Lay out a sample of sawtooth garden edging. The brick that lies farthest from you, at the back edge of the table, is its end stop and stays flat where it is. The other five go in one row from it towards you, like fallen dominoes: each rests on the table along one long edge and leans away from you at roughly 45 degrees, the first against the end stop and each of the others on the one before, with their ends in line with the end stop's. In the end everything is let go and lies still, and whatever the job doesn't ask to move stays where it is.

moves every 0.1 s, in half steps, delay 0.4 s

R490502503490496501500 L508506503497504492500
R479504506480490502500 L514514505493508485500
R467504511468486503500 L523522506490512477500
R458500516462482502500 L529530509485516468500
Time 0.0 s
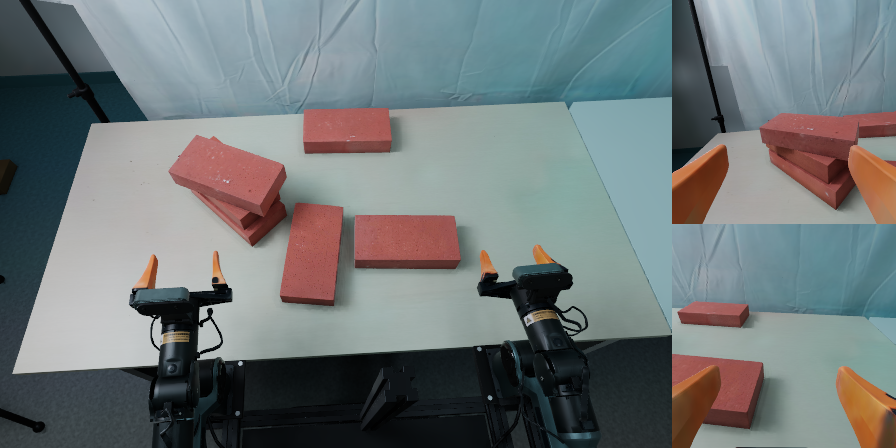C561 R583679339492520598600500508100 L435668331486498599598514514100

R454502519460480502488 L533534509482518464488
R450504521458480502488 L535536510480518462488
R445506525458480500484 L537534508478516462484
R443508528456480499490 L540534506478516460489
R438510532456480499485 L542534504474516459484
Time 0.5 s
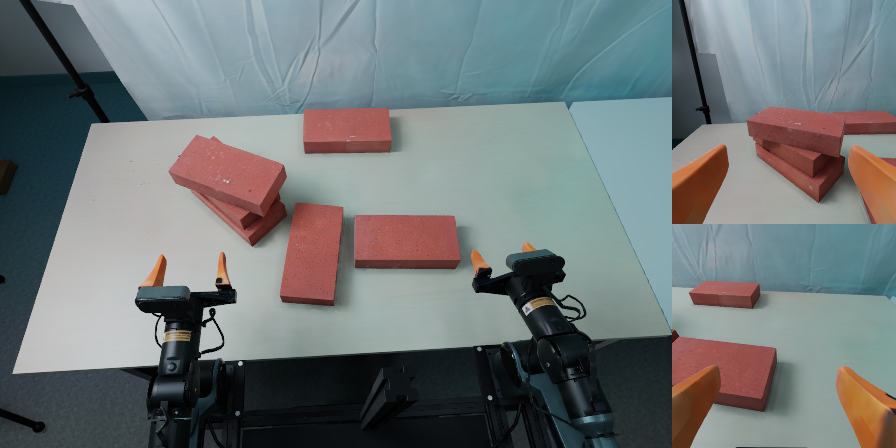C561 R578681341484537591599504515097 L438670331492504600600504507097

R434510535456478499489 L544532503474516459489
R428512537458478500484 L544532501470514459484
R426514539460478498489 L546528499470512459489
R423516542462480498484 L547528497468512459483
R423516544464482500489 L547528495468510461488
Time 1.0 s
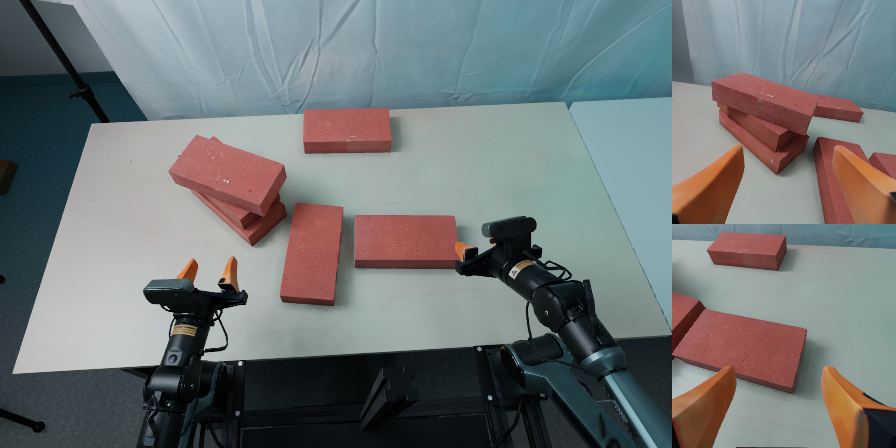C561 R567683346473564572596511526072 L446678332507520598598479497071

R449510529476488500494 L532516497479506474494
R447514529478486502488 L533514495477506473488
R440514534476484502489 L537516496473506473489
R449512531482488502494 L531512495478504478494
R444512532482488502488 L531516493476502475488
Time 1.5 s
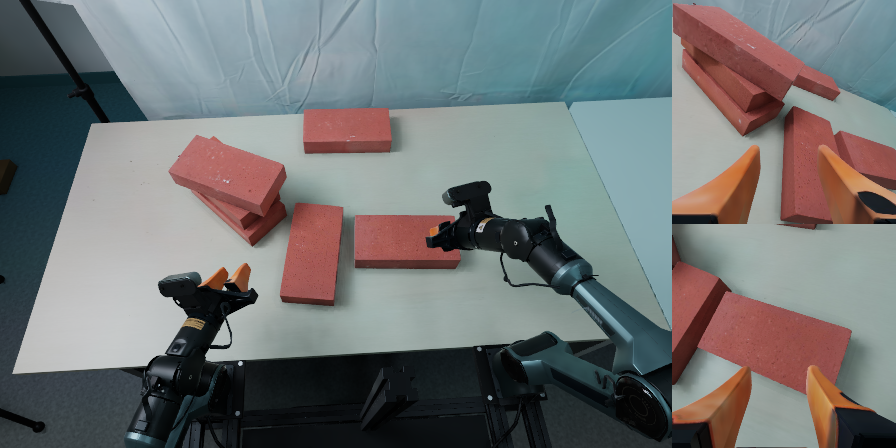C561 R554687354466580549592518534049 L454684331521535591590457497048

R438514536479486504489 L535518492473502473489
R447512531484486502495 L531514493476502477494
R443514530483486504488 L533514491474502477488
R436516534483486504489 L535516490470502477488
R445514530485488505494 L531512491474502481494
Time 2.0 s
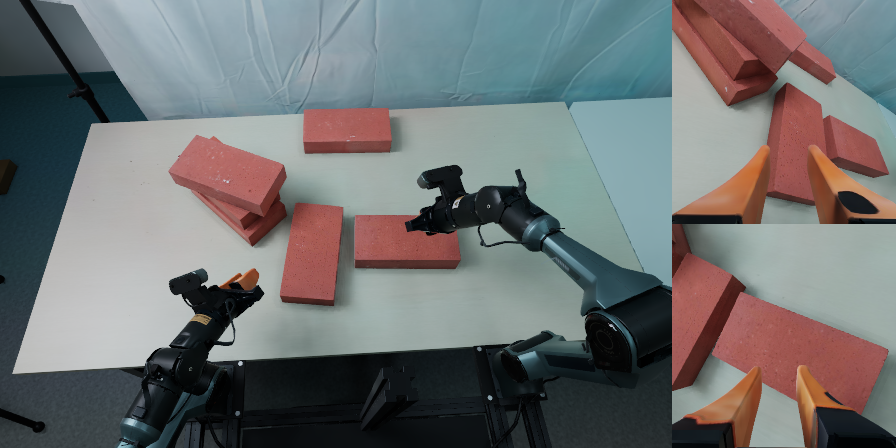C561 R543690362462587533589525538029 L460688330530547583581442503029

R440514532485486507492 L533514489472500479492
R434516535485484509493 L535516488470500479492
R442514532487486507500 L531514489474500481500
R440516532489486509493 L533514487470498481494
R436518536489486509493 L536516486468498481494
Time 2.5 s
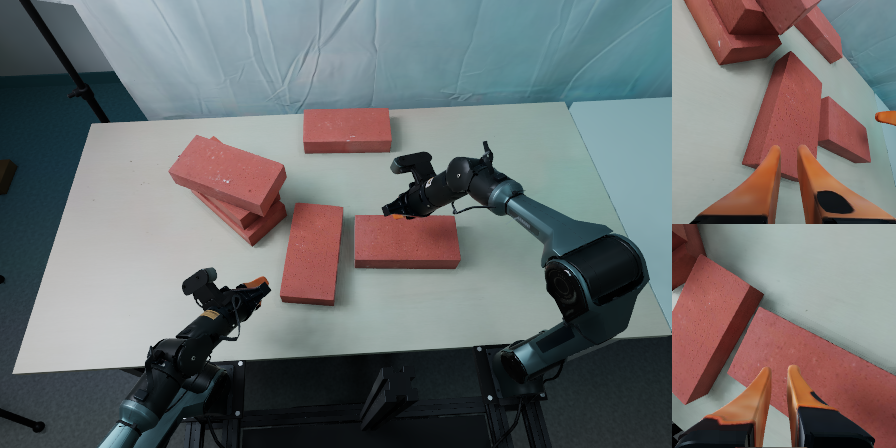C561 R532694369458589519585532541013 L465692328538557573573433514013

R443514530491486509500 L531514487472498483500
R438516532491486511500 L533516487470496483500
R432516535491484513500 L536516484468496483500
R441514530493486511500 L531512487471496485500
R439516530495486514500 L534514485469494485500
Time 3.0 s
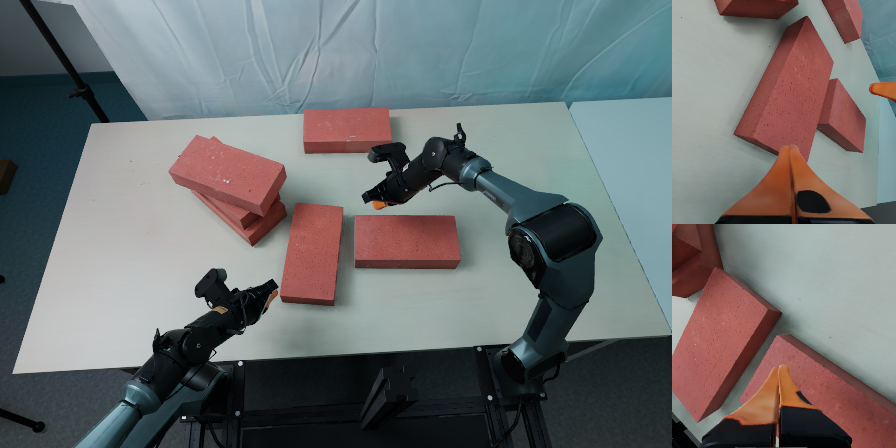C561 R520698377452587508580539545000 L471696325544566561564429529000

R432516533495484514500 L536516482465494486500
R441514530497486514500 L532514483469496487500
R443514526499486514500 L530514485471494487500
R445512525499488514500 L530512485473494489500
R447510525501488514500 L529510487475494491500
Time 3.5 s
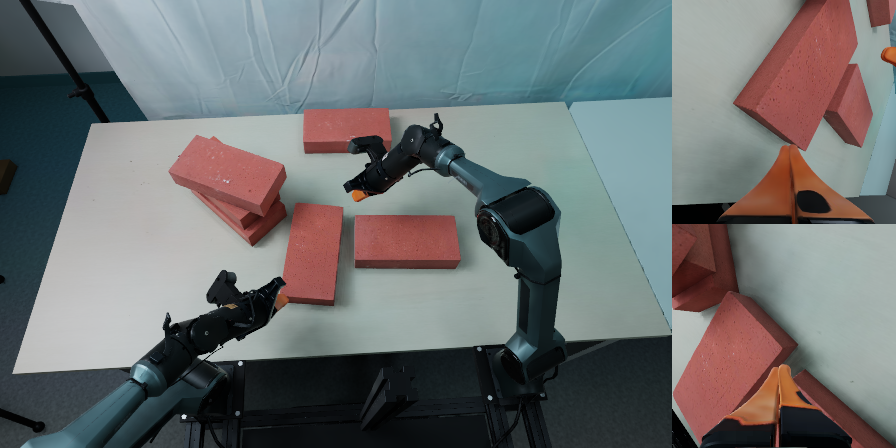C561 R509702385445584501573547549000 L476700322549573548557431545000

R458506518499490512500 L525506489479496492500
R465506512501490510500 L521506490483496494500
R469504511501492510500 L519504492484496494500
R471502507501492508500 L519504492486498495500
R475500506501494508500 L517502494486496495500
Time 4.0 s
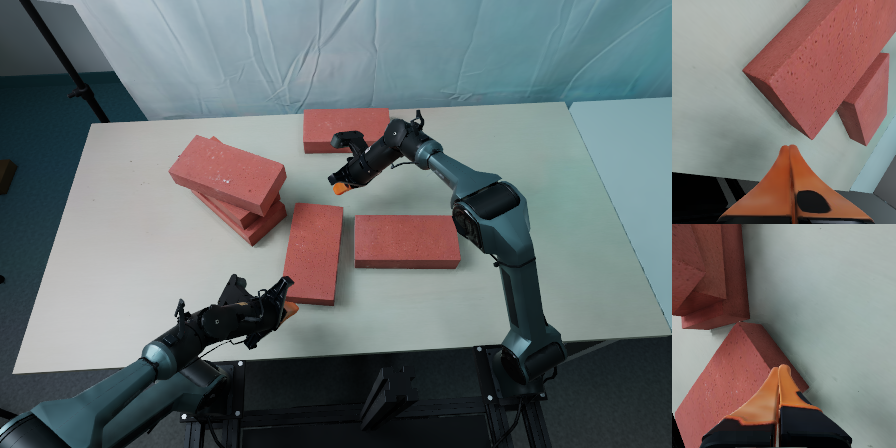C561 R498707392439579497566553553000 L481703320552577536550438560000

R478500504501494508500 L517502494488498495500
R479500504501494508500 L515502493490498497500
R479500506501494506500 L515502493490500497500
R479500504499494506500 L515500495490498497500
R486498501500494504500 L512498497492500497500
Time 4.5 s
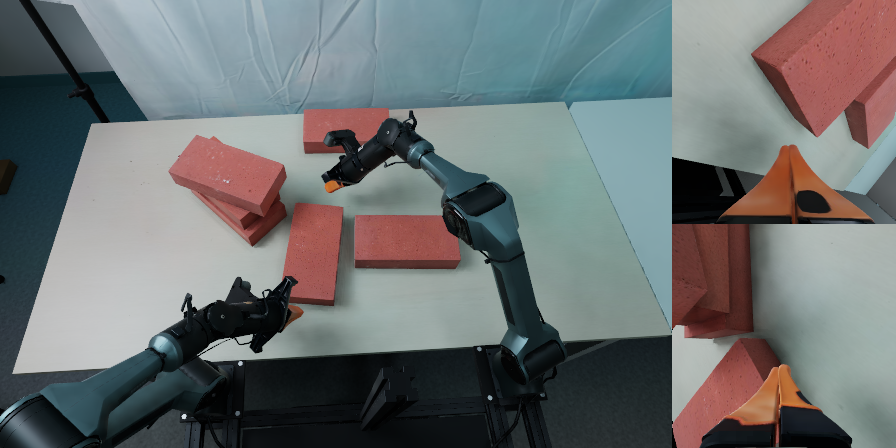C561 R493709395435576495562556555000 L483705319553579531547443567000

R490496497500496504500 L510498499494500497500
R492494495 L508498499
R492494495 L508496499
R494494495 L506496499
R494496495 L506496501
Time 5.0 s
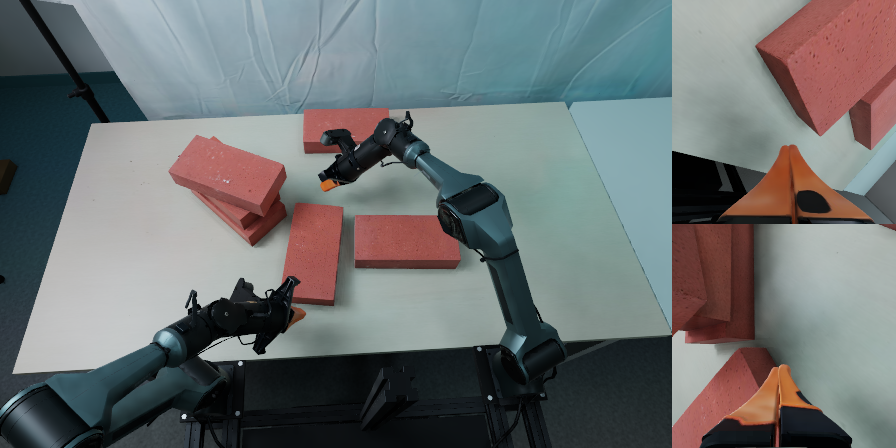C561 R491710396433574495559557557000 L484706318553580528546445570000

R496496498 L502500498
R496496498
hold
hold
hold
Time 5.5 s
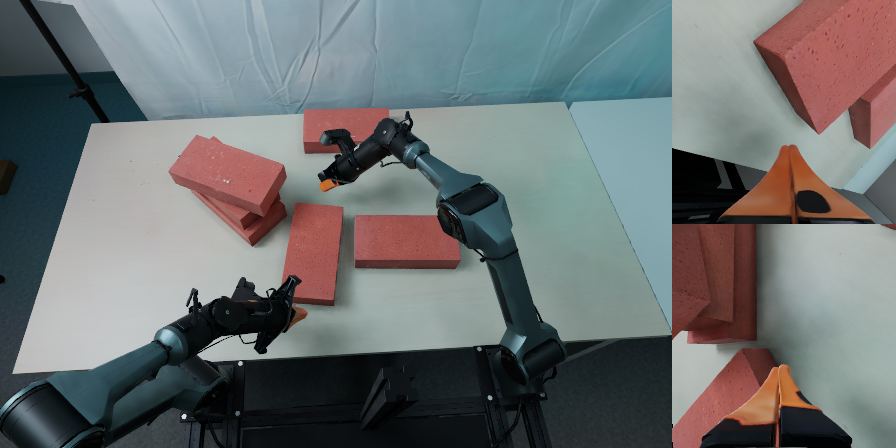C561 R490709396433574494558558557000 L485706318553580527545446571000

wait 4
R500500500500498500500 L502500500494494501500
R500500500502496500500 L502500502486488501500
R500498500504494500500 L504500504478480504500
R502498500506494501500 L504498504475478507500
R500496500506492501500 L502500504475474509500
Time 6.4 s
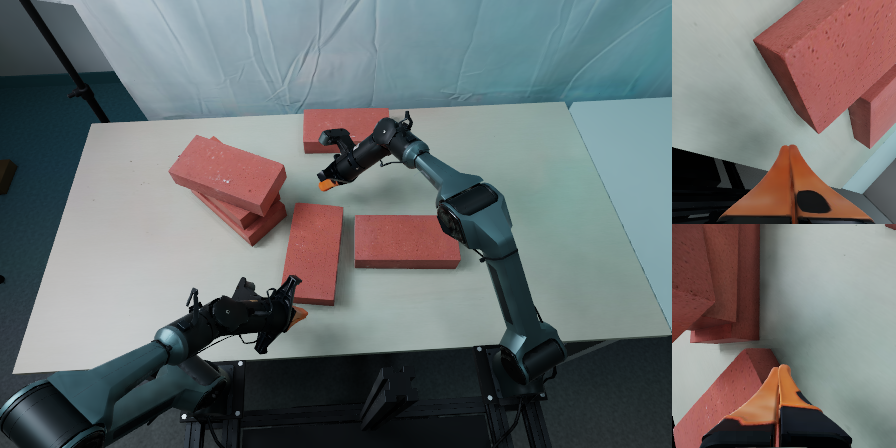C561 R490709396432573494558558557000 L485705318553580527545446571000

R500496500506492501500 L500500504475472511500
R500518498502492500500 L499524506483478512500
R500544498498492498500 L499546508491484513500
R499558488494492497500 L500556518499490512500
R500562480490490497500 L501556530505492511500
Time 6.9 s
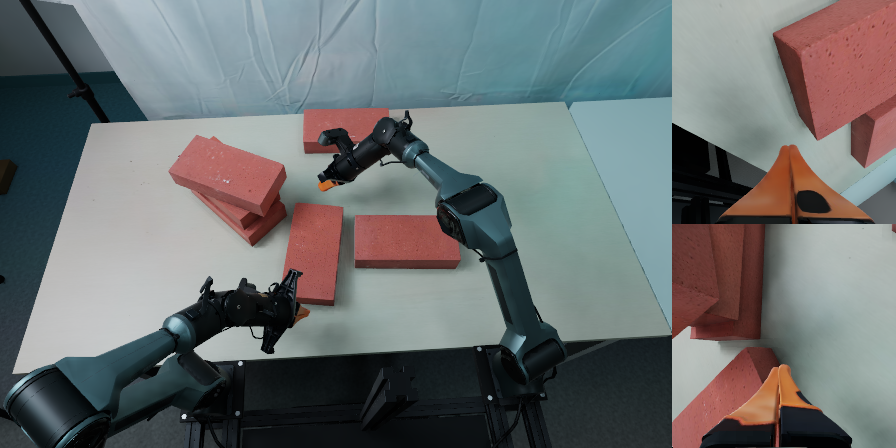C561 R489708396432573493555557561000 L485706319548585521534460585000

R497540468492490497500 L500540536505492507500
R496524459492490499500 L500522540508492503500
R496510457494490499500 L500510538508494503500
R496502459496492500500 L502502542508494501500
R499490470498494500500 L502494540512496499500
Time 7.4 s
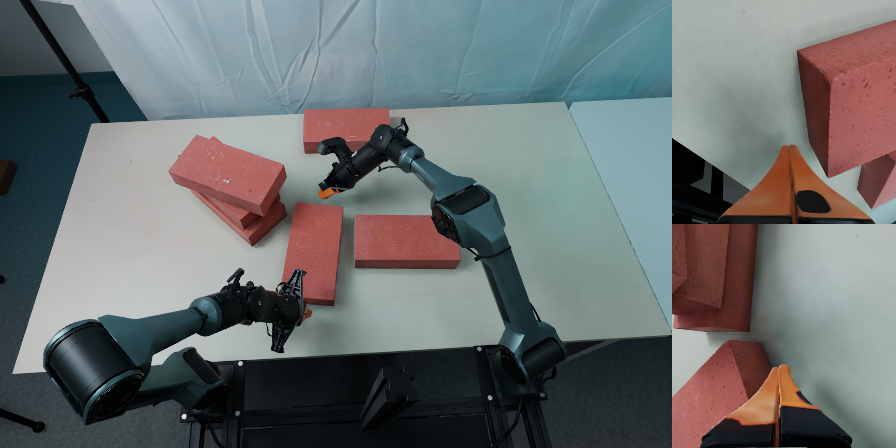C561 R489717394433573487552558563000 L486715322538591518527470592000

R500482476 L502488536514498499500
R503474490502498500500 L502476536520504498500
R506468503504500500500 L502466538528506499500
R509460515504504504500 L499456548538516502500
R512454523505506507500 L496448556544520503500
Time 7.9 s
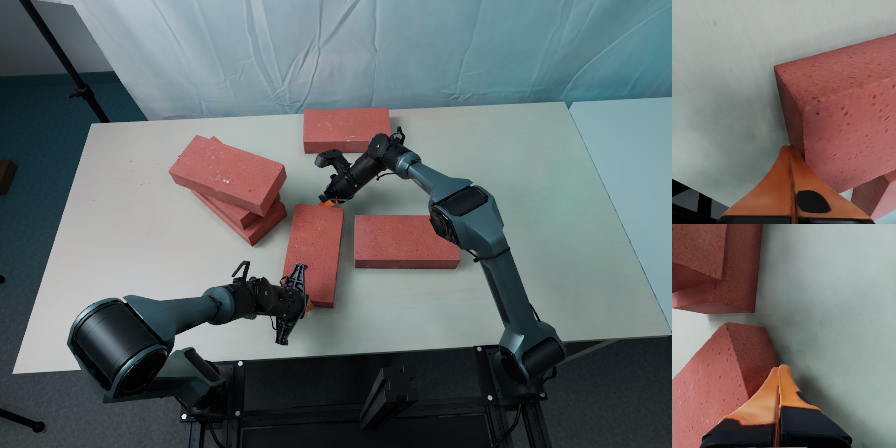C561 R489720387435574482549559564000 L486718327536591520525469592000

R511448529505506513500 L489444563547526509500
R509446531506506517500 L487442569547530513500
R509444533506506521500 L486440575547532515500
R512442535508506523500 L490436577547536517500
R520440538507506525500 L494432580544536519500
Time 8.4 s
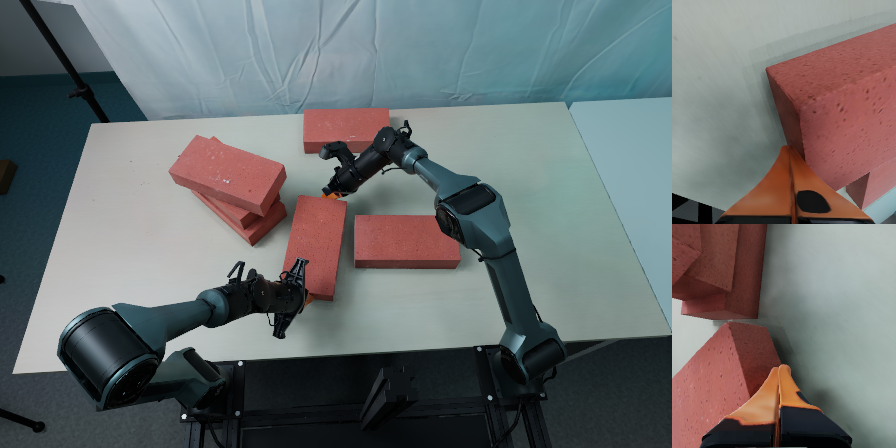C561 R491714391433573486550558564000 L486713330538588529532458585000

R526438541509506527500 L498430580540536518500
R538434542511508527500 L501426587538538520500
R550432543511510527500 L505424591534540522500
R556436538512512523500 L509432589530538521500
R557444534510512521500 L511438588526536521500
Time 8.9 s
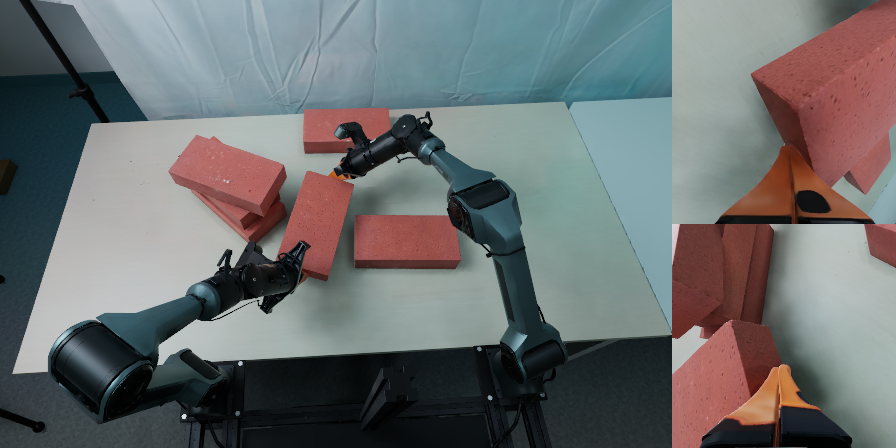C561 R496705401422563495546562564000 L484705340537584540554446564000

R546456525508508517500 L508448575522530518500
R546460525509508515500 L510452577520530518500
R550462525511508513500 L510452581520530518500
R548464521511508513500 L510456577518528516500
R550466521513508511500 L512456584518528516500
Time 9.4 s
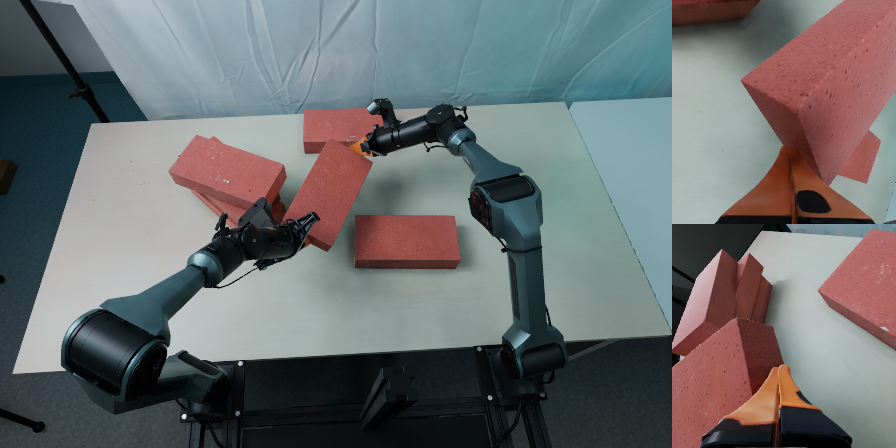C561 R508694413413549510543563565000 L486695355539582543574445539000

R552466523513508511500 L511460588518530516500
R546470523513506509500 L512464584518528516500
R544476523515506510500 L509468587518530516500
R542480520515504508500 L507474591518530516500
R536486518515504508500 L503476587516528516500
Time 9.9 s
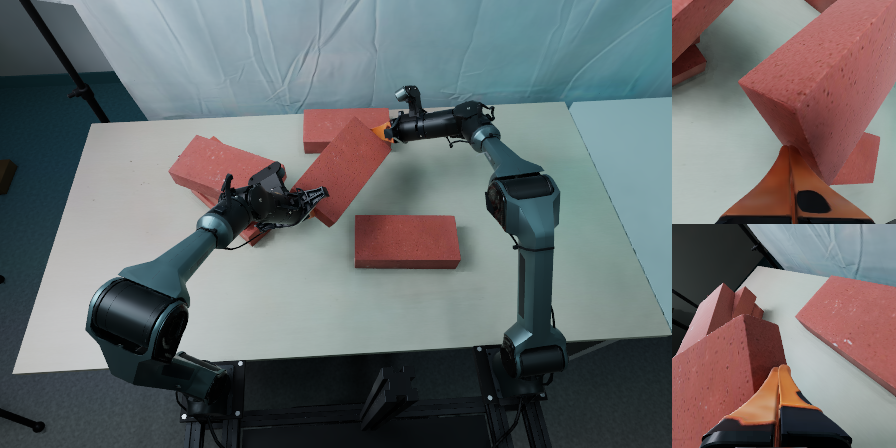C561 R520688421411541522544561566000 L489689368539583540585451519000

R529496513516502506500 L497484588516530518500
R523506510518500502500 L493490590516530518500
R516514506516498502500 L492492580516528516500
R508526499516496498500 L486500579516528516500
R503534494517494496500 L484506581516530518500
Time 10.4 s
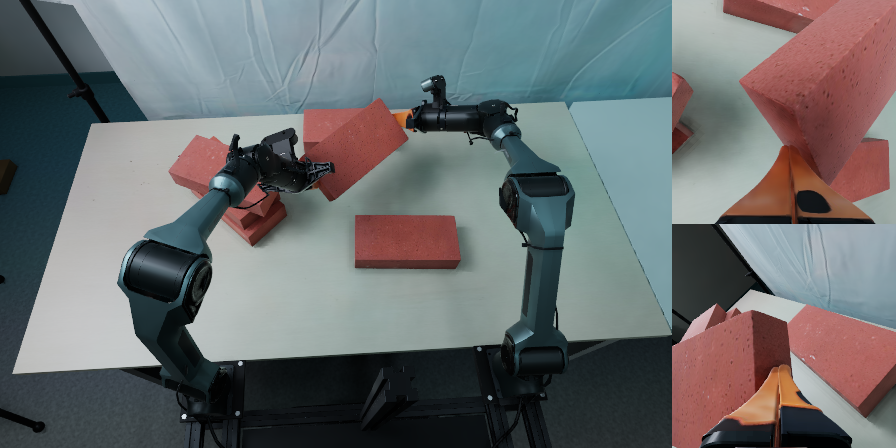C561 R532684429412533533547555569000 L490687384539584538591458498000

R499534492515494493500 L484508573516528518500
R493542487517492492500 L483516571516528516500
R492552483517492488500 L483522571516530516500
R490552483515492488500 L485522565517528514500
R488556481514494485500 L488524561517526514500
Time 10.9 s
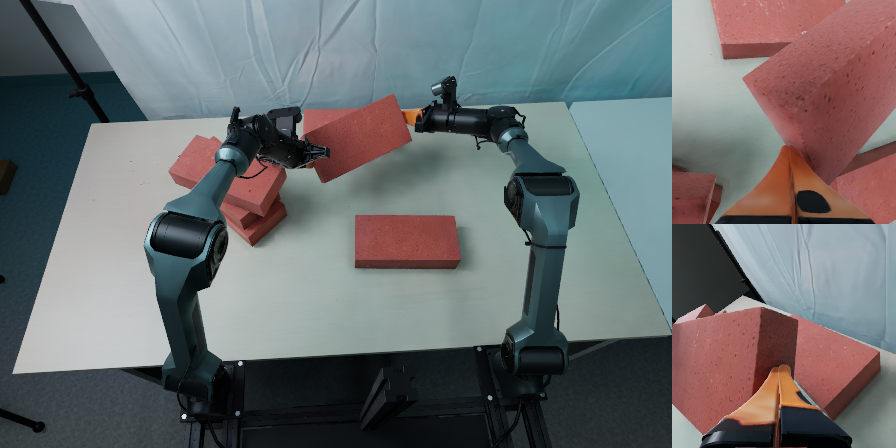C561 R537686432413529539549544576000 L486691400537586535593469478000

R486552480512496485500 L491522553515524512500
R486546482511496487500 L491518547515522510500
R484536484509496489500 L494512536513518507500
R486526484507496491500 L497506530511514507500
R487524487505498492500 L502502524510512505500
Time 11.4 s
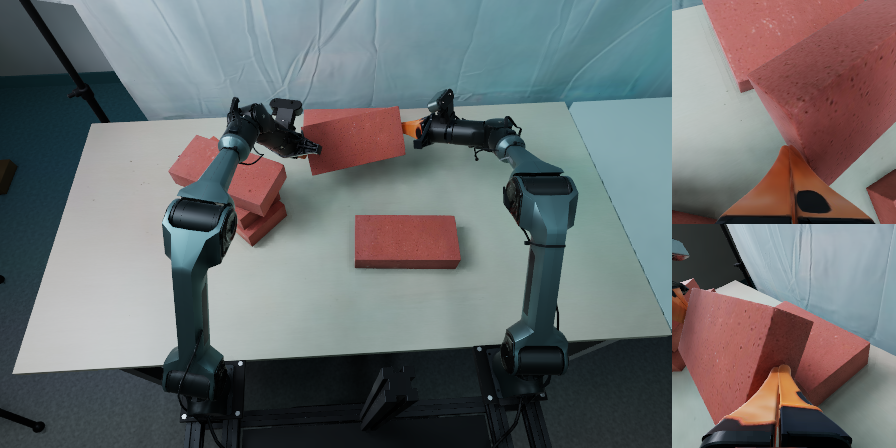C561 R538695431415533541550530581000 L481699412536587534589479460000

R487520487503498494500 L504500522510510505500
R487516487503498494500 L502500518508508503500
R487512487503496494500 L502498516508508503500
R487510487502496496500 L502496516508508503500
R487510489502498496500 L502496516508508503500
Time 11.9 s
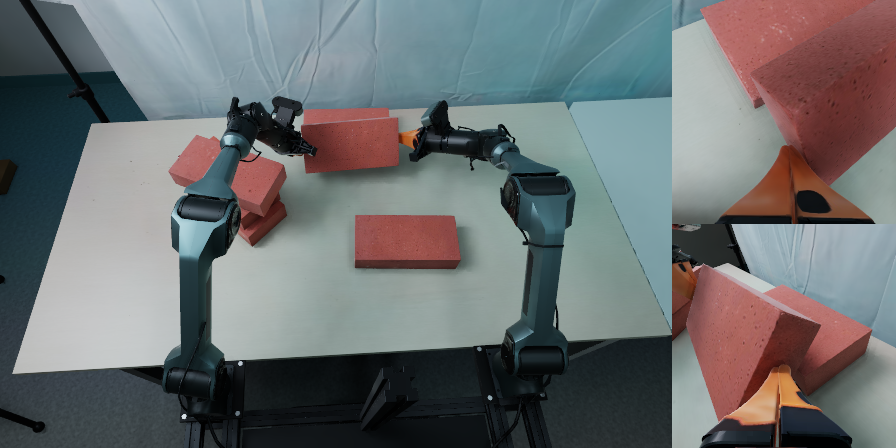C561 R538702429417537542552521583000 L478705418535587535586485451000

R489510489 L505494515508506503500
R489506489 L505492511506504503500
R489500491 L505488507506504501500
R489498491 L506484505506504501500
R489498491 L506484505
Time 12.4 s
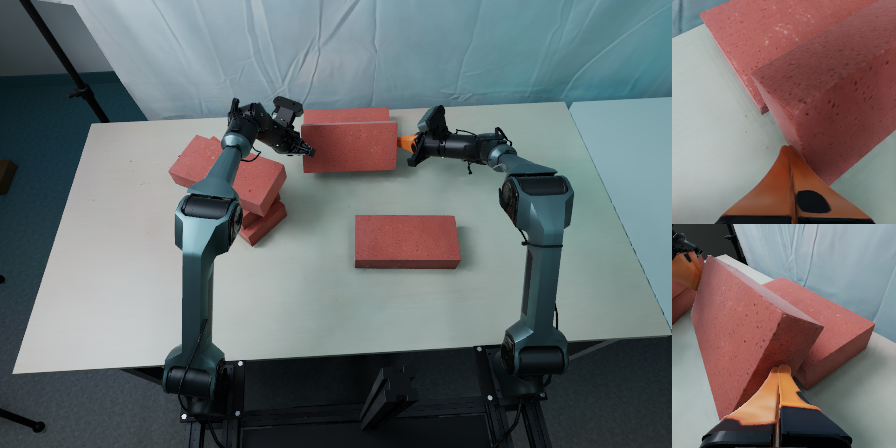C561 R538705429418539543552517584000 L477708421535587535584488447000

R491498491 L508484503
R491496493 L508484503
R492494495 L508486503
R494494495 L508486503
R494496495 L508488503
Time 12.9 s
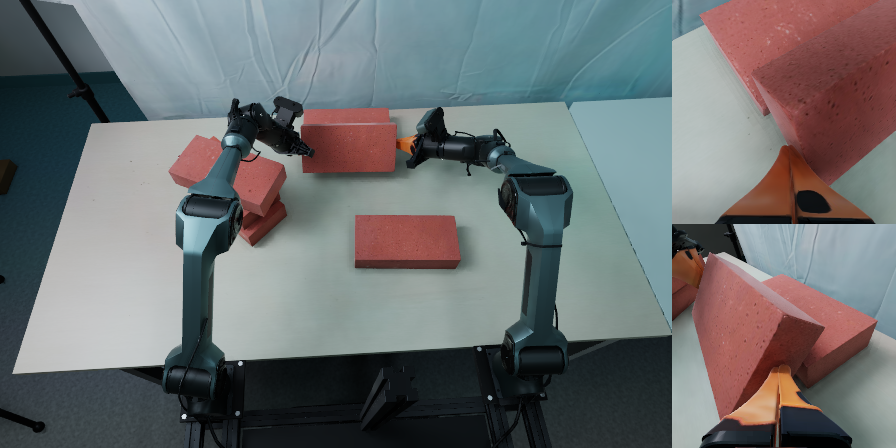C561 R537706428419539543553517583000 L477709422535587535583489446000

R494498497 L508488503
R494498497 L506490501
R494500497 L506492501
R494500497 L506496499
R494500497 L506500499
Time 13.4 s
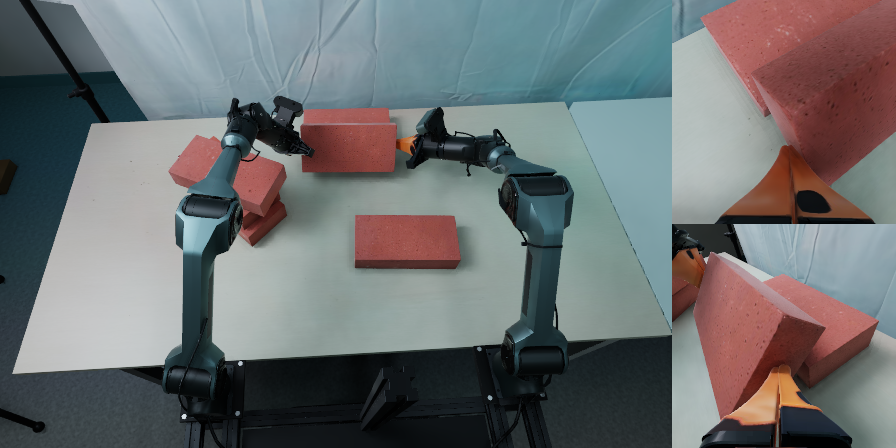C561 R537706428419540543553517583000 L477708422535587536583489445000

R494500497 L506502499
R496500498 L506502499
R496500498 L506502499
R496500498 L504502498
R496500498 L504502498
L504502498
L504502498
L504502498
L504502498
L504502498
L504502498
R499506508501500494500 L502508504
R498512516501500488500 L501516512500498496500
R500514522501502486500 L500522516
R500518522501502486500 L500524516500500496500
R500522518499502488500 L501520514501500494500
R501518512499500492500 L501512510501500494500
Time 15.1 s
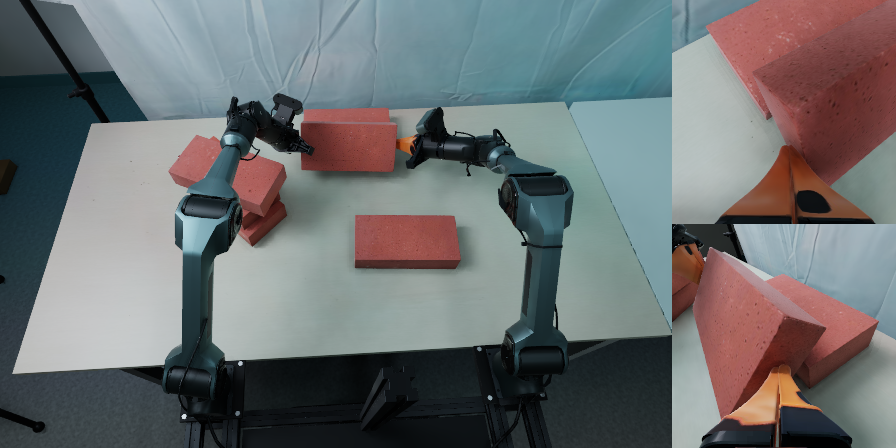C561 R537706428419540543553516583000 L477707422535586537583490445000

R501516510499502492500 L501506510
R499516510499502490500 L501506510
R501516508499504488500 L499504508
R504512504499504488500 L495504506500502496500
R508510503499502490500 L492504503
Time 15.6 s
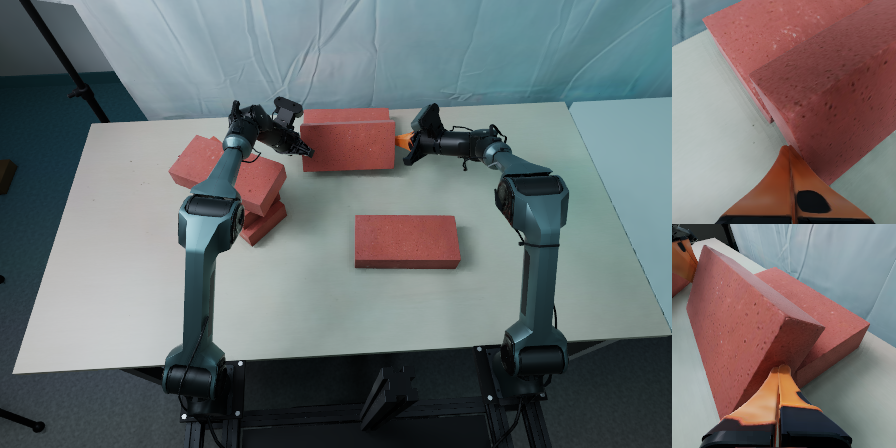C561 R537707431423545545554510583000 L477711424535586537583490445000

R510506501499502492500 L488504503
R510504501499502494500 L490504501
R510504501 L490504501
R508504503 L490506501
R508504503 L490506501
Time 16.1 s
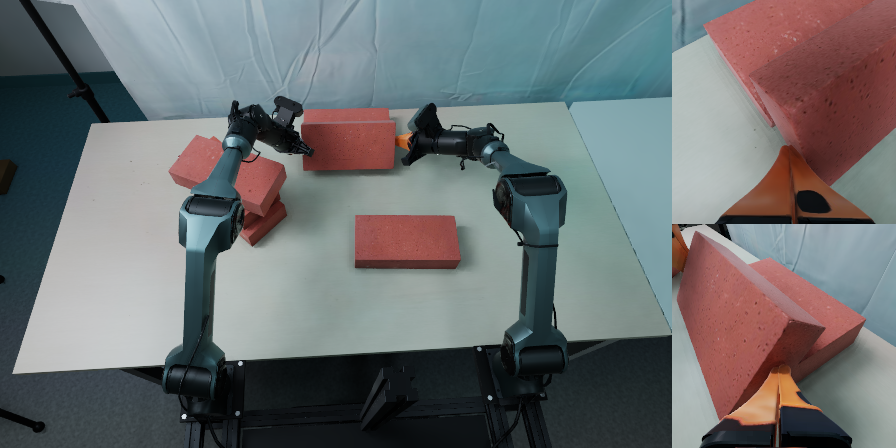C561 R537709432426549546556507582000 L477711425537585538582490444000

R508504503 L490506501
R508504503 L490506501
R508504503 L490506501
R508504503 L490504501
R508502503 L492502501
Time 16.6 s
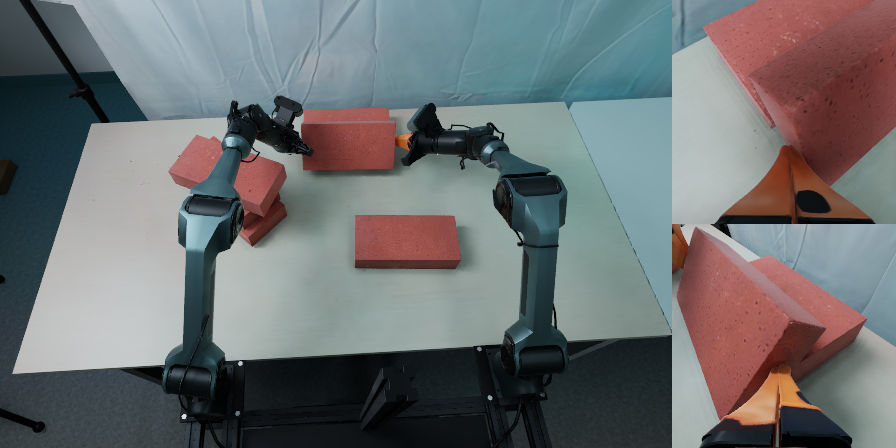C561 R537709432427550546556506583000 L477711426537585538582490443000

R508502503 L492502499
R508502503 L492502499
R508502503 L494502499
R506502503 L494502499
R506502503 L494502499
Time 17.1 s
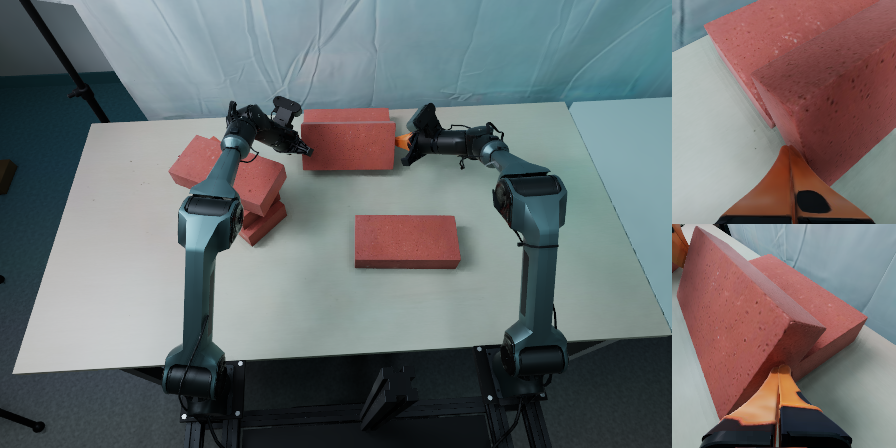C561 R537709432427551546556506582000 L477711426538584538582488444000

R506502503 L494502499
R506502503 L494502499
R506502503 L496502500
R506500503 L496502500
R504502502 L496502500
R504500502
R504500502
hold
R504500502
hold
R504500500500502498500 L496500500500500502500
R506500501500504496500 L496500502500500504500
R512500501500504496500 L490500501499502508500
R516498502501506494500 L482500500501502510500
R528494499501506494500 L468496501501502514500
R540490498501508494500 L458494500500500518500
R539480488490510503500 L453474503503494512500
R538474482479514510500 L448452513506488505500
R527470475468518517500 L448436519508482499500
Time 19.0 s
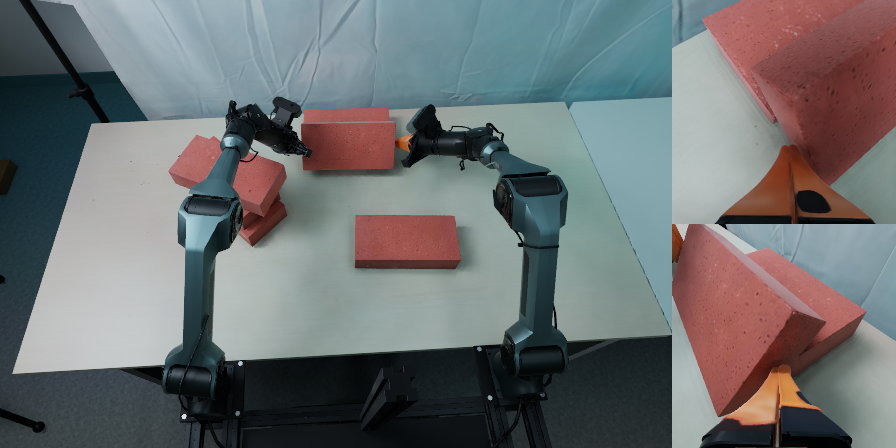C561 R538710431429553547558505582000 L475712425537586536581489443000

R513468467464516520500 L448432519509478495500
R498468464460516522500 L446434517507476493500
R488468461460514522500 L444434512505476490500
R478470460458514520500 L441438508503476488500
R468472459456514520500 L441438504504474484500
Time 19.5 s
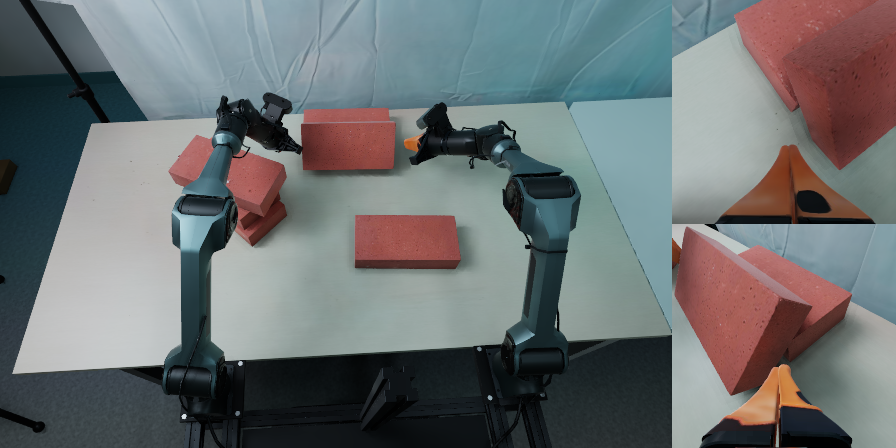C561 R544707428431556546564516575000 L468708425532587538584492446000

R456474457456514518500 L439440502502474482500
R448474456456512518500 L440444498500472482500
R440474456454512515500 L437452491498472482500
R434474455454512513500 L435456487496472481500
R430472457457512512500 L433458485496472479500
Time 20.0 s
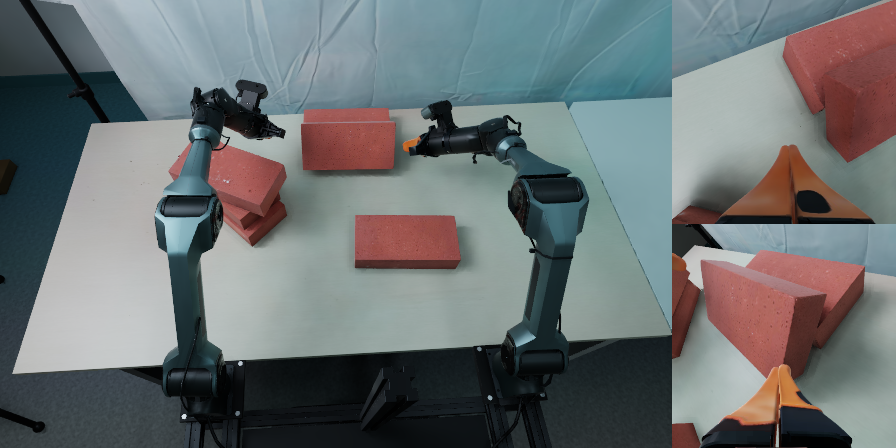C561 R541701421428559538568545558000 L458697427531584544591487460000

R428468460459512512500 L431458485494470477500
R450472475473508507500 L453470489496478483500
R450472475473510505500 L453474487496480483500
R445472472471512505500 L447474485496478481500
R452474479475510506500 L461478488497482486500
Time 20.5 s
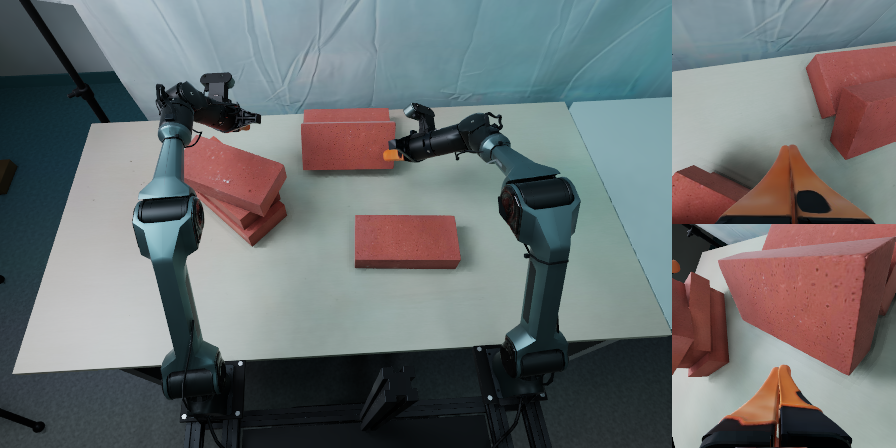C561 R527698411426562524567566534000 L446688425533581548594475478000

R444472474473510505500 L449476487498478484500
R435472469471510505500 L444476482496476481500
R448474477476510504500 L453478485496478483500
R443474472474512503500 L448480483496476481500
R435474467474514503500 L446480480496476481500
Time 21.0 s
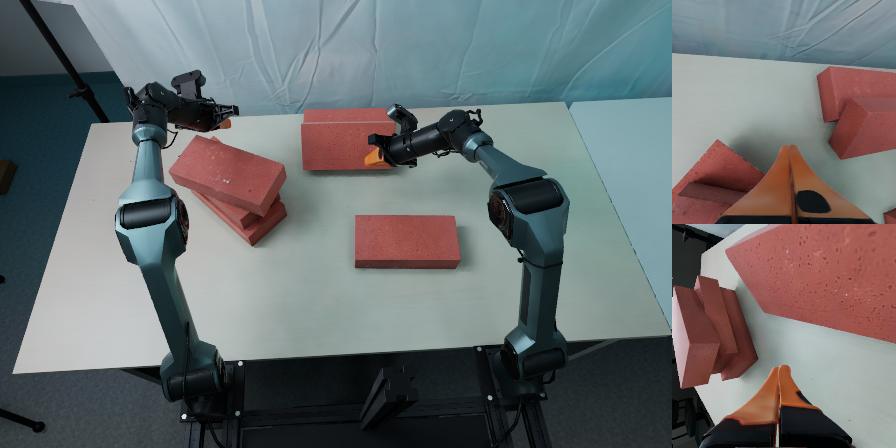C561 R516695405425564516566574513000 L436683423535579550593464492000

R444476474476514504500 L454484481496478483500
R440474474476514504500 L450486481496476481500
R433470471474516503500 L446488478494476479500
R442474476476516502500 L452490479496478481500
R439478472476516502500 L448494477494476479500
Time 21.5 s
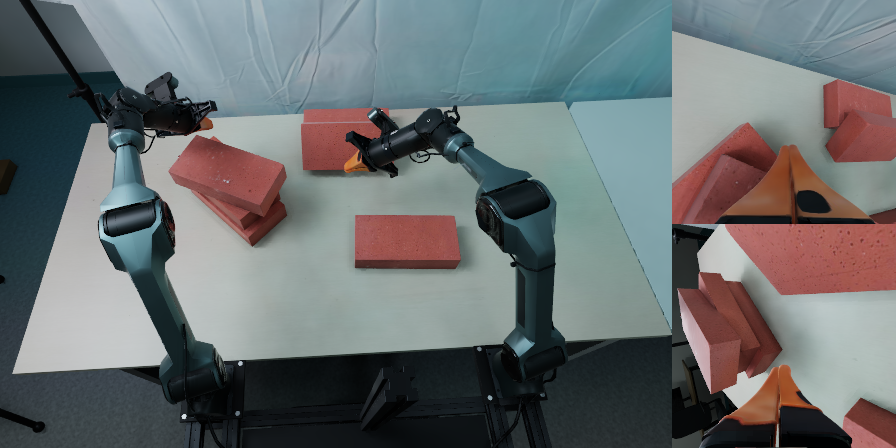C561 R504693398425566509566575492000 L426680420536577553588453508000

R435480469474518501500 L448496475494476479500
R442482474476516502500 L454496479494478481500
R442484474476516502500 L456500479494478481500
R448488477478516502500 L460504480494480483500
R454492479480516502500 L464506480496482483500
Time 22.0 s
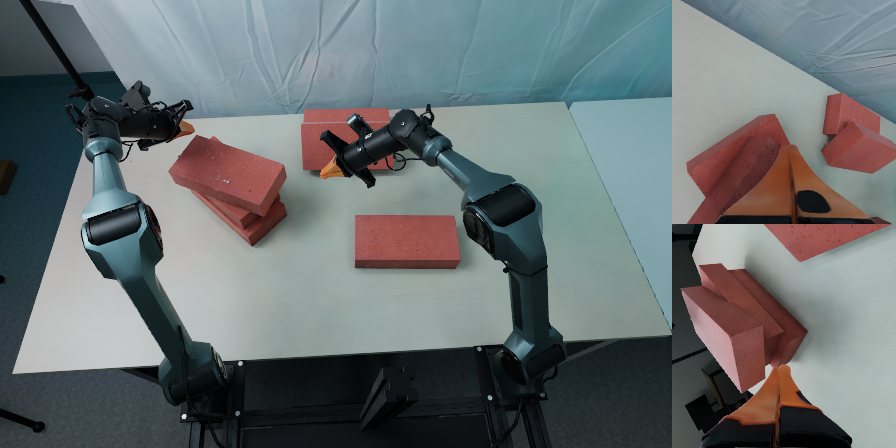C561 R490688390426567504563572472000 L417679416537574556579443524000

R461494486484514502500 L470504483495484487500
R468492495488512501500 L475502485497486490500
R474494499492512501500 L481498490497488492500
R478494502494510501500 L483498492499490492500
R480496502494508501500 L483498494499492494500
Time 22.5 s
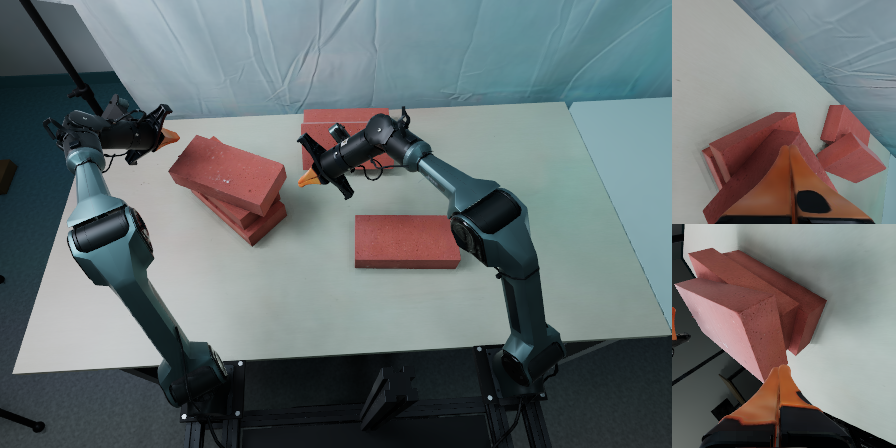C561 R479686383426567500560566454000 L408680412538572557567435537000

R482494502496508502500 L484500494499492494500
R484494502496508502500 L485500492499492494500
R484496502496508502500 L485502492499492494500
R485494505498506504500 L486500495498494496500
R489496509 L490496497
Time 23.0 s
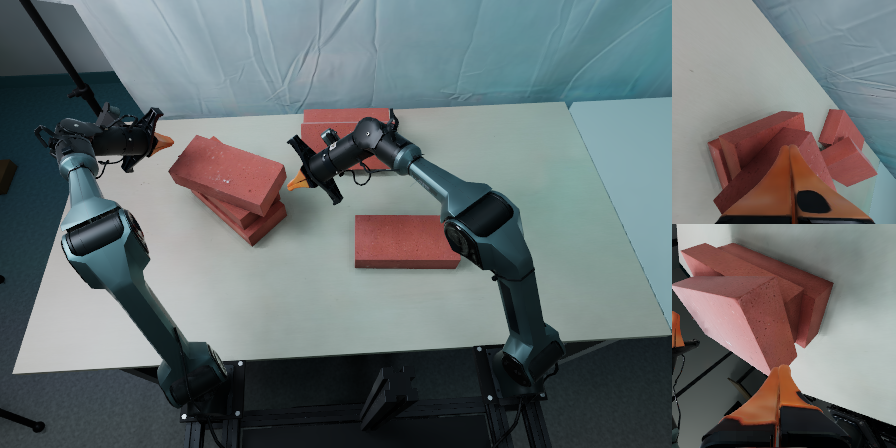C561 R474685380426567499557562446000 L405681410539572558561433542000

R493498511 L494496499
R495496512 L494496499
R495496512 L494496499
R495496512 L494496499
R497496510 L494496499
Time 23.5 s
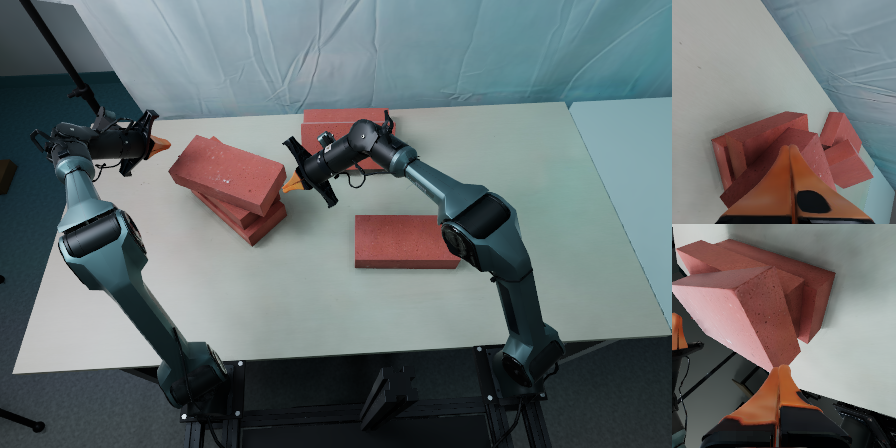C561 R472684378426567499556560443000 L404682409539571558557432545000

R499498506 L496496500
L498496500
hold
hold
hold
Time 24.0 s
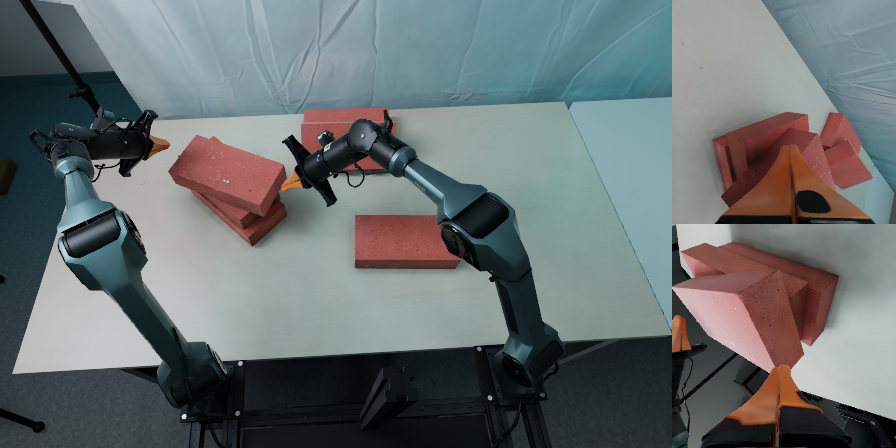C561 R472684380425567500555561443000 L403682409539571559557432546000

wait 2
R499518506500500498500 L502516500500502498500
R497538510 L502534500498502498500
R489552513 L510552497496506496500
R483558512 L517566494493510493500
R473542513 L525558491493510493500
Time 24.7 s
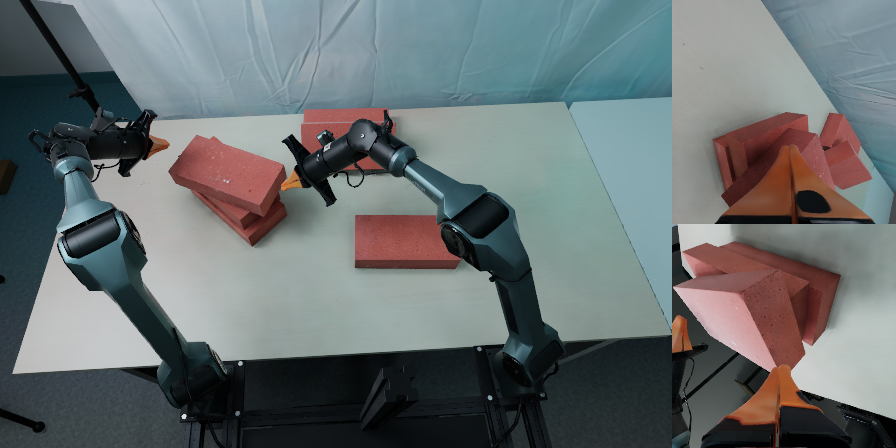C561 R471684380425566500554561443000 L403682409539571559557431546000

R463522512502498504500 L533542487494510495500
R459504508503498506500 L536528486496510498500
R461498504503498506500 L537516488498510500500
R468494503 L535504492500510500500
R474490501502500504500 L535498494500510502500
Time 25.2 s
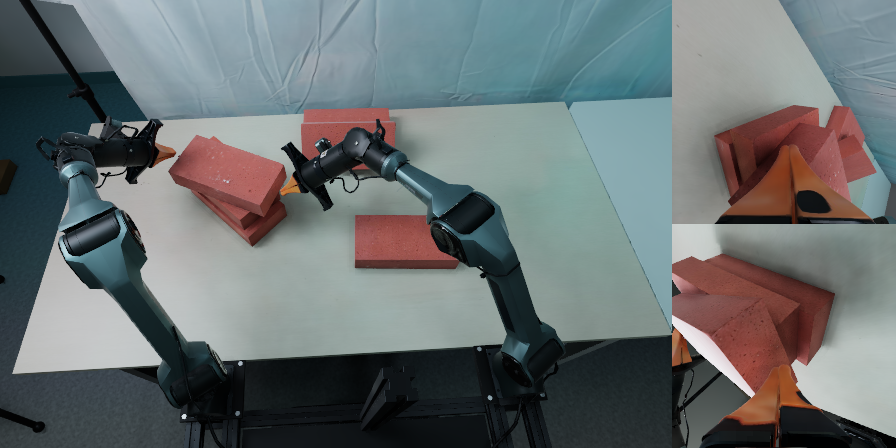C561 R470694383426567500554560441000 L405688408543571556556430545000

R490480499 L541490496500510500500
R504472498504500502500 L548484499500512498500
R522464502508500503500 L564482505500514496500
R536456506510498501500 L576480508501514494500
R553448513516498500500 L593476512505518490500
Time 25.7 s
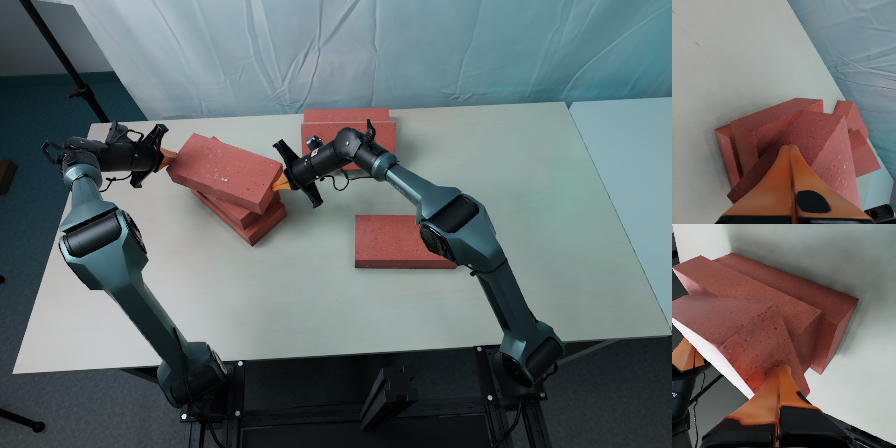C561 R464695386424564501552563442000 L407689406543571555557431544000

R562446520518498500500 L601474514507518487500
R570450521520496498500 L609478517510522485500
R574456522521494496500 L613482518510524485500
R559466512519494496500 L599488512507522487500
R561470512519494494500 L597492510509524489500
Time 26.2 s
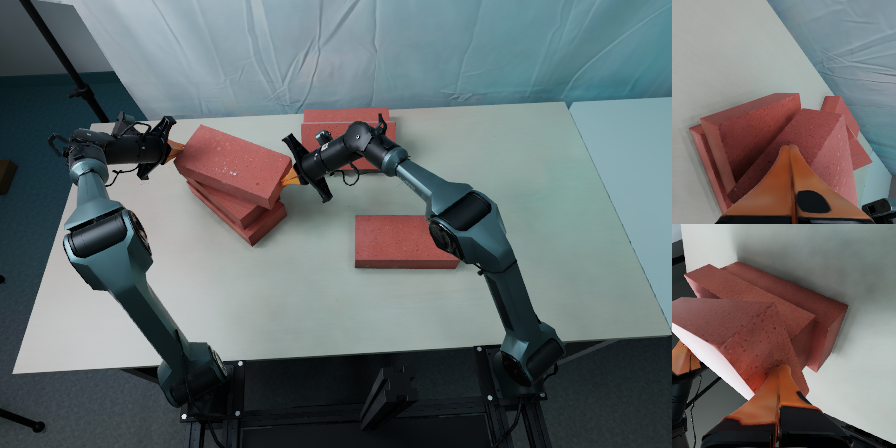C561 R469692388424565503552563443000 L413685408545569556559430540000

R567474515521492492500 L601494510513528491500
R565476513521492492500 L599496510513528491500
R571480513521490492500 L605502511515532495500
R575484516521490490500 L607508511516534498500
R565486511521488490500 L598510508516532500500
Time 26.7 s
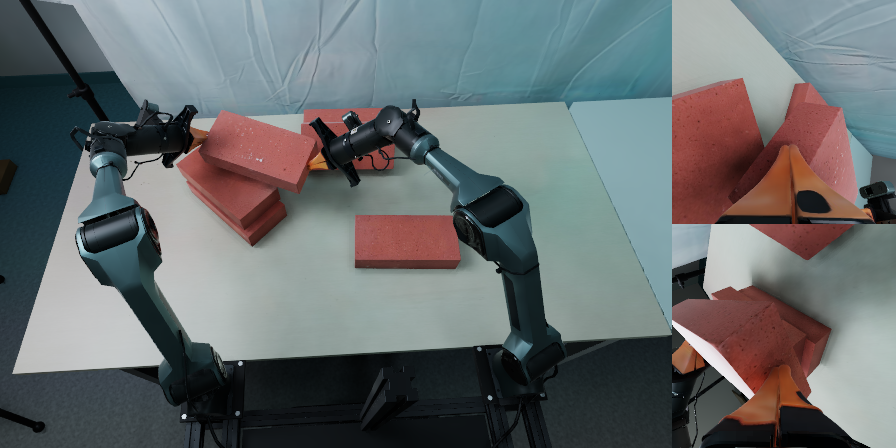C561 R486685395426566511554568451000 L429678413556560558556422527000

R567492513521486488500 L600512508522536502500
R569498513523484488500 L602512508525538507500
R548498505517486490500 L580510506519530506500
R544504503517484490500 L576516502521532510500
R546508503519484488500 L576520500523536512500
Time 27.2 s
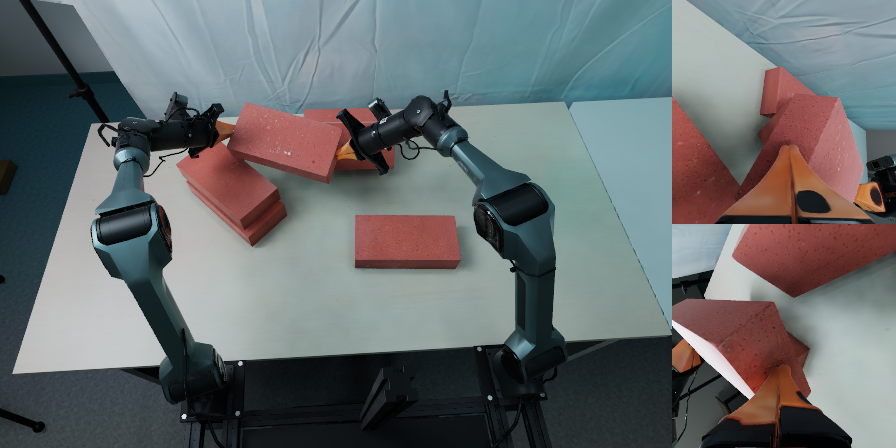C561 R502683401429569517560571462000 L445677415565553555558419508000

R548516501522480486500 L579526496526540519500
R548520501522480484500 L581532492528542521500
R544522503522480484500 L576536484526542523500
R538524500522480484500 L571540479526544525500
R534524501522478484500 L563544476523544527500
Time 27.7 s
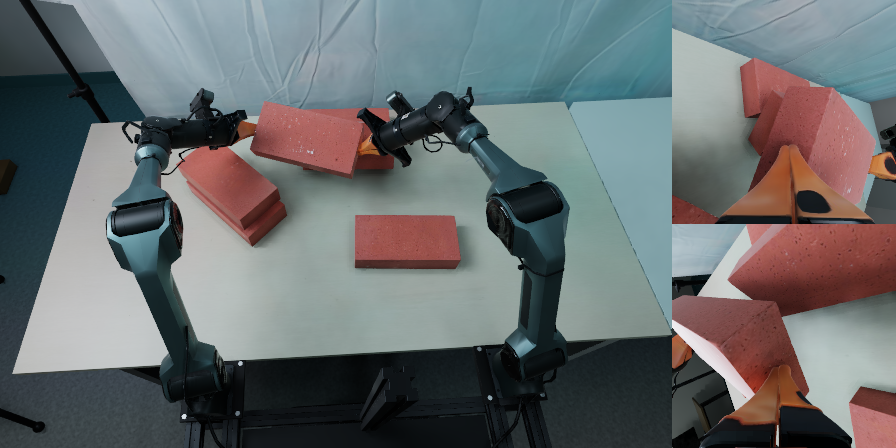C561 R514685405433571520567570475000 L456680417571550550564425484000

R528524501522478484500 L559548474523544529500
R528526501522478484500 L555550470521542528500
R526532499522480484500 L553550469521542530500
R526538499520478484500 L549552469521540532500
R526538499520478484500 L545556470521538534500
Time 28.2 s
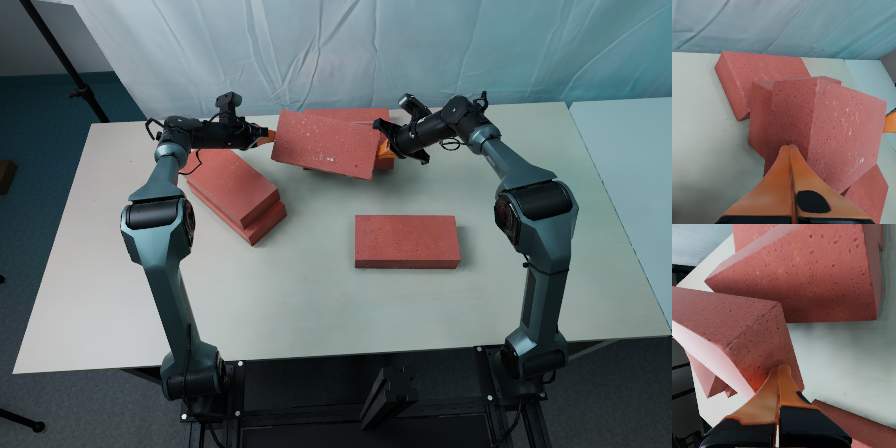C561 R524691407437575522575566492000 L466686415573553542568441456000

R515526495515484489500 L537546476514528524500
R511528495513484489500 L534544477510522523500
R509528495511486489500 L532542477510520523500
R509528495511486489500 L530540479509518525500
R505522492509488491500 L528528481508516519500
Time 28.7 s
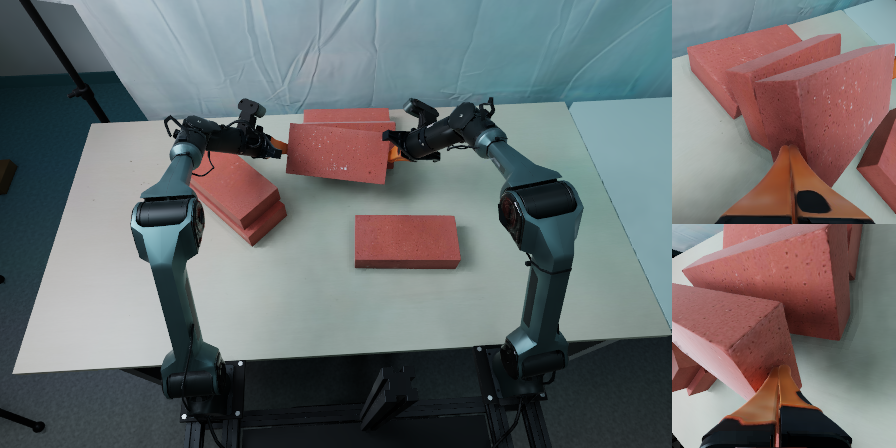C561 R531696409442577526581558509000 L471694411570562535565464433000

R503522492507488493500 L526522483506514517500
R503520490505490492500 L524520484507512515500
R503522490505490492500 L524520484507512515500
R503522490505490492500 L524520482507512515500
R503524490507488493500 L524520482506512517500
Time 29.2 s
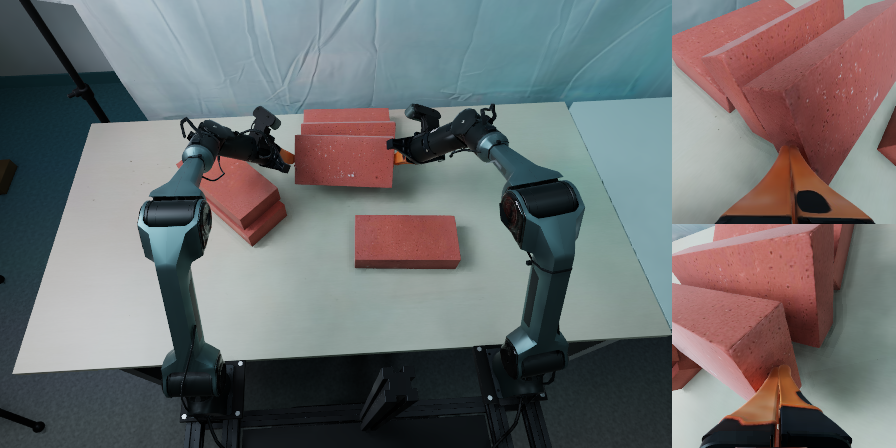C561 R535700410444578529583552519000 L474701408564569533563477426000

R501520490505490492500 L522518484507510515500
R497516490502492496500 L519514488503508510500
R495510489 L517510490501506506500
R493508487 L515506491500506502500
R491508487 L515506491
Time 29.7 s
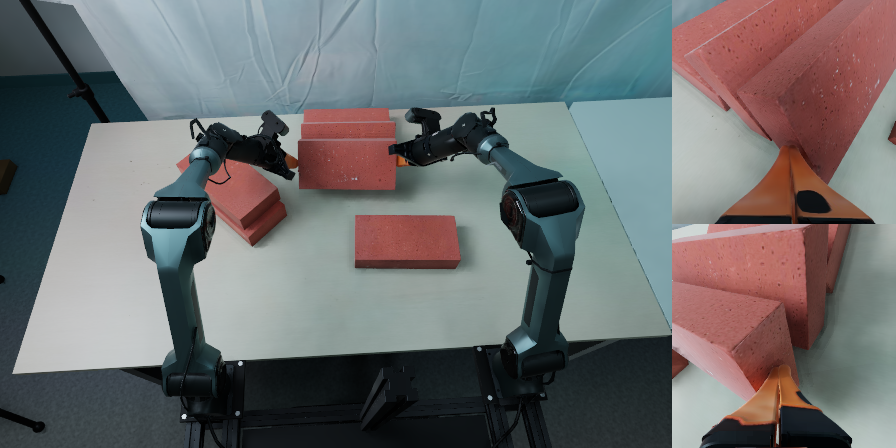C561 R536703410447579530584548525000 L475704407559573534561486422000

R489506487 L515506491
R491506487 L515506491
R493506489 L513506491
R493502491 L511506493
R491500493 L511504495
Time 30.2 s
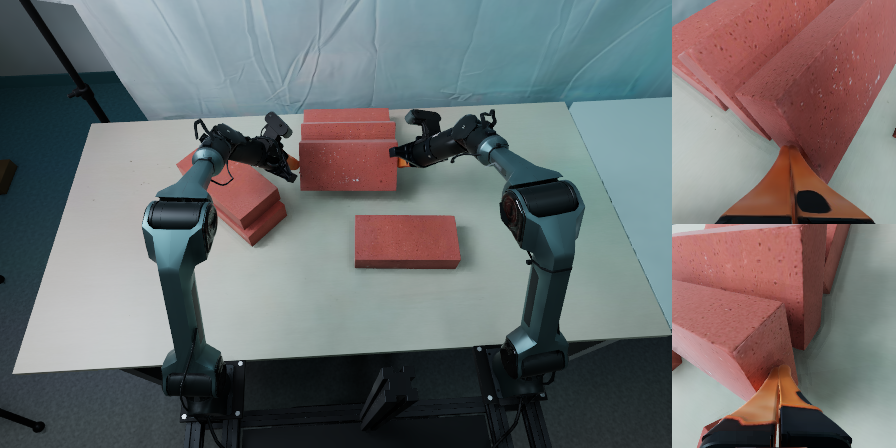C561 R537704411447579531585546527000 L476704406558574534560489421000

R490498495 L508500497
R492498497 L508500497
R492498497 L506500497
R494498497 L506500497
R494498497 L506500499
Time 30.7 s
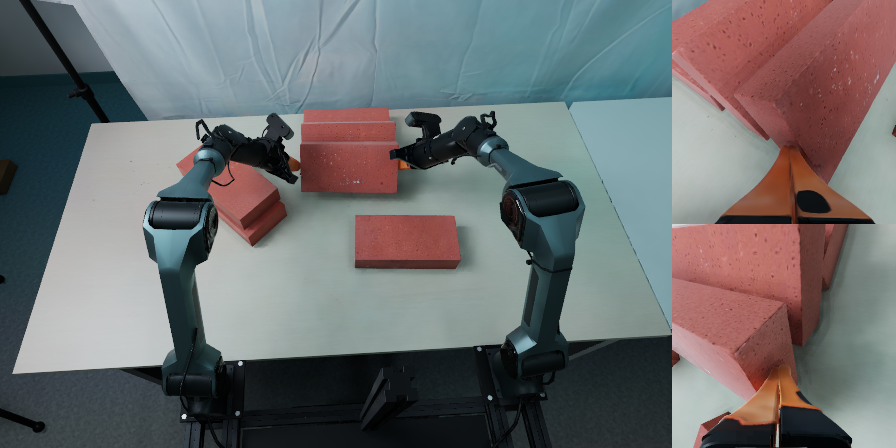C561 R537705410447579530585546527000 L476705406558575533559490420000

R494498497 L506500499
R494498497 L504500498
R494498497 L504500498
R495506506 L504506504500498504500
R497514514 L501512508497496506500
R497514512 L503510508497496506500
R496514516498500500500 L503512512497494506500
R496508518 L503510514499494506500
R496508520 L500510516499494506500
R497506514 L503508512500494504500
R497504510 L505508511500494504500
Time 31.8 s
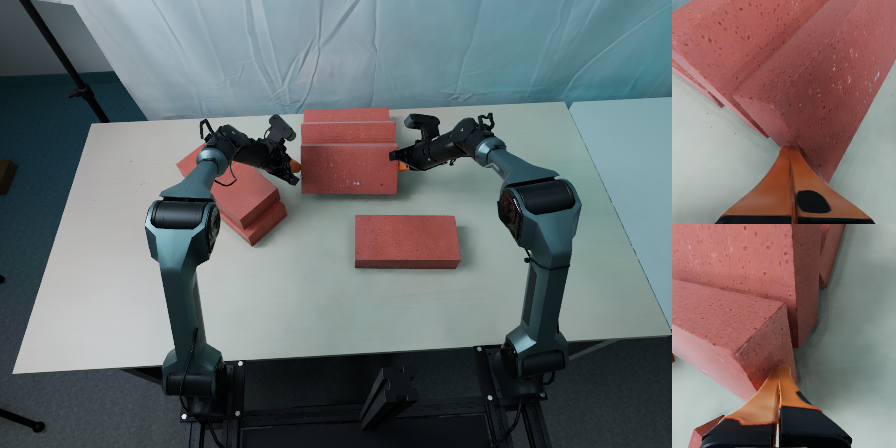C561 R537708411447580529585546526000 L476707406555577533560491421000

R497506510498500502500 L505506511500494504500
R499504506 L503504510499494506500
R502504504 L501502508501494506500
R506502501498502502500 L497502508501494506500
R510502501 L493500505501494506500
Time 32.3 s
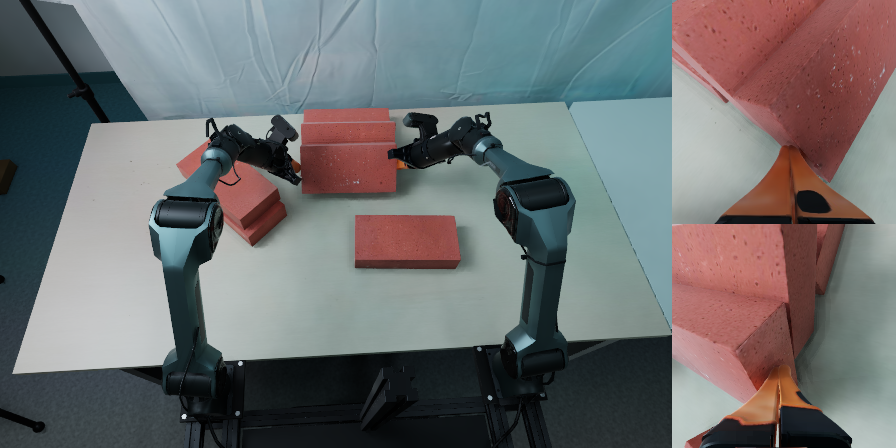C561 R537710413447580530585546526000 L476709407550580534563493422000

R508502501 L493500505500494504500
R508504499 L494500503
R508504499 L493500505
R508504499 L493498505
R508504499 L493498505
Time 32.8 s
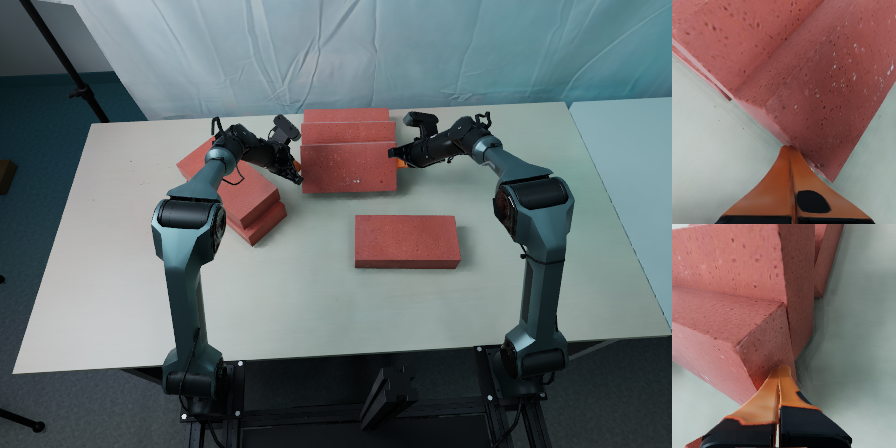C561 R537710414447579530585547526000 L476709407546582535565495424000

R508504499 L493498505
R508504499 L495498506
R508504499 L493498505
R506504501 L493498505
R506502501 L494498503
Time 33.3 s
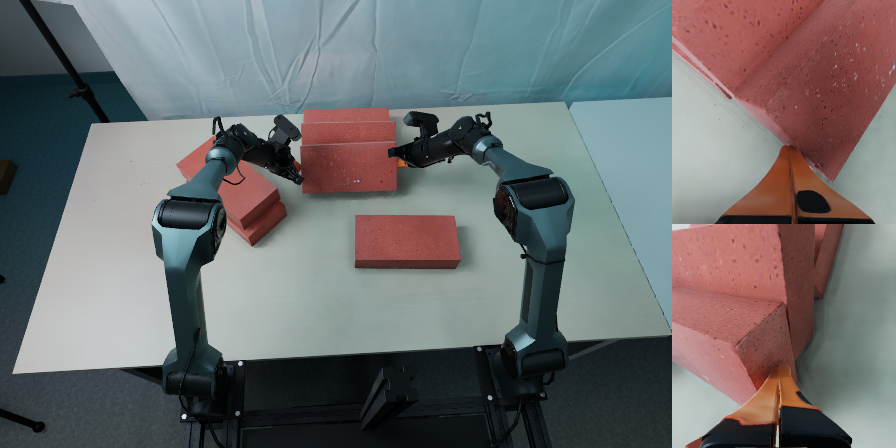C561 R537710414447579530584547526000 L476709407546582534565495425000

R504502500 L494498503
R504502502 L494500503
R504502502 L496500504
R504500502 L496500502
L496500502
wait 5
R504500500 L496500502502500504500
R504500500 L494500499501498506500
R510500501500502500500 L488498501501496510500
R514500501 L484498500501494514500
R528498499500504498500 L470496497498494516500
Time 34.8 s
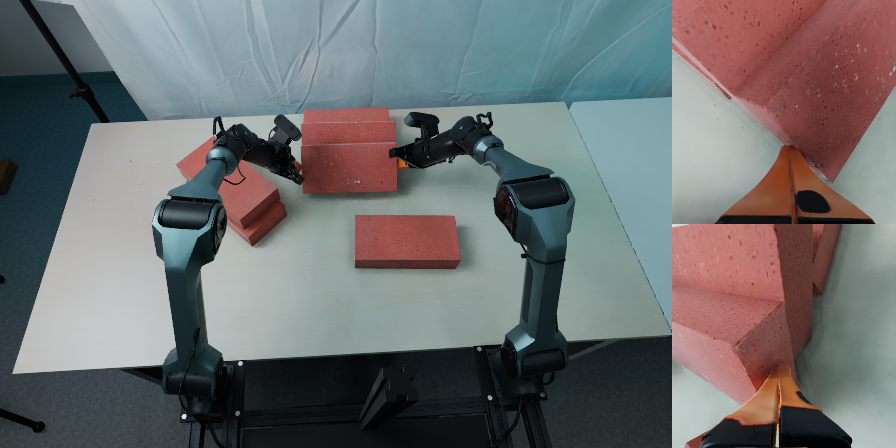C561 R537710414446579530584548525000 L476709407546582534566495425000

R542496498 L458492498500492518500
R556490480494506497500 L457474488497484510500
R562480462492506499500 L462460474492478501500
R566476446486508499500 L482460460485474490500
R565478438484508496500 L499468452479472486500
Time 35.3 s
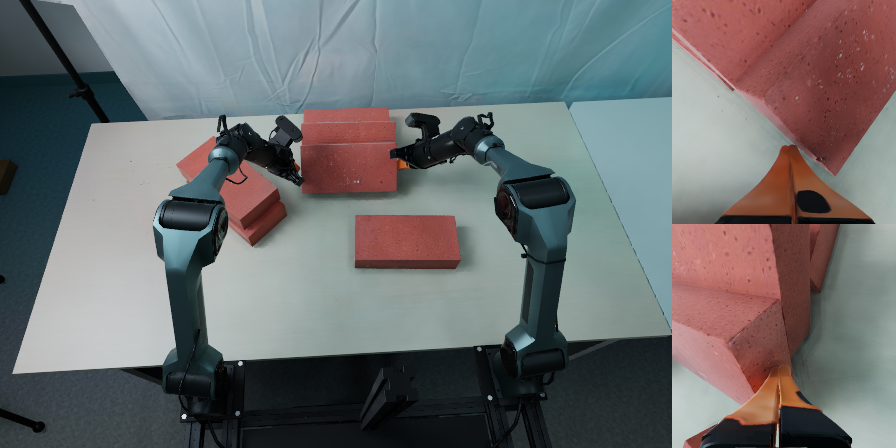C561 R539711413447580529584548525000 L474710406539586534567500425000

R556484447486508497500 L505482454481476488500
R556486443486510497500 L519490450477476486500
R558486440484512496500 L534494443476476483500
R554488447486510497500 L535498449477480486500
R554488445486512497500 L544500444476480483500
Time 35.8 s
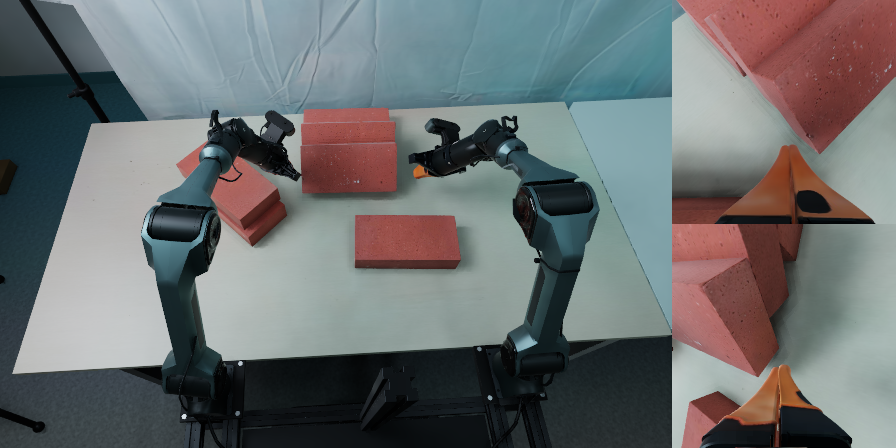C561 R549708404447582523585550517000 L471701402535587534576495435000

R556490441484512496500 L549504437472478483500
R549490451488512497500 L540504444473482485500
R549492449486512497500 L544508440471482485500
R550494445486514497500 L547512436469480485500
R543496454488512497500 L538512446473482487500
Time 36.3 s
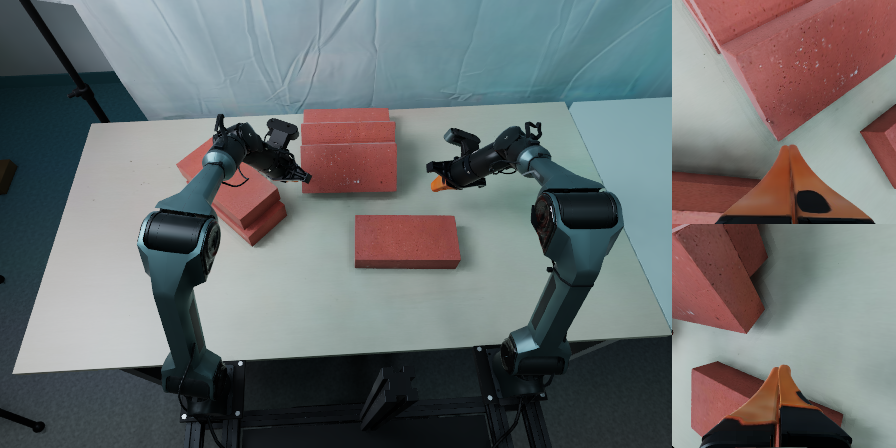C561 R558706393449584517586550506000 L479699392538588527583480448000

R543500452488512497500 L540516444469480485500
R544502448486512497500 L542518440465478484500
R546506442484514496500 L547524434461476484500
R544508444484514496500 L547526434459476484500
R532506461490510497500 L531518453471482489500
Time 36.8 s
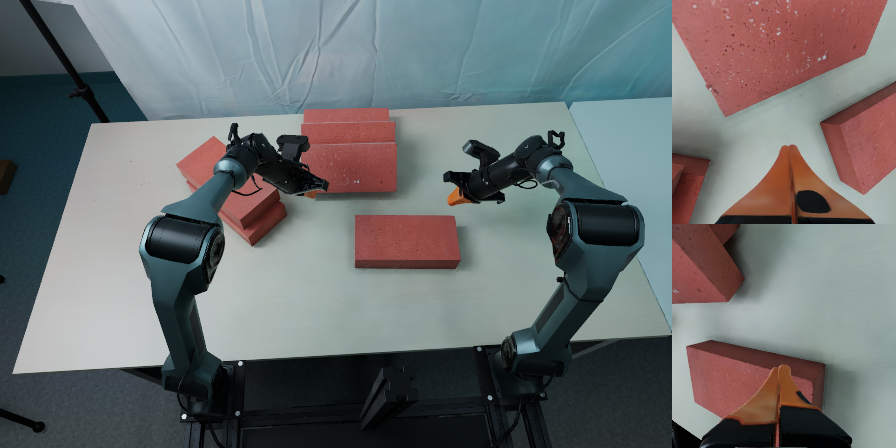C561 R566704382451586513586550495000 L488699382543589517586465464000

R528508467490508497500 L526516458473482491500
R525508468490508497500 L522518462475484493500
R526508466490510497500 L522518462473484493500
R523506474494508495500 L515516469479488494500
R520504478494506495500 L513518471481488494500
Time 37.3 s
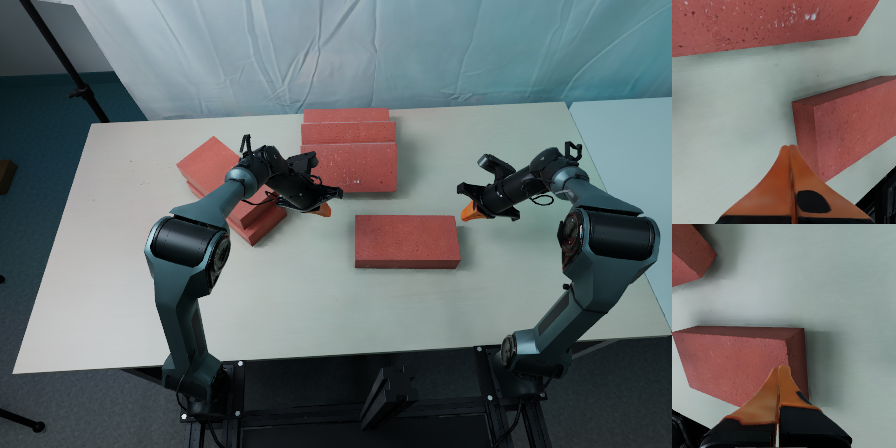C561 R572706373452587508586549485000 L497702372550587504586452485000

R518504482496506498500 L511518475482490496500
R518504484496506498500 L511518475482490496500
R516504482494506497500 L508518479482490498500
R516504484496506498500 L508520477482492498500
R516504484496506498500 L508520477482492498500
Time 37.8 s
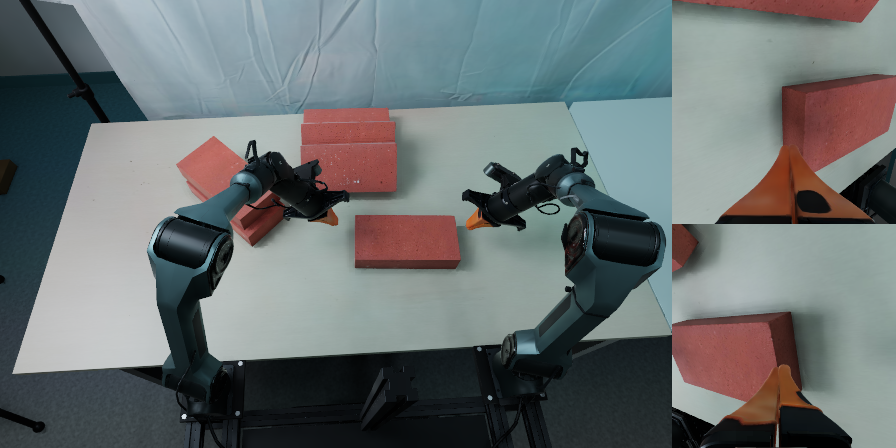C561 R575707368453588505586547479000 L501703367553585499585447497000

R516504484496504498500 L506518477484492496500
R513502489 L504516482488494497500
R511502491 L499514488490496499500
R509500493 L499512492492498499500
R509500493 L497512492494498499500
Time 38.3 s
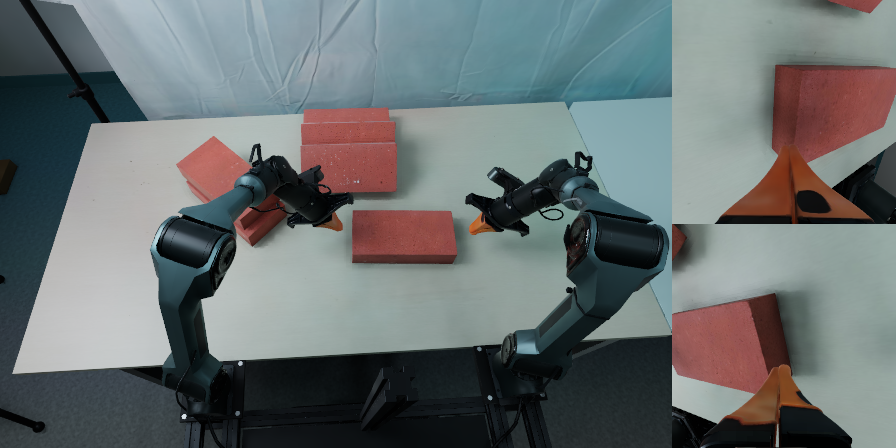C561 R577708365453588504585547475000 L504704365554584495584446506000

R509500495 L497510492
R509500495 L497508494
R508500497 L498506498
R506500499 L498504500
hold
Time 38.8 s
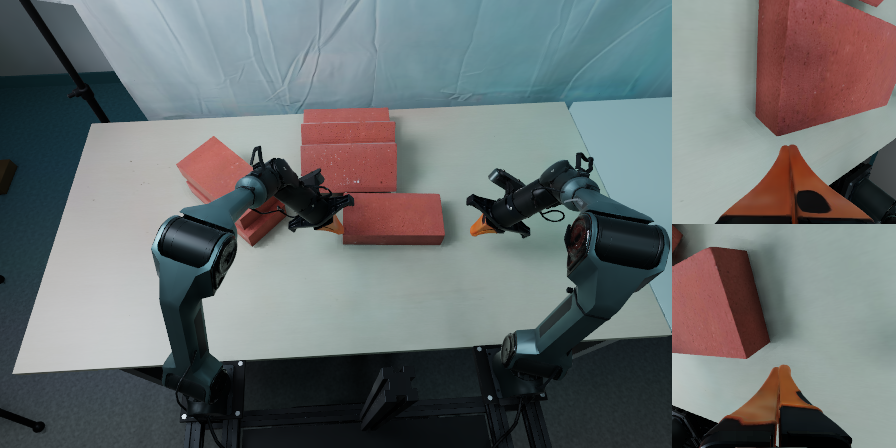C561 R577708365453588504585547475000 L504705364555583493583445509000

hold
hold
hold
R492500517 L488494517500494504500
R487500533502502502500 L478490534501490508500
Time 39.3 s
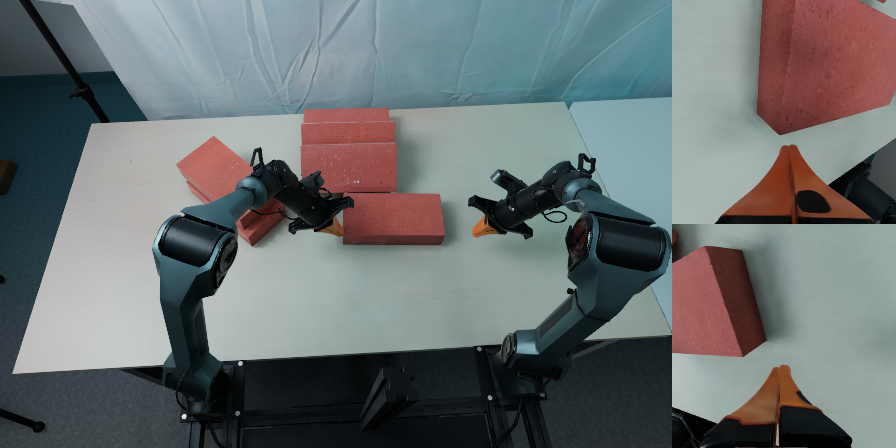C561 R578708364454589504585546474000 L504706363555583492583446510000

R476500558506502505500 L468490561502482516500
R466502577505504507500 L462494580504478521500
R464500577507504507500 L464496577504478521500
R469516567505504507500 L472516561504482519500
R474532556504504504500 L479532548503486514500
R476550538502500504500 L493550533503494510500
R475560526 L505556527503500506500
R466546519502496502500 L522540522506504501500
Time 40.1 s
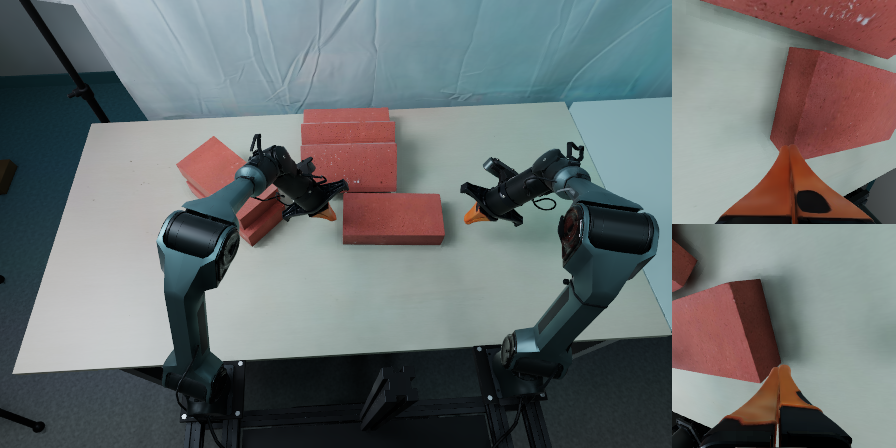C561 R574708374452587506584548474000 L499706374548588498586454521000

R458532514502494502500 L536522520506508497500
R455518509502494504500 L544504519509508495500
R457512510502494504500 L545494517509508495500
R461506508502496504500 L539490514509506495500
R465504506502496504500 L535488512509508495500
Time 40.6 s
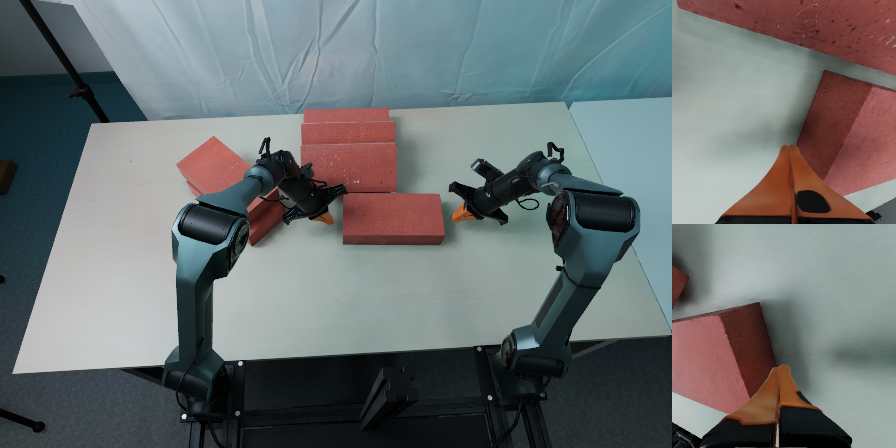C561 R570717379451587506583549473000 L499717377543590495588459525000

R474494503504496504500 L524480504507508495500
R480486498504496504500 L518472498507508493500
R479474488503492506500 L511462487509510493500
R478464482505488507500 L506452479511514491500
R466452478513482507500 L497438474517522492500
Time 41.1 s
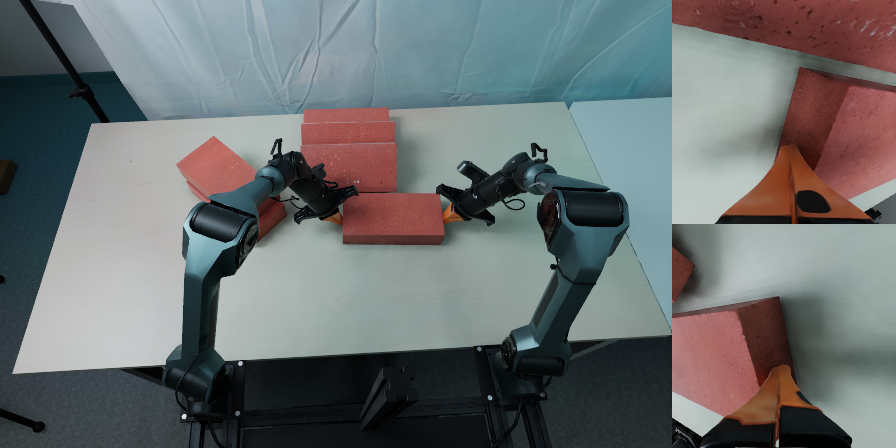C561 R564718379449586504583550476000 L505718377545589495588457521000

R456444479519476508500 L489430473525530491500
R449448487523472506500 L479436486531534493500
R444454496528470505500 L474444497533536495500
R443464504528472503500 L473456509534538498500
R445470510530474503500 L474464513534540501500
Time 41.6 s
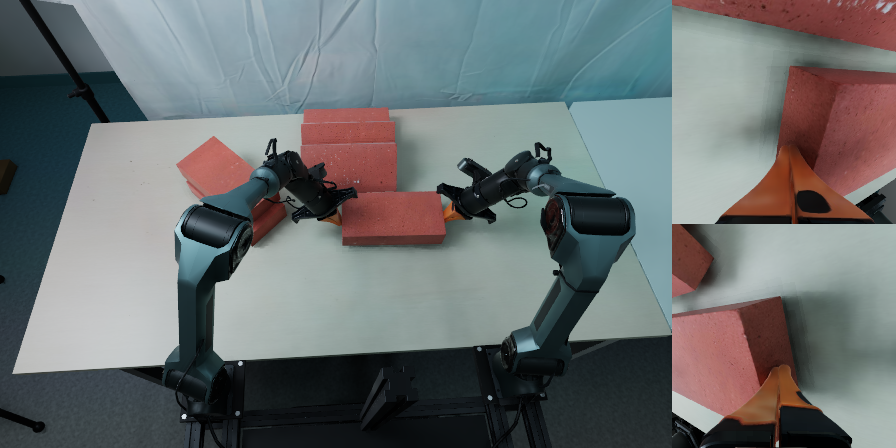C561 R563714377448586505583551480000 L504714374547588495588454513000

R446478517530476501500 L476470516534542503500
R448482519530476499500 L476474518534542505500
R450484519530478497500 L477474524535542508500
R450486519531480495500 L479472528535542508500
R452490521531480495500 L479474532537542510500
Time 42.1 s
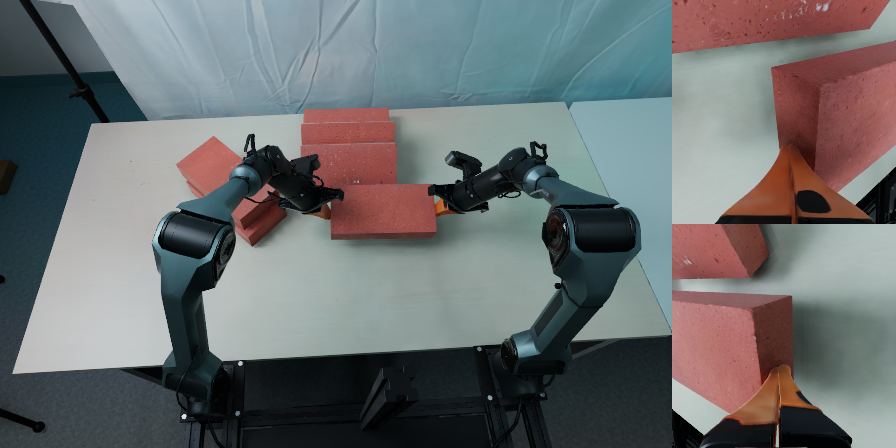C561 R556706377447584511585552504000 L497705373549587500586452484000

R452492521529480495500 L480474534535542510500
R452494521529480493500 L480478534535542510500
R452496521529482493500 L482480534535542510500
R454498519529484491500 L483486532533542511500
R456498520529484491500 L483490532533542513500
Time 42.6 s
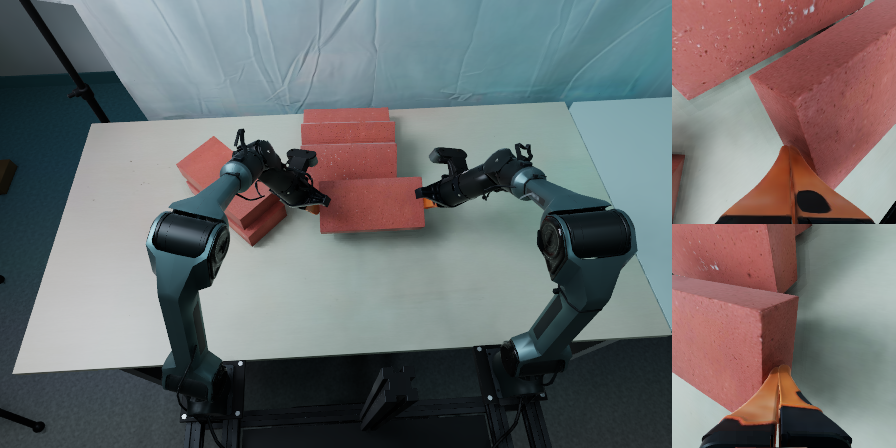C561 R549705382450584522585544527000 L489705376544590504579464450000

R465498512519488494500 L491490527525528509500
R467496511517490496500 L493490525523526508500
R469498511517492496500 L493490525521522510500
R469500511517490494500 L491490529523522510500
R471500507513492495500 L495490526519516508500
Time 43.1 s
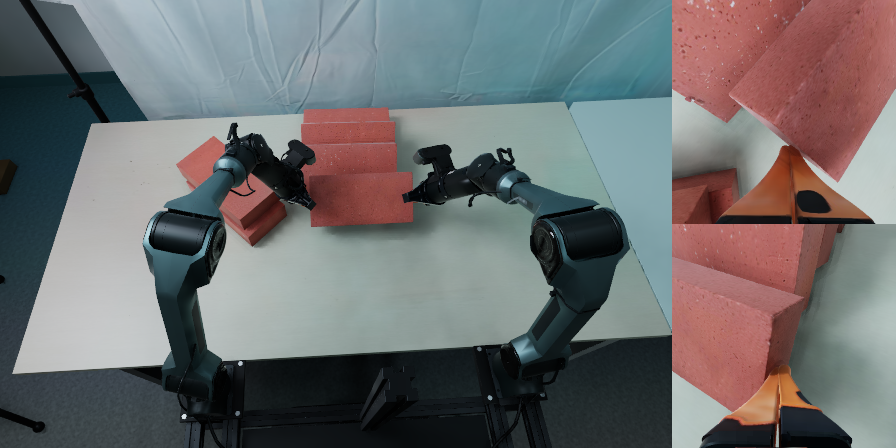C561 R544705386454582533585531543000 L482705380540591509564480426000

R473500507510492497500 L497490526519516508500
R473502507511494495500 L495490528519516508500
R473504507513492495500 L495488530521518510500
R473506507513494493500 L493488529521518510500
R478508504509494495500 L497488526517512508500
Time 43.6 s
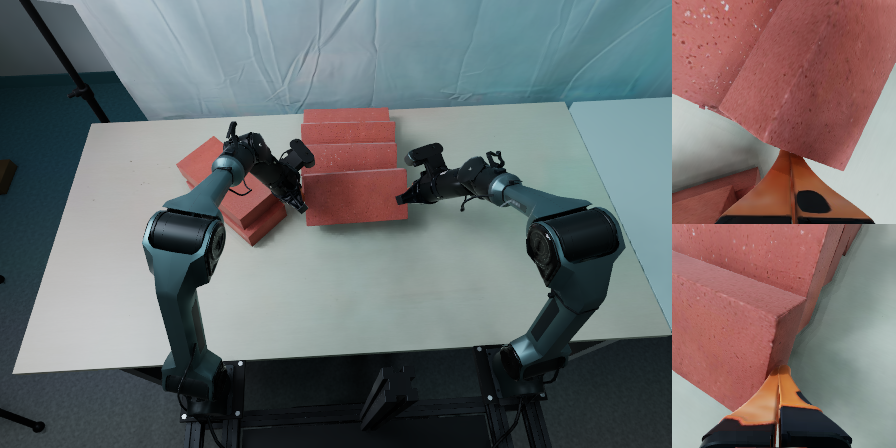C561 R541705389456581539584523549000 L479706381536593511554490416000

R482506500504496498500 L502488520514506503500
R484506498 L506486519512502501500
R486506499 L508486517510502501500
R486506499 L507488515508502501500
R486506499 L507488513508502501500
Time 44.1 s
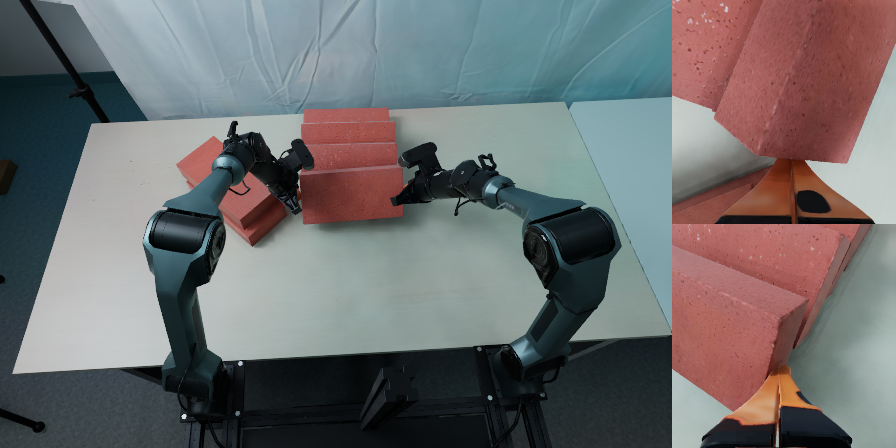C561 R539705390458579544584516552000 L476707383532594515546498411000

R486504499 L509488513508502501500
R488502497 L509488509506502499500
R490498497 L510490505
R492498497 L510494501
R494498497 L508494499
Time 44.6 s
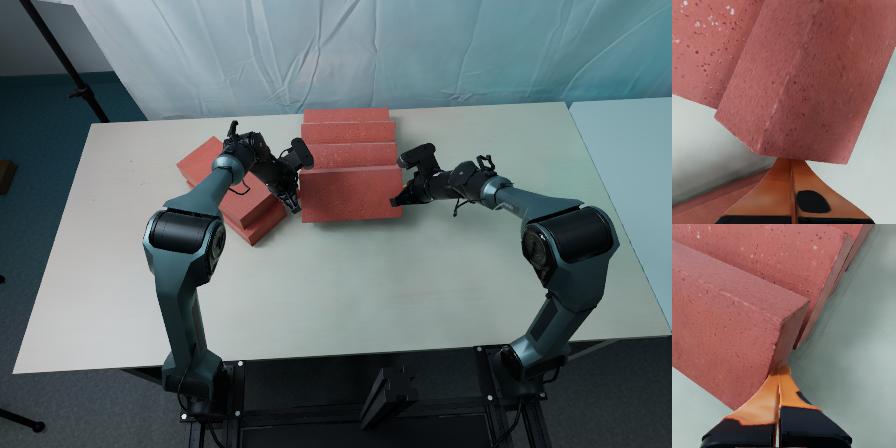C561 R539706391458579544584515552000 L476706385531594517545501411000

R494498497 L508496499
R494498497 L508496499
R495506506 L505508509500506502500
R497514512 L502518516499510506500
R495514512500498500500 L501520514497508506500
R495510514 L501526506495510506500
R496506518502500498500 L502528504493510505500
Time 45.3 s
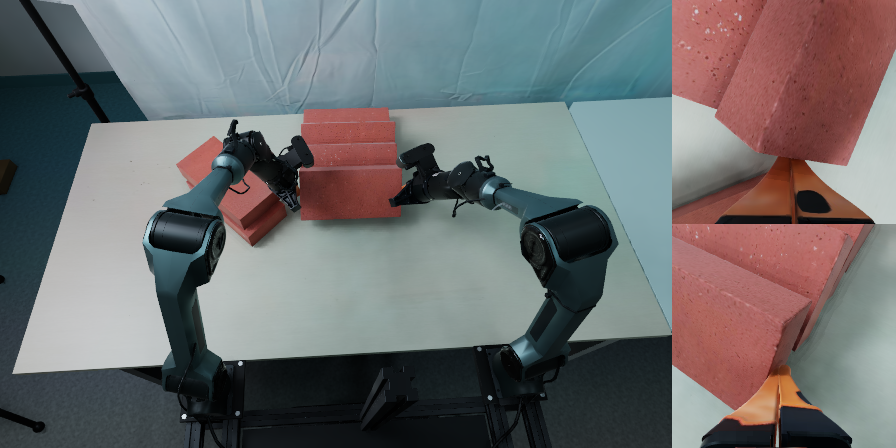C561 R538706391458579545584514552000 L475706386531593518545503411000

R496504520 L502530502493512507500
R496502518 L502528500493510507500
R497502514 L504526496493512507500
R497502514 L505524494493514509500
R499500510 L503520492493514509500
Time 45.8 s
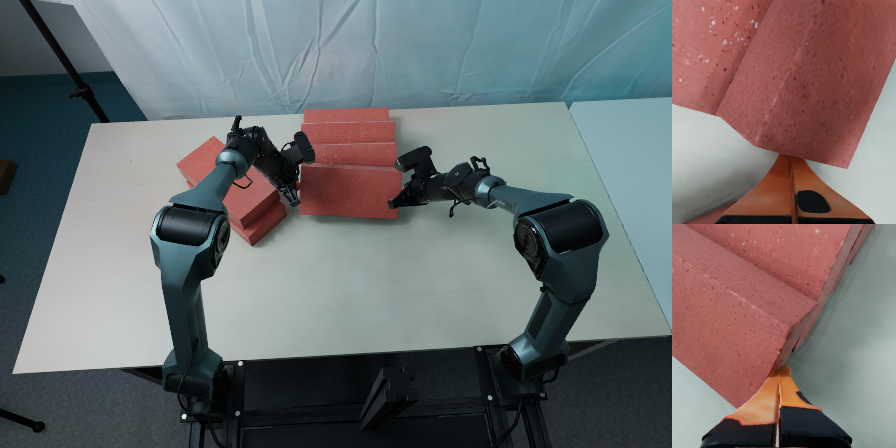C561 R538710392459580543584515553000 L475708391529594520540507409000

R501498508 L501518488491514511500
R507498507 L497518486491512509500
R511498507 L493518485491512509500
R509498507 L495518485493508507500
R509500507 L495516487493504505500
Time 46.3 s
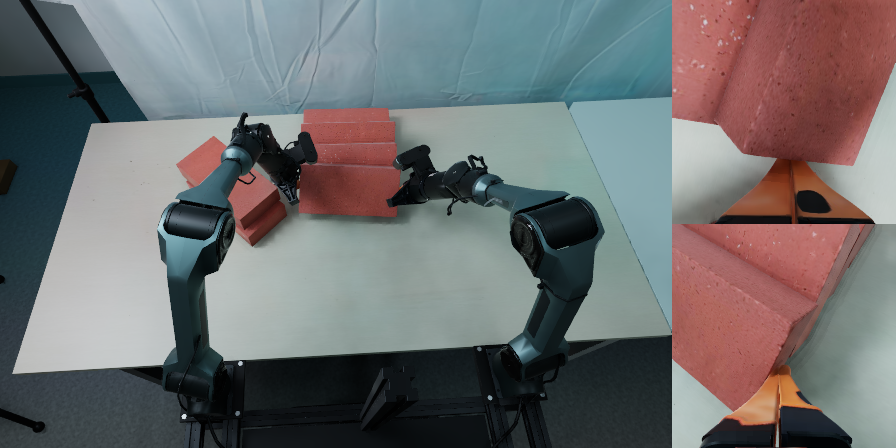C561 R538711394459580544584514553000 L474709393525595518533509406000

R510500505 L495516487494502503500
R510500505 L495516487492502503500
R510500505 L495516489492502503500
R510500505 L495516489492500503500
R508500505 L495514491
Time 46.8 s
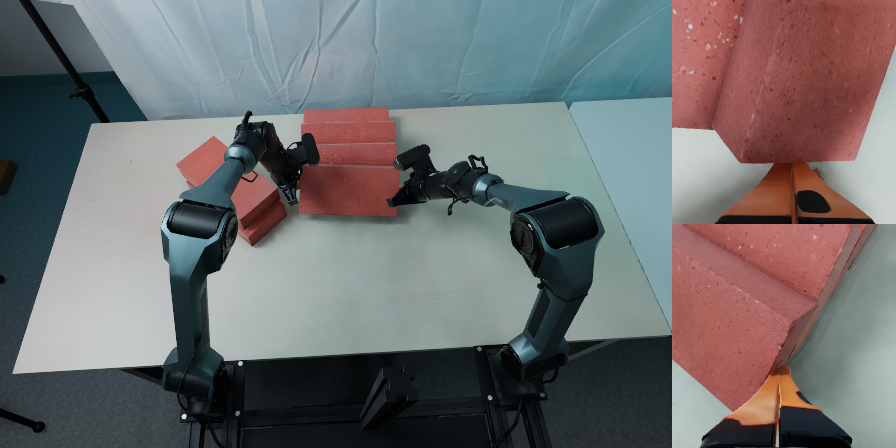C561 R538711394459580544583513554000 L474710393523596516528510404000

R506500505 L495510493
R506500505 L494506497
R504500502 L494504499
R504500502 L494504499
L494502499
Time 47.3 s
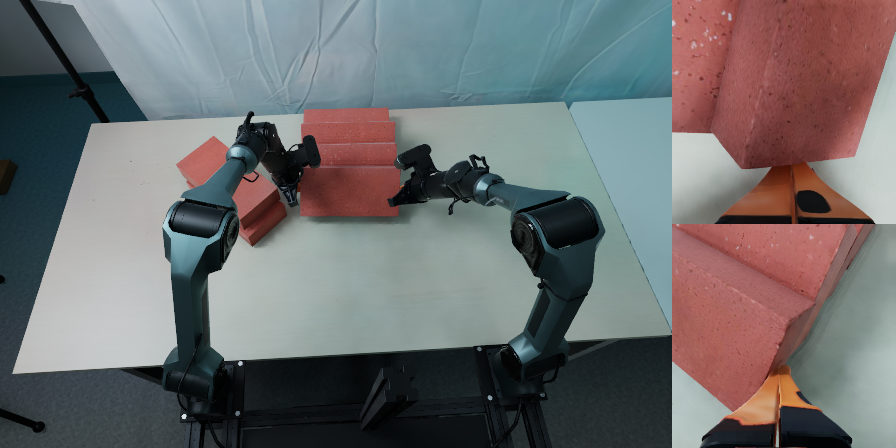C561 R538711394459580544583514553000 L474711392522596514527507404000

L496502500
L496502500
L496502500
hold
hold
hold
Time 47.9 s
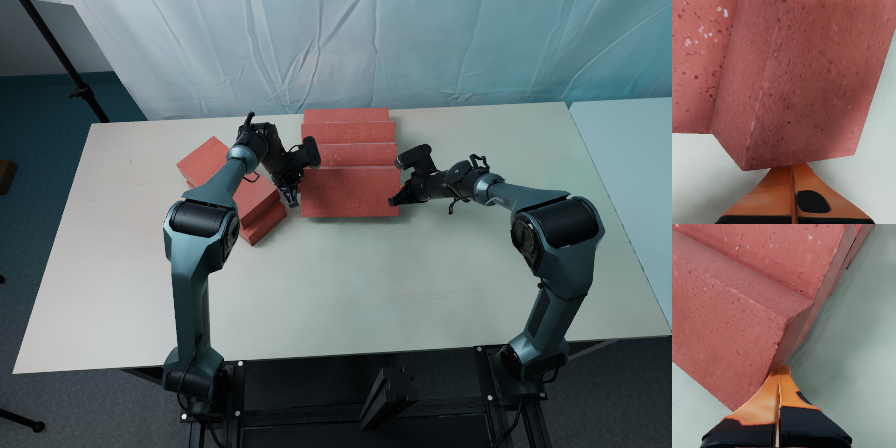C561 R538711394459580544583514553000 L474711392522597513527507404000

hold
R502500500 L496502500
R504500500 L494500499500500498500
R510500501 L488500501500500500500
R516502500 L482500502502500504500
R528500499500502500500 L472494499500500516500
R539498496 L462492498499500528500
R541494488494510503500 L457482506503492530514
R536488480491514507500 L464470516507482527506
R529480475487520513500 L468462533514470516500
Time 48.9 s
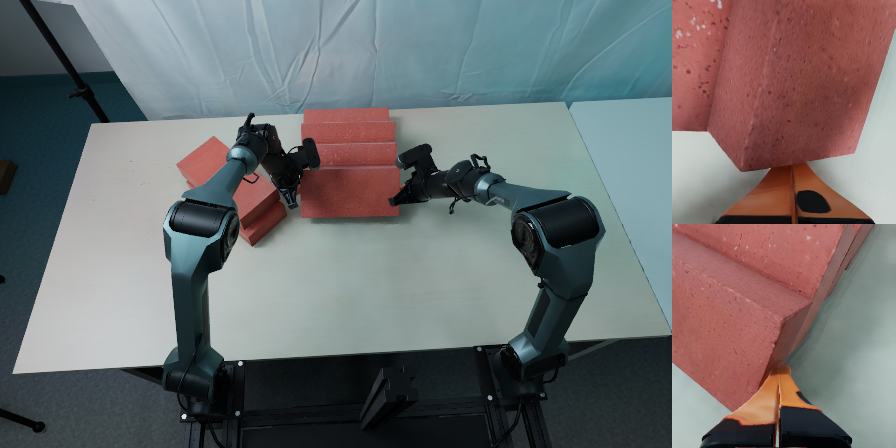C561 R539711395458580544583514554000 L474712391521597512527506404000

R523480470482524516500 L471456543519462506500
R515482467480526518500 L475452550522458500507
R509482467478526520500 L475448552524456498507
R503482466478524520500 L474448556528454497511
R498482466478522520500 L472448555528454497508
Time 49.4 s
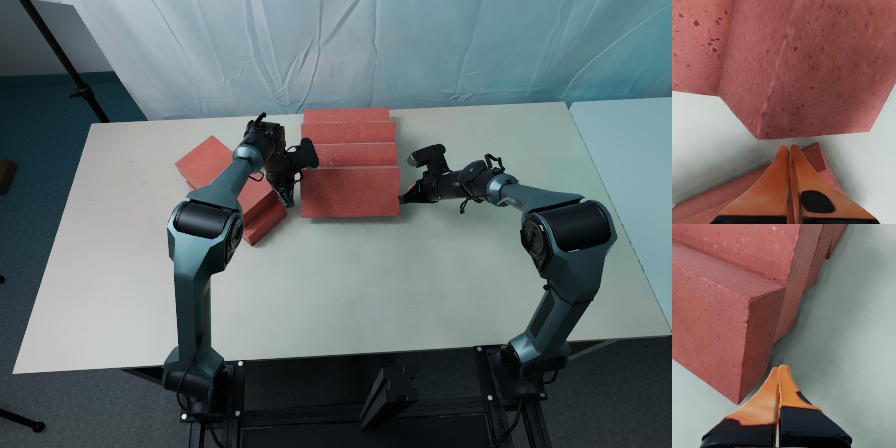C561 R544709393458580543586521545000 L468711392503599513535511407003

R492484465476520518500 L468448553529454495512
R485484466476520518500 L465446549527454495509
R477486466474520519500 L461446544527454495513
R469486467474518519500 L457446542527454495509
R463486466474516517500 L456448540527454495512
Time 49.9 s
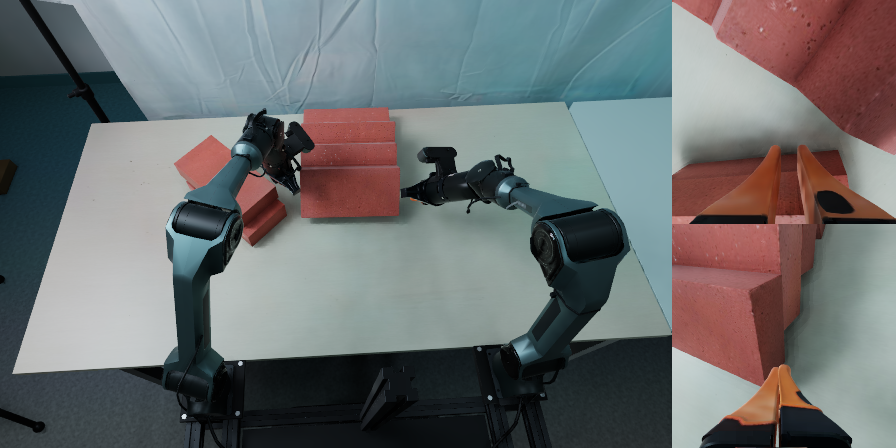C561 R544705387453579539588539526000 L465706398497597524561521423017

R457486469474516517500 L454448537527452495508
R454484473474514517500 L452450535525452494512
R452482477474514515500 L450452533525452494509
R450484477472514515500 L449454529525454493513
R448490477472514515500 L449454527525454493509
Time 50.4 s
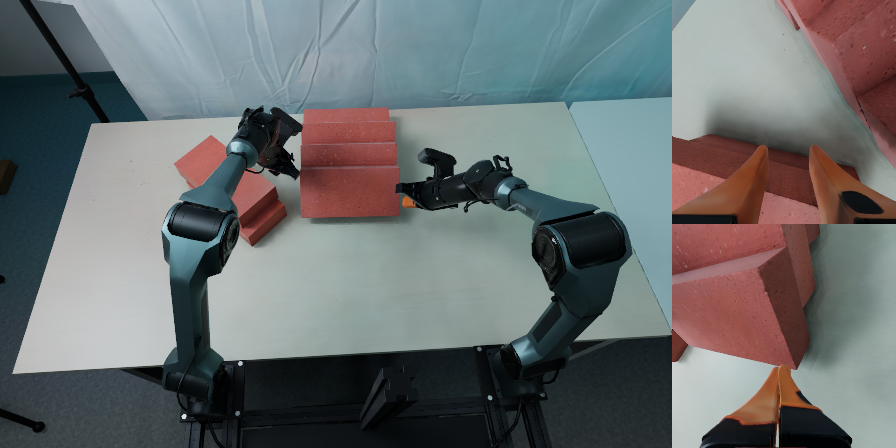C561 R538704381448580531584553505000 L460701404490594533581527449037

R446496474471512513500 L447456525525454493513
R444498474471512511500 L446462521523454492509
R442496476469514511500 L444466518523454494512
R442494476469514511500 L442468516523454494508
R442494476467514511500 L442470514523454494511
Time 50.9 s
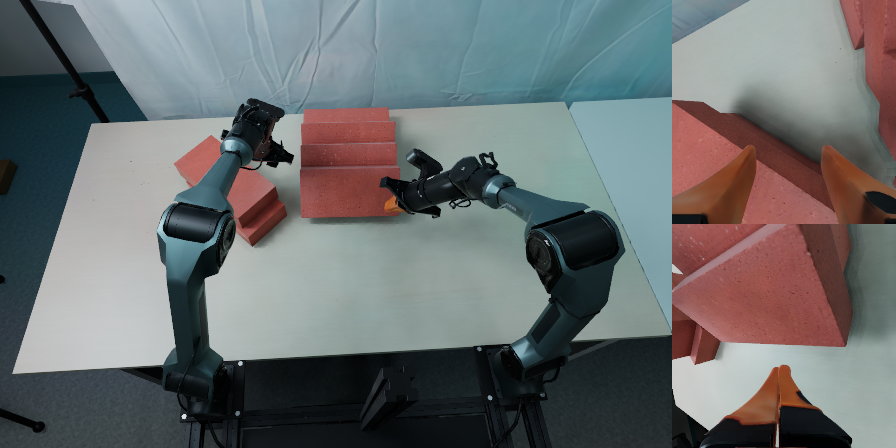C561 R527701376442578521578562487000 L453697408481590539594528481057

R440496476467514511500 L440472512523454494508
R438496476467516509500 L439472510525454494508
R436496475467516509500 L439474508525454494505
R434494475467516509500 L437474508525454494500
R434494473467516507500 L437474508525456494500
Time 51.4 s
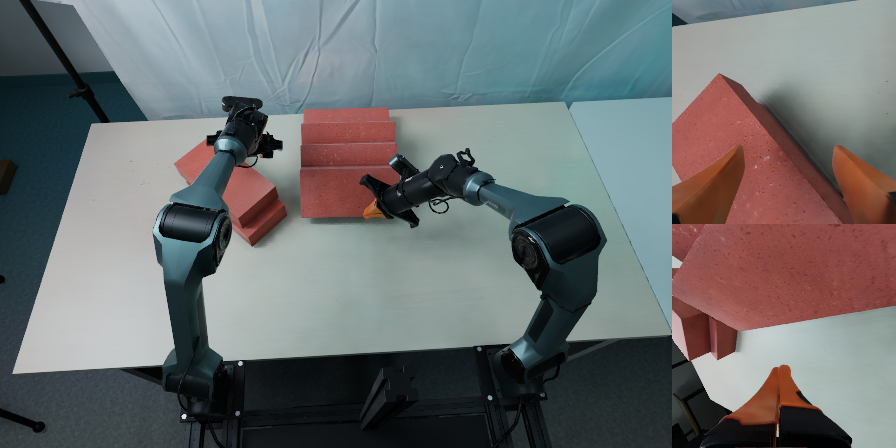C561 R516700372438577512572562469000 L446695411472587540596526511073

R432494473465516506500 L435476507526456497500
R430492473465516506500 L435478505526456497500
R434494473467516505500 L437480506526460497500
R444494476469514505500 L443482504524466498500
R454494479474512503500 L451482505520472500500
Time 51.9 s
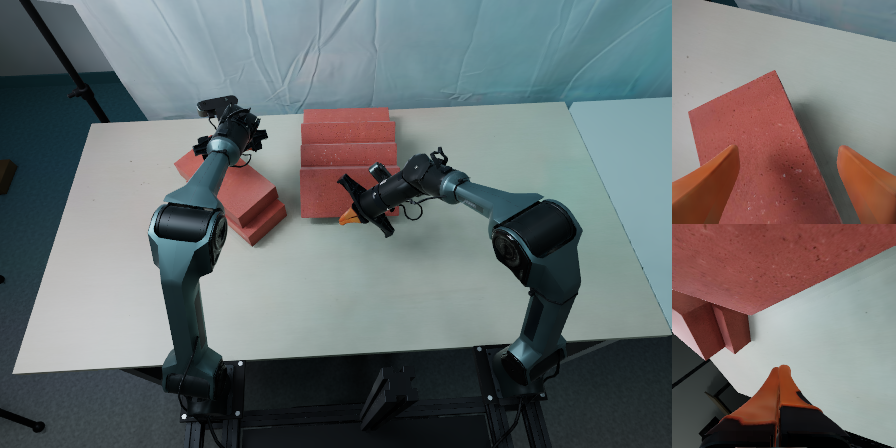C561 R501700367434575500564556447000 L435694412461583540586518547081

R471496487482510502500 L465482506514482501500
R477496490486508501500 L469482507514486501500
R479496492488506501500 L469484505512486501500
R479496492488506501500 L469486505510486501500
R483498492490506501500 L472490503510488501500
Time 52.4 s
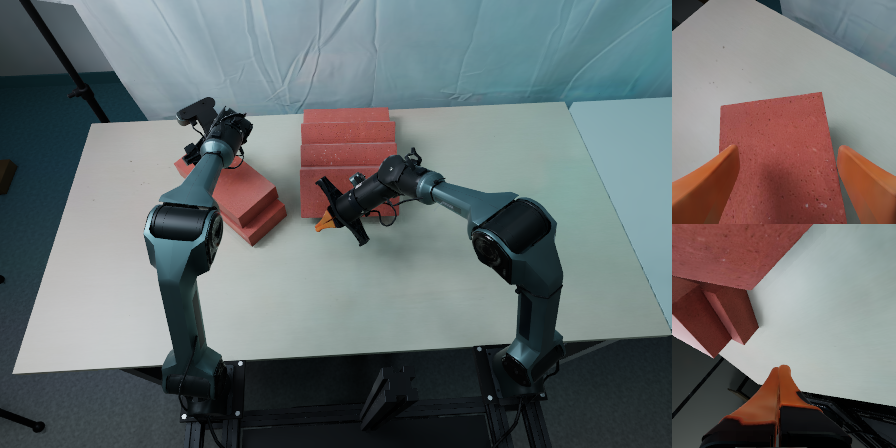C561 R489699362432572492557546431000 L426693412452579539572509569081

R483498492490506501500 L472490503508490503500
R483496492490506501500 L472492503508490503500
R483496492490504501500 L472492503508490503500
R488496495492504501500 L476494504506492503500
R494498495494502501500 L480494502504496502500
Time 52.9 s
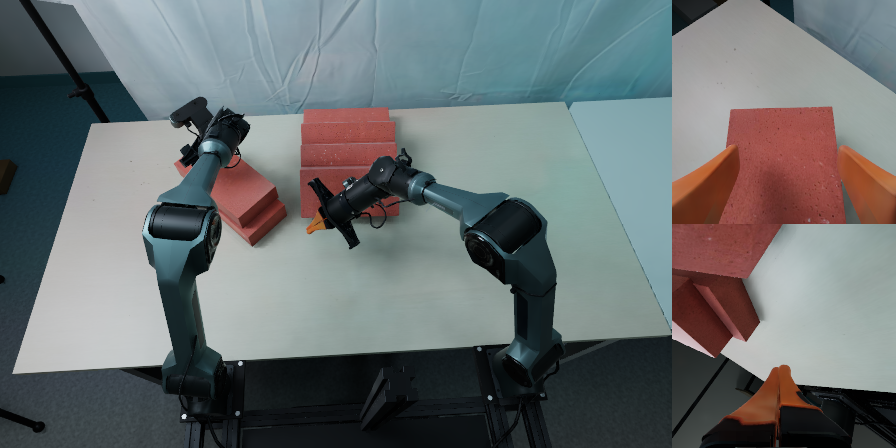C561 R484699360431572489554541426000 L423692413449577539565505575081

L484494502
L484494502
L486492503
L486492503
L488494503
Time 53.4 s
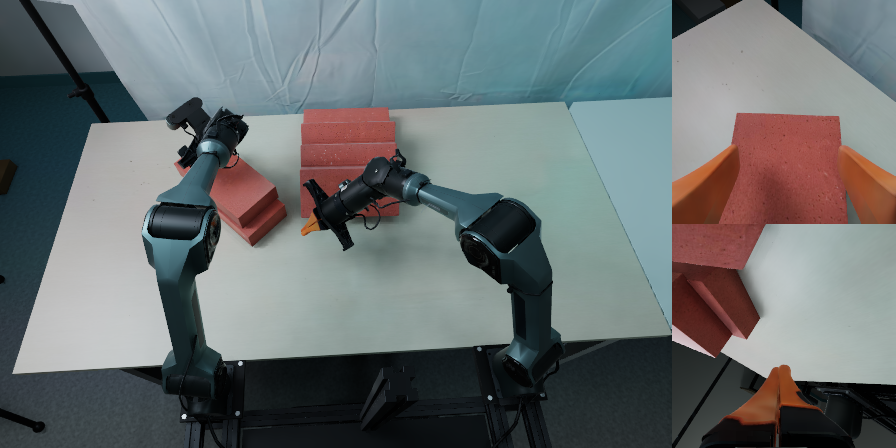C561 R482699359431571488552538423000 L421692413448576538562503579081

L494494503
L498496504
hold
hold
L500512504502498500500
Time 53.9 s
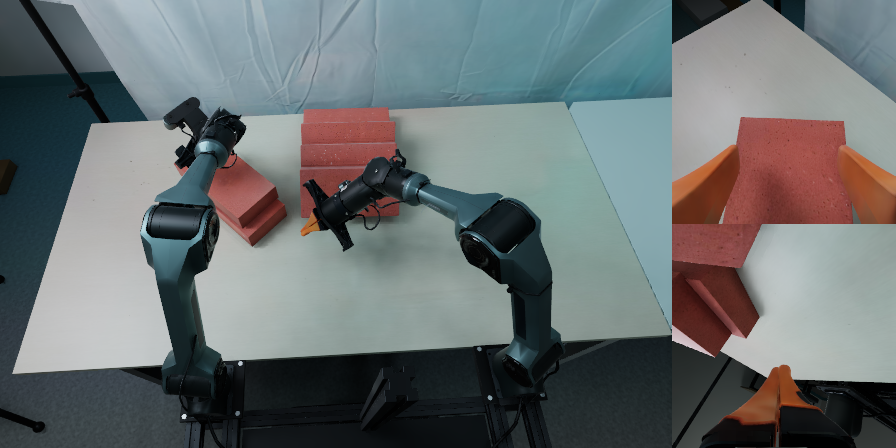C561 R482699359430571487552537423000 L419692413447575538561503579081

L499526508
L499540508500498498500
L502552504
L500552502496498496500
L500548502
L500538496
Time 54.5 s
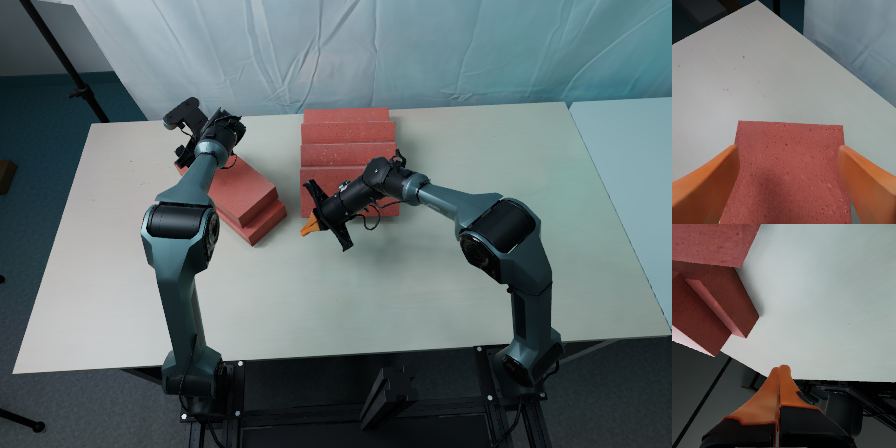C561 R482699359430571487552537423000 L418693414446575539561502579081

L503530488
L507520469496496498500
L513516447494494495500
L520514426494490495500
L527516410492486495500
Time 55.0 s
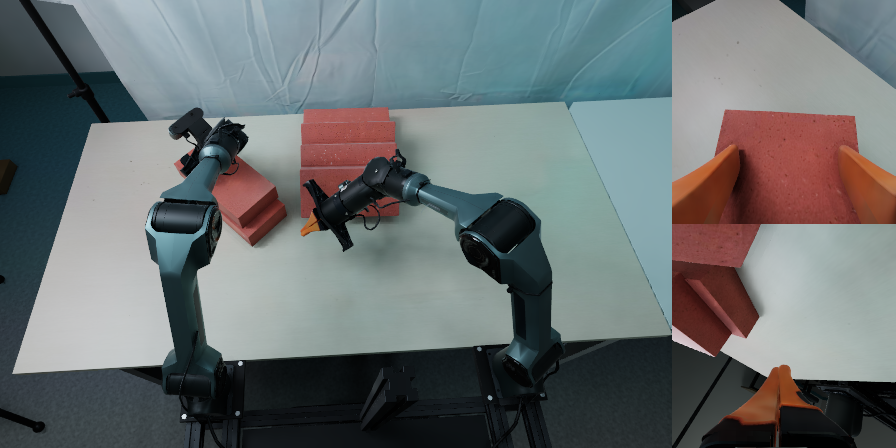C561 R482699359430571487552537423000 L418701415447576539561502579081

L525516430494488495500
L529516431494484495500
L534516421492478495500
L529516429492480495500
L538516427492474495500
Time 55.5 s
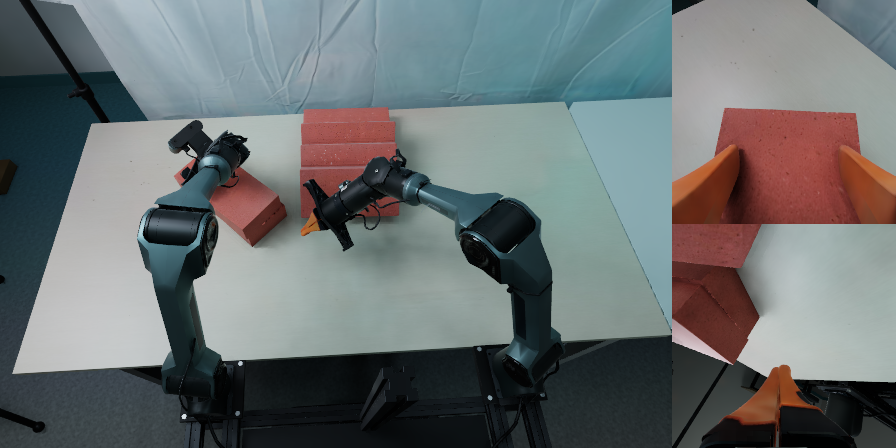C561 R482699359430571487552537423000 L421701405447577537558500582081

L544516428492470495500
L538516442492474495500
L527508454492480495500
L517500468494486495500
L513484473494490495500
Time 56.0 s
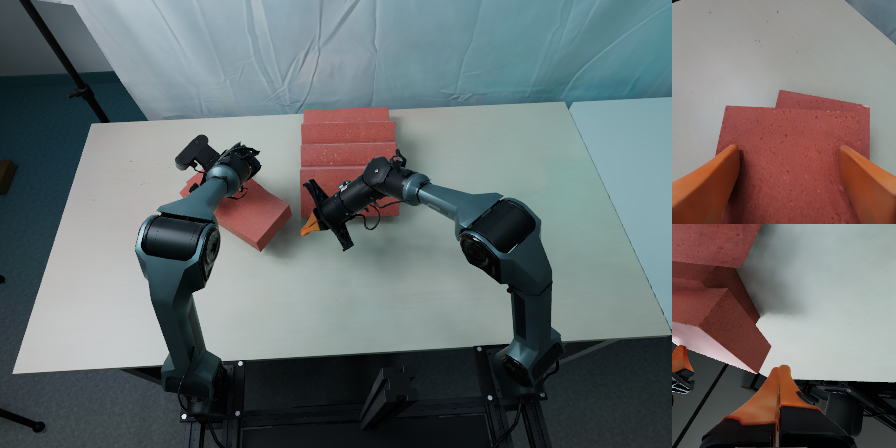C561 R482699359430571487552537423000 L426701394445577531549500587081

L510468479494492497500
L508448485496496498500
L507434491498500500500
L507448493
L507470493
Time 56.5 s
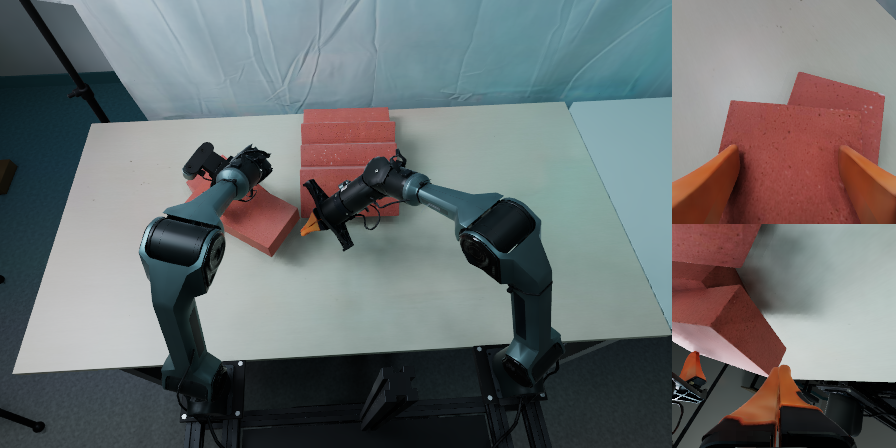C561 R482699359430571487552537423000 L430700389443579524540501592081

L507488493
L509494495
L509494495
L506494497
L504496498
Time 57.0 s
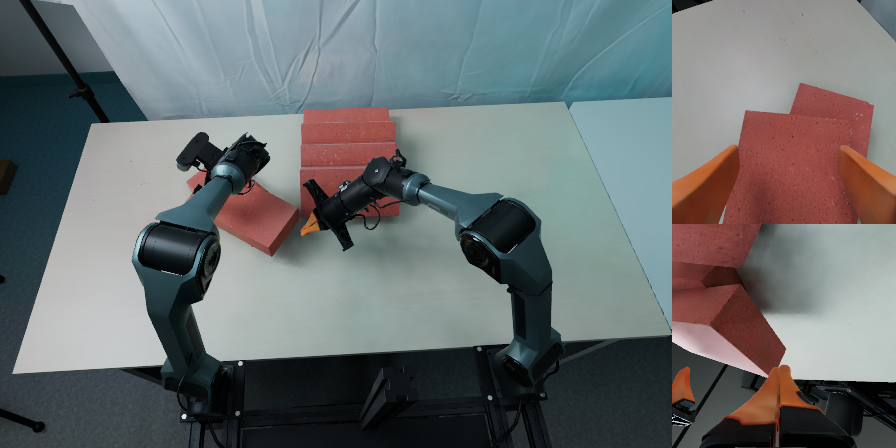C561 R482699359430571487552537423000 L429692388443579524540501592081

hold
hold
hold
hold
R498498500502500500500 L494500503495506491500
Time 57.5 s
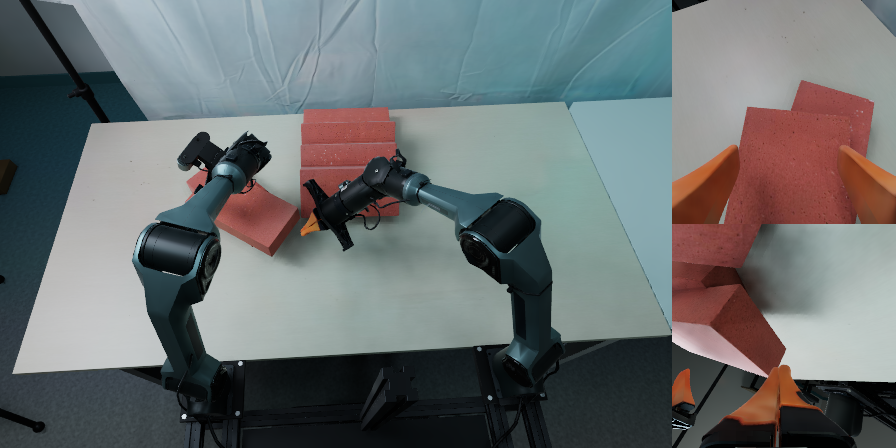C561 R482699359430571487552537423000 L430692387443579523539502592081

R496498500504498500500 L487500505488510485500
R494496499506496501500 L481500510485518474485
R492496499508496499500 L474500515483522470485
R490494499510494499500 L474500517485528466477
R490494499510494499500 L476500522487532467485
R490494501512494499500 L478502522491536467478
R490494503512494499500 L477504524495538467485
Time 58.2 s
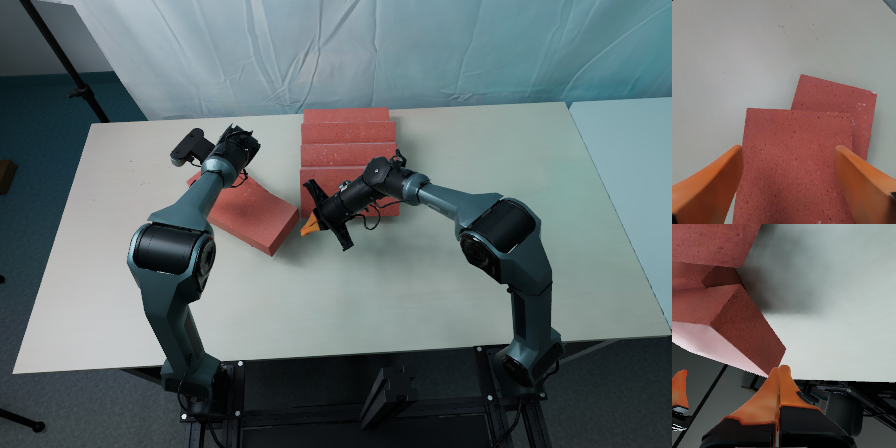C561 R482699359430571487552537423000 L429691387452586519545505589071

R490494503514492499500 L477508524499538468478
R490492503514492499500 L477510526503538468485
R490494503514492499500 L477510526507538469478
R490494501514492499500 L477510528511538471485
R490496501512492499500 L475512528515538473487
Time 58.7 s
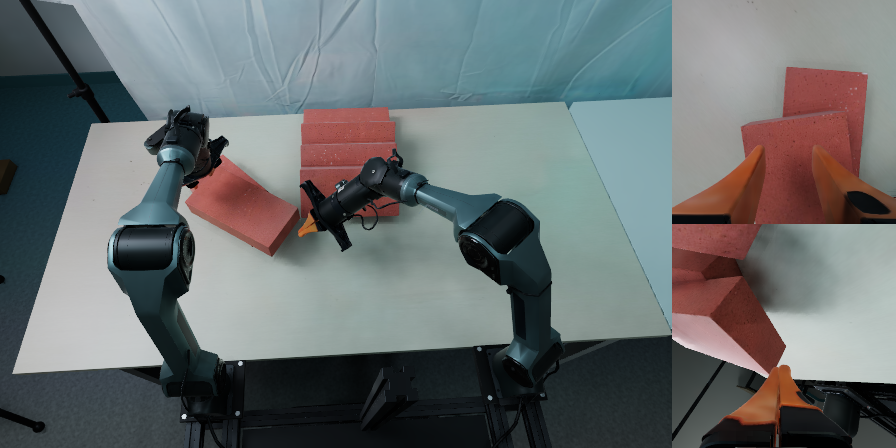C561 R480698358431571487554539425000 L424689389479596519564499577036

R490496503514492497500 L475512528519538474494
R490494503514492497500 L475514528523536474493
R490496503512494499500 L475514528525534474500
R492498503510496499500 L482512520518522484500
R492498503510496499500 L484512518518520486500
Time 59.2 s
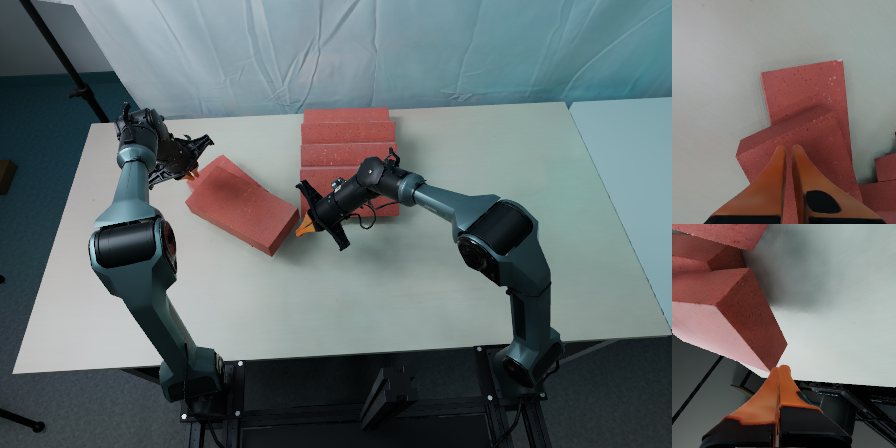C561 R479697358431572487557542429000 L420690392506597525580480557004

R492498503510496499500 L484514516518518486500
R492498503510496499500 L486516517518520486500
R491498505510496499500 L482516514518516486500
R491498505510494499500 L485516512518516486500
R491498505510494499500 L487516513520516486500
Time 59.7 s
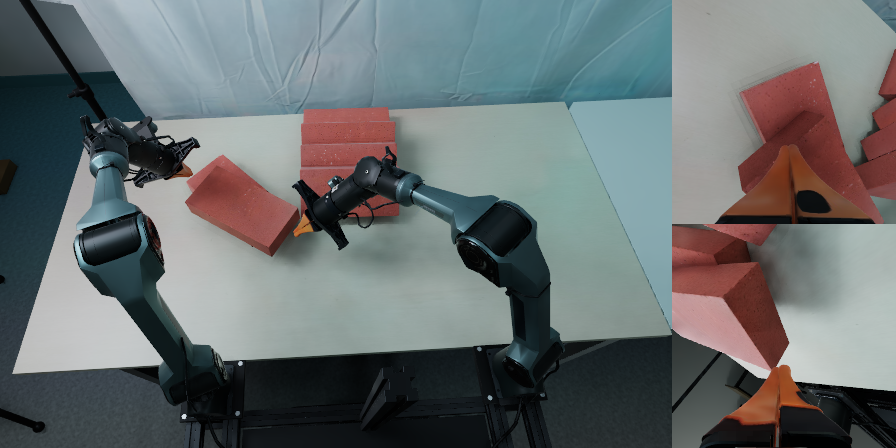C561 R478696358432573488559544432000 L417691394524591533585463539000

R494500503510496499500 L489514509515510489500
R496504502508496499500 L491512505509504493500
R496504502506496499500 L496512502
R498504502506498499500 L496514500
R498504502 L496516498
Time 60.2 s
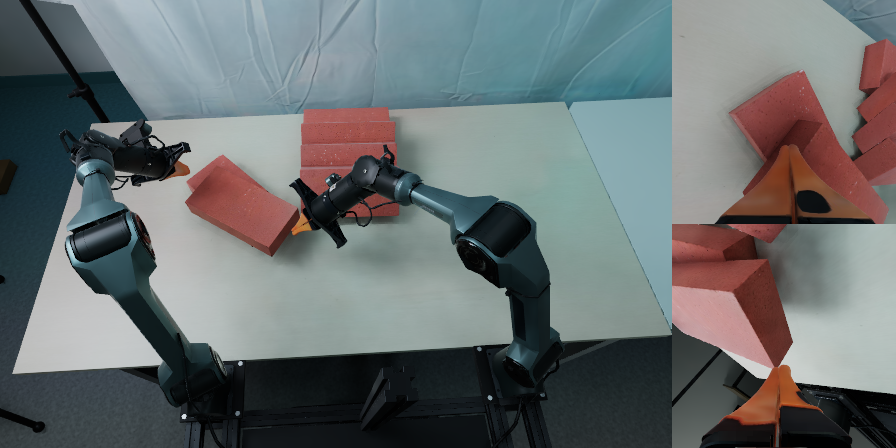C561 R477695358432573489560546434000 L414692397538582542585451520000

R498502502 L496516498
L496512498
L496508498
L498504500
hold
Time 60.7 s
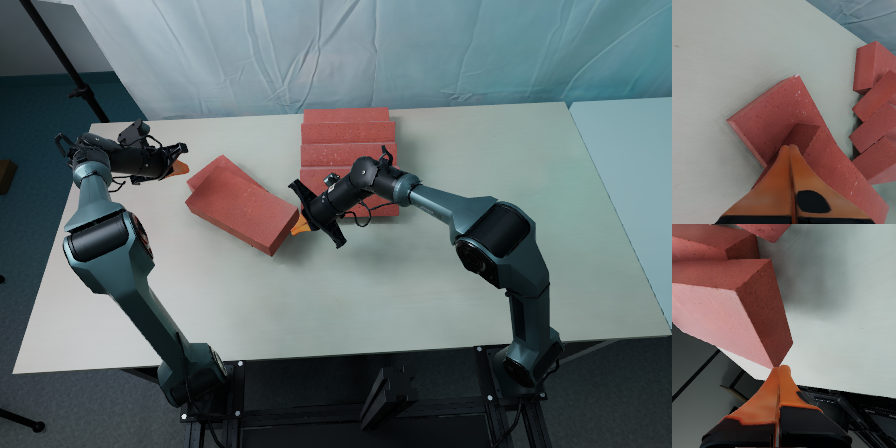C561 R477695358433573490561547436000 L414692397540580544584449517000

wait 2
R498520502 L500518498498502498500
R495536506498500498500 L500538496494504495500
R491554507 L505554492493506493500
R485562509496500498500 L511562491491508491500
R474544513 L522546486493508493500
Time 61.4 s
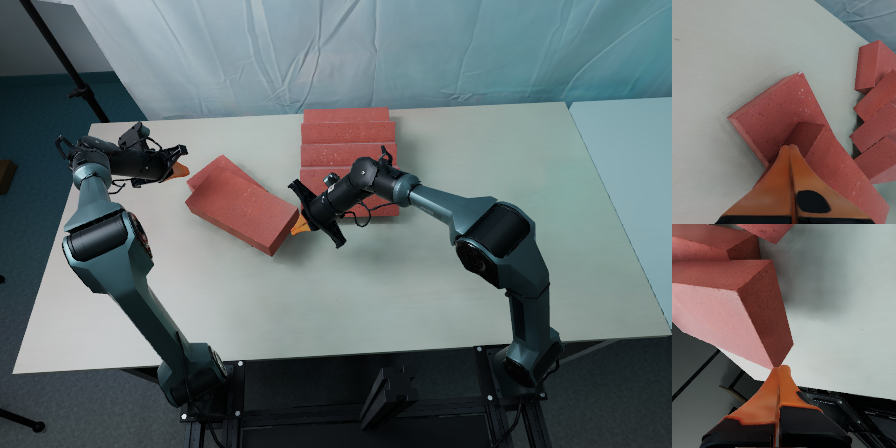C561 R477696358433574491561548437000 L414694397541580543583448518000

R464524516500500504500 L530528483495508493500
R462504520501502506500 L532512483496506496500
R464496520503502506500 L533502487498506498500
R468492517501502506500 L531494489
R473490513499502506500 L529486491502504500500
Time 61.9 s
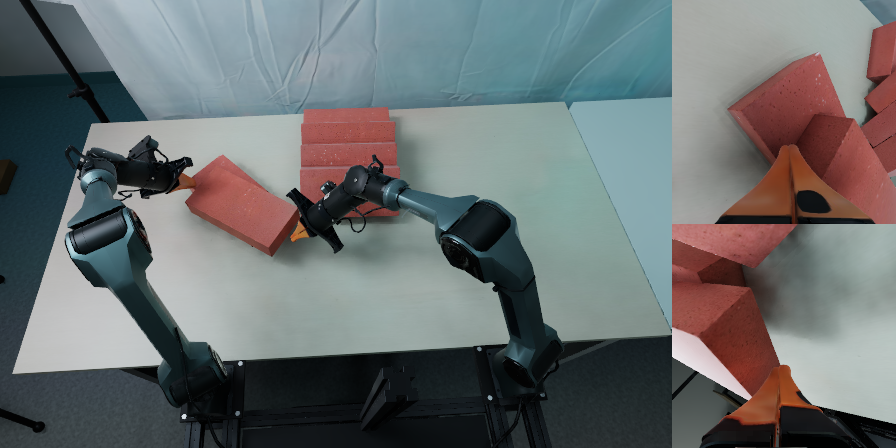C561 R475707360435575489563546437000 L415704395547580537581445518000

R483480504499502506500 L527478489
R490470499501502506500 L532472483500508498500
R502458496504502504500 L540466480501508494500
R515448493506500505500 L547462475501508492500
R537440494510498503500 L566460469503510488500
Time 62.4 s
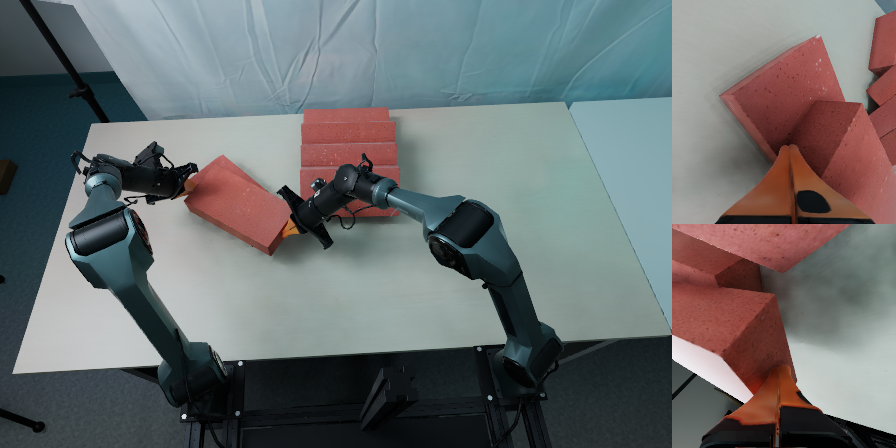C561 R470708363434574490563548439000 L418705392547580537581444518000

R555440496512494503500 L582460466503512486500
R572446503516490500500 L594462463508516485500
R580452508518488498500 L600466464510518483500
R563460509516490500500 L585474471508516485500
R563464509516490500500 L585478473509518487500
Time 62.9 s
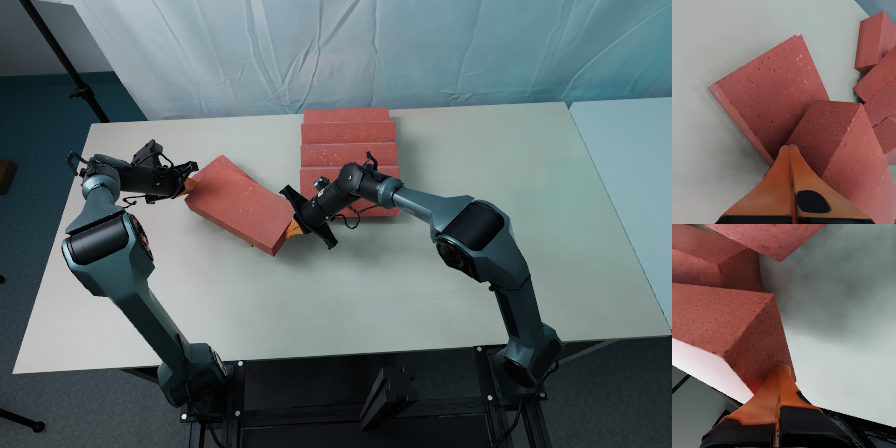C561 R473704361434575490564549441000 L421699389548578539580443517000

R569468509518488498500 L589478471513520487500
R570470507518488498500 L589480471513520487500
R575474510520488498500 L594482469517524490500
R579478510521486496500 L598484470519528490500
R571480509519486496500 L591484471519528492500
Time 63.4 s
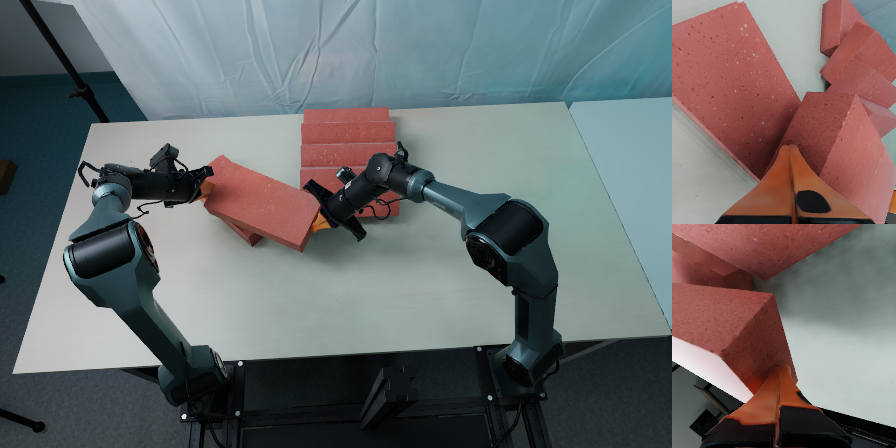C561 R488698362438578492570552451000 L435694384557572541576435508000

R575484512523484494500 L596486470523532494500
R577488512525482493500 L598490466527536495500
R557490508521486496500 L581492470522530496500
R554496508521486494500 L579496472524532500500
R553500509523486494500 L579498472526536503500
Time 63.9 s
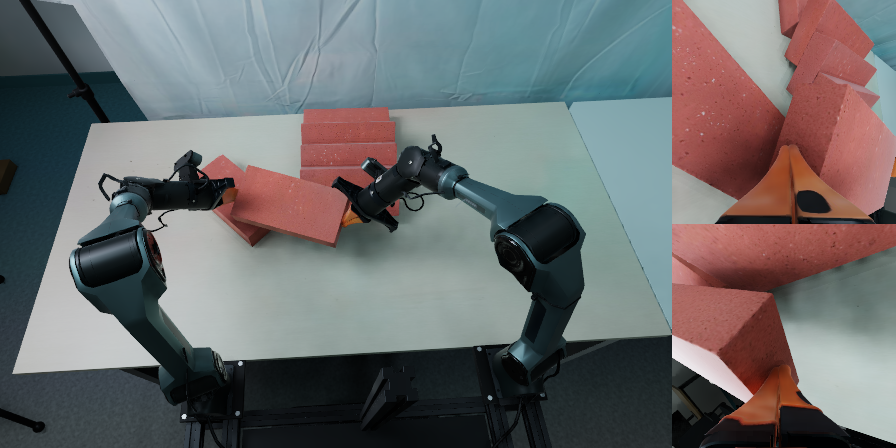C561 R505695364442581496577554465000 L449693379565564541573432491000

R557506514527484493500 L581506470529540507500
R554510518531484491500 L582512468531542509500
R550514521533484491500 L577518470533540513500
R548514521531486489500 L569522471533538515500
R529506513523490494500 L553514477521528508500
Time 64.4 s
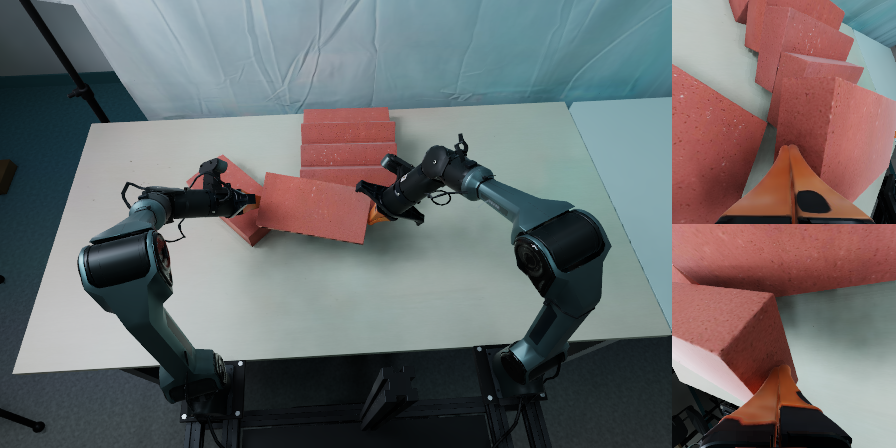C561 R519696366447585501583552482000 L461695375571559539570437467000

R525506513521492494500 L546512481519526510500
R523506512521492496500 L544512484517524510500
R523508512519492494500 L544514484517522512500
R515502508515494495500 L536510486511518507500
R512500505512496497500 L532508485509514507500
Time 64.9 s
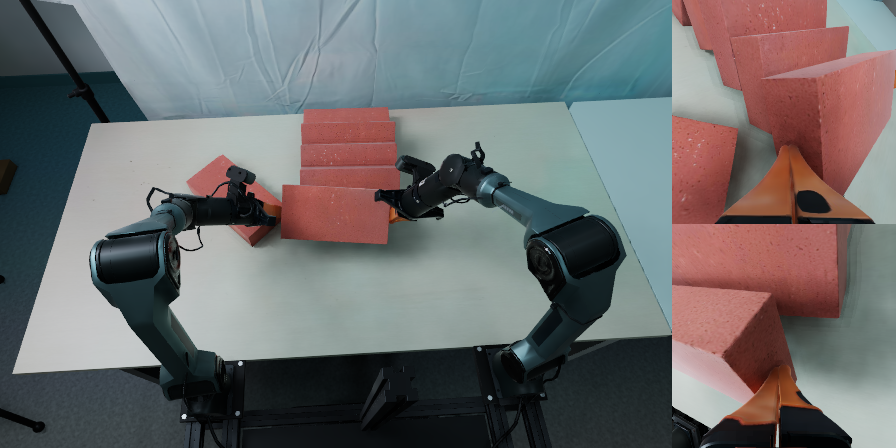C561 R529701369453588512588547500000 L470700371572559536567454442000

R510500505512498499500 L531506487508514505500
R512502505510498497500 L531506487508514505500
R512502505510498497500 L529504489508514505500
R510500505510498499500 L529504487508512505500
R512502505510496497500 L529506487507512507500
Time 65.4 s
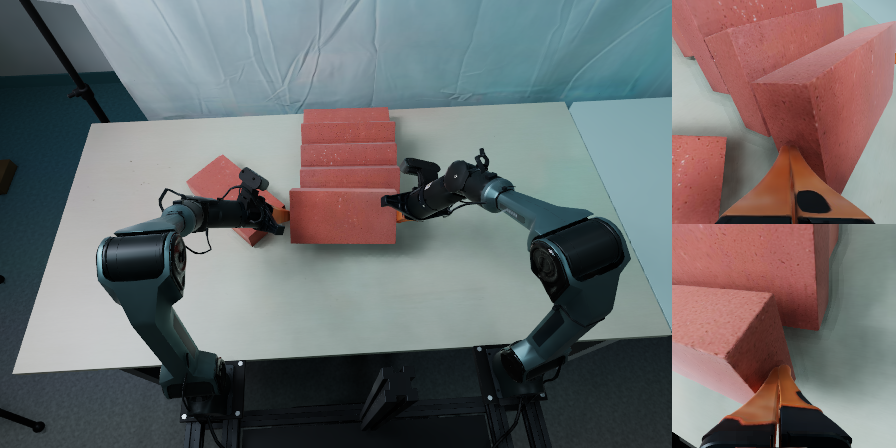C561 R534704371456588518590543509000 L474703370570562535565466432000

R508498503508498499500 L525502489506510505500
R502494500 L523496490504508500500
R498492500 L519492492502508498500
R498492500 L517492492500506496500
R498492498 L517490492500506496500
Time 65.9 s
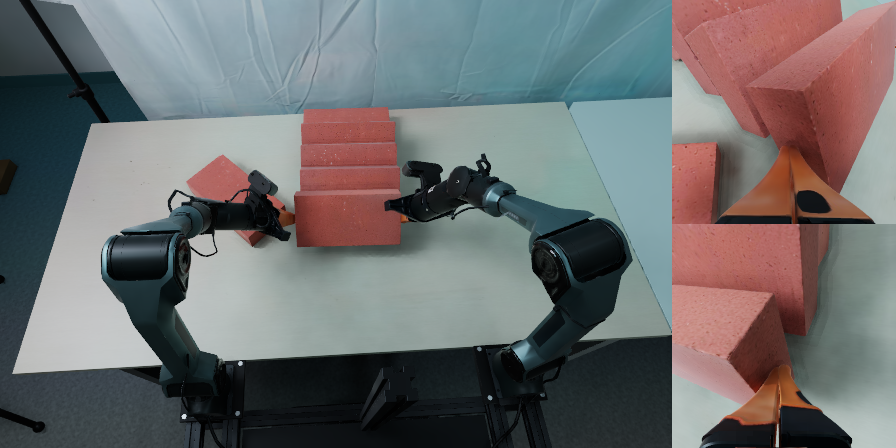C561 R536706372459588523591539514000 L476706369567565535564473428000

R498494498 L517490492500506496500
R496496498 L517492492500506496500
L515492493500506496500
R496498500 L513492493
R496498500 L511492495
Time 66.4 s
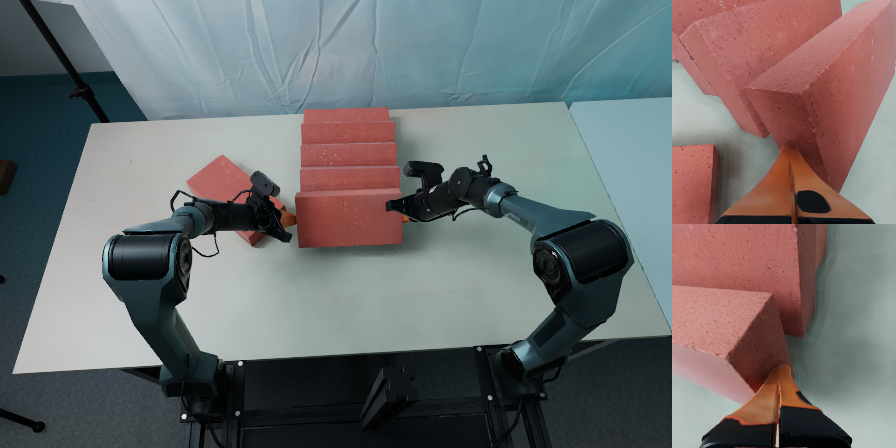C561 R537705373459588524591539515000 L477707369567565535563475427000

R496498500 L509494495
R494498499 L508494497
R494498499 L506496497
R494498499 L506496497
R495510506 L505506507500500502500
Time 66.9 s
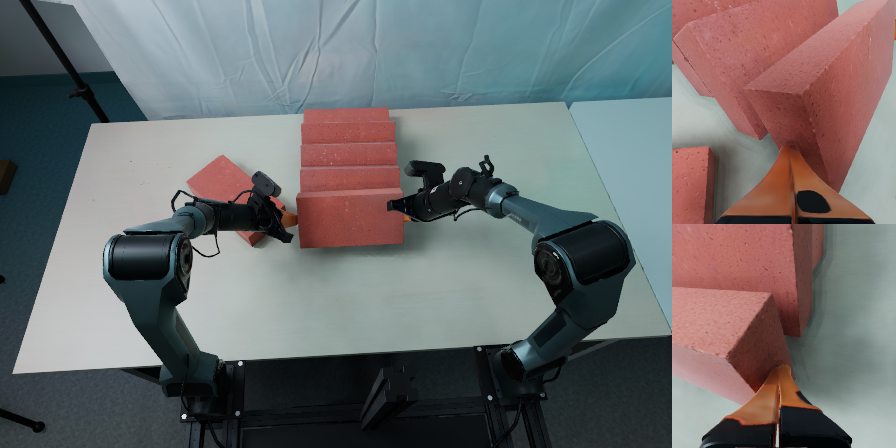C561 R538705373459588525591539514000 L477706369568565534562474426000

R497520512498502500500 L503516514499498506500
R497520510 L503516514499498506500
R497526510 L502520520497496508500
R497524512 L502520522497494508500
R497524512496500502500 L500520522497494508500
R495520510 L500518518497496506500
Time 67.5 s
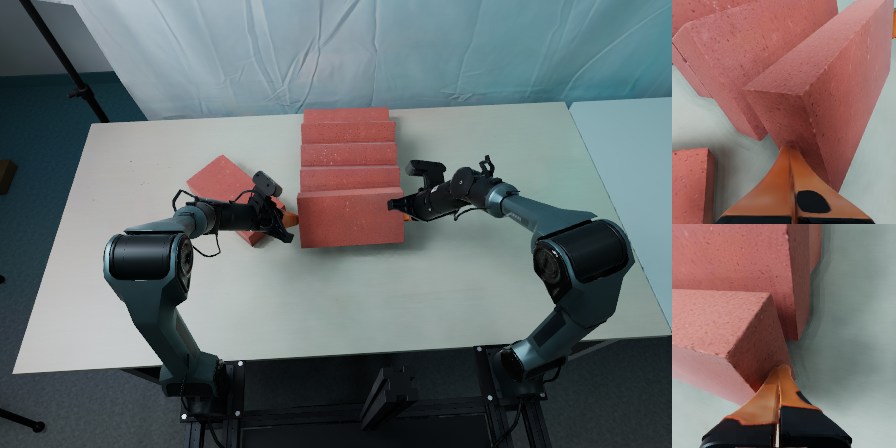C561 R538706374459588526591539514000 L478707369567566534562475426000

R493514509 L500516516497494508500
R491512509498500500500 L498516516497494508500
R493506509 L497512514499492508500
R495504506 L495510510499492508500
R500502504498500502500 L491508507499492508500
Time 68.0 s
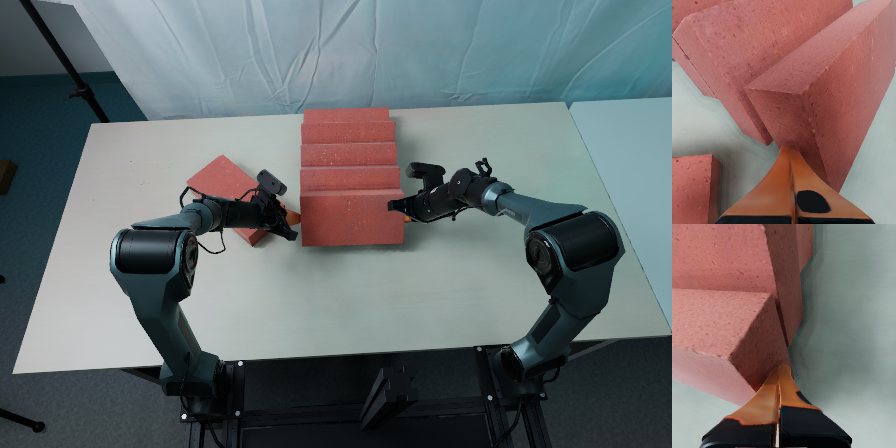C561 R539710375459588525591539512000 L478709372564568535565477427000

R504502504 L485506507499492508500
R504502504 L487504505499494506500
R502504502 L487506505499494506500
R500504502 L486508503499496506500
R500504502 L485508505499496506500
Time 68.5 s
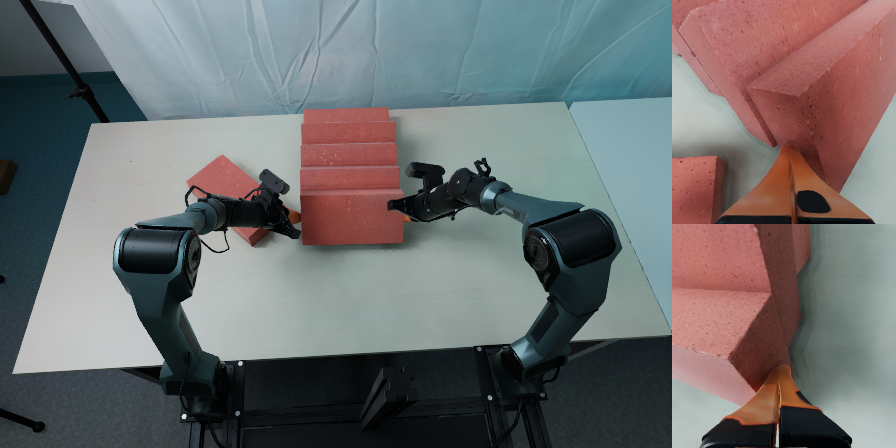C561 R539711376460588525591539511000 L479711373560571537568479430000

R500504500 L485508505499496506500
R500504500 L485508505500496504500
R500504502 L487506505
R502504500 L488506503
L490506503
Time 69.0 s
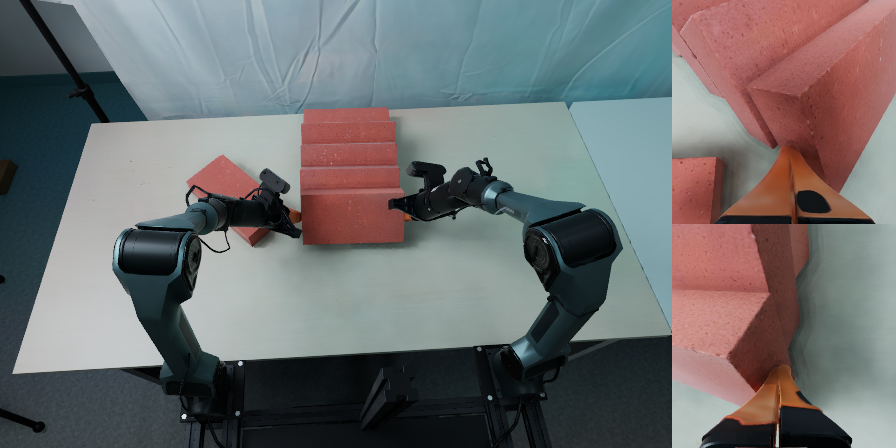C561 R539711377459588525591540511000 L479710373560571537569479431000

L492504503
L492502503
L494502503
L496502502
L496502502
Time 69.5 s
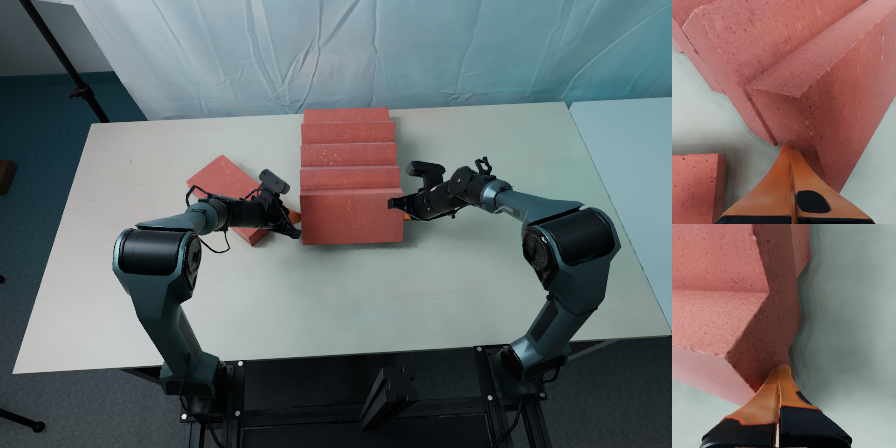C561 R539711377459588524591540511000 L478711373559572537569479431000

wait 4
R502502500 L498502500500498502500
R504502500 L496502500
R510502501 L490502501500496502500
R516502502500502500500 L486500501500494502500
R530500499 L472496497500492500500
R543498496 L460492494502492500500
R547486477496506498500 L460470500494488497514
R542470460492508495500 L467450505487486493507
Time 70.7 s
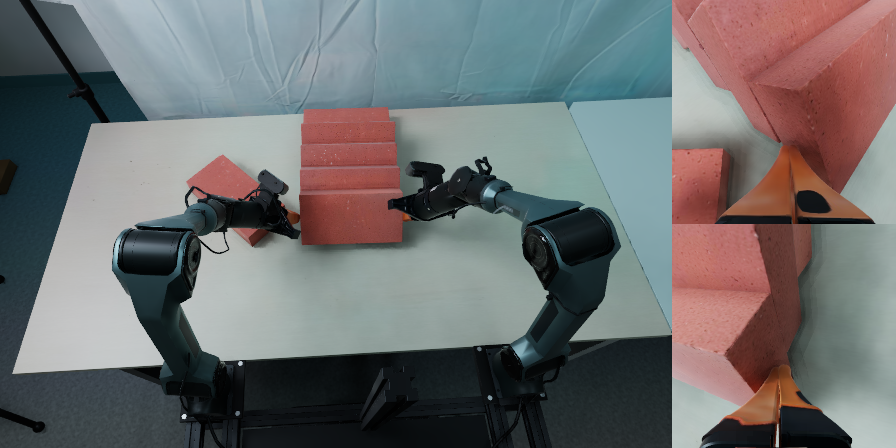C561 R539711377459588524591540512000 L477712373557573538571480432000

R521460448489508493500 L469444513477480492513
R508460443487508491500 L466444523474476495508
R486468444489504489500 L457456530472470499519
R465472446491500489500 L450464533469468505514
R448480456493498489500 L446474537471466509519
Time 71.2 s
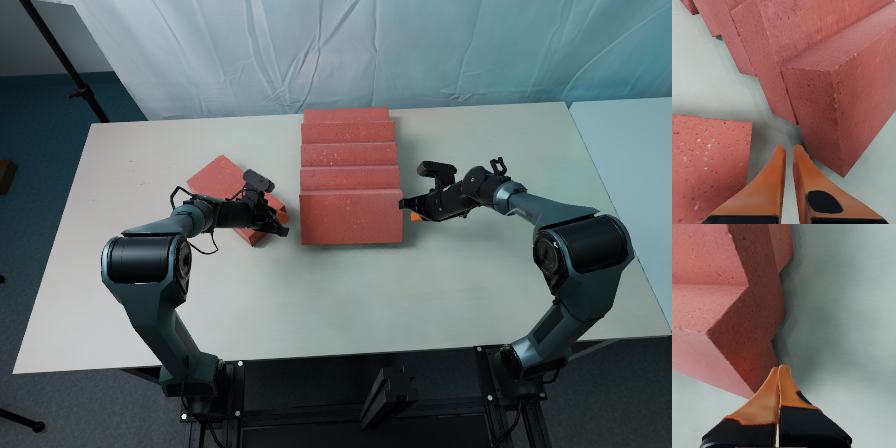C561 R545708374460588524592539510000 L470708373555574539576476440009

R439482470495500491500 L444482538471464511513
R430484481499500494500 L442494538473460511518
R425490484501500494500 L442498538474460513512
R423498488 L442500538478458514516
R423502490501502494500 L442498538480458516511
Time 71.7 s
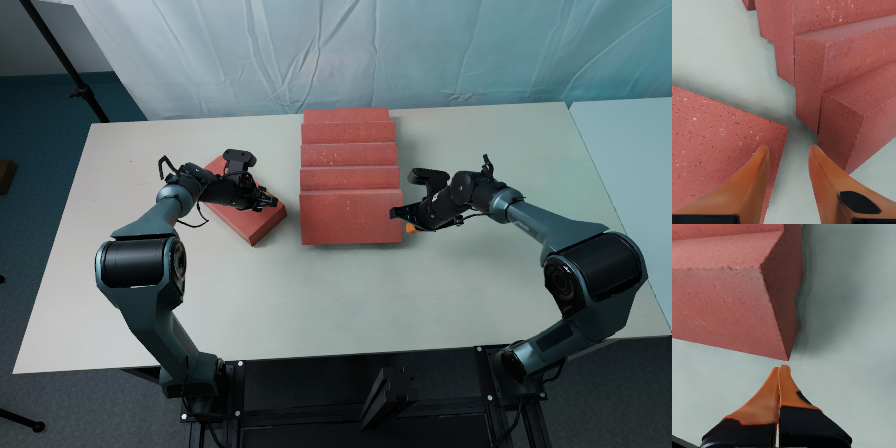C561 R539703363466593516594533507000 L461700380545582535587468462037

R420504492502502496500 L442500540482456516516
R418504494 L442500540484456516511
R418504494506504501500 L442500540488456517512
R416504495508504501500 L442500540492456519508
R416504497510506503500 L446500541494454519508
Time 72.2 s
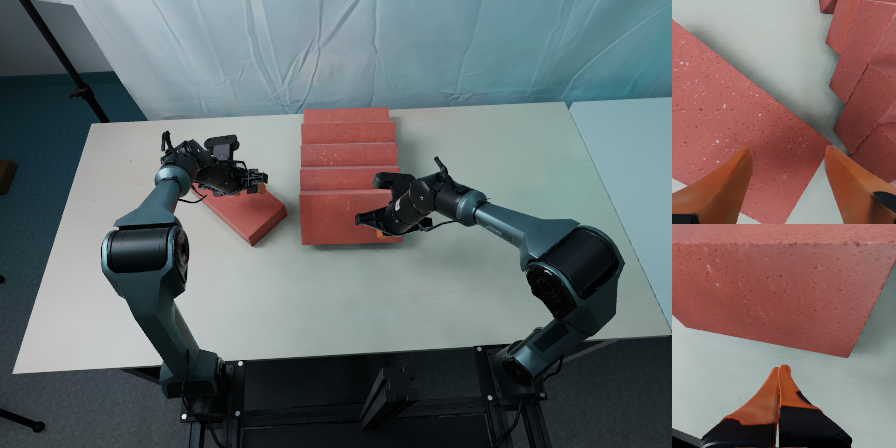C561 R522701359469594515595530510000 L450700388528591531596473493063

R413502501510508505500 L448498541496454520505
R413502503511508507500 L450498539498454518500
R413502501511508509500 L448498539500456518500
R413502501511508511500 L448498539502456518500
R413502501511508513500 L450496539504456519500
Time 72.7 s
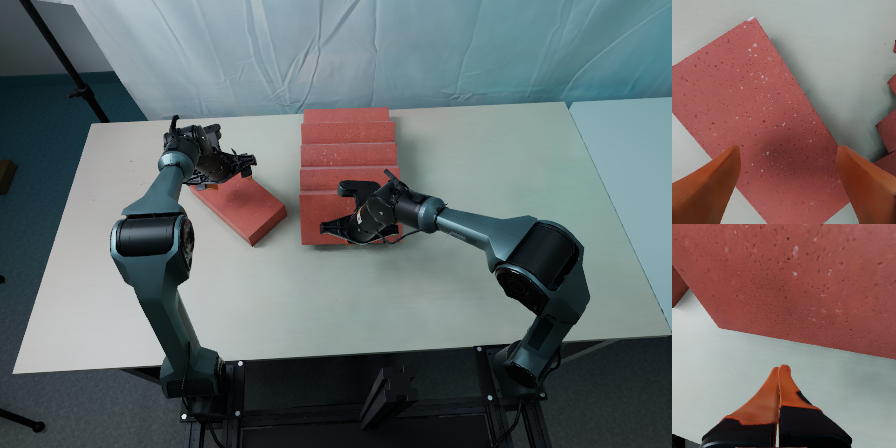C561 R504703356470594517595528511000 L439702396507596528596486525080

R441500504509506509500 L467494529505468513500
R447498505507506509500 L471494527507472513500
R451496505507504509500 L473494525507474513500
R449496505507504511500 L473494527509474513500
R461496504507504509500 L480492522507482509500
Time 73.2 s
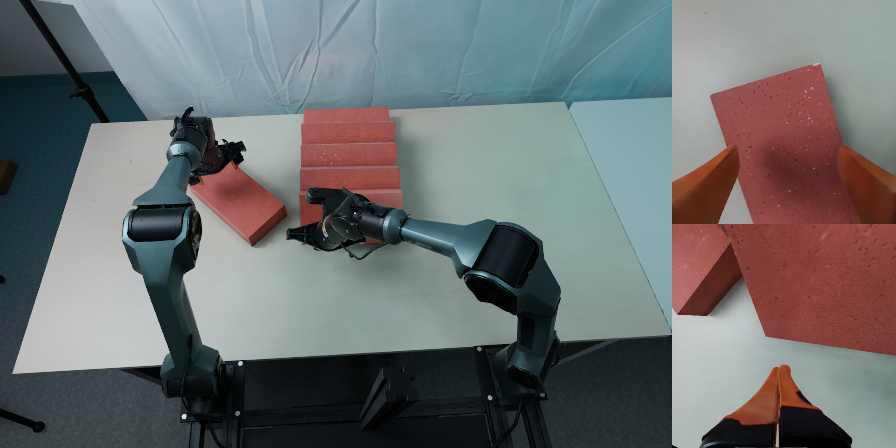C561 R487705355467591523594532509000 L429704403487596525584497553082

R467496505505504509500 L484492518507486509500
R471496505505504509500 L486492519507486507500
R471494505505504509500 L486492519507486507500
R473494505505504509500 L488492517505488507500
R475494506505502507500 L488490515505490507500
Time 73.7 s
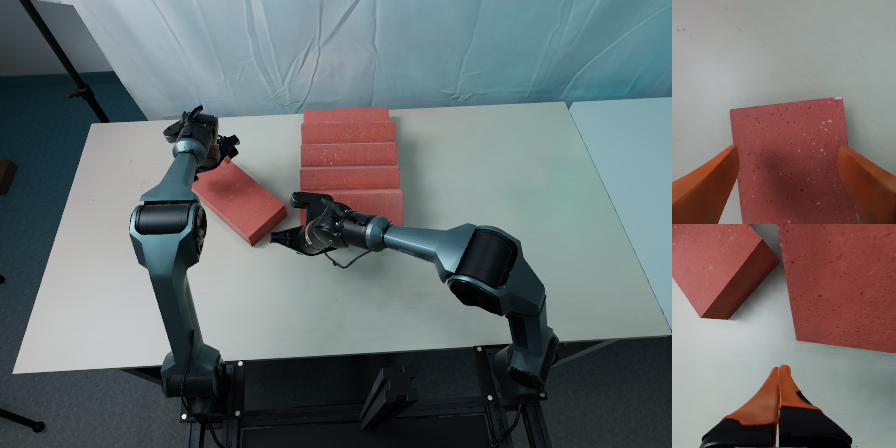C561 R479706354464590526593535508000 L423705407476594525575501566082

R475494507505502507500 L490490515505490507500
R475494506505502507500 L490490515505490507500
R479494506503502506500 L493490513505492507500
R487494507503502506500 L497490512506496505500
R491492507504502504500 L499490510
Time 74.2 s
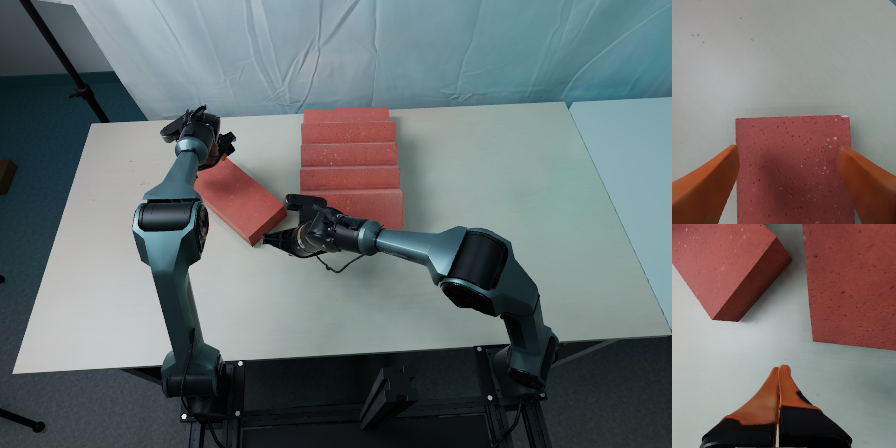C561 R475706353463588528593537507000 L421705409472593525570502572082

R493492507 L501492510
R495494508 L501492510
R495494508 L501490510
R495494506 L501492508
R498496504 L501494506
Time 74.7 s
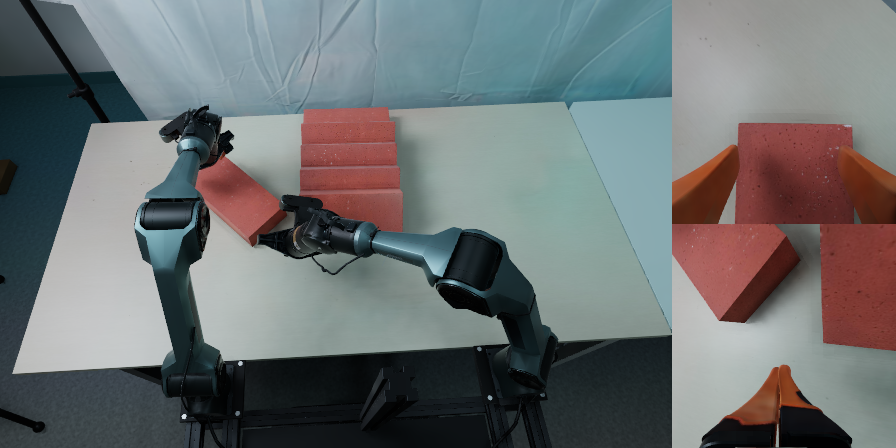C561 R472707353461588529592538507000 L419705410469592524566503575082

R498498502 L502496504
L502498504
hold
hold
hold
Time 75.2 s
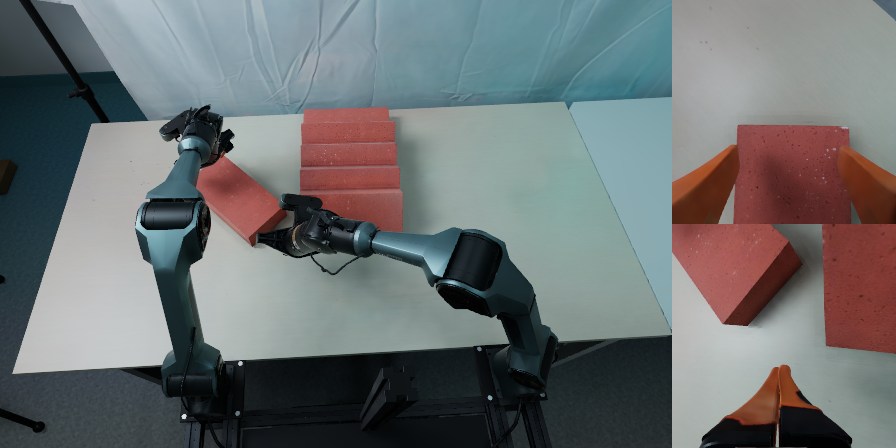C561 R472706354461587530592539507000 L419704410468591525566503575082

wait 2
L502514502
L503526506
L506538505498502498500
L504546502
L500548498
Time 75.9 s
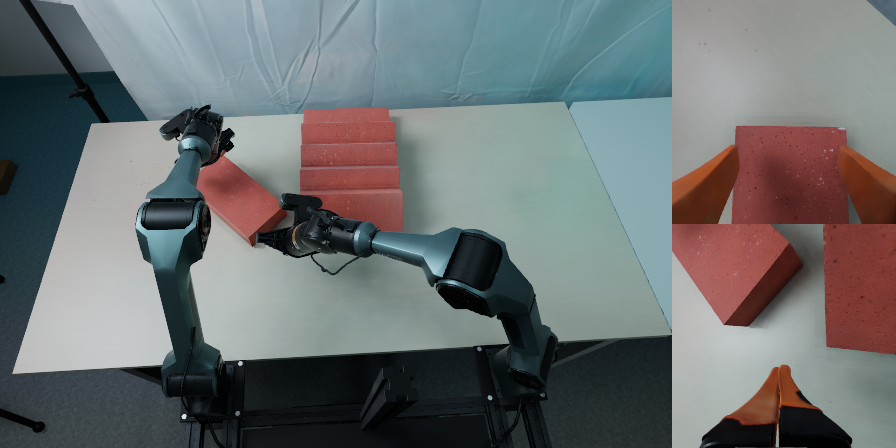C561 R471706354460587531592540507000 L419704411468591526566502575082

L500548496
L499544490
L497540488
L495526473496494498500
L492520459494490497500
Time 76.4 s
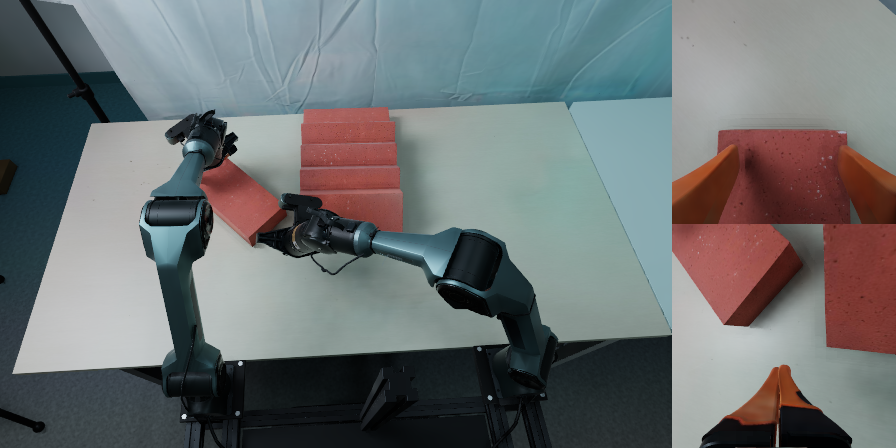C561 R471706354460587531592540507000 L420710413468591527567501574082

L489520434492480495500
L485522416488472495500
L482526400488466495500
L479526391489460493500
L483524412488468495500
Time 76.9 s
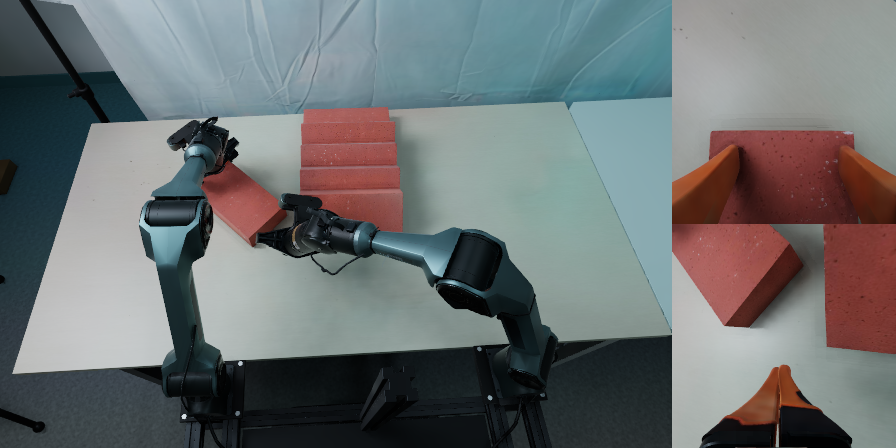C561 R471706354460587531592540507000 L420713412468590529566499575082

L481526410488466495500
L480526401488462495500
L481526412488466495500
L480526405488464495500
L479526395487460493500
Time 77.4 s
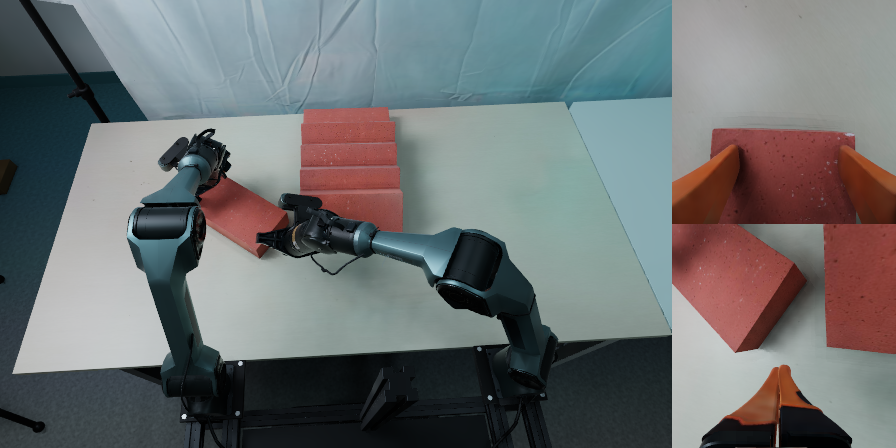C561 R471706354460587531592540507000 L418713400466591523552498585082

L483526408486466495500
L482526404486464495500
L483526394486460495500
L483528390486460495500
L483530396484462494500
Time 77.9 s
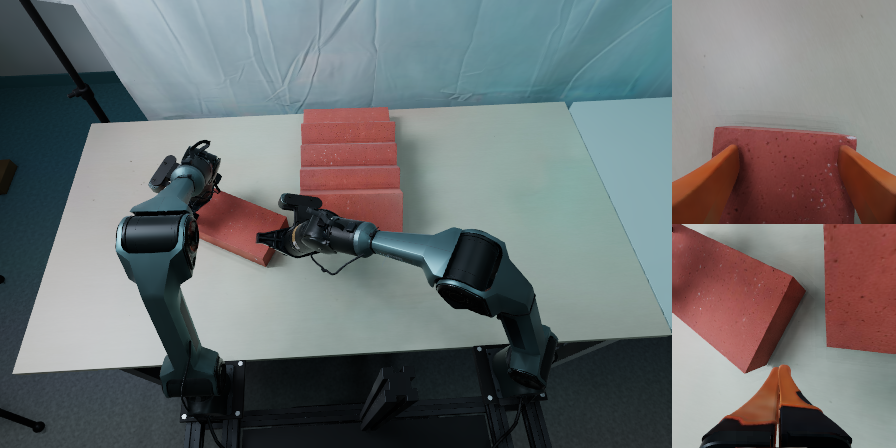C561 R471706354460587531592540507000 L415713387464592516533496594082

L488518418484472496500
L493506435484480496500
L495490447484488496500
L498474458488490497500
L499458466490494499500
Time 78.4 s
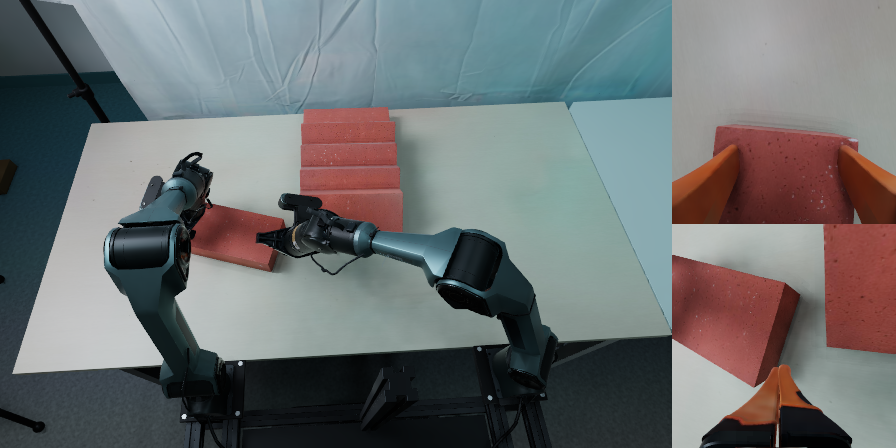C561 R471706354460587531592540507000 L412713376464593510513495599082

L499444474492496499500
L500456484
L501474486
L501492486
L501498486
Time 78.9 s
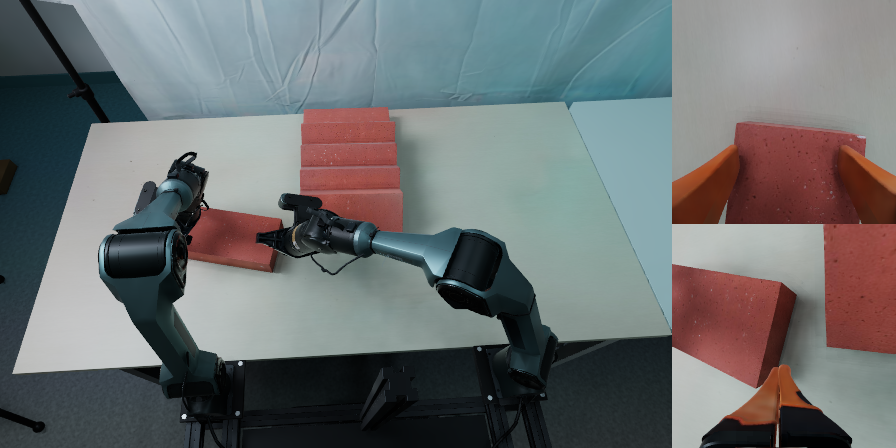C561 R471706354460587531592540507000 L411709370464593503507500600082

L501498486
L501498488
L501498488
L499498492
L498500496
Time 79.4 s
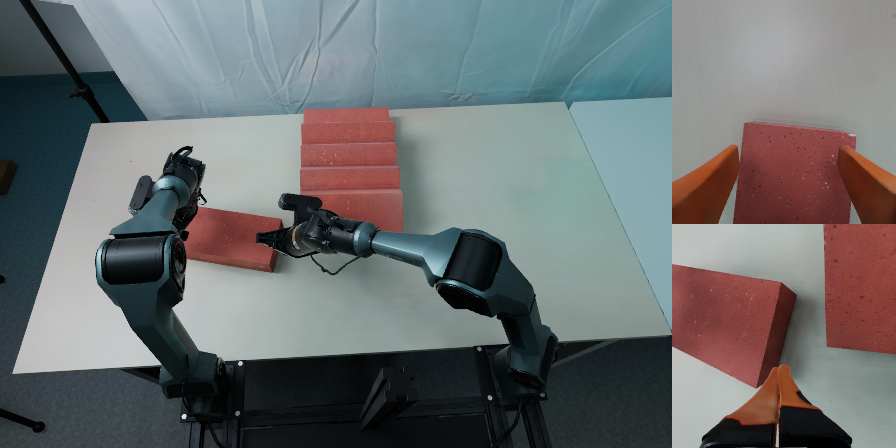C561 R471706354460587531592540507000 L411705370464593502507501600082

hold
hold
hold
R500500502 L496500502499508494500
R502500504500504500500 L492500503495516487500
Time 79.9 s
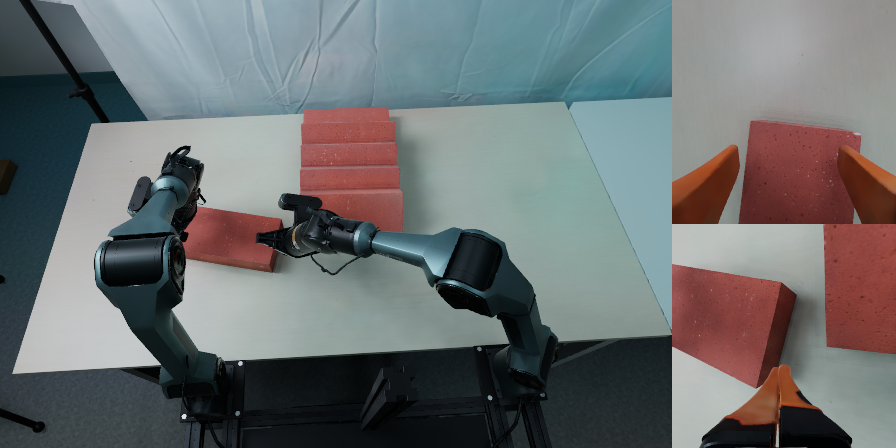C561 R471706354460587531592540507000 L411704368465593500506502600082

R501502506500506500500 L487498507494528481484
R501502508500508500500 L485496512494536477484
R501502508500508500500 L484496516496542476476
R501502508500508500500 L484498516496544476484
R501502508500506500500 L486504515498544478478
R501504508500506500500 L486508515500544478485
R501504506500508500500 L487508513502544478478
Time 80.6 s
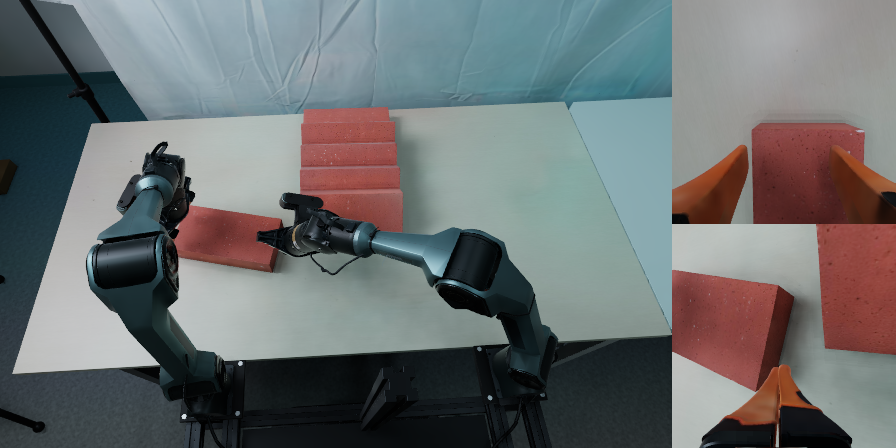C561 R472706355461586532592540504000 L409704368475597501521504598063

R501504508500508500500 L484508514506544479485
R501502508500508500500 L484508514508544479479
R499502508500508500500 L486508515510544479486
R501502508500508498500 L486508515514544481488
R501502508500506498500 L486510515516544482494
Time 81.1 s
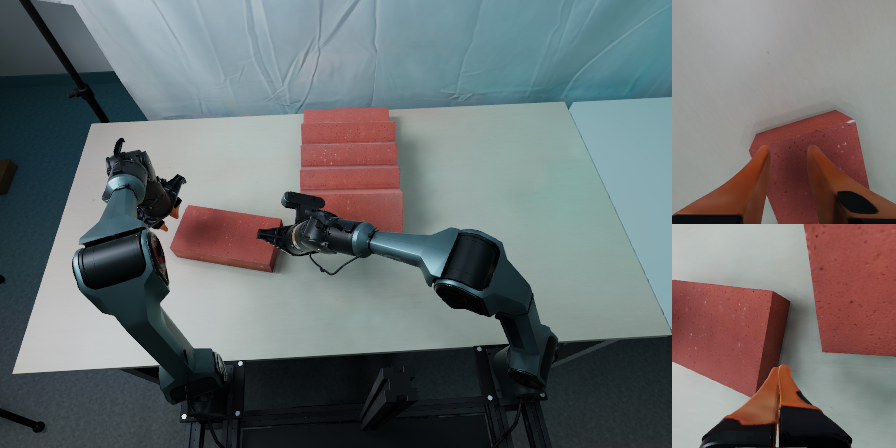C561 R472707356462586534592540500000 L406703369492600506549498587028

R503504506498506498500 L486512517518544484493
R505504507498506498500 L486512517520544484500
R505504507500506498500 L493508513515530489500
R505504507500506498500 L493508513515526491500
R505504509500506498500 L493510513517526492500
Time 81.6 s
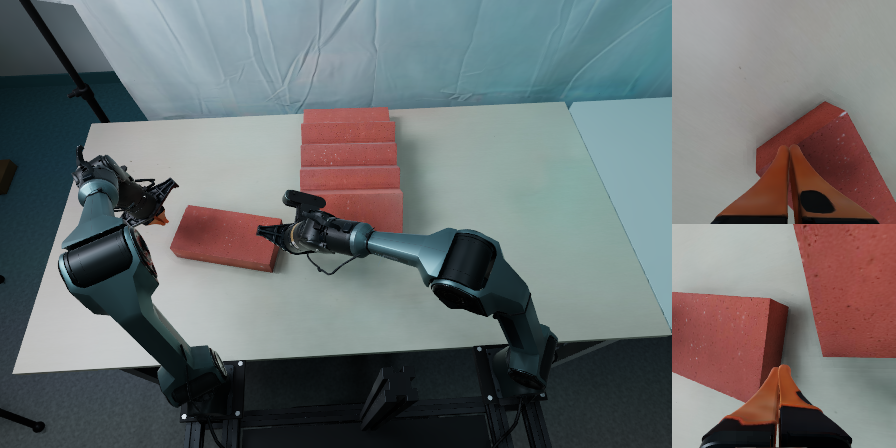C561 R472707358463586536591541495000 L402704370510599514571483568001

R503504506 L495510514517524492500
R503504506500506498500 L491510511519526492500
R505504507500506498500 L489510513521528492500
R506504505500506498500 L491508511517524494500
R504502502 L495506510511514495500
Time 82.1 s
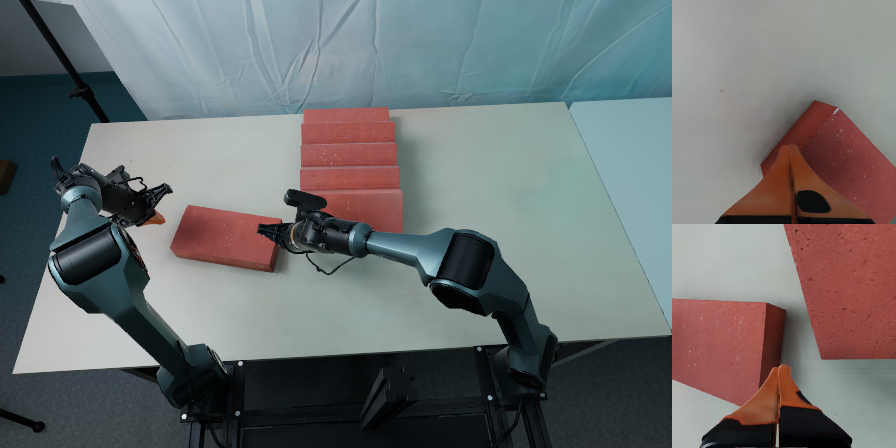C561 R472707359465586537591541492000 L400705371521595522582471549000

R504502502 L499504506504506496500
R504502500 L501504506
R504502500 L501504506
L499504506
L500502504
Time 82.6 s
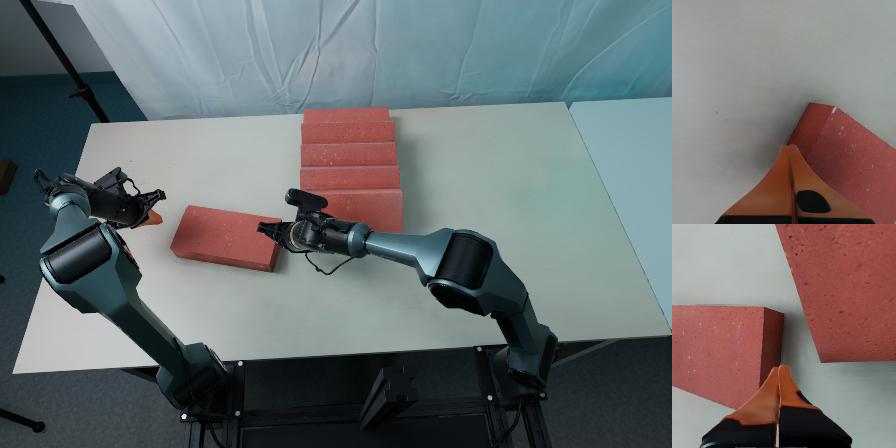C561 R472708359465586539590541490000 L399706372529592528587463533000

hold
hold
hold
R498520502 L504518498
R496538504498500500500 L506536497498502498500
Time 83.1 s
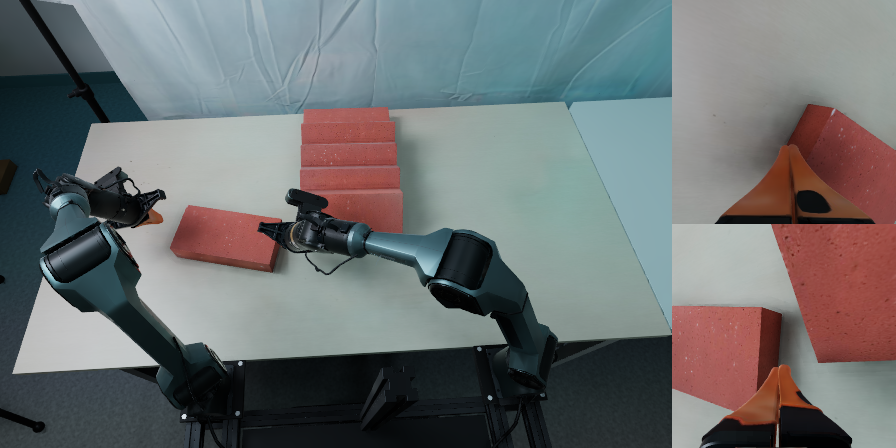C561 R473708359467586539591540489000 L399707372530591528587462532000

R487552505 L513554495497504494500
R479558504498498502500 L519566494495504491500
R469540507500496504500 L529552493495506493500
R457520508501494508500 L537534492495506493500
R455504507501494510500 L541518492496506496500
R455496505501494510500 L543512492498506496500
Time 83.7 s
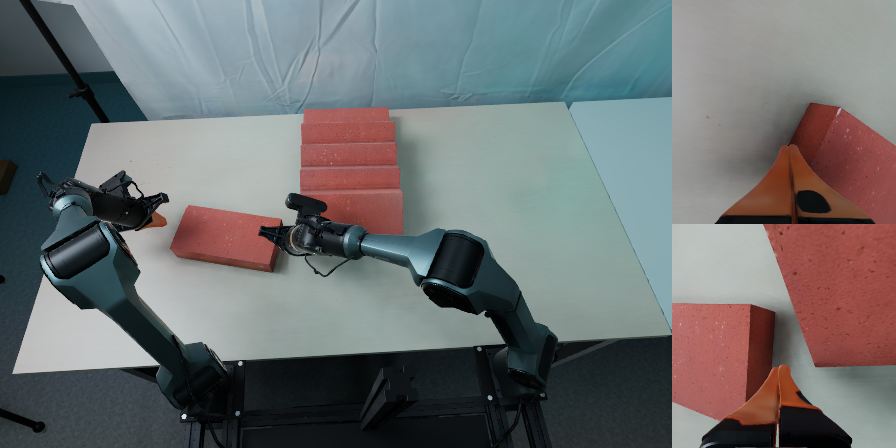C561 R472714360468587538592539488000 L400711372533590527586459531000

R462494502501494510500 L537508492498506498500
R466492501501494510500 L531500493500508500500
R477482492503490510500 L521484490502508500500
R483472486505486513500 L522476486502510500500
R489460475507482515500 L523466476502514498500
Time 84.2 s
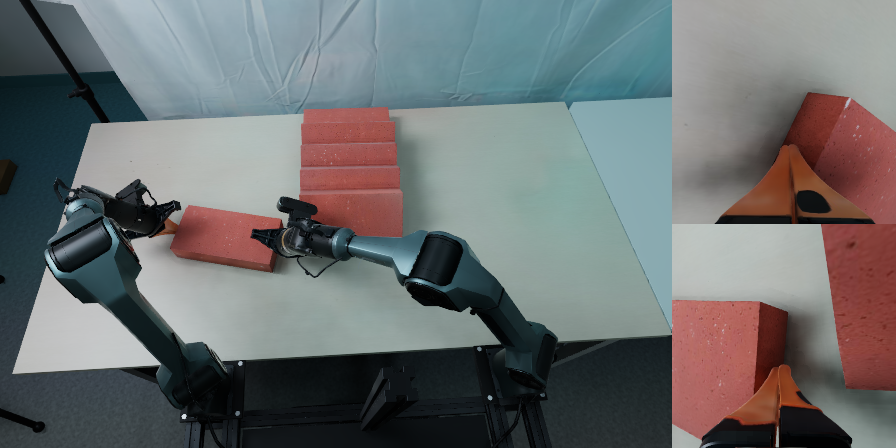C561 R466719362465586537591541491000 L406717371538590523585456529000

R494448465509478515500 L526458466504516498500
R499434454514472516500 L531452453508520499500
R502426446519466514500 L534446445512522501500
R514422441523462512500 L544444442518526504500
R524422440527458509500 L556444441520528502500
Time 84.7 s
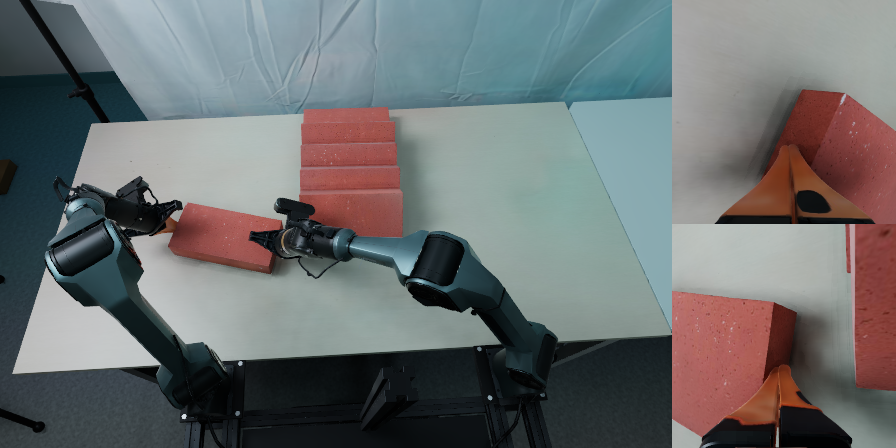C561 R465718360461585536590543497000 L407713370538589525587457523000

R541430450530458505500 L572452445524532500500
R552438459532458501500 L582460450524534500500
R535454475524470502500 L564476464516526498500
R540464484524472502500 L572484469516528498500
R553468489524472500500 L585488471520532498500
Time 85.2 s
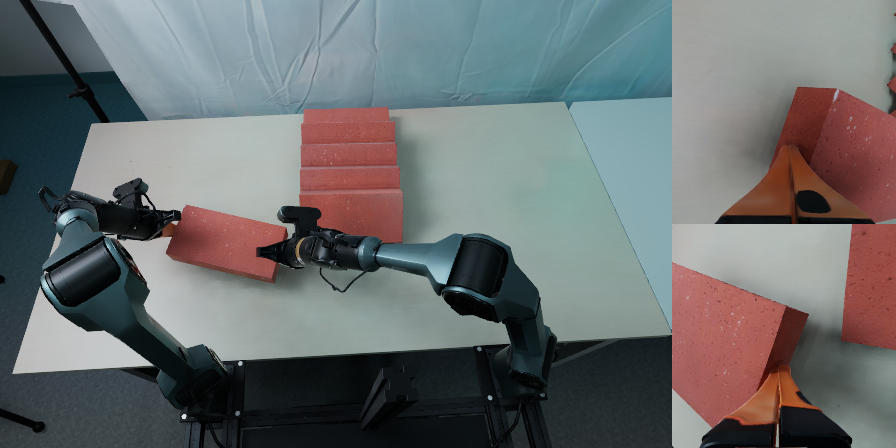C561 R471707350451580535587545521000 L413702360538587530591459504000

R543474494520478500500 L573494475514526497500
R546474503522478500500 L576498480516528500500
R554476506524478500500 L583502478518530502500
R544476504520480502500 L572504481516526502500
R548480507520480500500 L576508482516528504500
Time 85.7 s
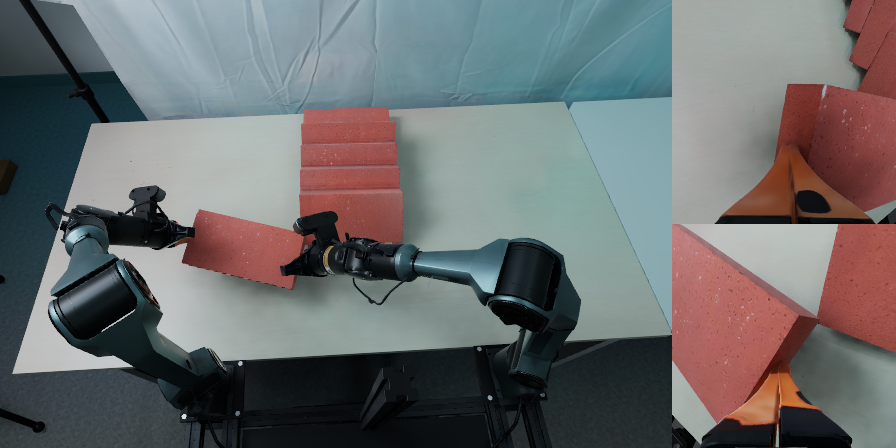C561 R483702344448578535582536544000 L425697354543583535590461481000

R555482510522480500500 L582510484517530506500
R543482508518486502500 L572508485516524504500
R549484513520486502500 L576510486516526506500
R555486516522484500500 L582512486517528508500
R545486515522486500500 L574510487515524508500
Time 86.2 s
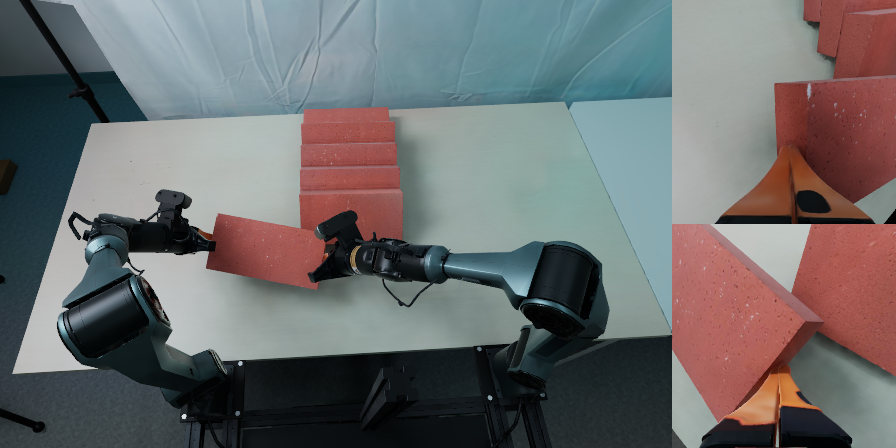C561 R495701345448577537578524558000 L437697351547580537586468461000

R547488515522486500500 L576512488515524510500
R554488518524486498500 L582514488517524514500
R545488515522486502500 L574514487515522512500
R549490515522486500500 L576514488515522512500
R553490515524488500500 L578514488517522514500
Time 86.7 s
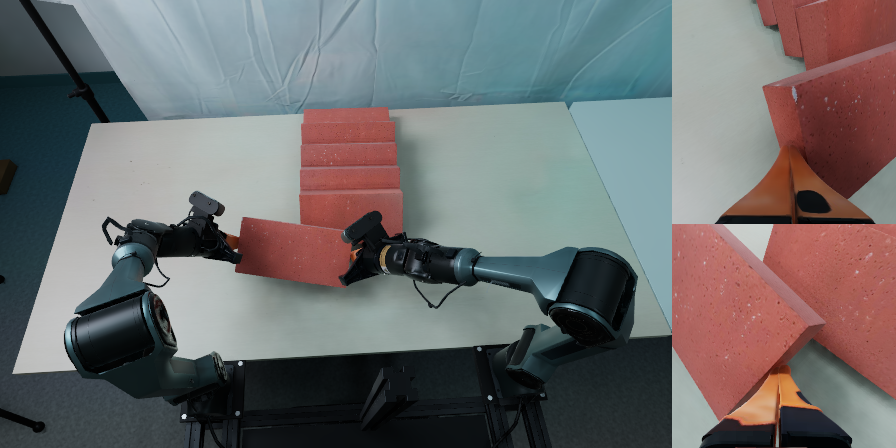C561 R509703347451577540575513565000 L449699351548578540580480444000

R547490515522490500500 L572514487515520514500
R543490514522490500500 L567514489513518513500
R539488516520494502500 L561514490511514511500
R534488518520496504500 L555512492509512511500
R522484516517496506500 L545510489507510509500
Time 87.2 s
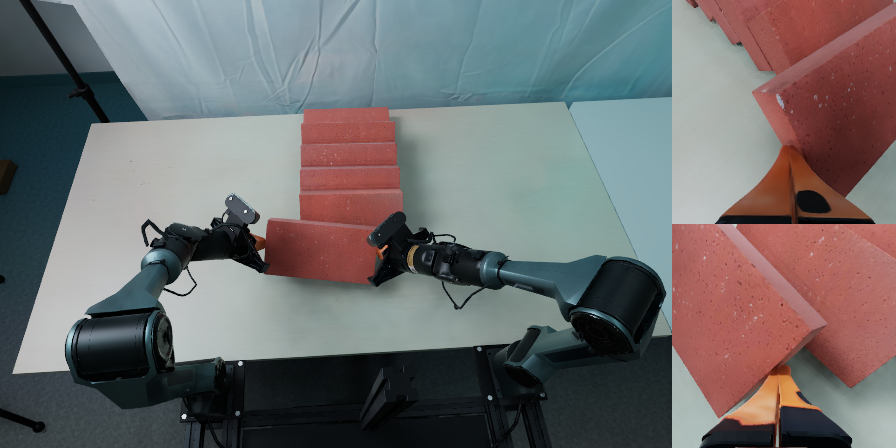C561 R524705350454576545570501571000 L463702351545578543572496431000

R517484514517496506500 L537510488505508507500
R513482513515498508500 L534512485504508504500
R509482513515496508500 L530512485502508504500
R507482511513498507500 L527512487500506504500
R503482510511498507500 L524512486500506504500
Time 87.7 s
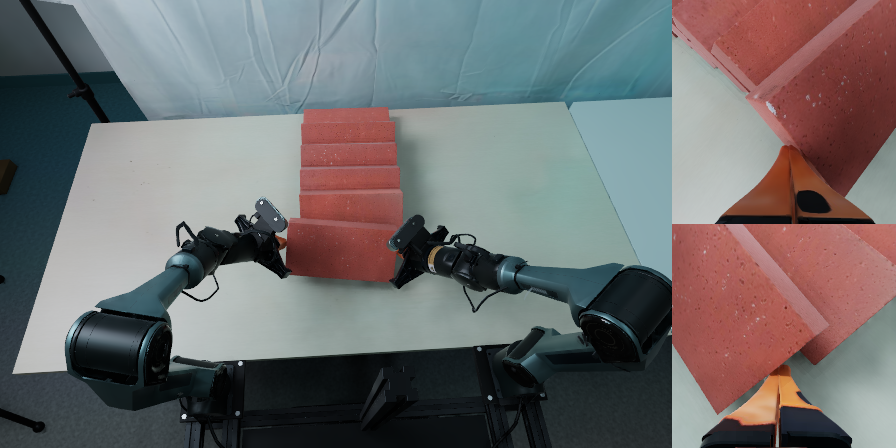C561 R534707352456575550568491573000 L472703352542578547566510425000

R503482508514496505500 L524512486500506504500
R505484511514498505500 L524510486500506504500
R501484508511496507500 L522510486
R495482508509498509500 L515510488
R489480507509498509500 L511508489
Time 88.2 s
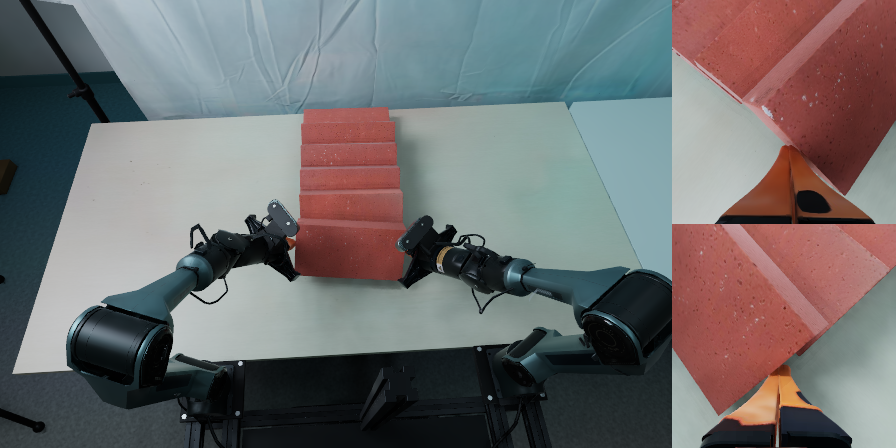C561 R538707353457573553568488572000 L476704352540578548563515424000

R489480505509498509500 L509508489
R489480505507498509500 L509506489
R487482505507498509500 L507506489
R487484505505500509500 L507504491
R490486503505498507500 L507504491
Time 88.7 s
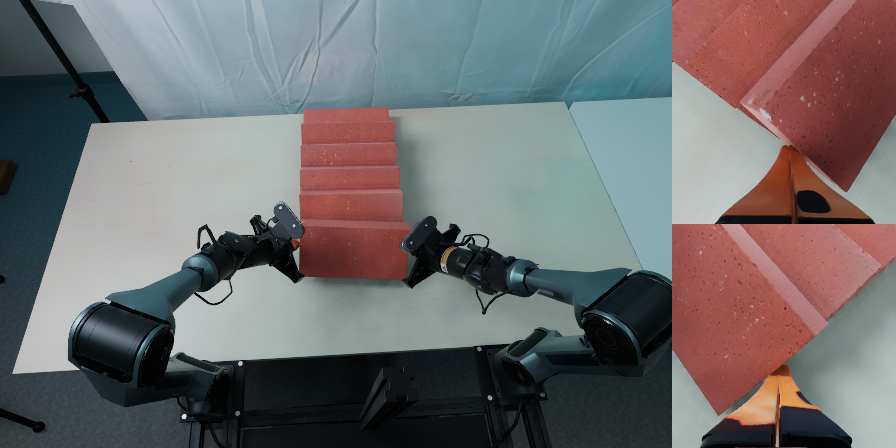C561 R540708354457573554567486573000 L478705351540578548561517423000

R492488503506498505500 L507502491
R492490503 L507502493
R492492503 L507502493
R492492503 L507500493
R492492503 L507500493
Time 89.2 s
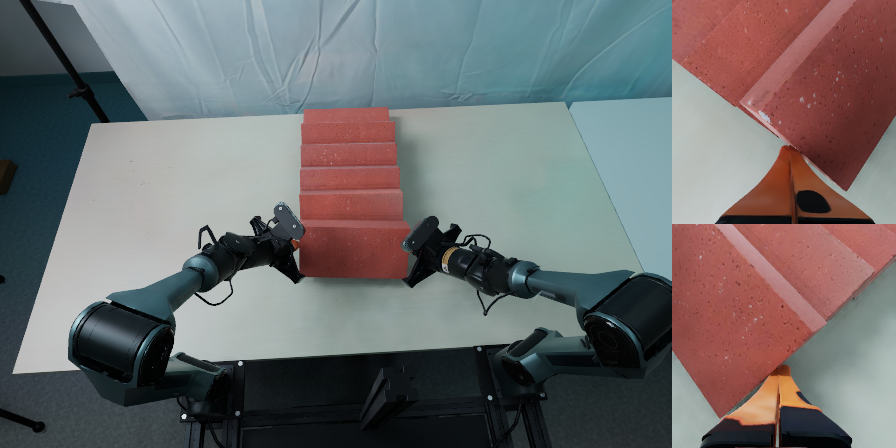C561 R540706354456571555568486572000 L478705351539578549562517423000

R493502509500500502500 L504506504498502500500
R496510516 L503512514498500500500
R496510516 L501510514
R496510520498502500500 L500504520500498500500
R496510520 L499500526502496500500
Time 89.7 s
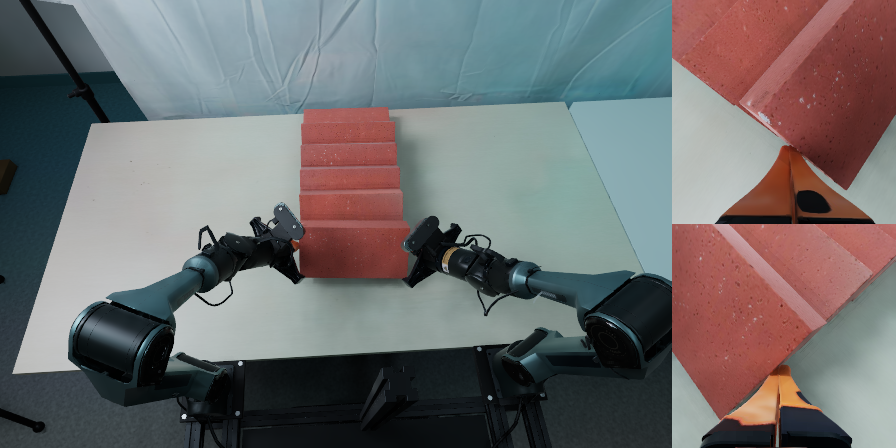C561 R540706354456570556568486572000 L478706351539579548562516423000

R496512522496504500500 L499500528502494500500
R494510517 L498498524
R495508514498504502500 L498496520
R495506514 L500496518502498500500
R497506512498504504500 L498496516
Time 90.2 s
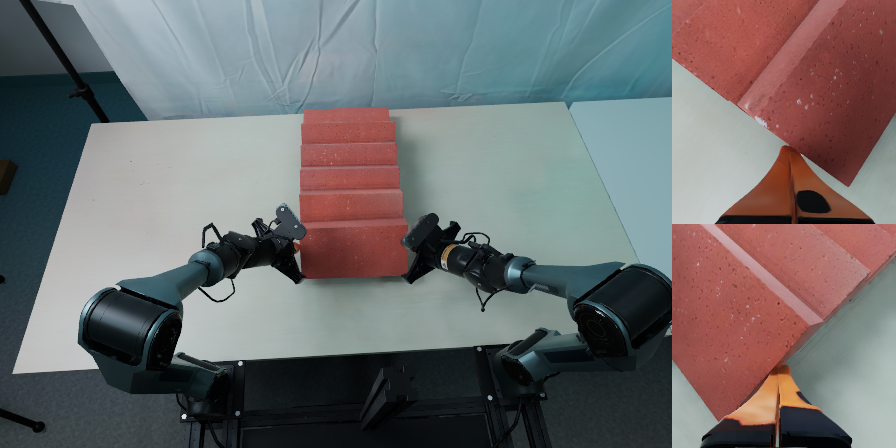C561 R540708357456570556569487571000 L478710352538581546563514423000

R499504508 L497494514
R503502506500504504500 L493494511502498500500
R508504505 L489494511
R508506503 L489494511
R508512499494504497500 L491494509
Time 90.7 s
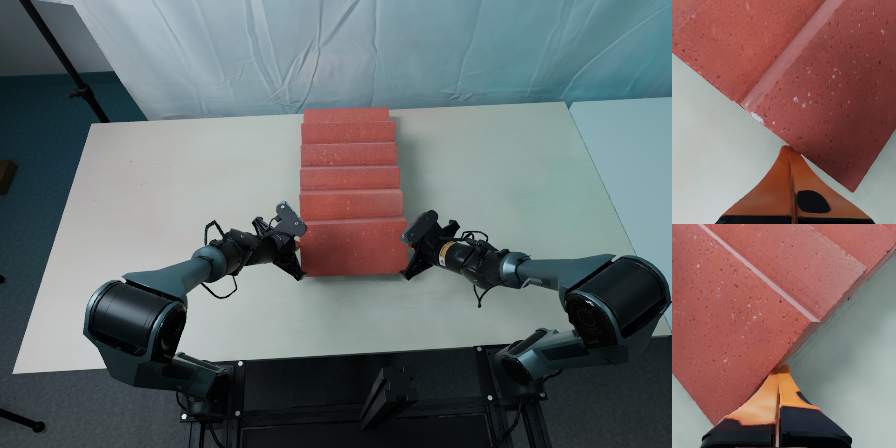C561 R540709359456570557571489569000 L478711354537581546564514425000

R511516495494504495500 L493494509
R511516495492504495500 L493494509
R511516493492502495500 L493494509
R511518493492502495500 L493494509
R511516495494502495500 L493494509
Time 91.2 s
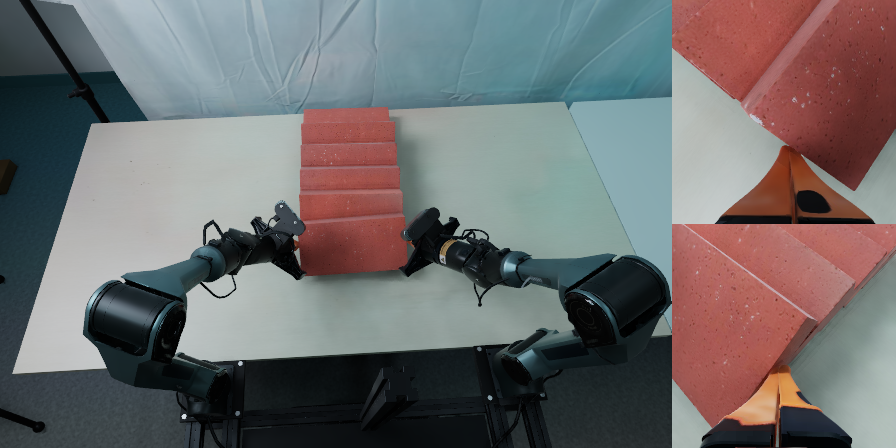C561 R539707360454567559572489568000 L477711354537581546565513425000

R509514495494502495500 L495494510
R509512495 L495496508
R506510497 L496498504
R504506498 L496500502
R502504498
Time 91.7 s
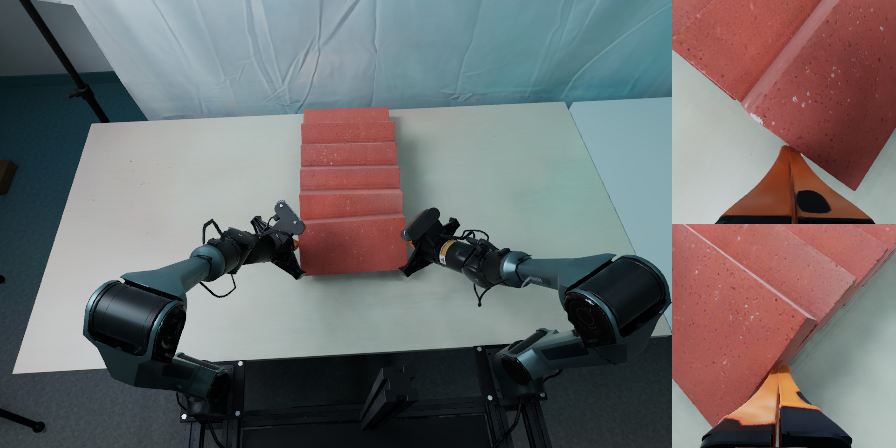C561 R540707360455567558573490568000 L477710354537581546564513425000

hold
hold
hold
R502500500 L496500500
R504500500500502502500 L494500499500498500500
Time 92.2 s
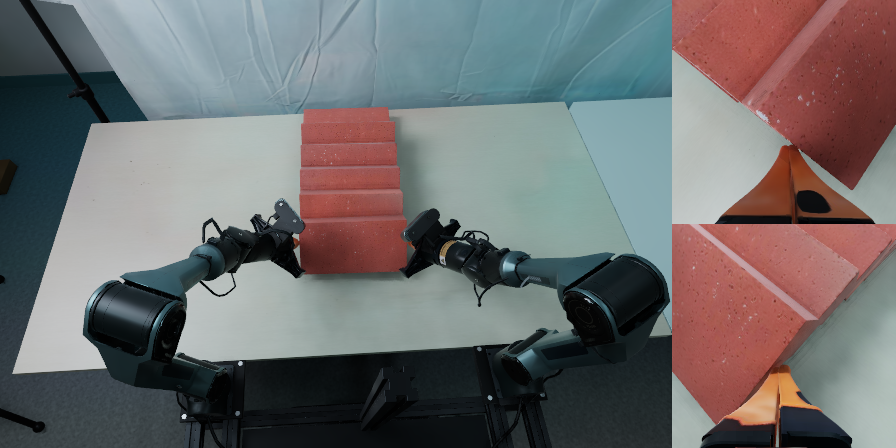C561 R540709360456569557573490568000 L477710355537581546564514425000

R510500499500504502500 L488500499
R518500500502506504500 L484502498500496500500
R530498499502508502500 L472500495
R538490498504512504500 L465498488500496498500
R536466504507516515514 L461488484500498496514
R529444511509518525510 L464478482501500494510
R522424518510520535529 L470468483501502494529
R518414520510520541522 L470464481501504494522
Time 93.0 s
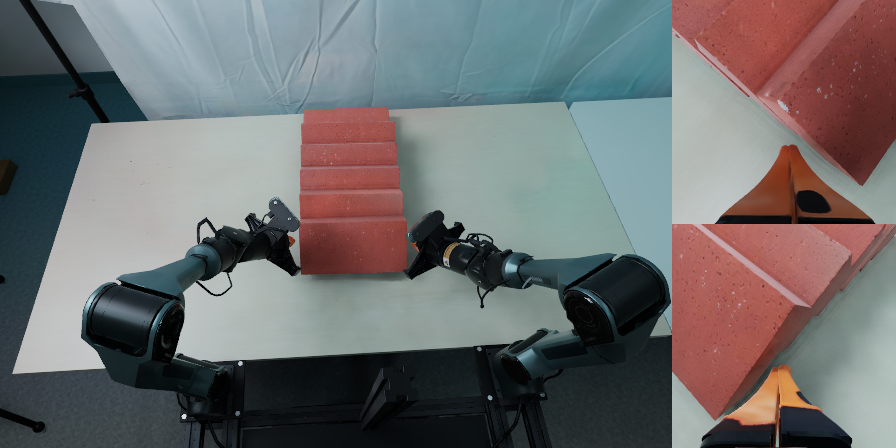C561 R544710359458570558575491566000 L474709356536580548567514427000

R518410518509520545537 L470462479498504496538
R516406516507518545527 L470458481498504496528
R517402512507516545539 L470454483498504500540
R519398512506514543527 L467450485500504500527
R519394512506512539519 L466450482500502504520
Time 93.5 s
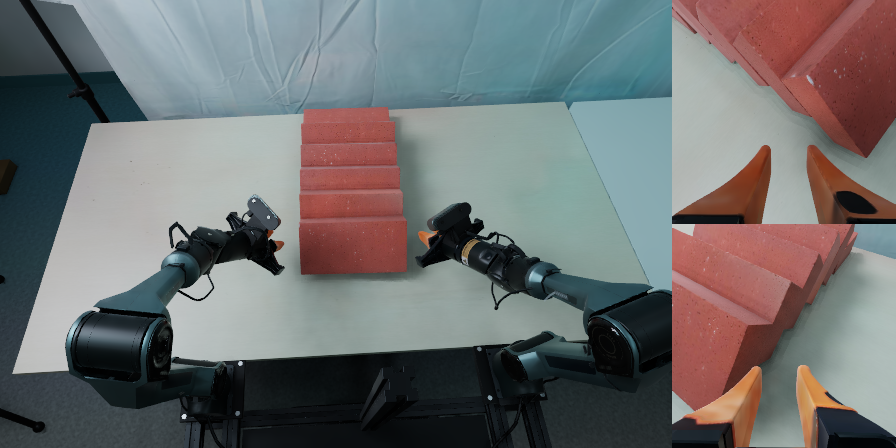C561 R550699362455559567584503554038 L466703354538578550568513428037

R521392510506510537508 L464450480500502504508
R522396504503510530500 L464450478497500506500
R524400500501510526500 L464452478497498508500
R516430500500506516500 L475468485497498506500
R508460499501502508500 L487484491
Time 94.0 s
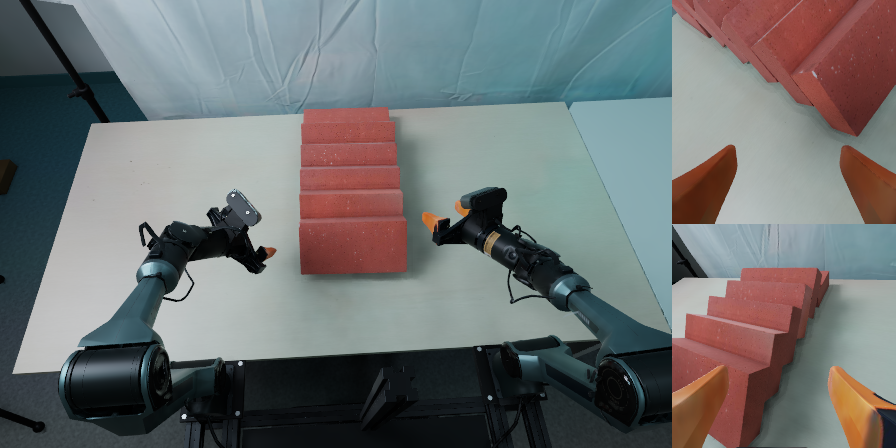C561 R554681364450543575586527543088 L459694351539578549567512427087

R502480498 L496496496
R500482500
R502482502506500501500
R502482502506500501500
R502486502
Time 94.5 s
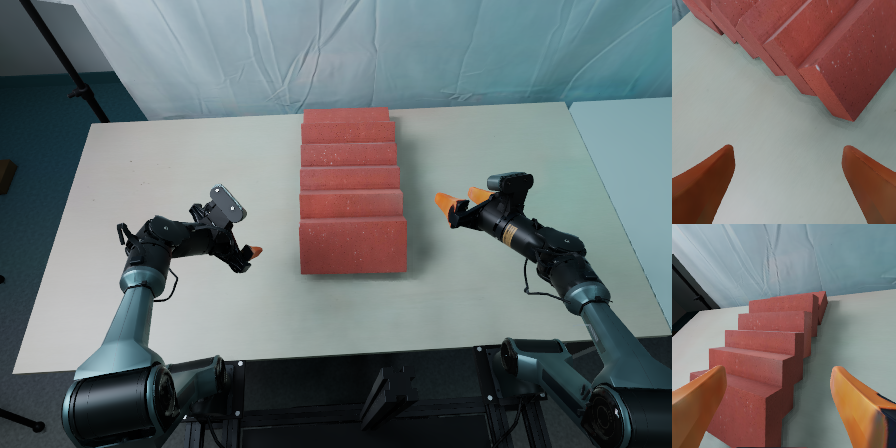C561 R558669365448537577584539538090 L454687348537579548567513427089

R500490500
R500496500
hold
hold
hold
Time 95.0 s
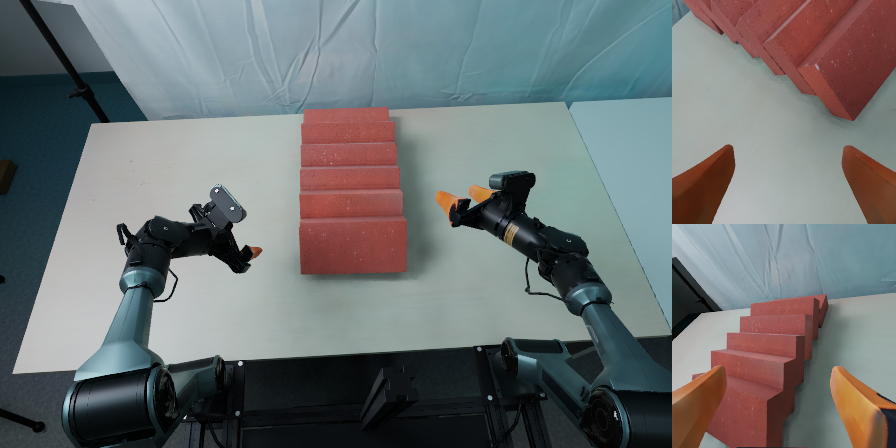C561 R558667365448535578584539538090 L454687348536580549567514427089

hold
hold
hold
hold
hold
hold
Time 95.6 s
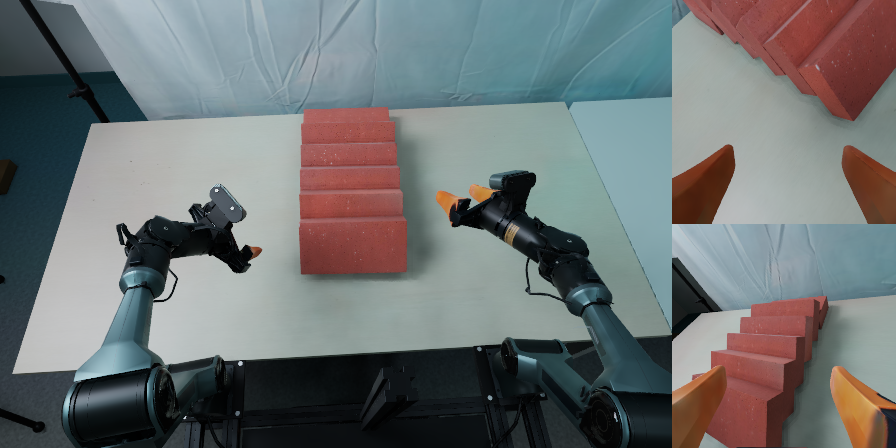C561 R558667365448535578584539539090 L454686348536579549567514427089

hold
hold
hold
hold
hold
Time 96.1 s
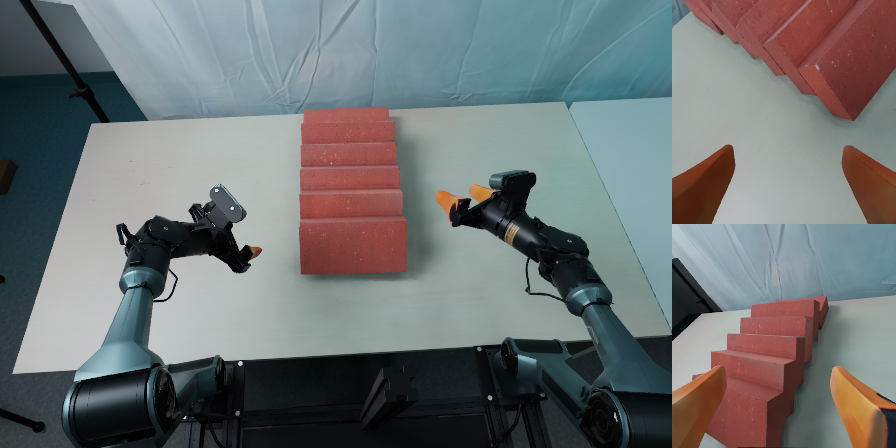C561 R558667365448535578584539539090 L454686348536579549567514427089

done
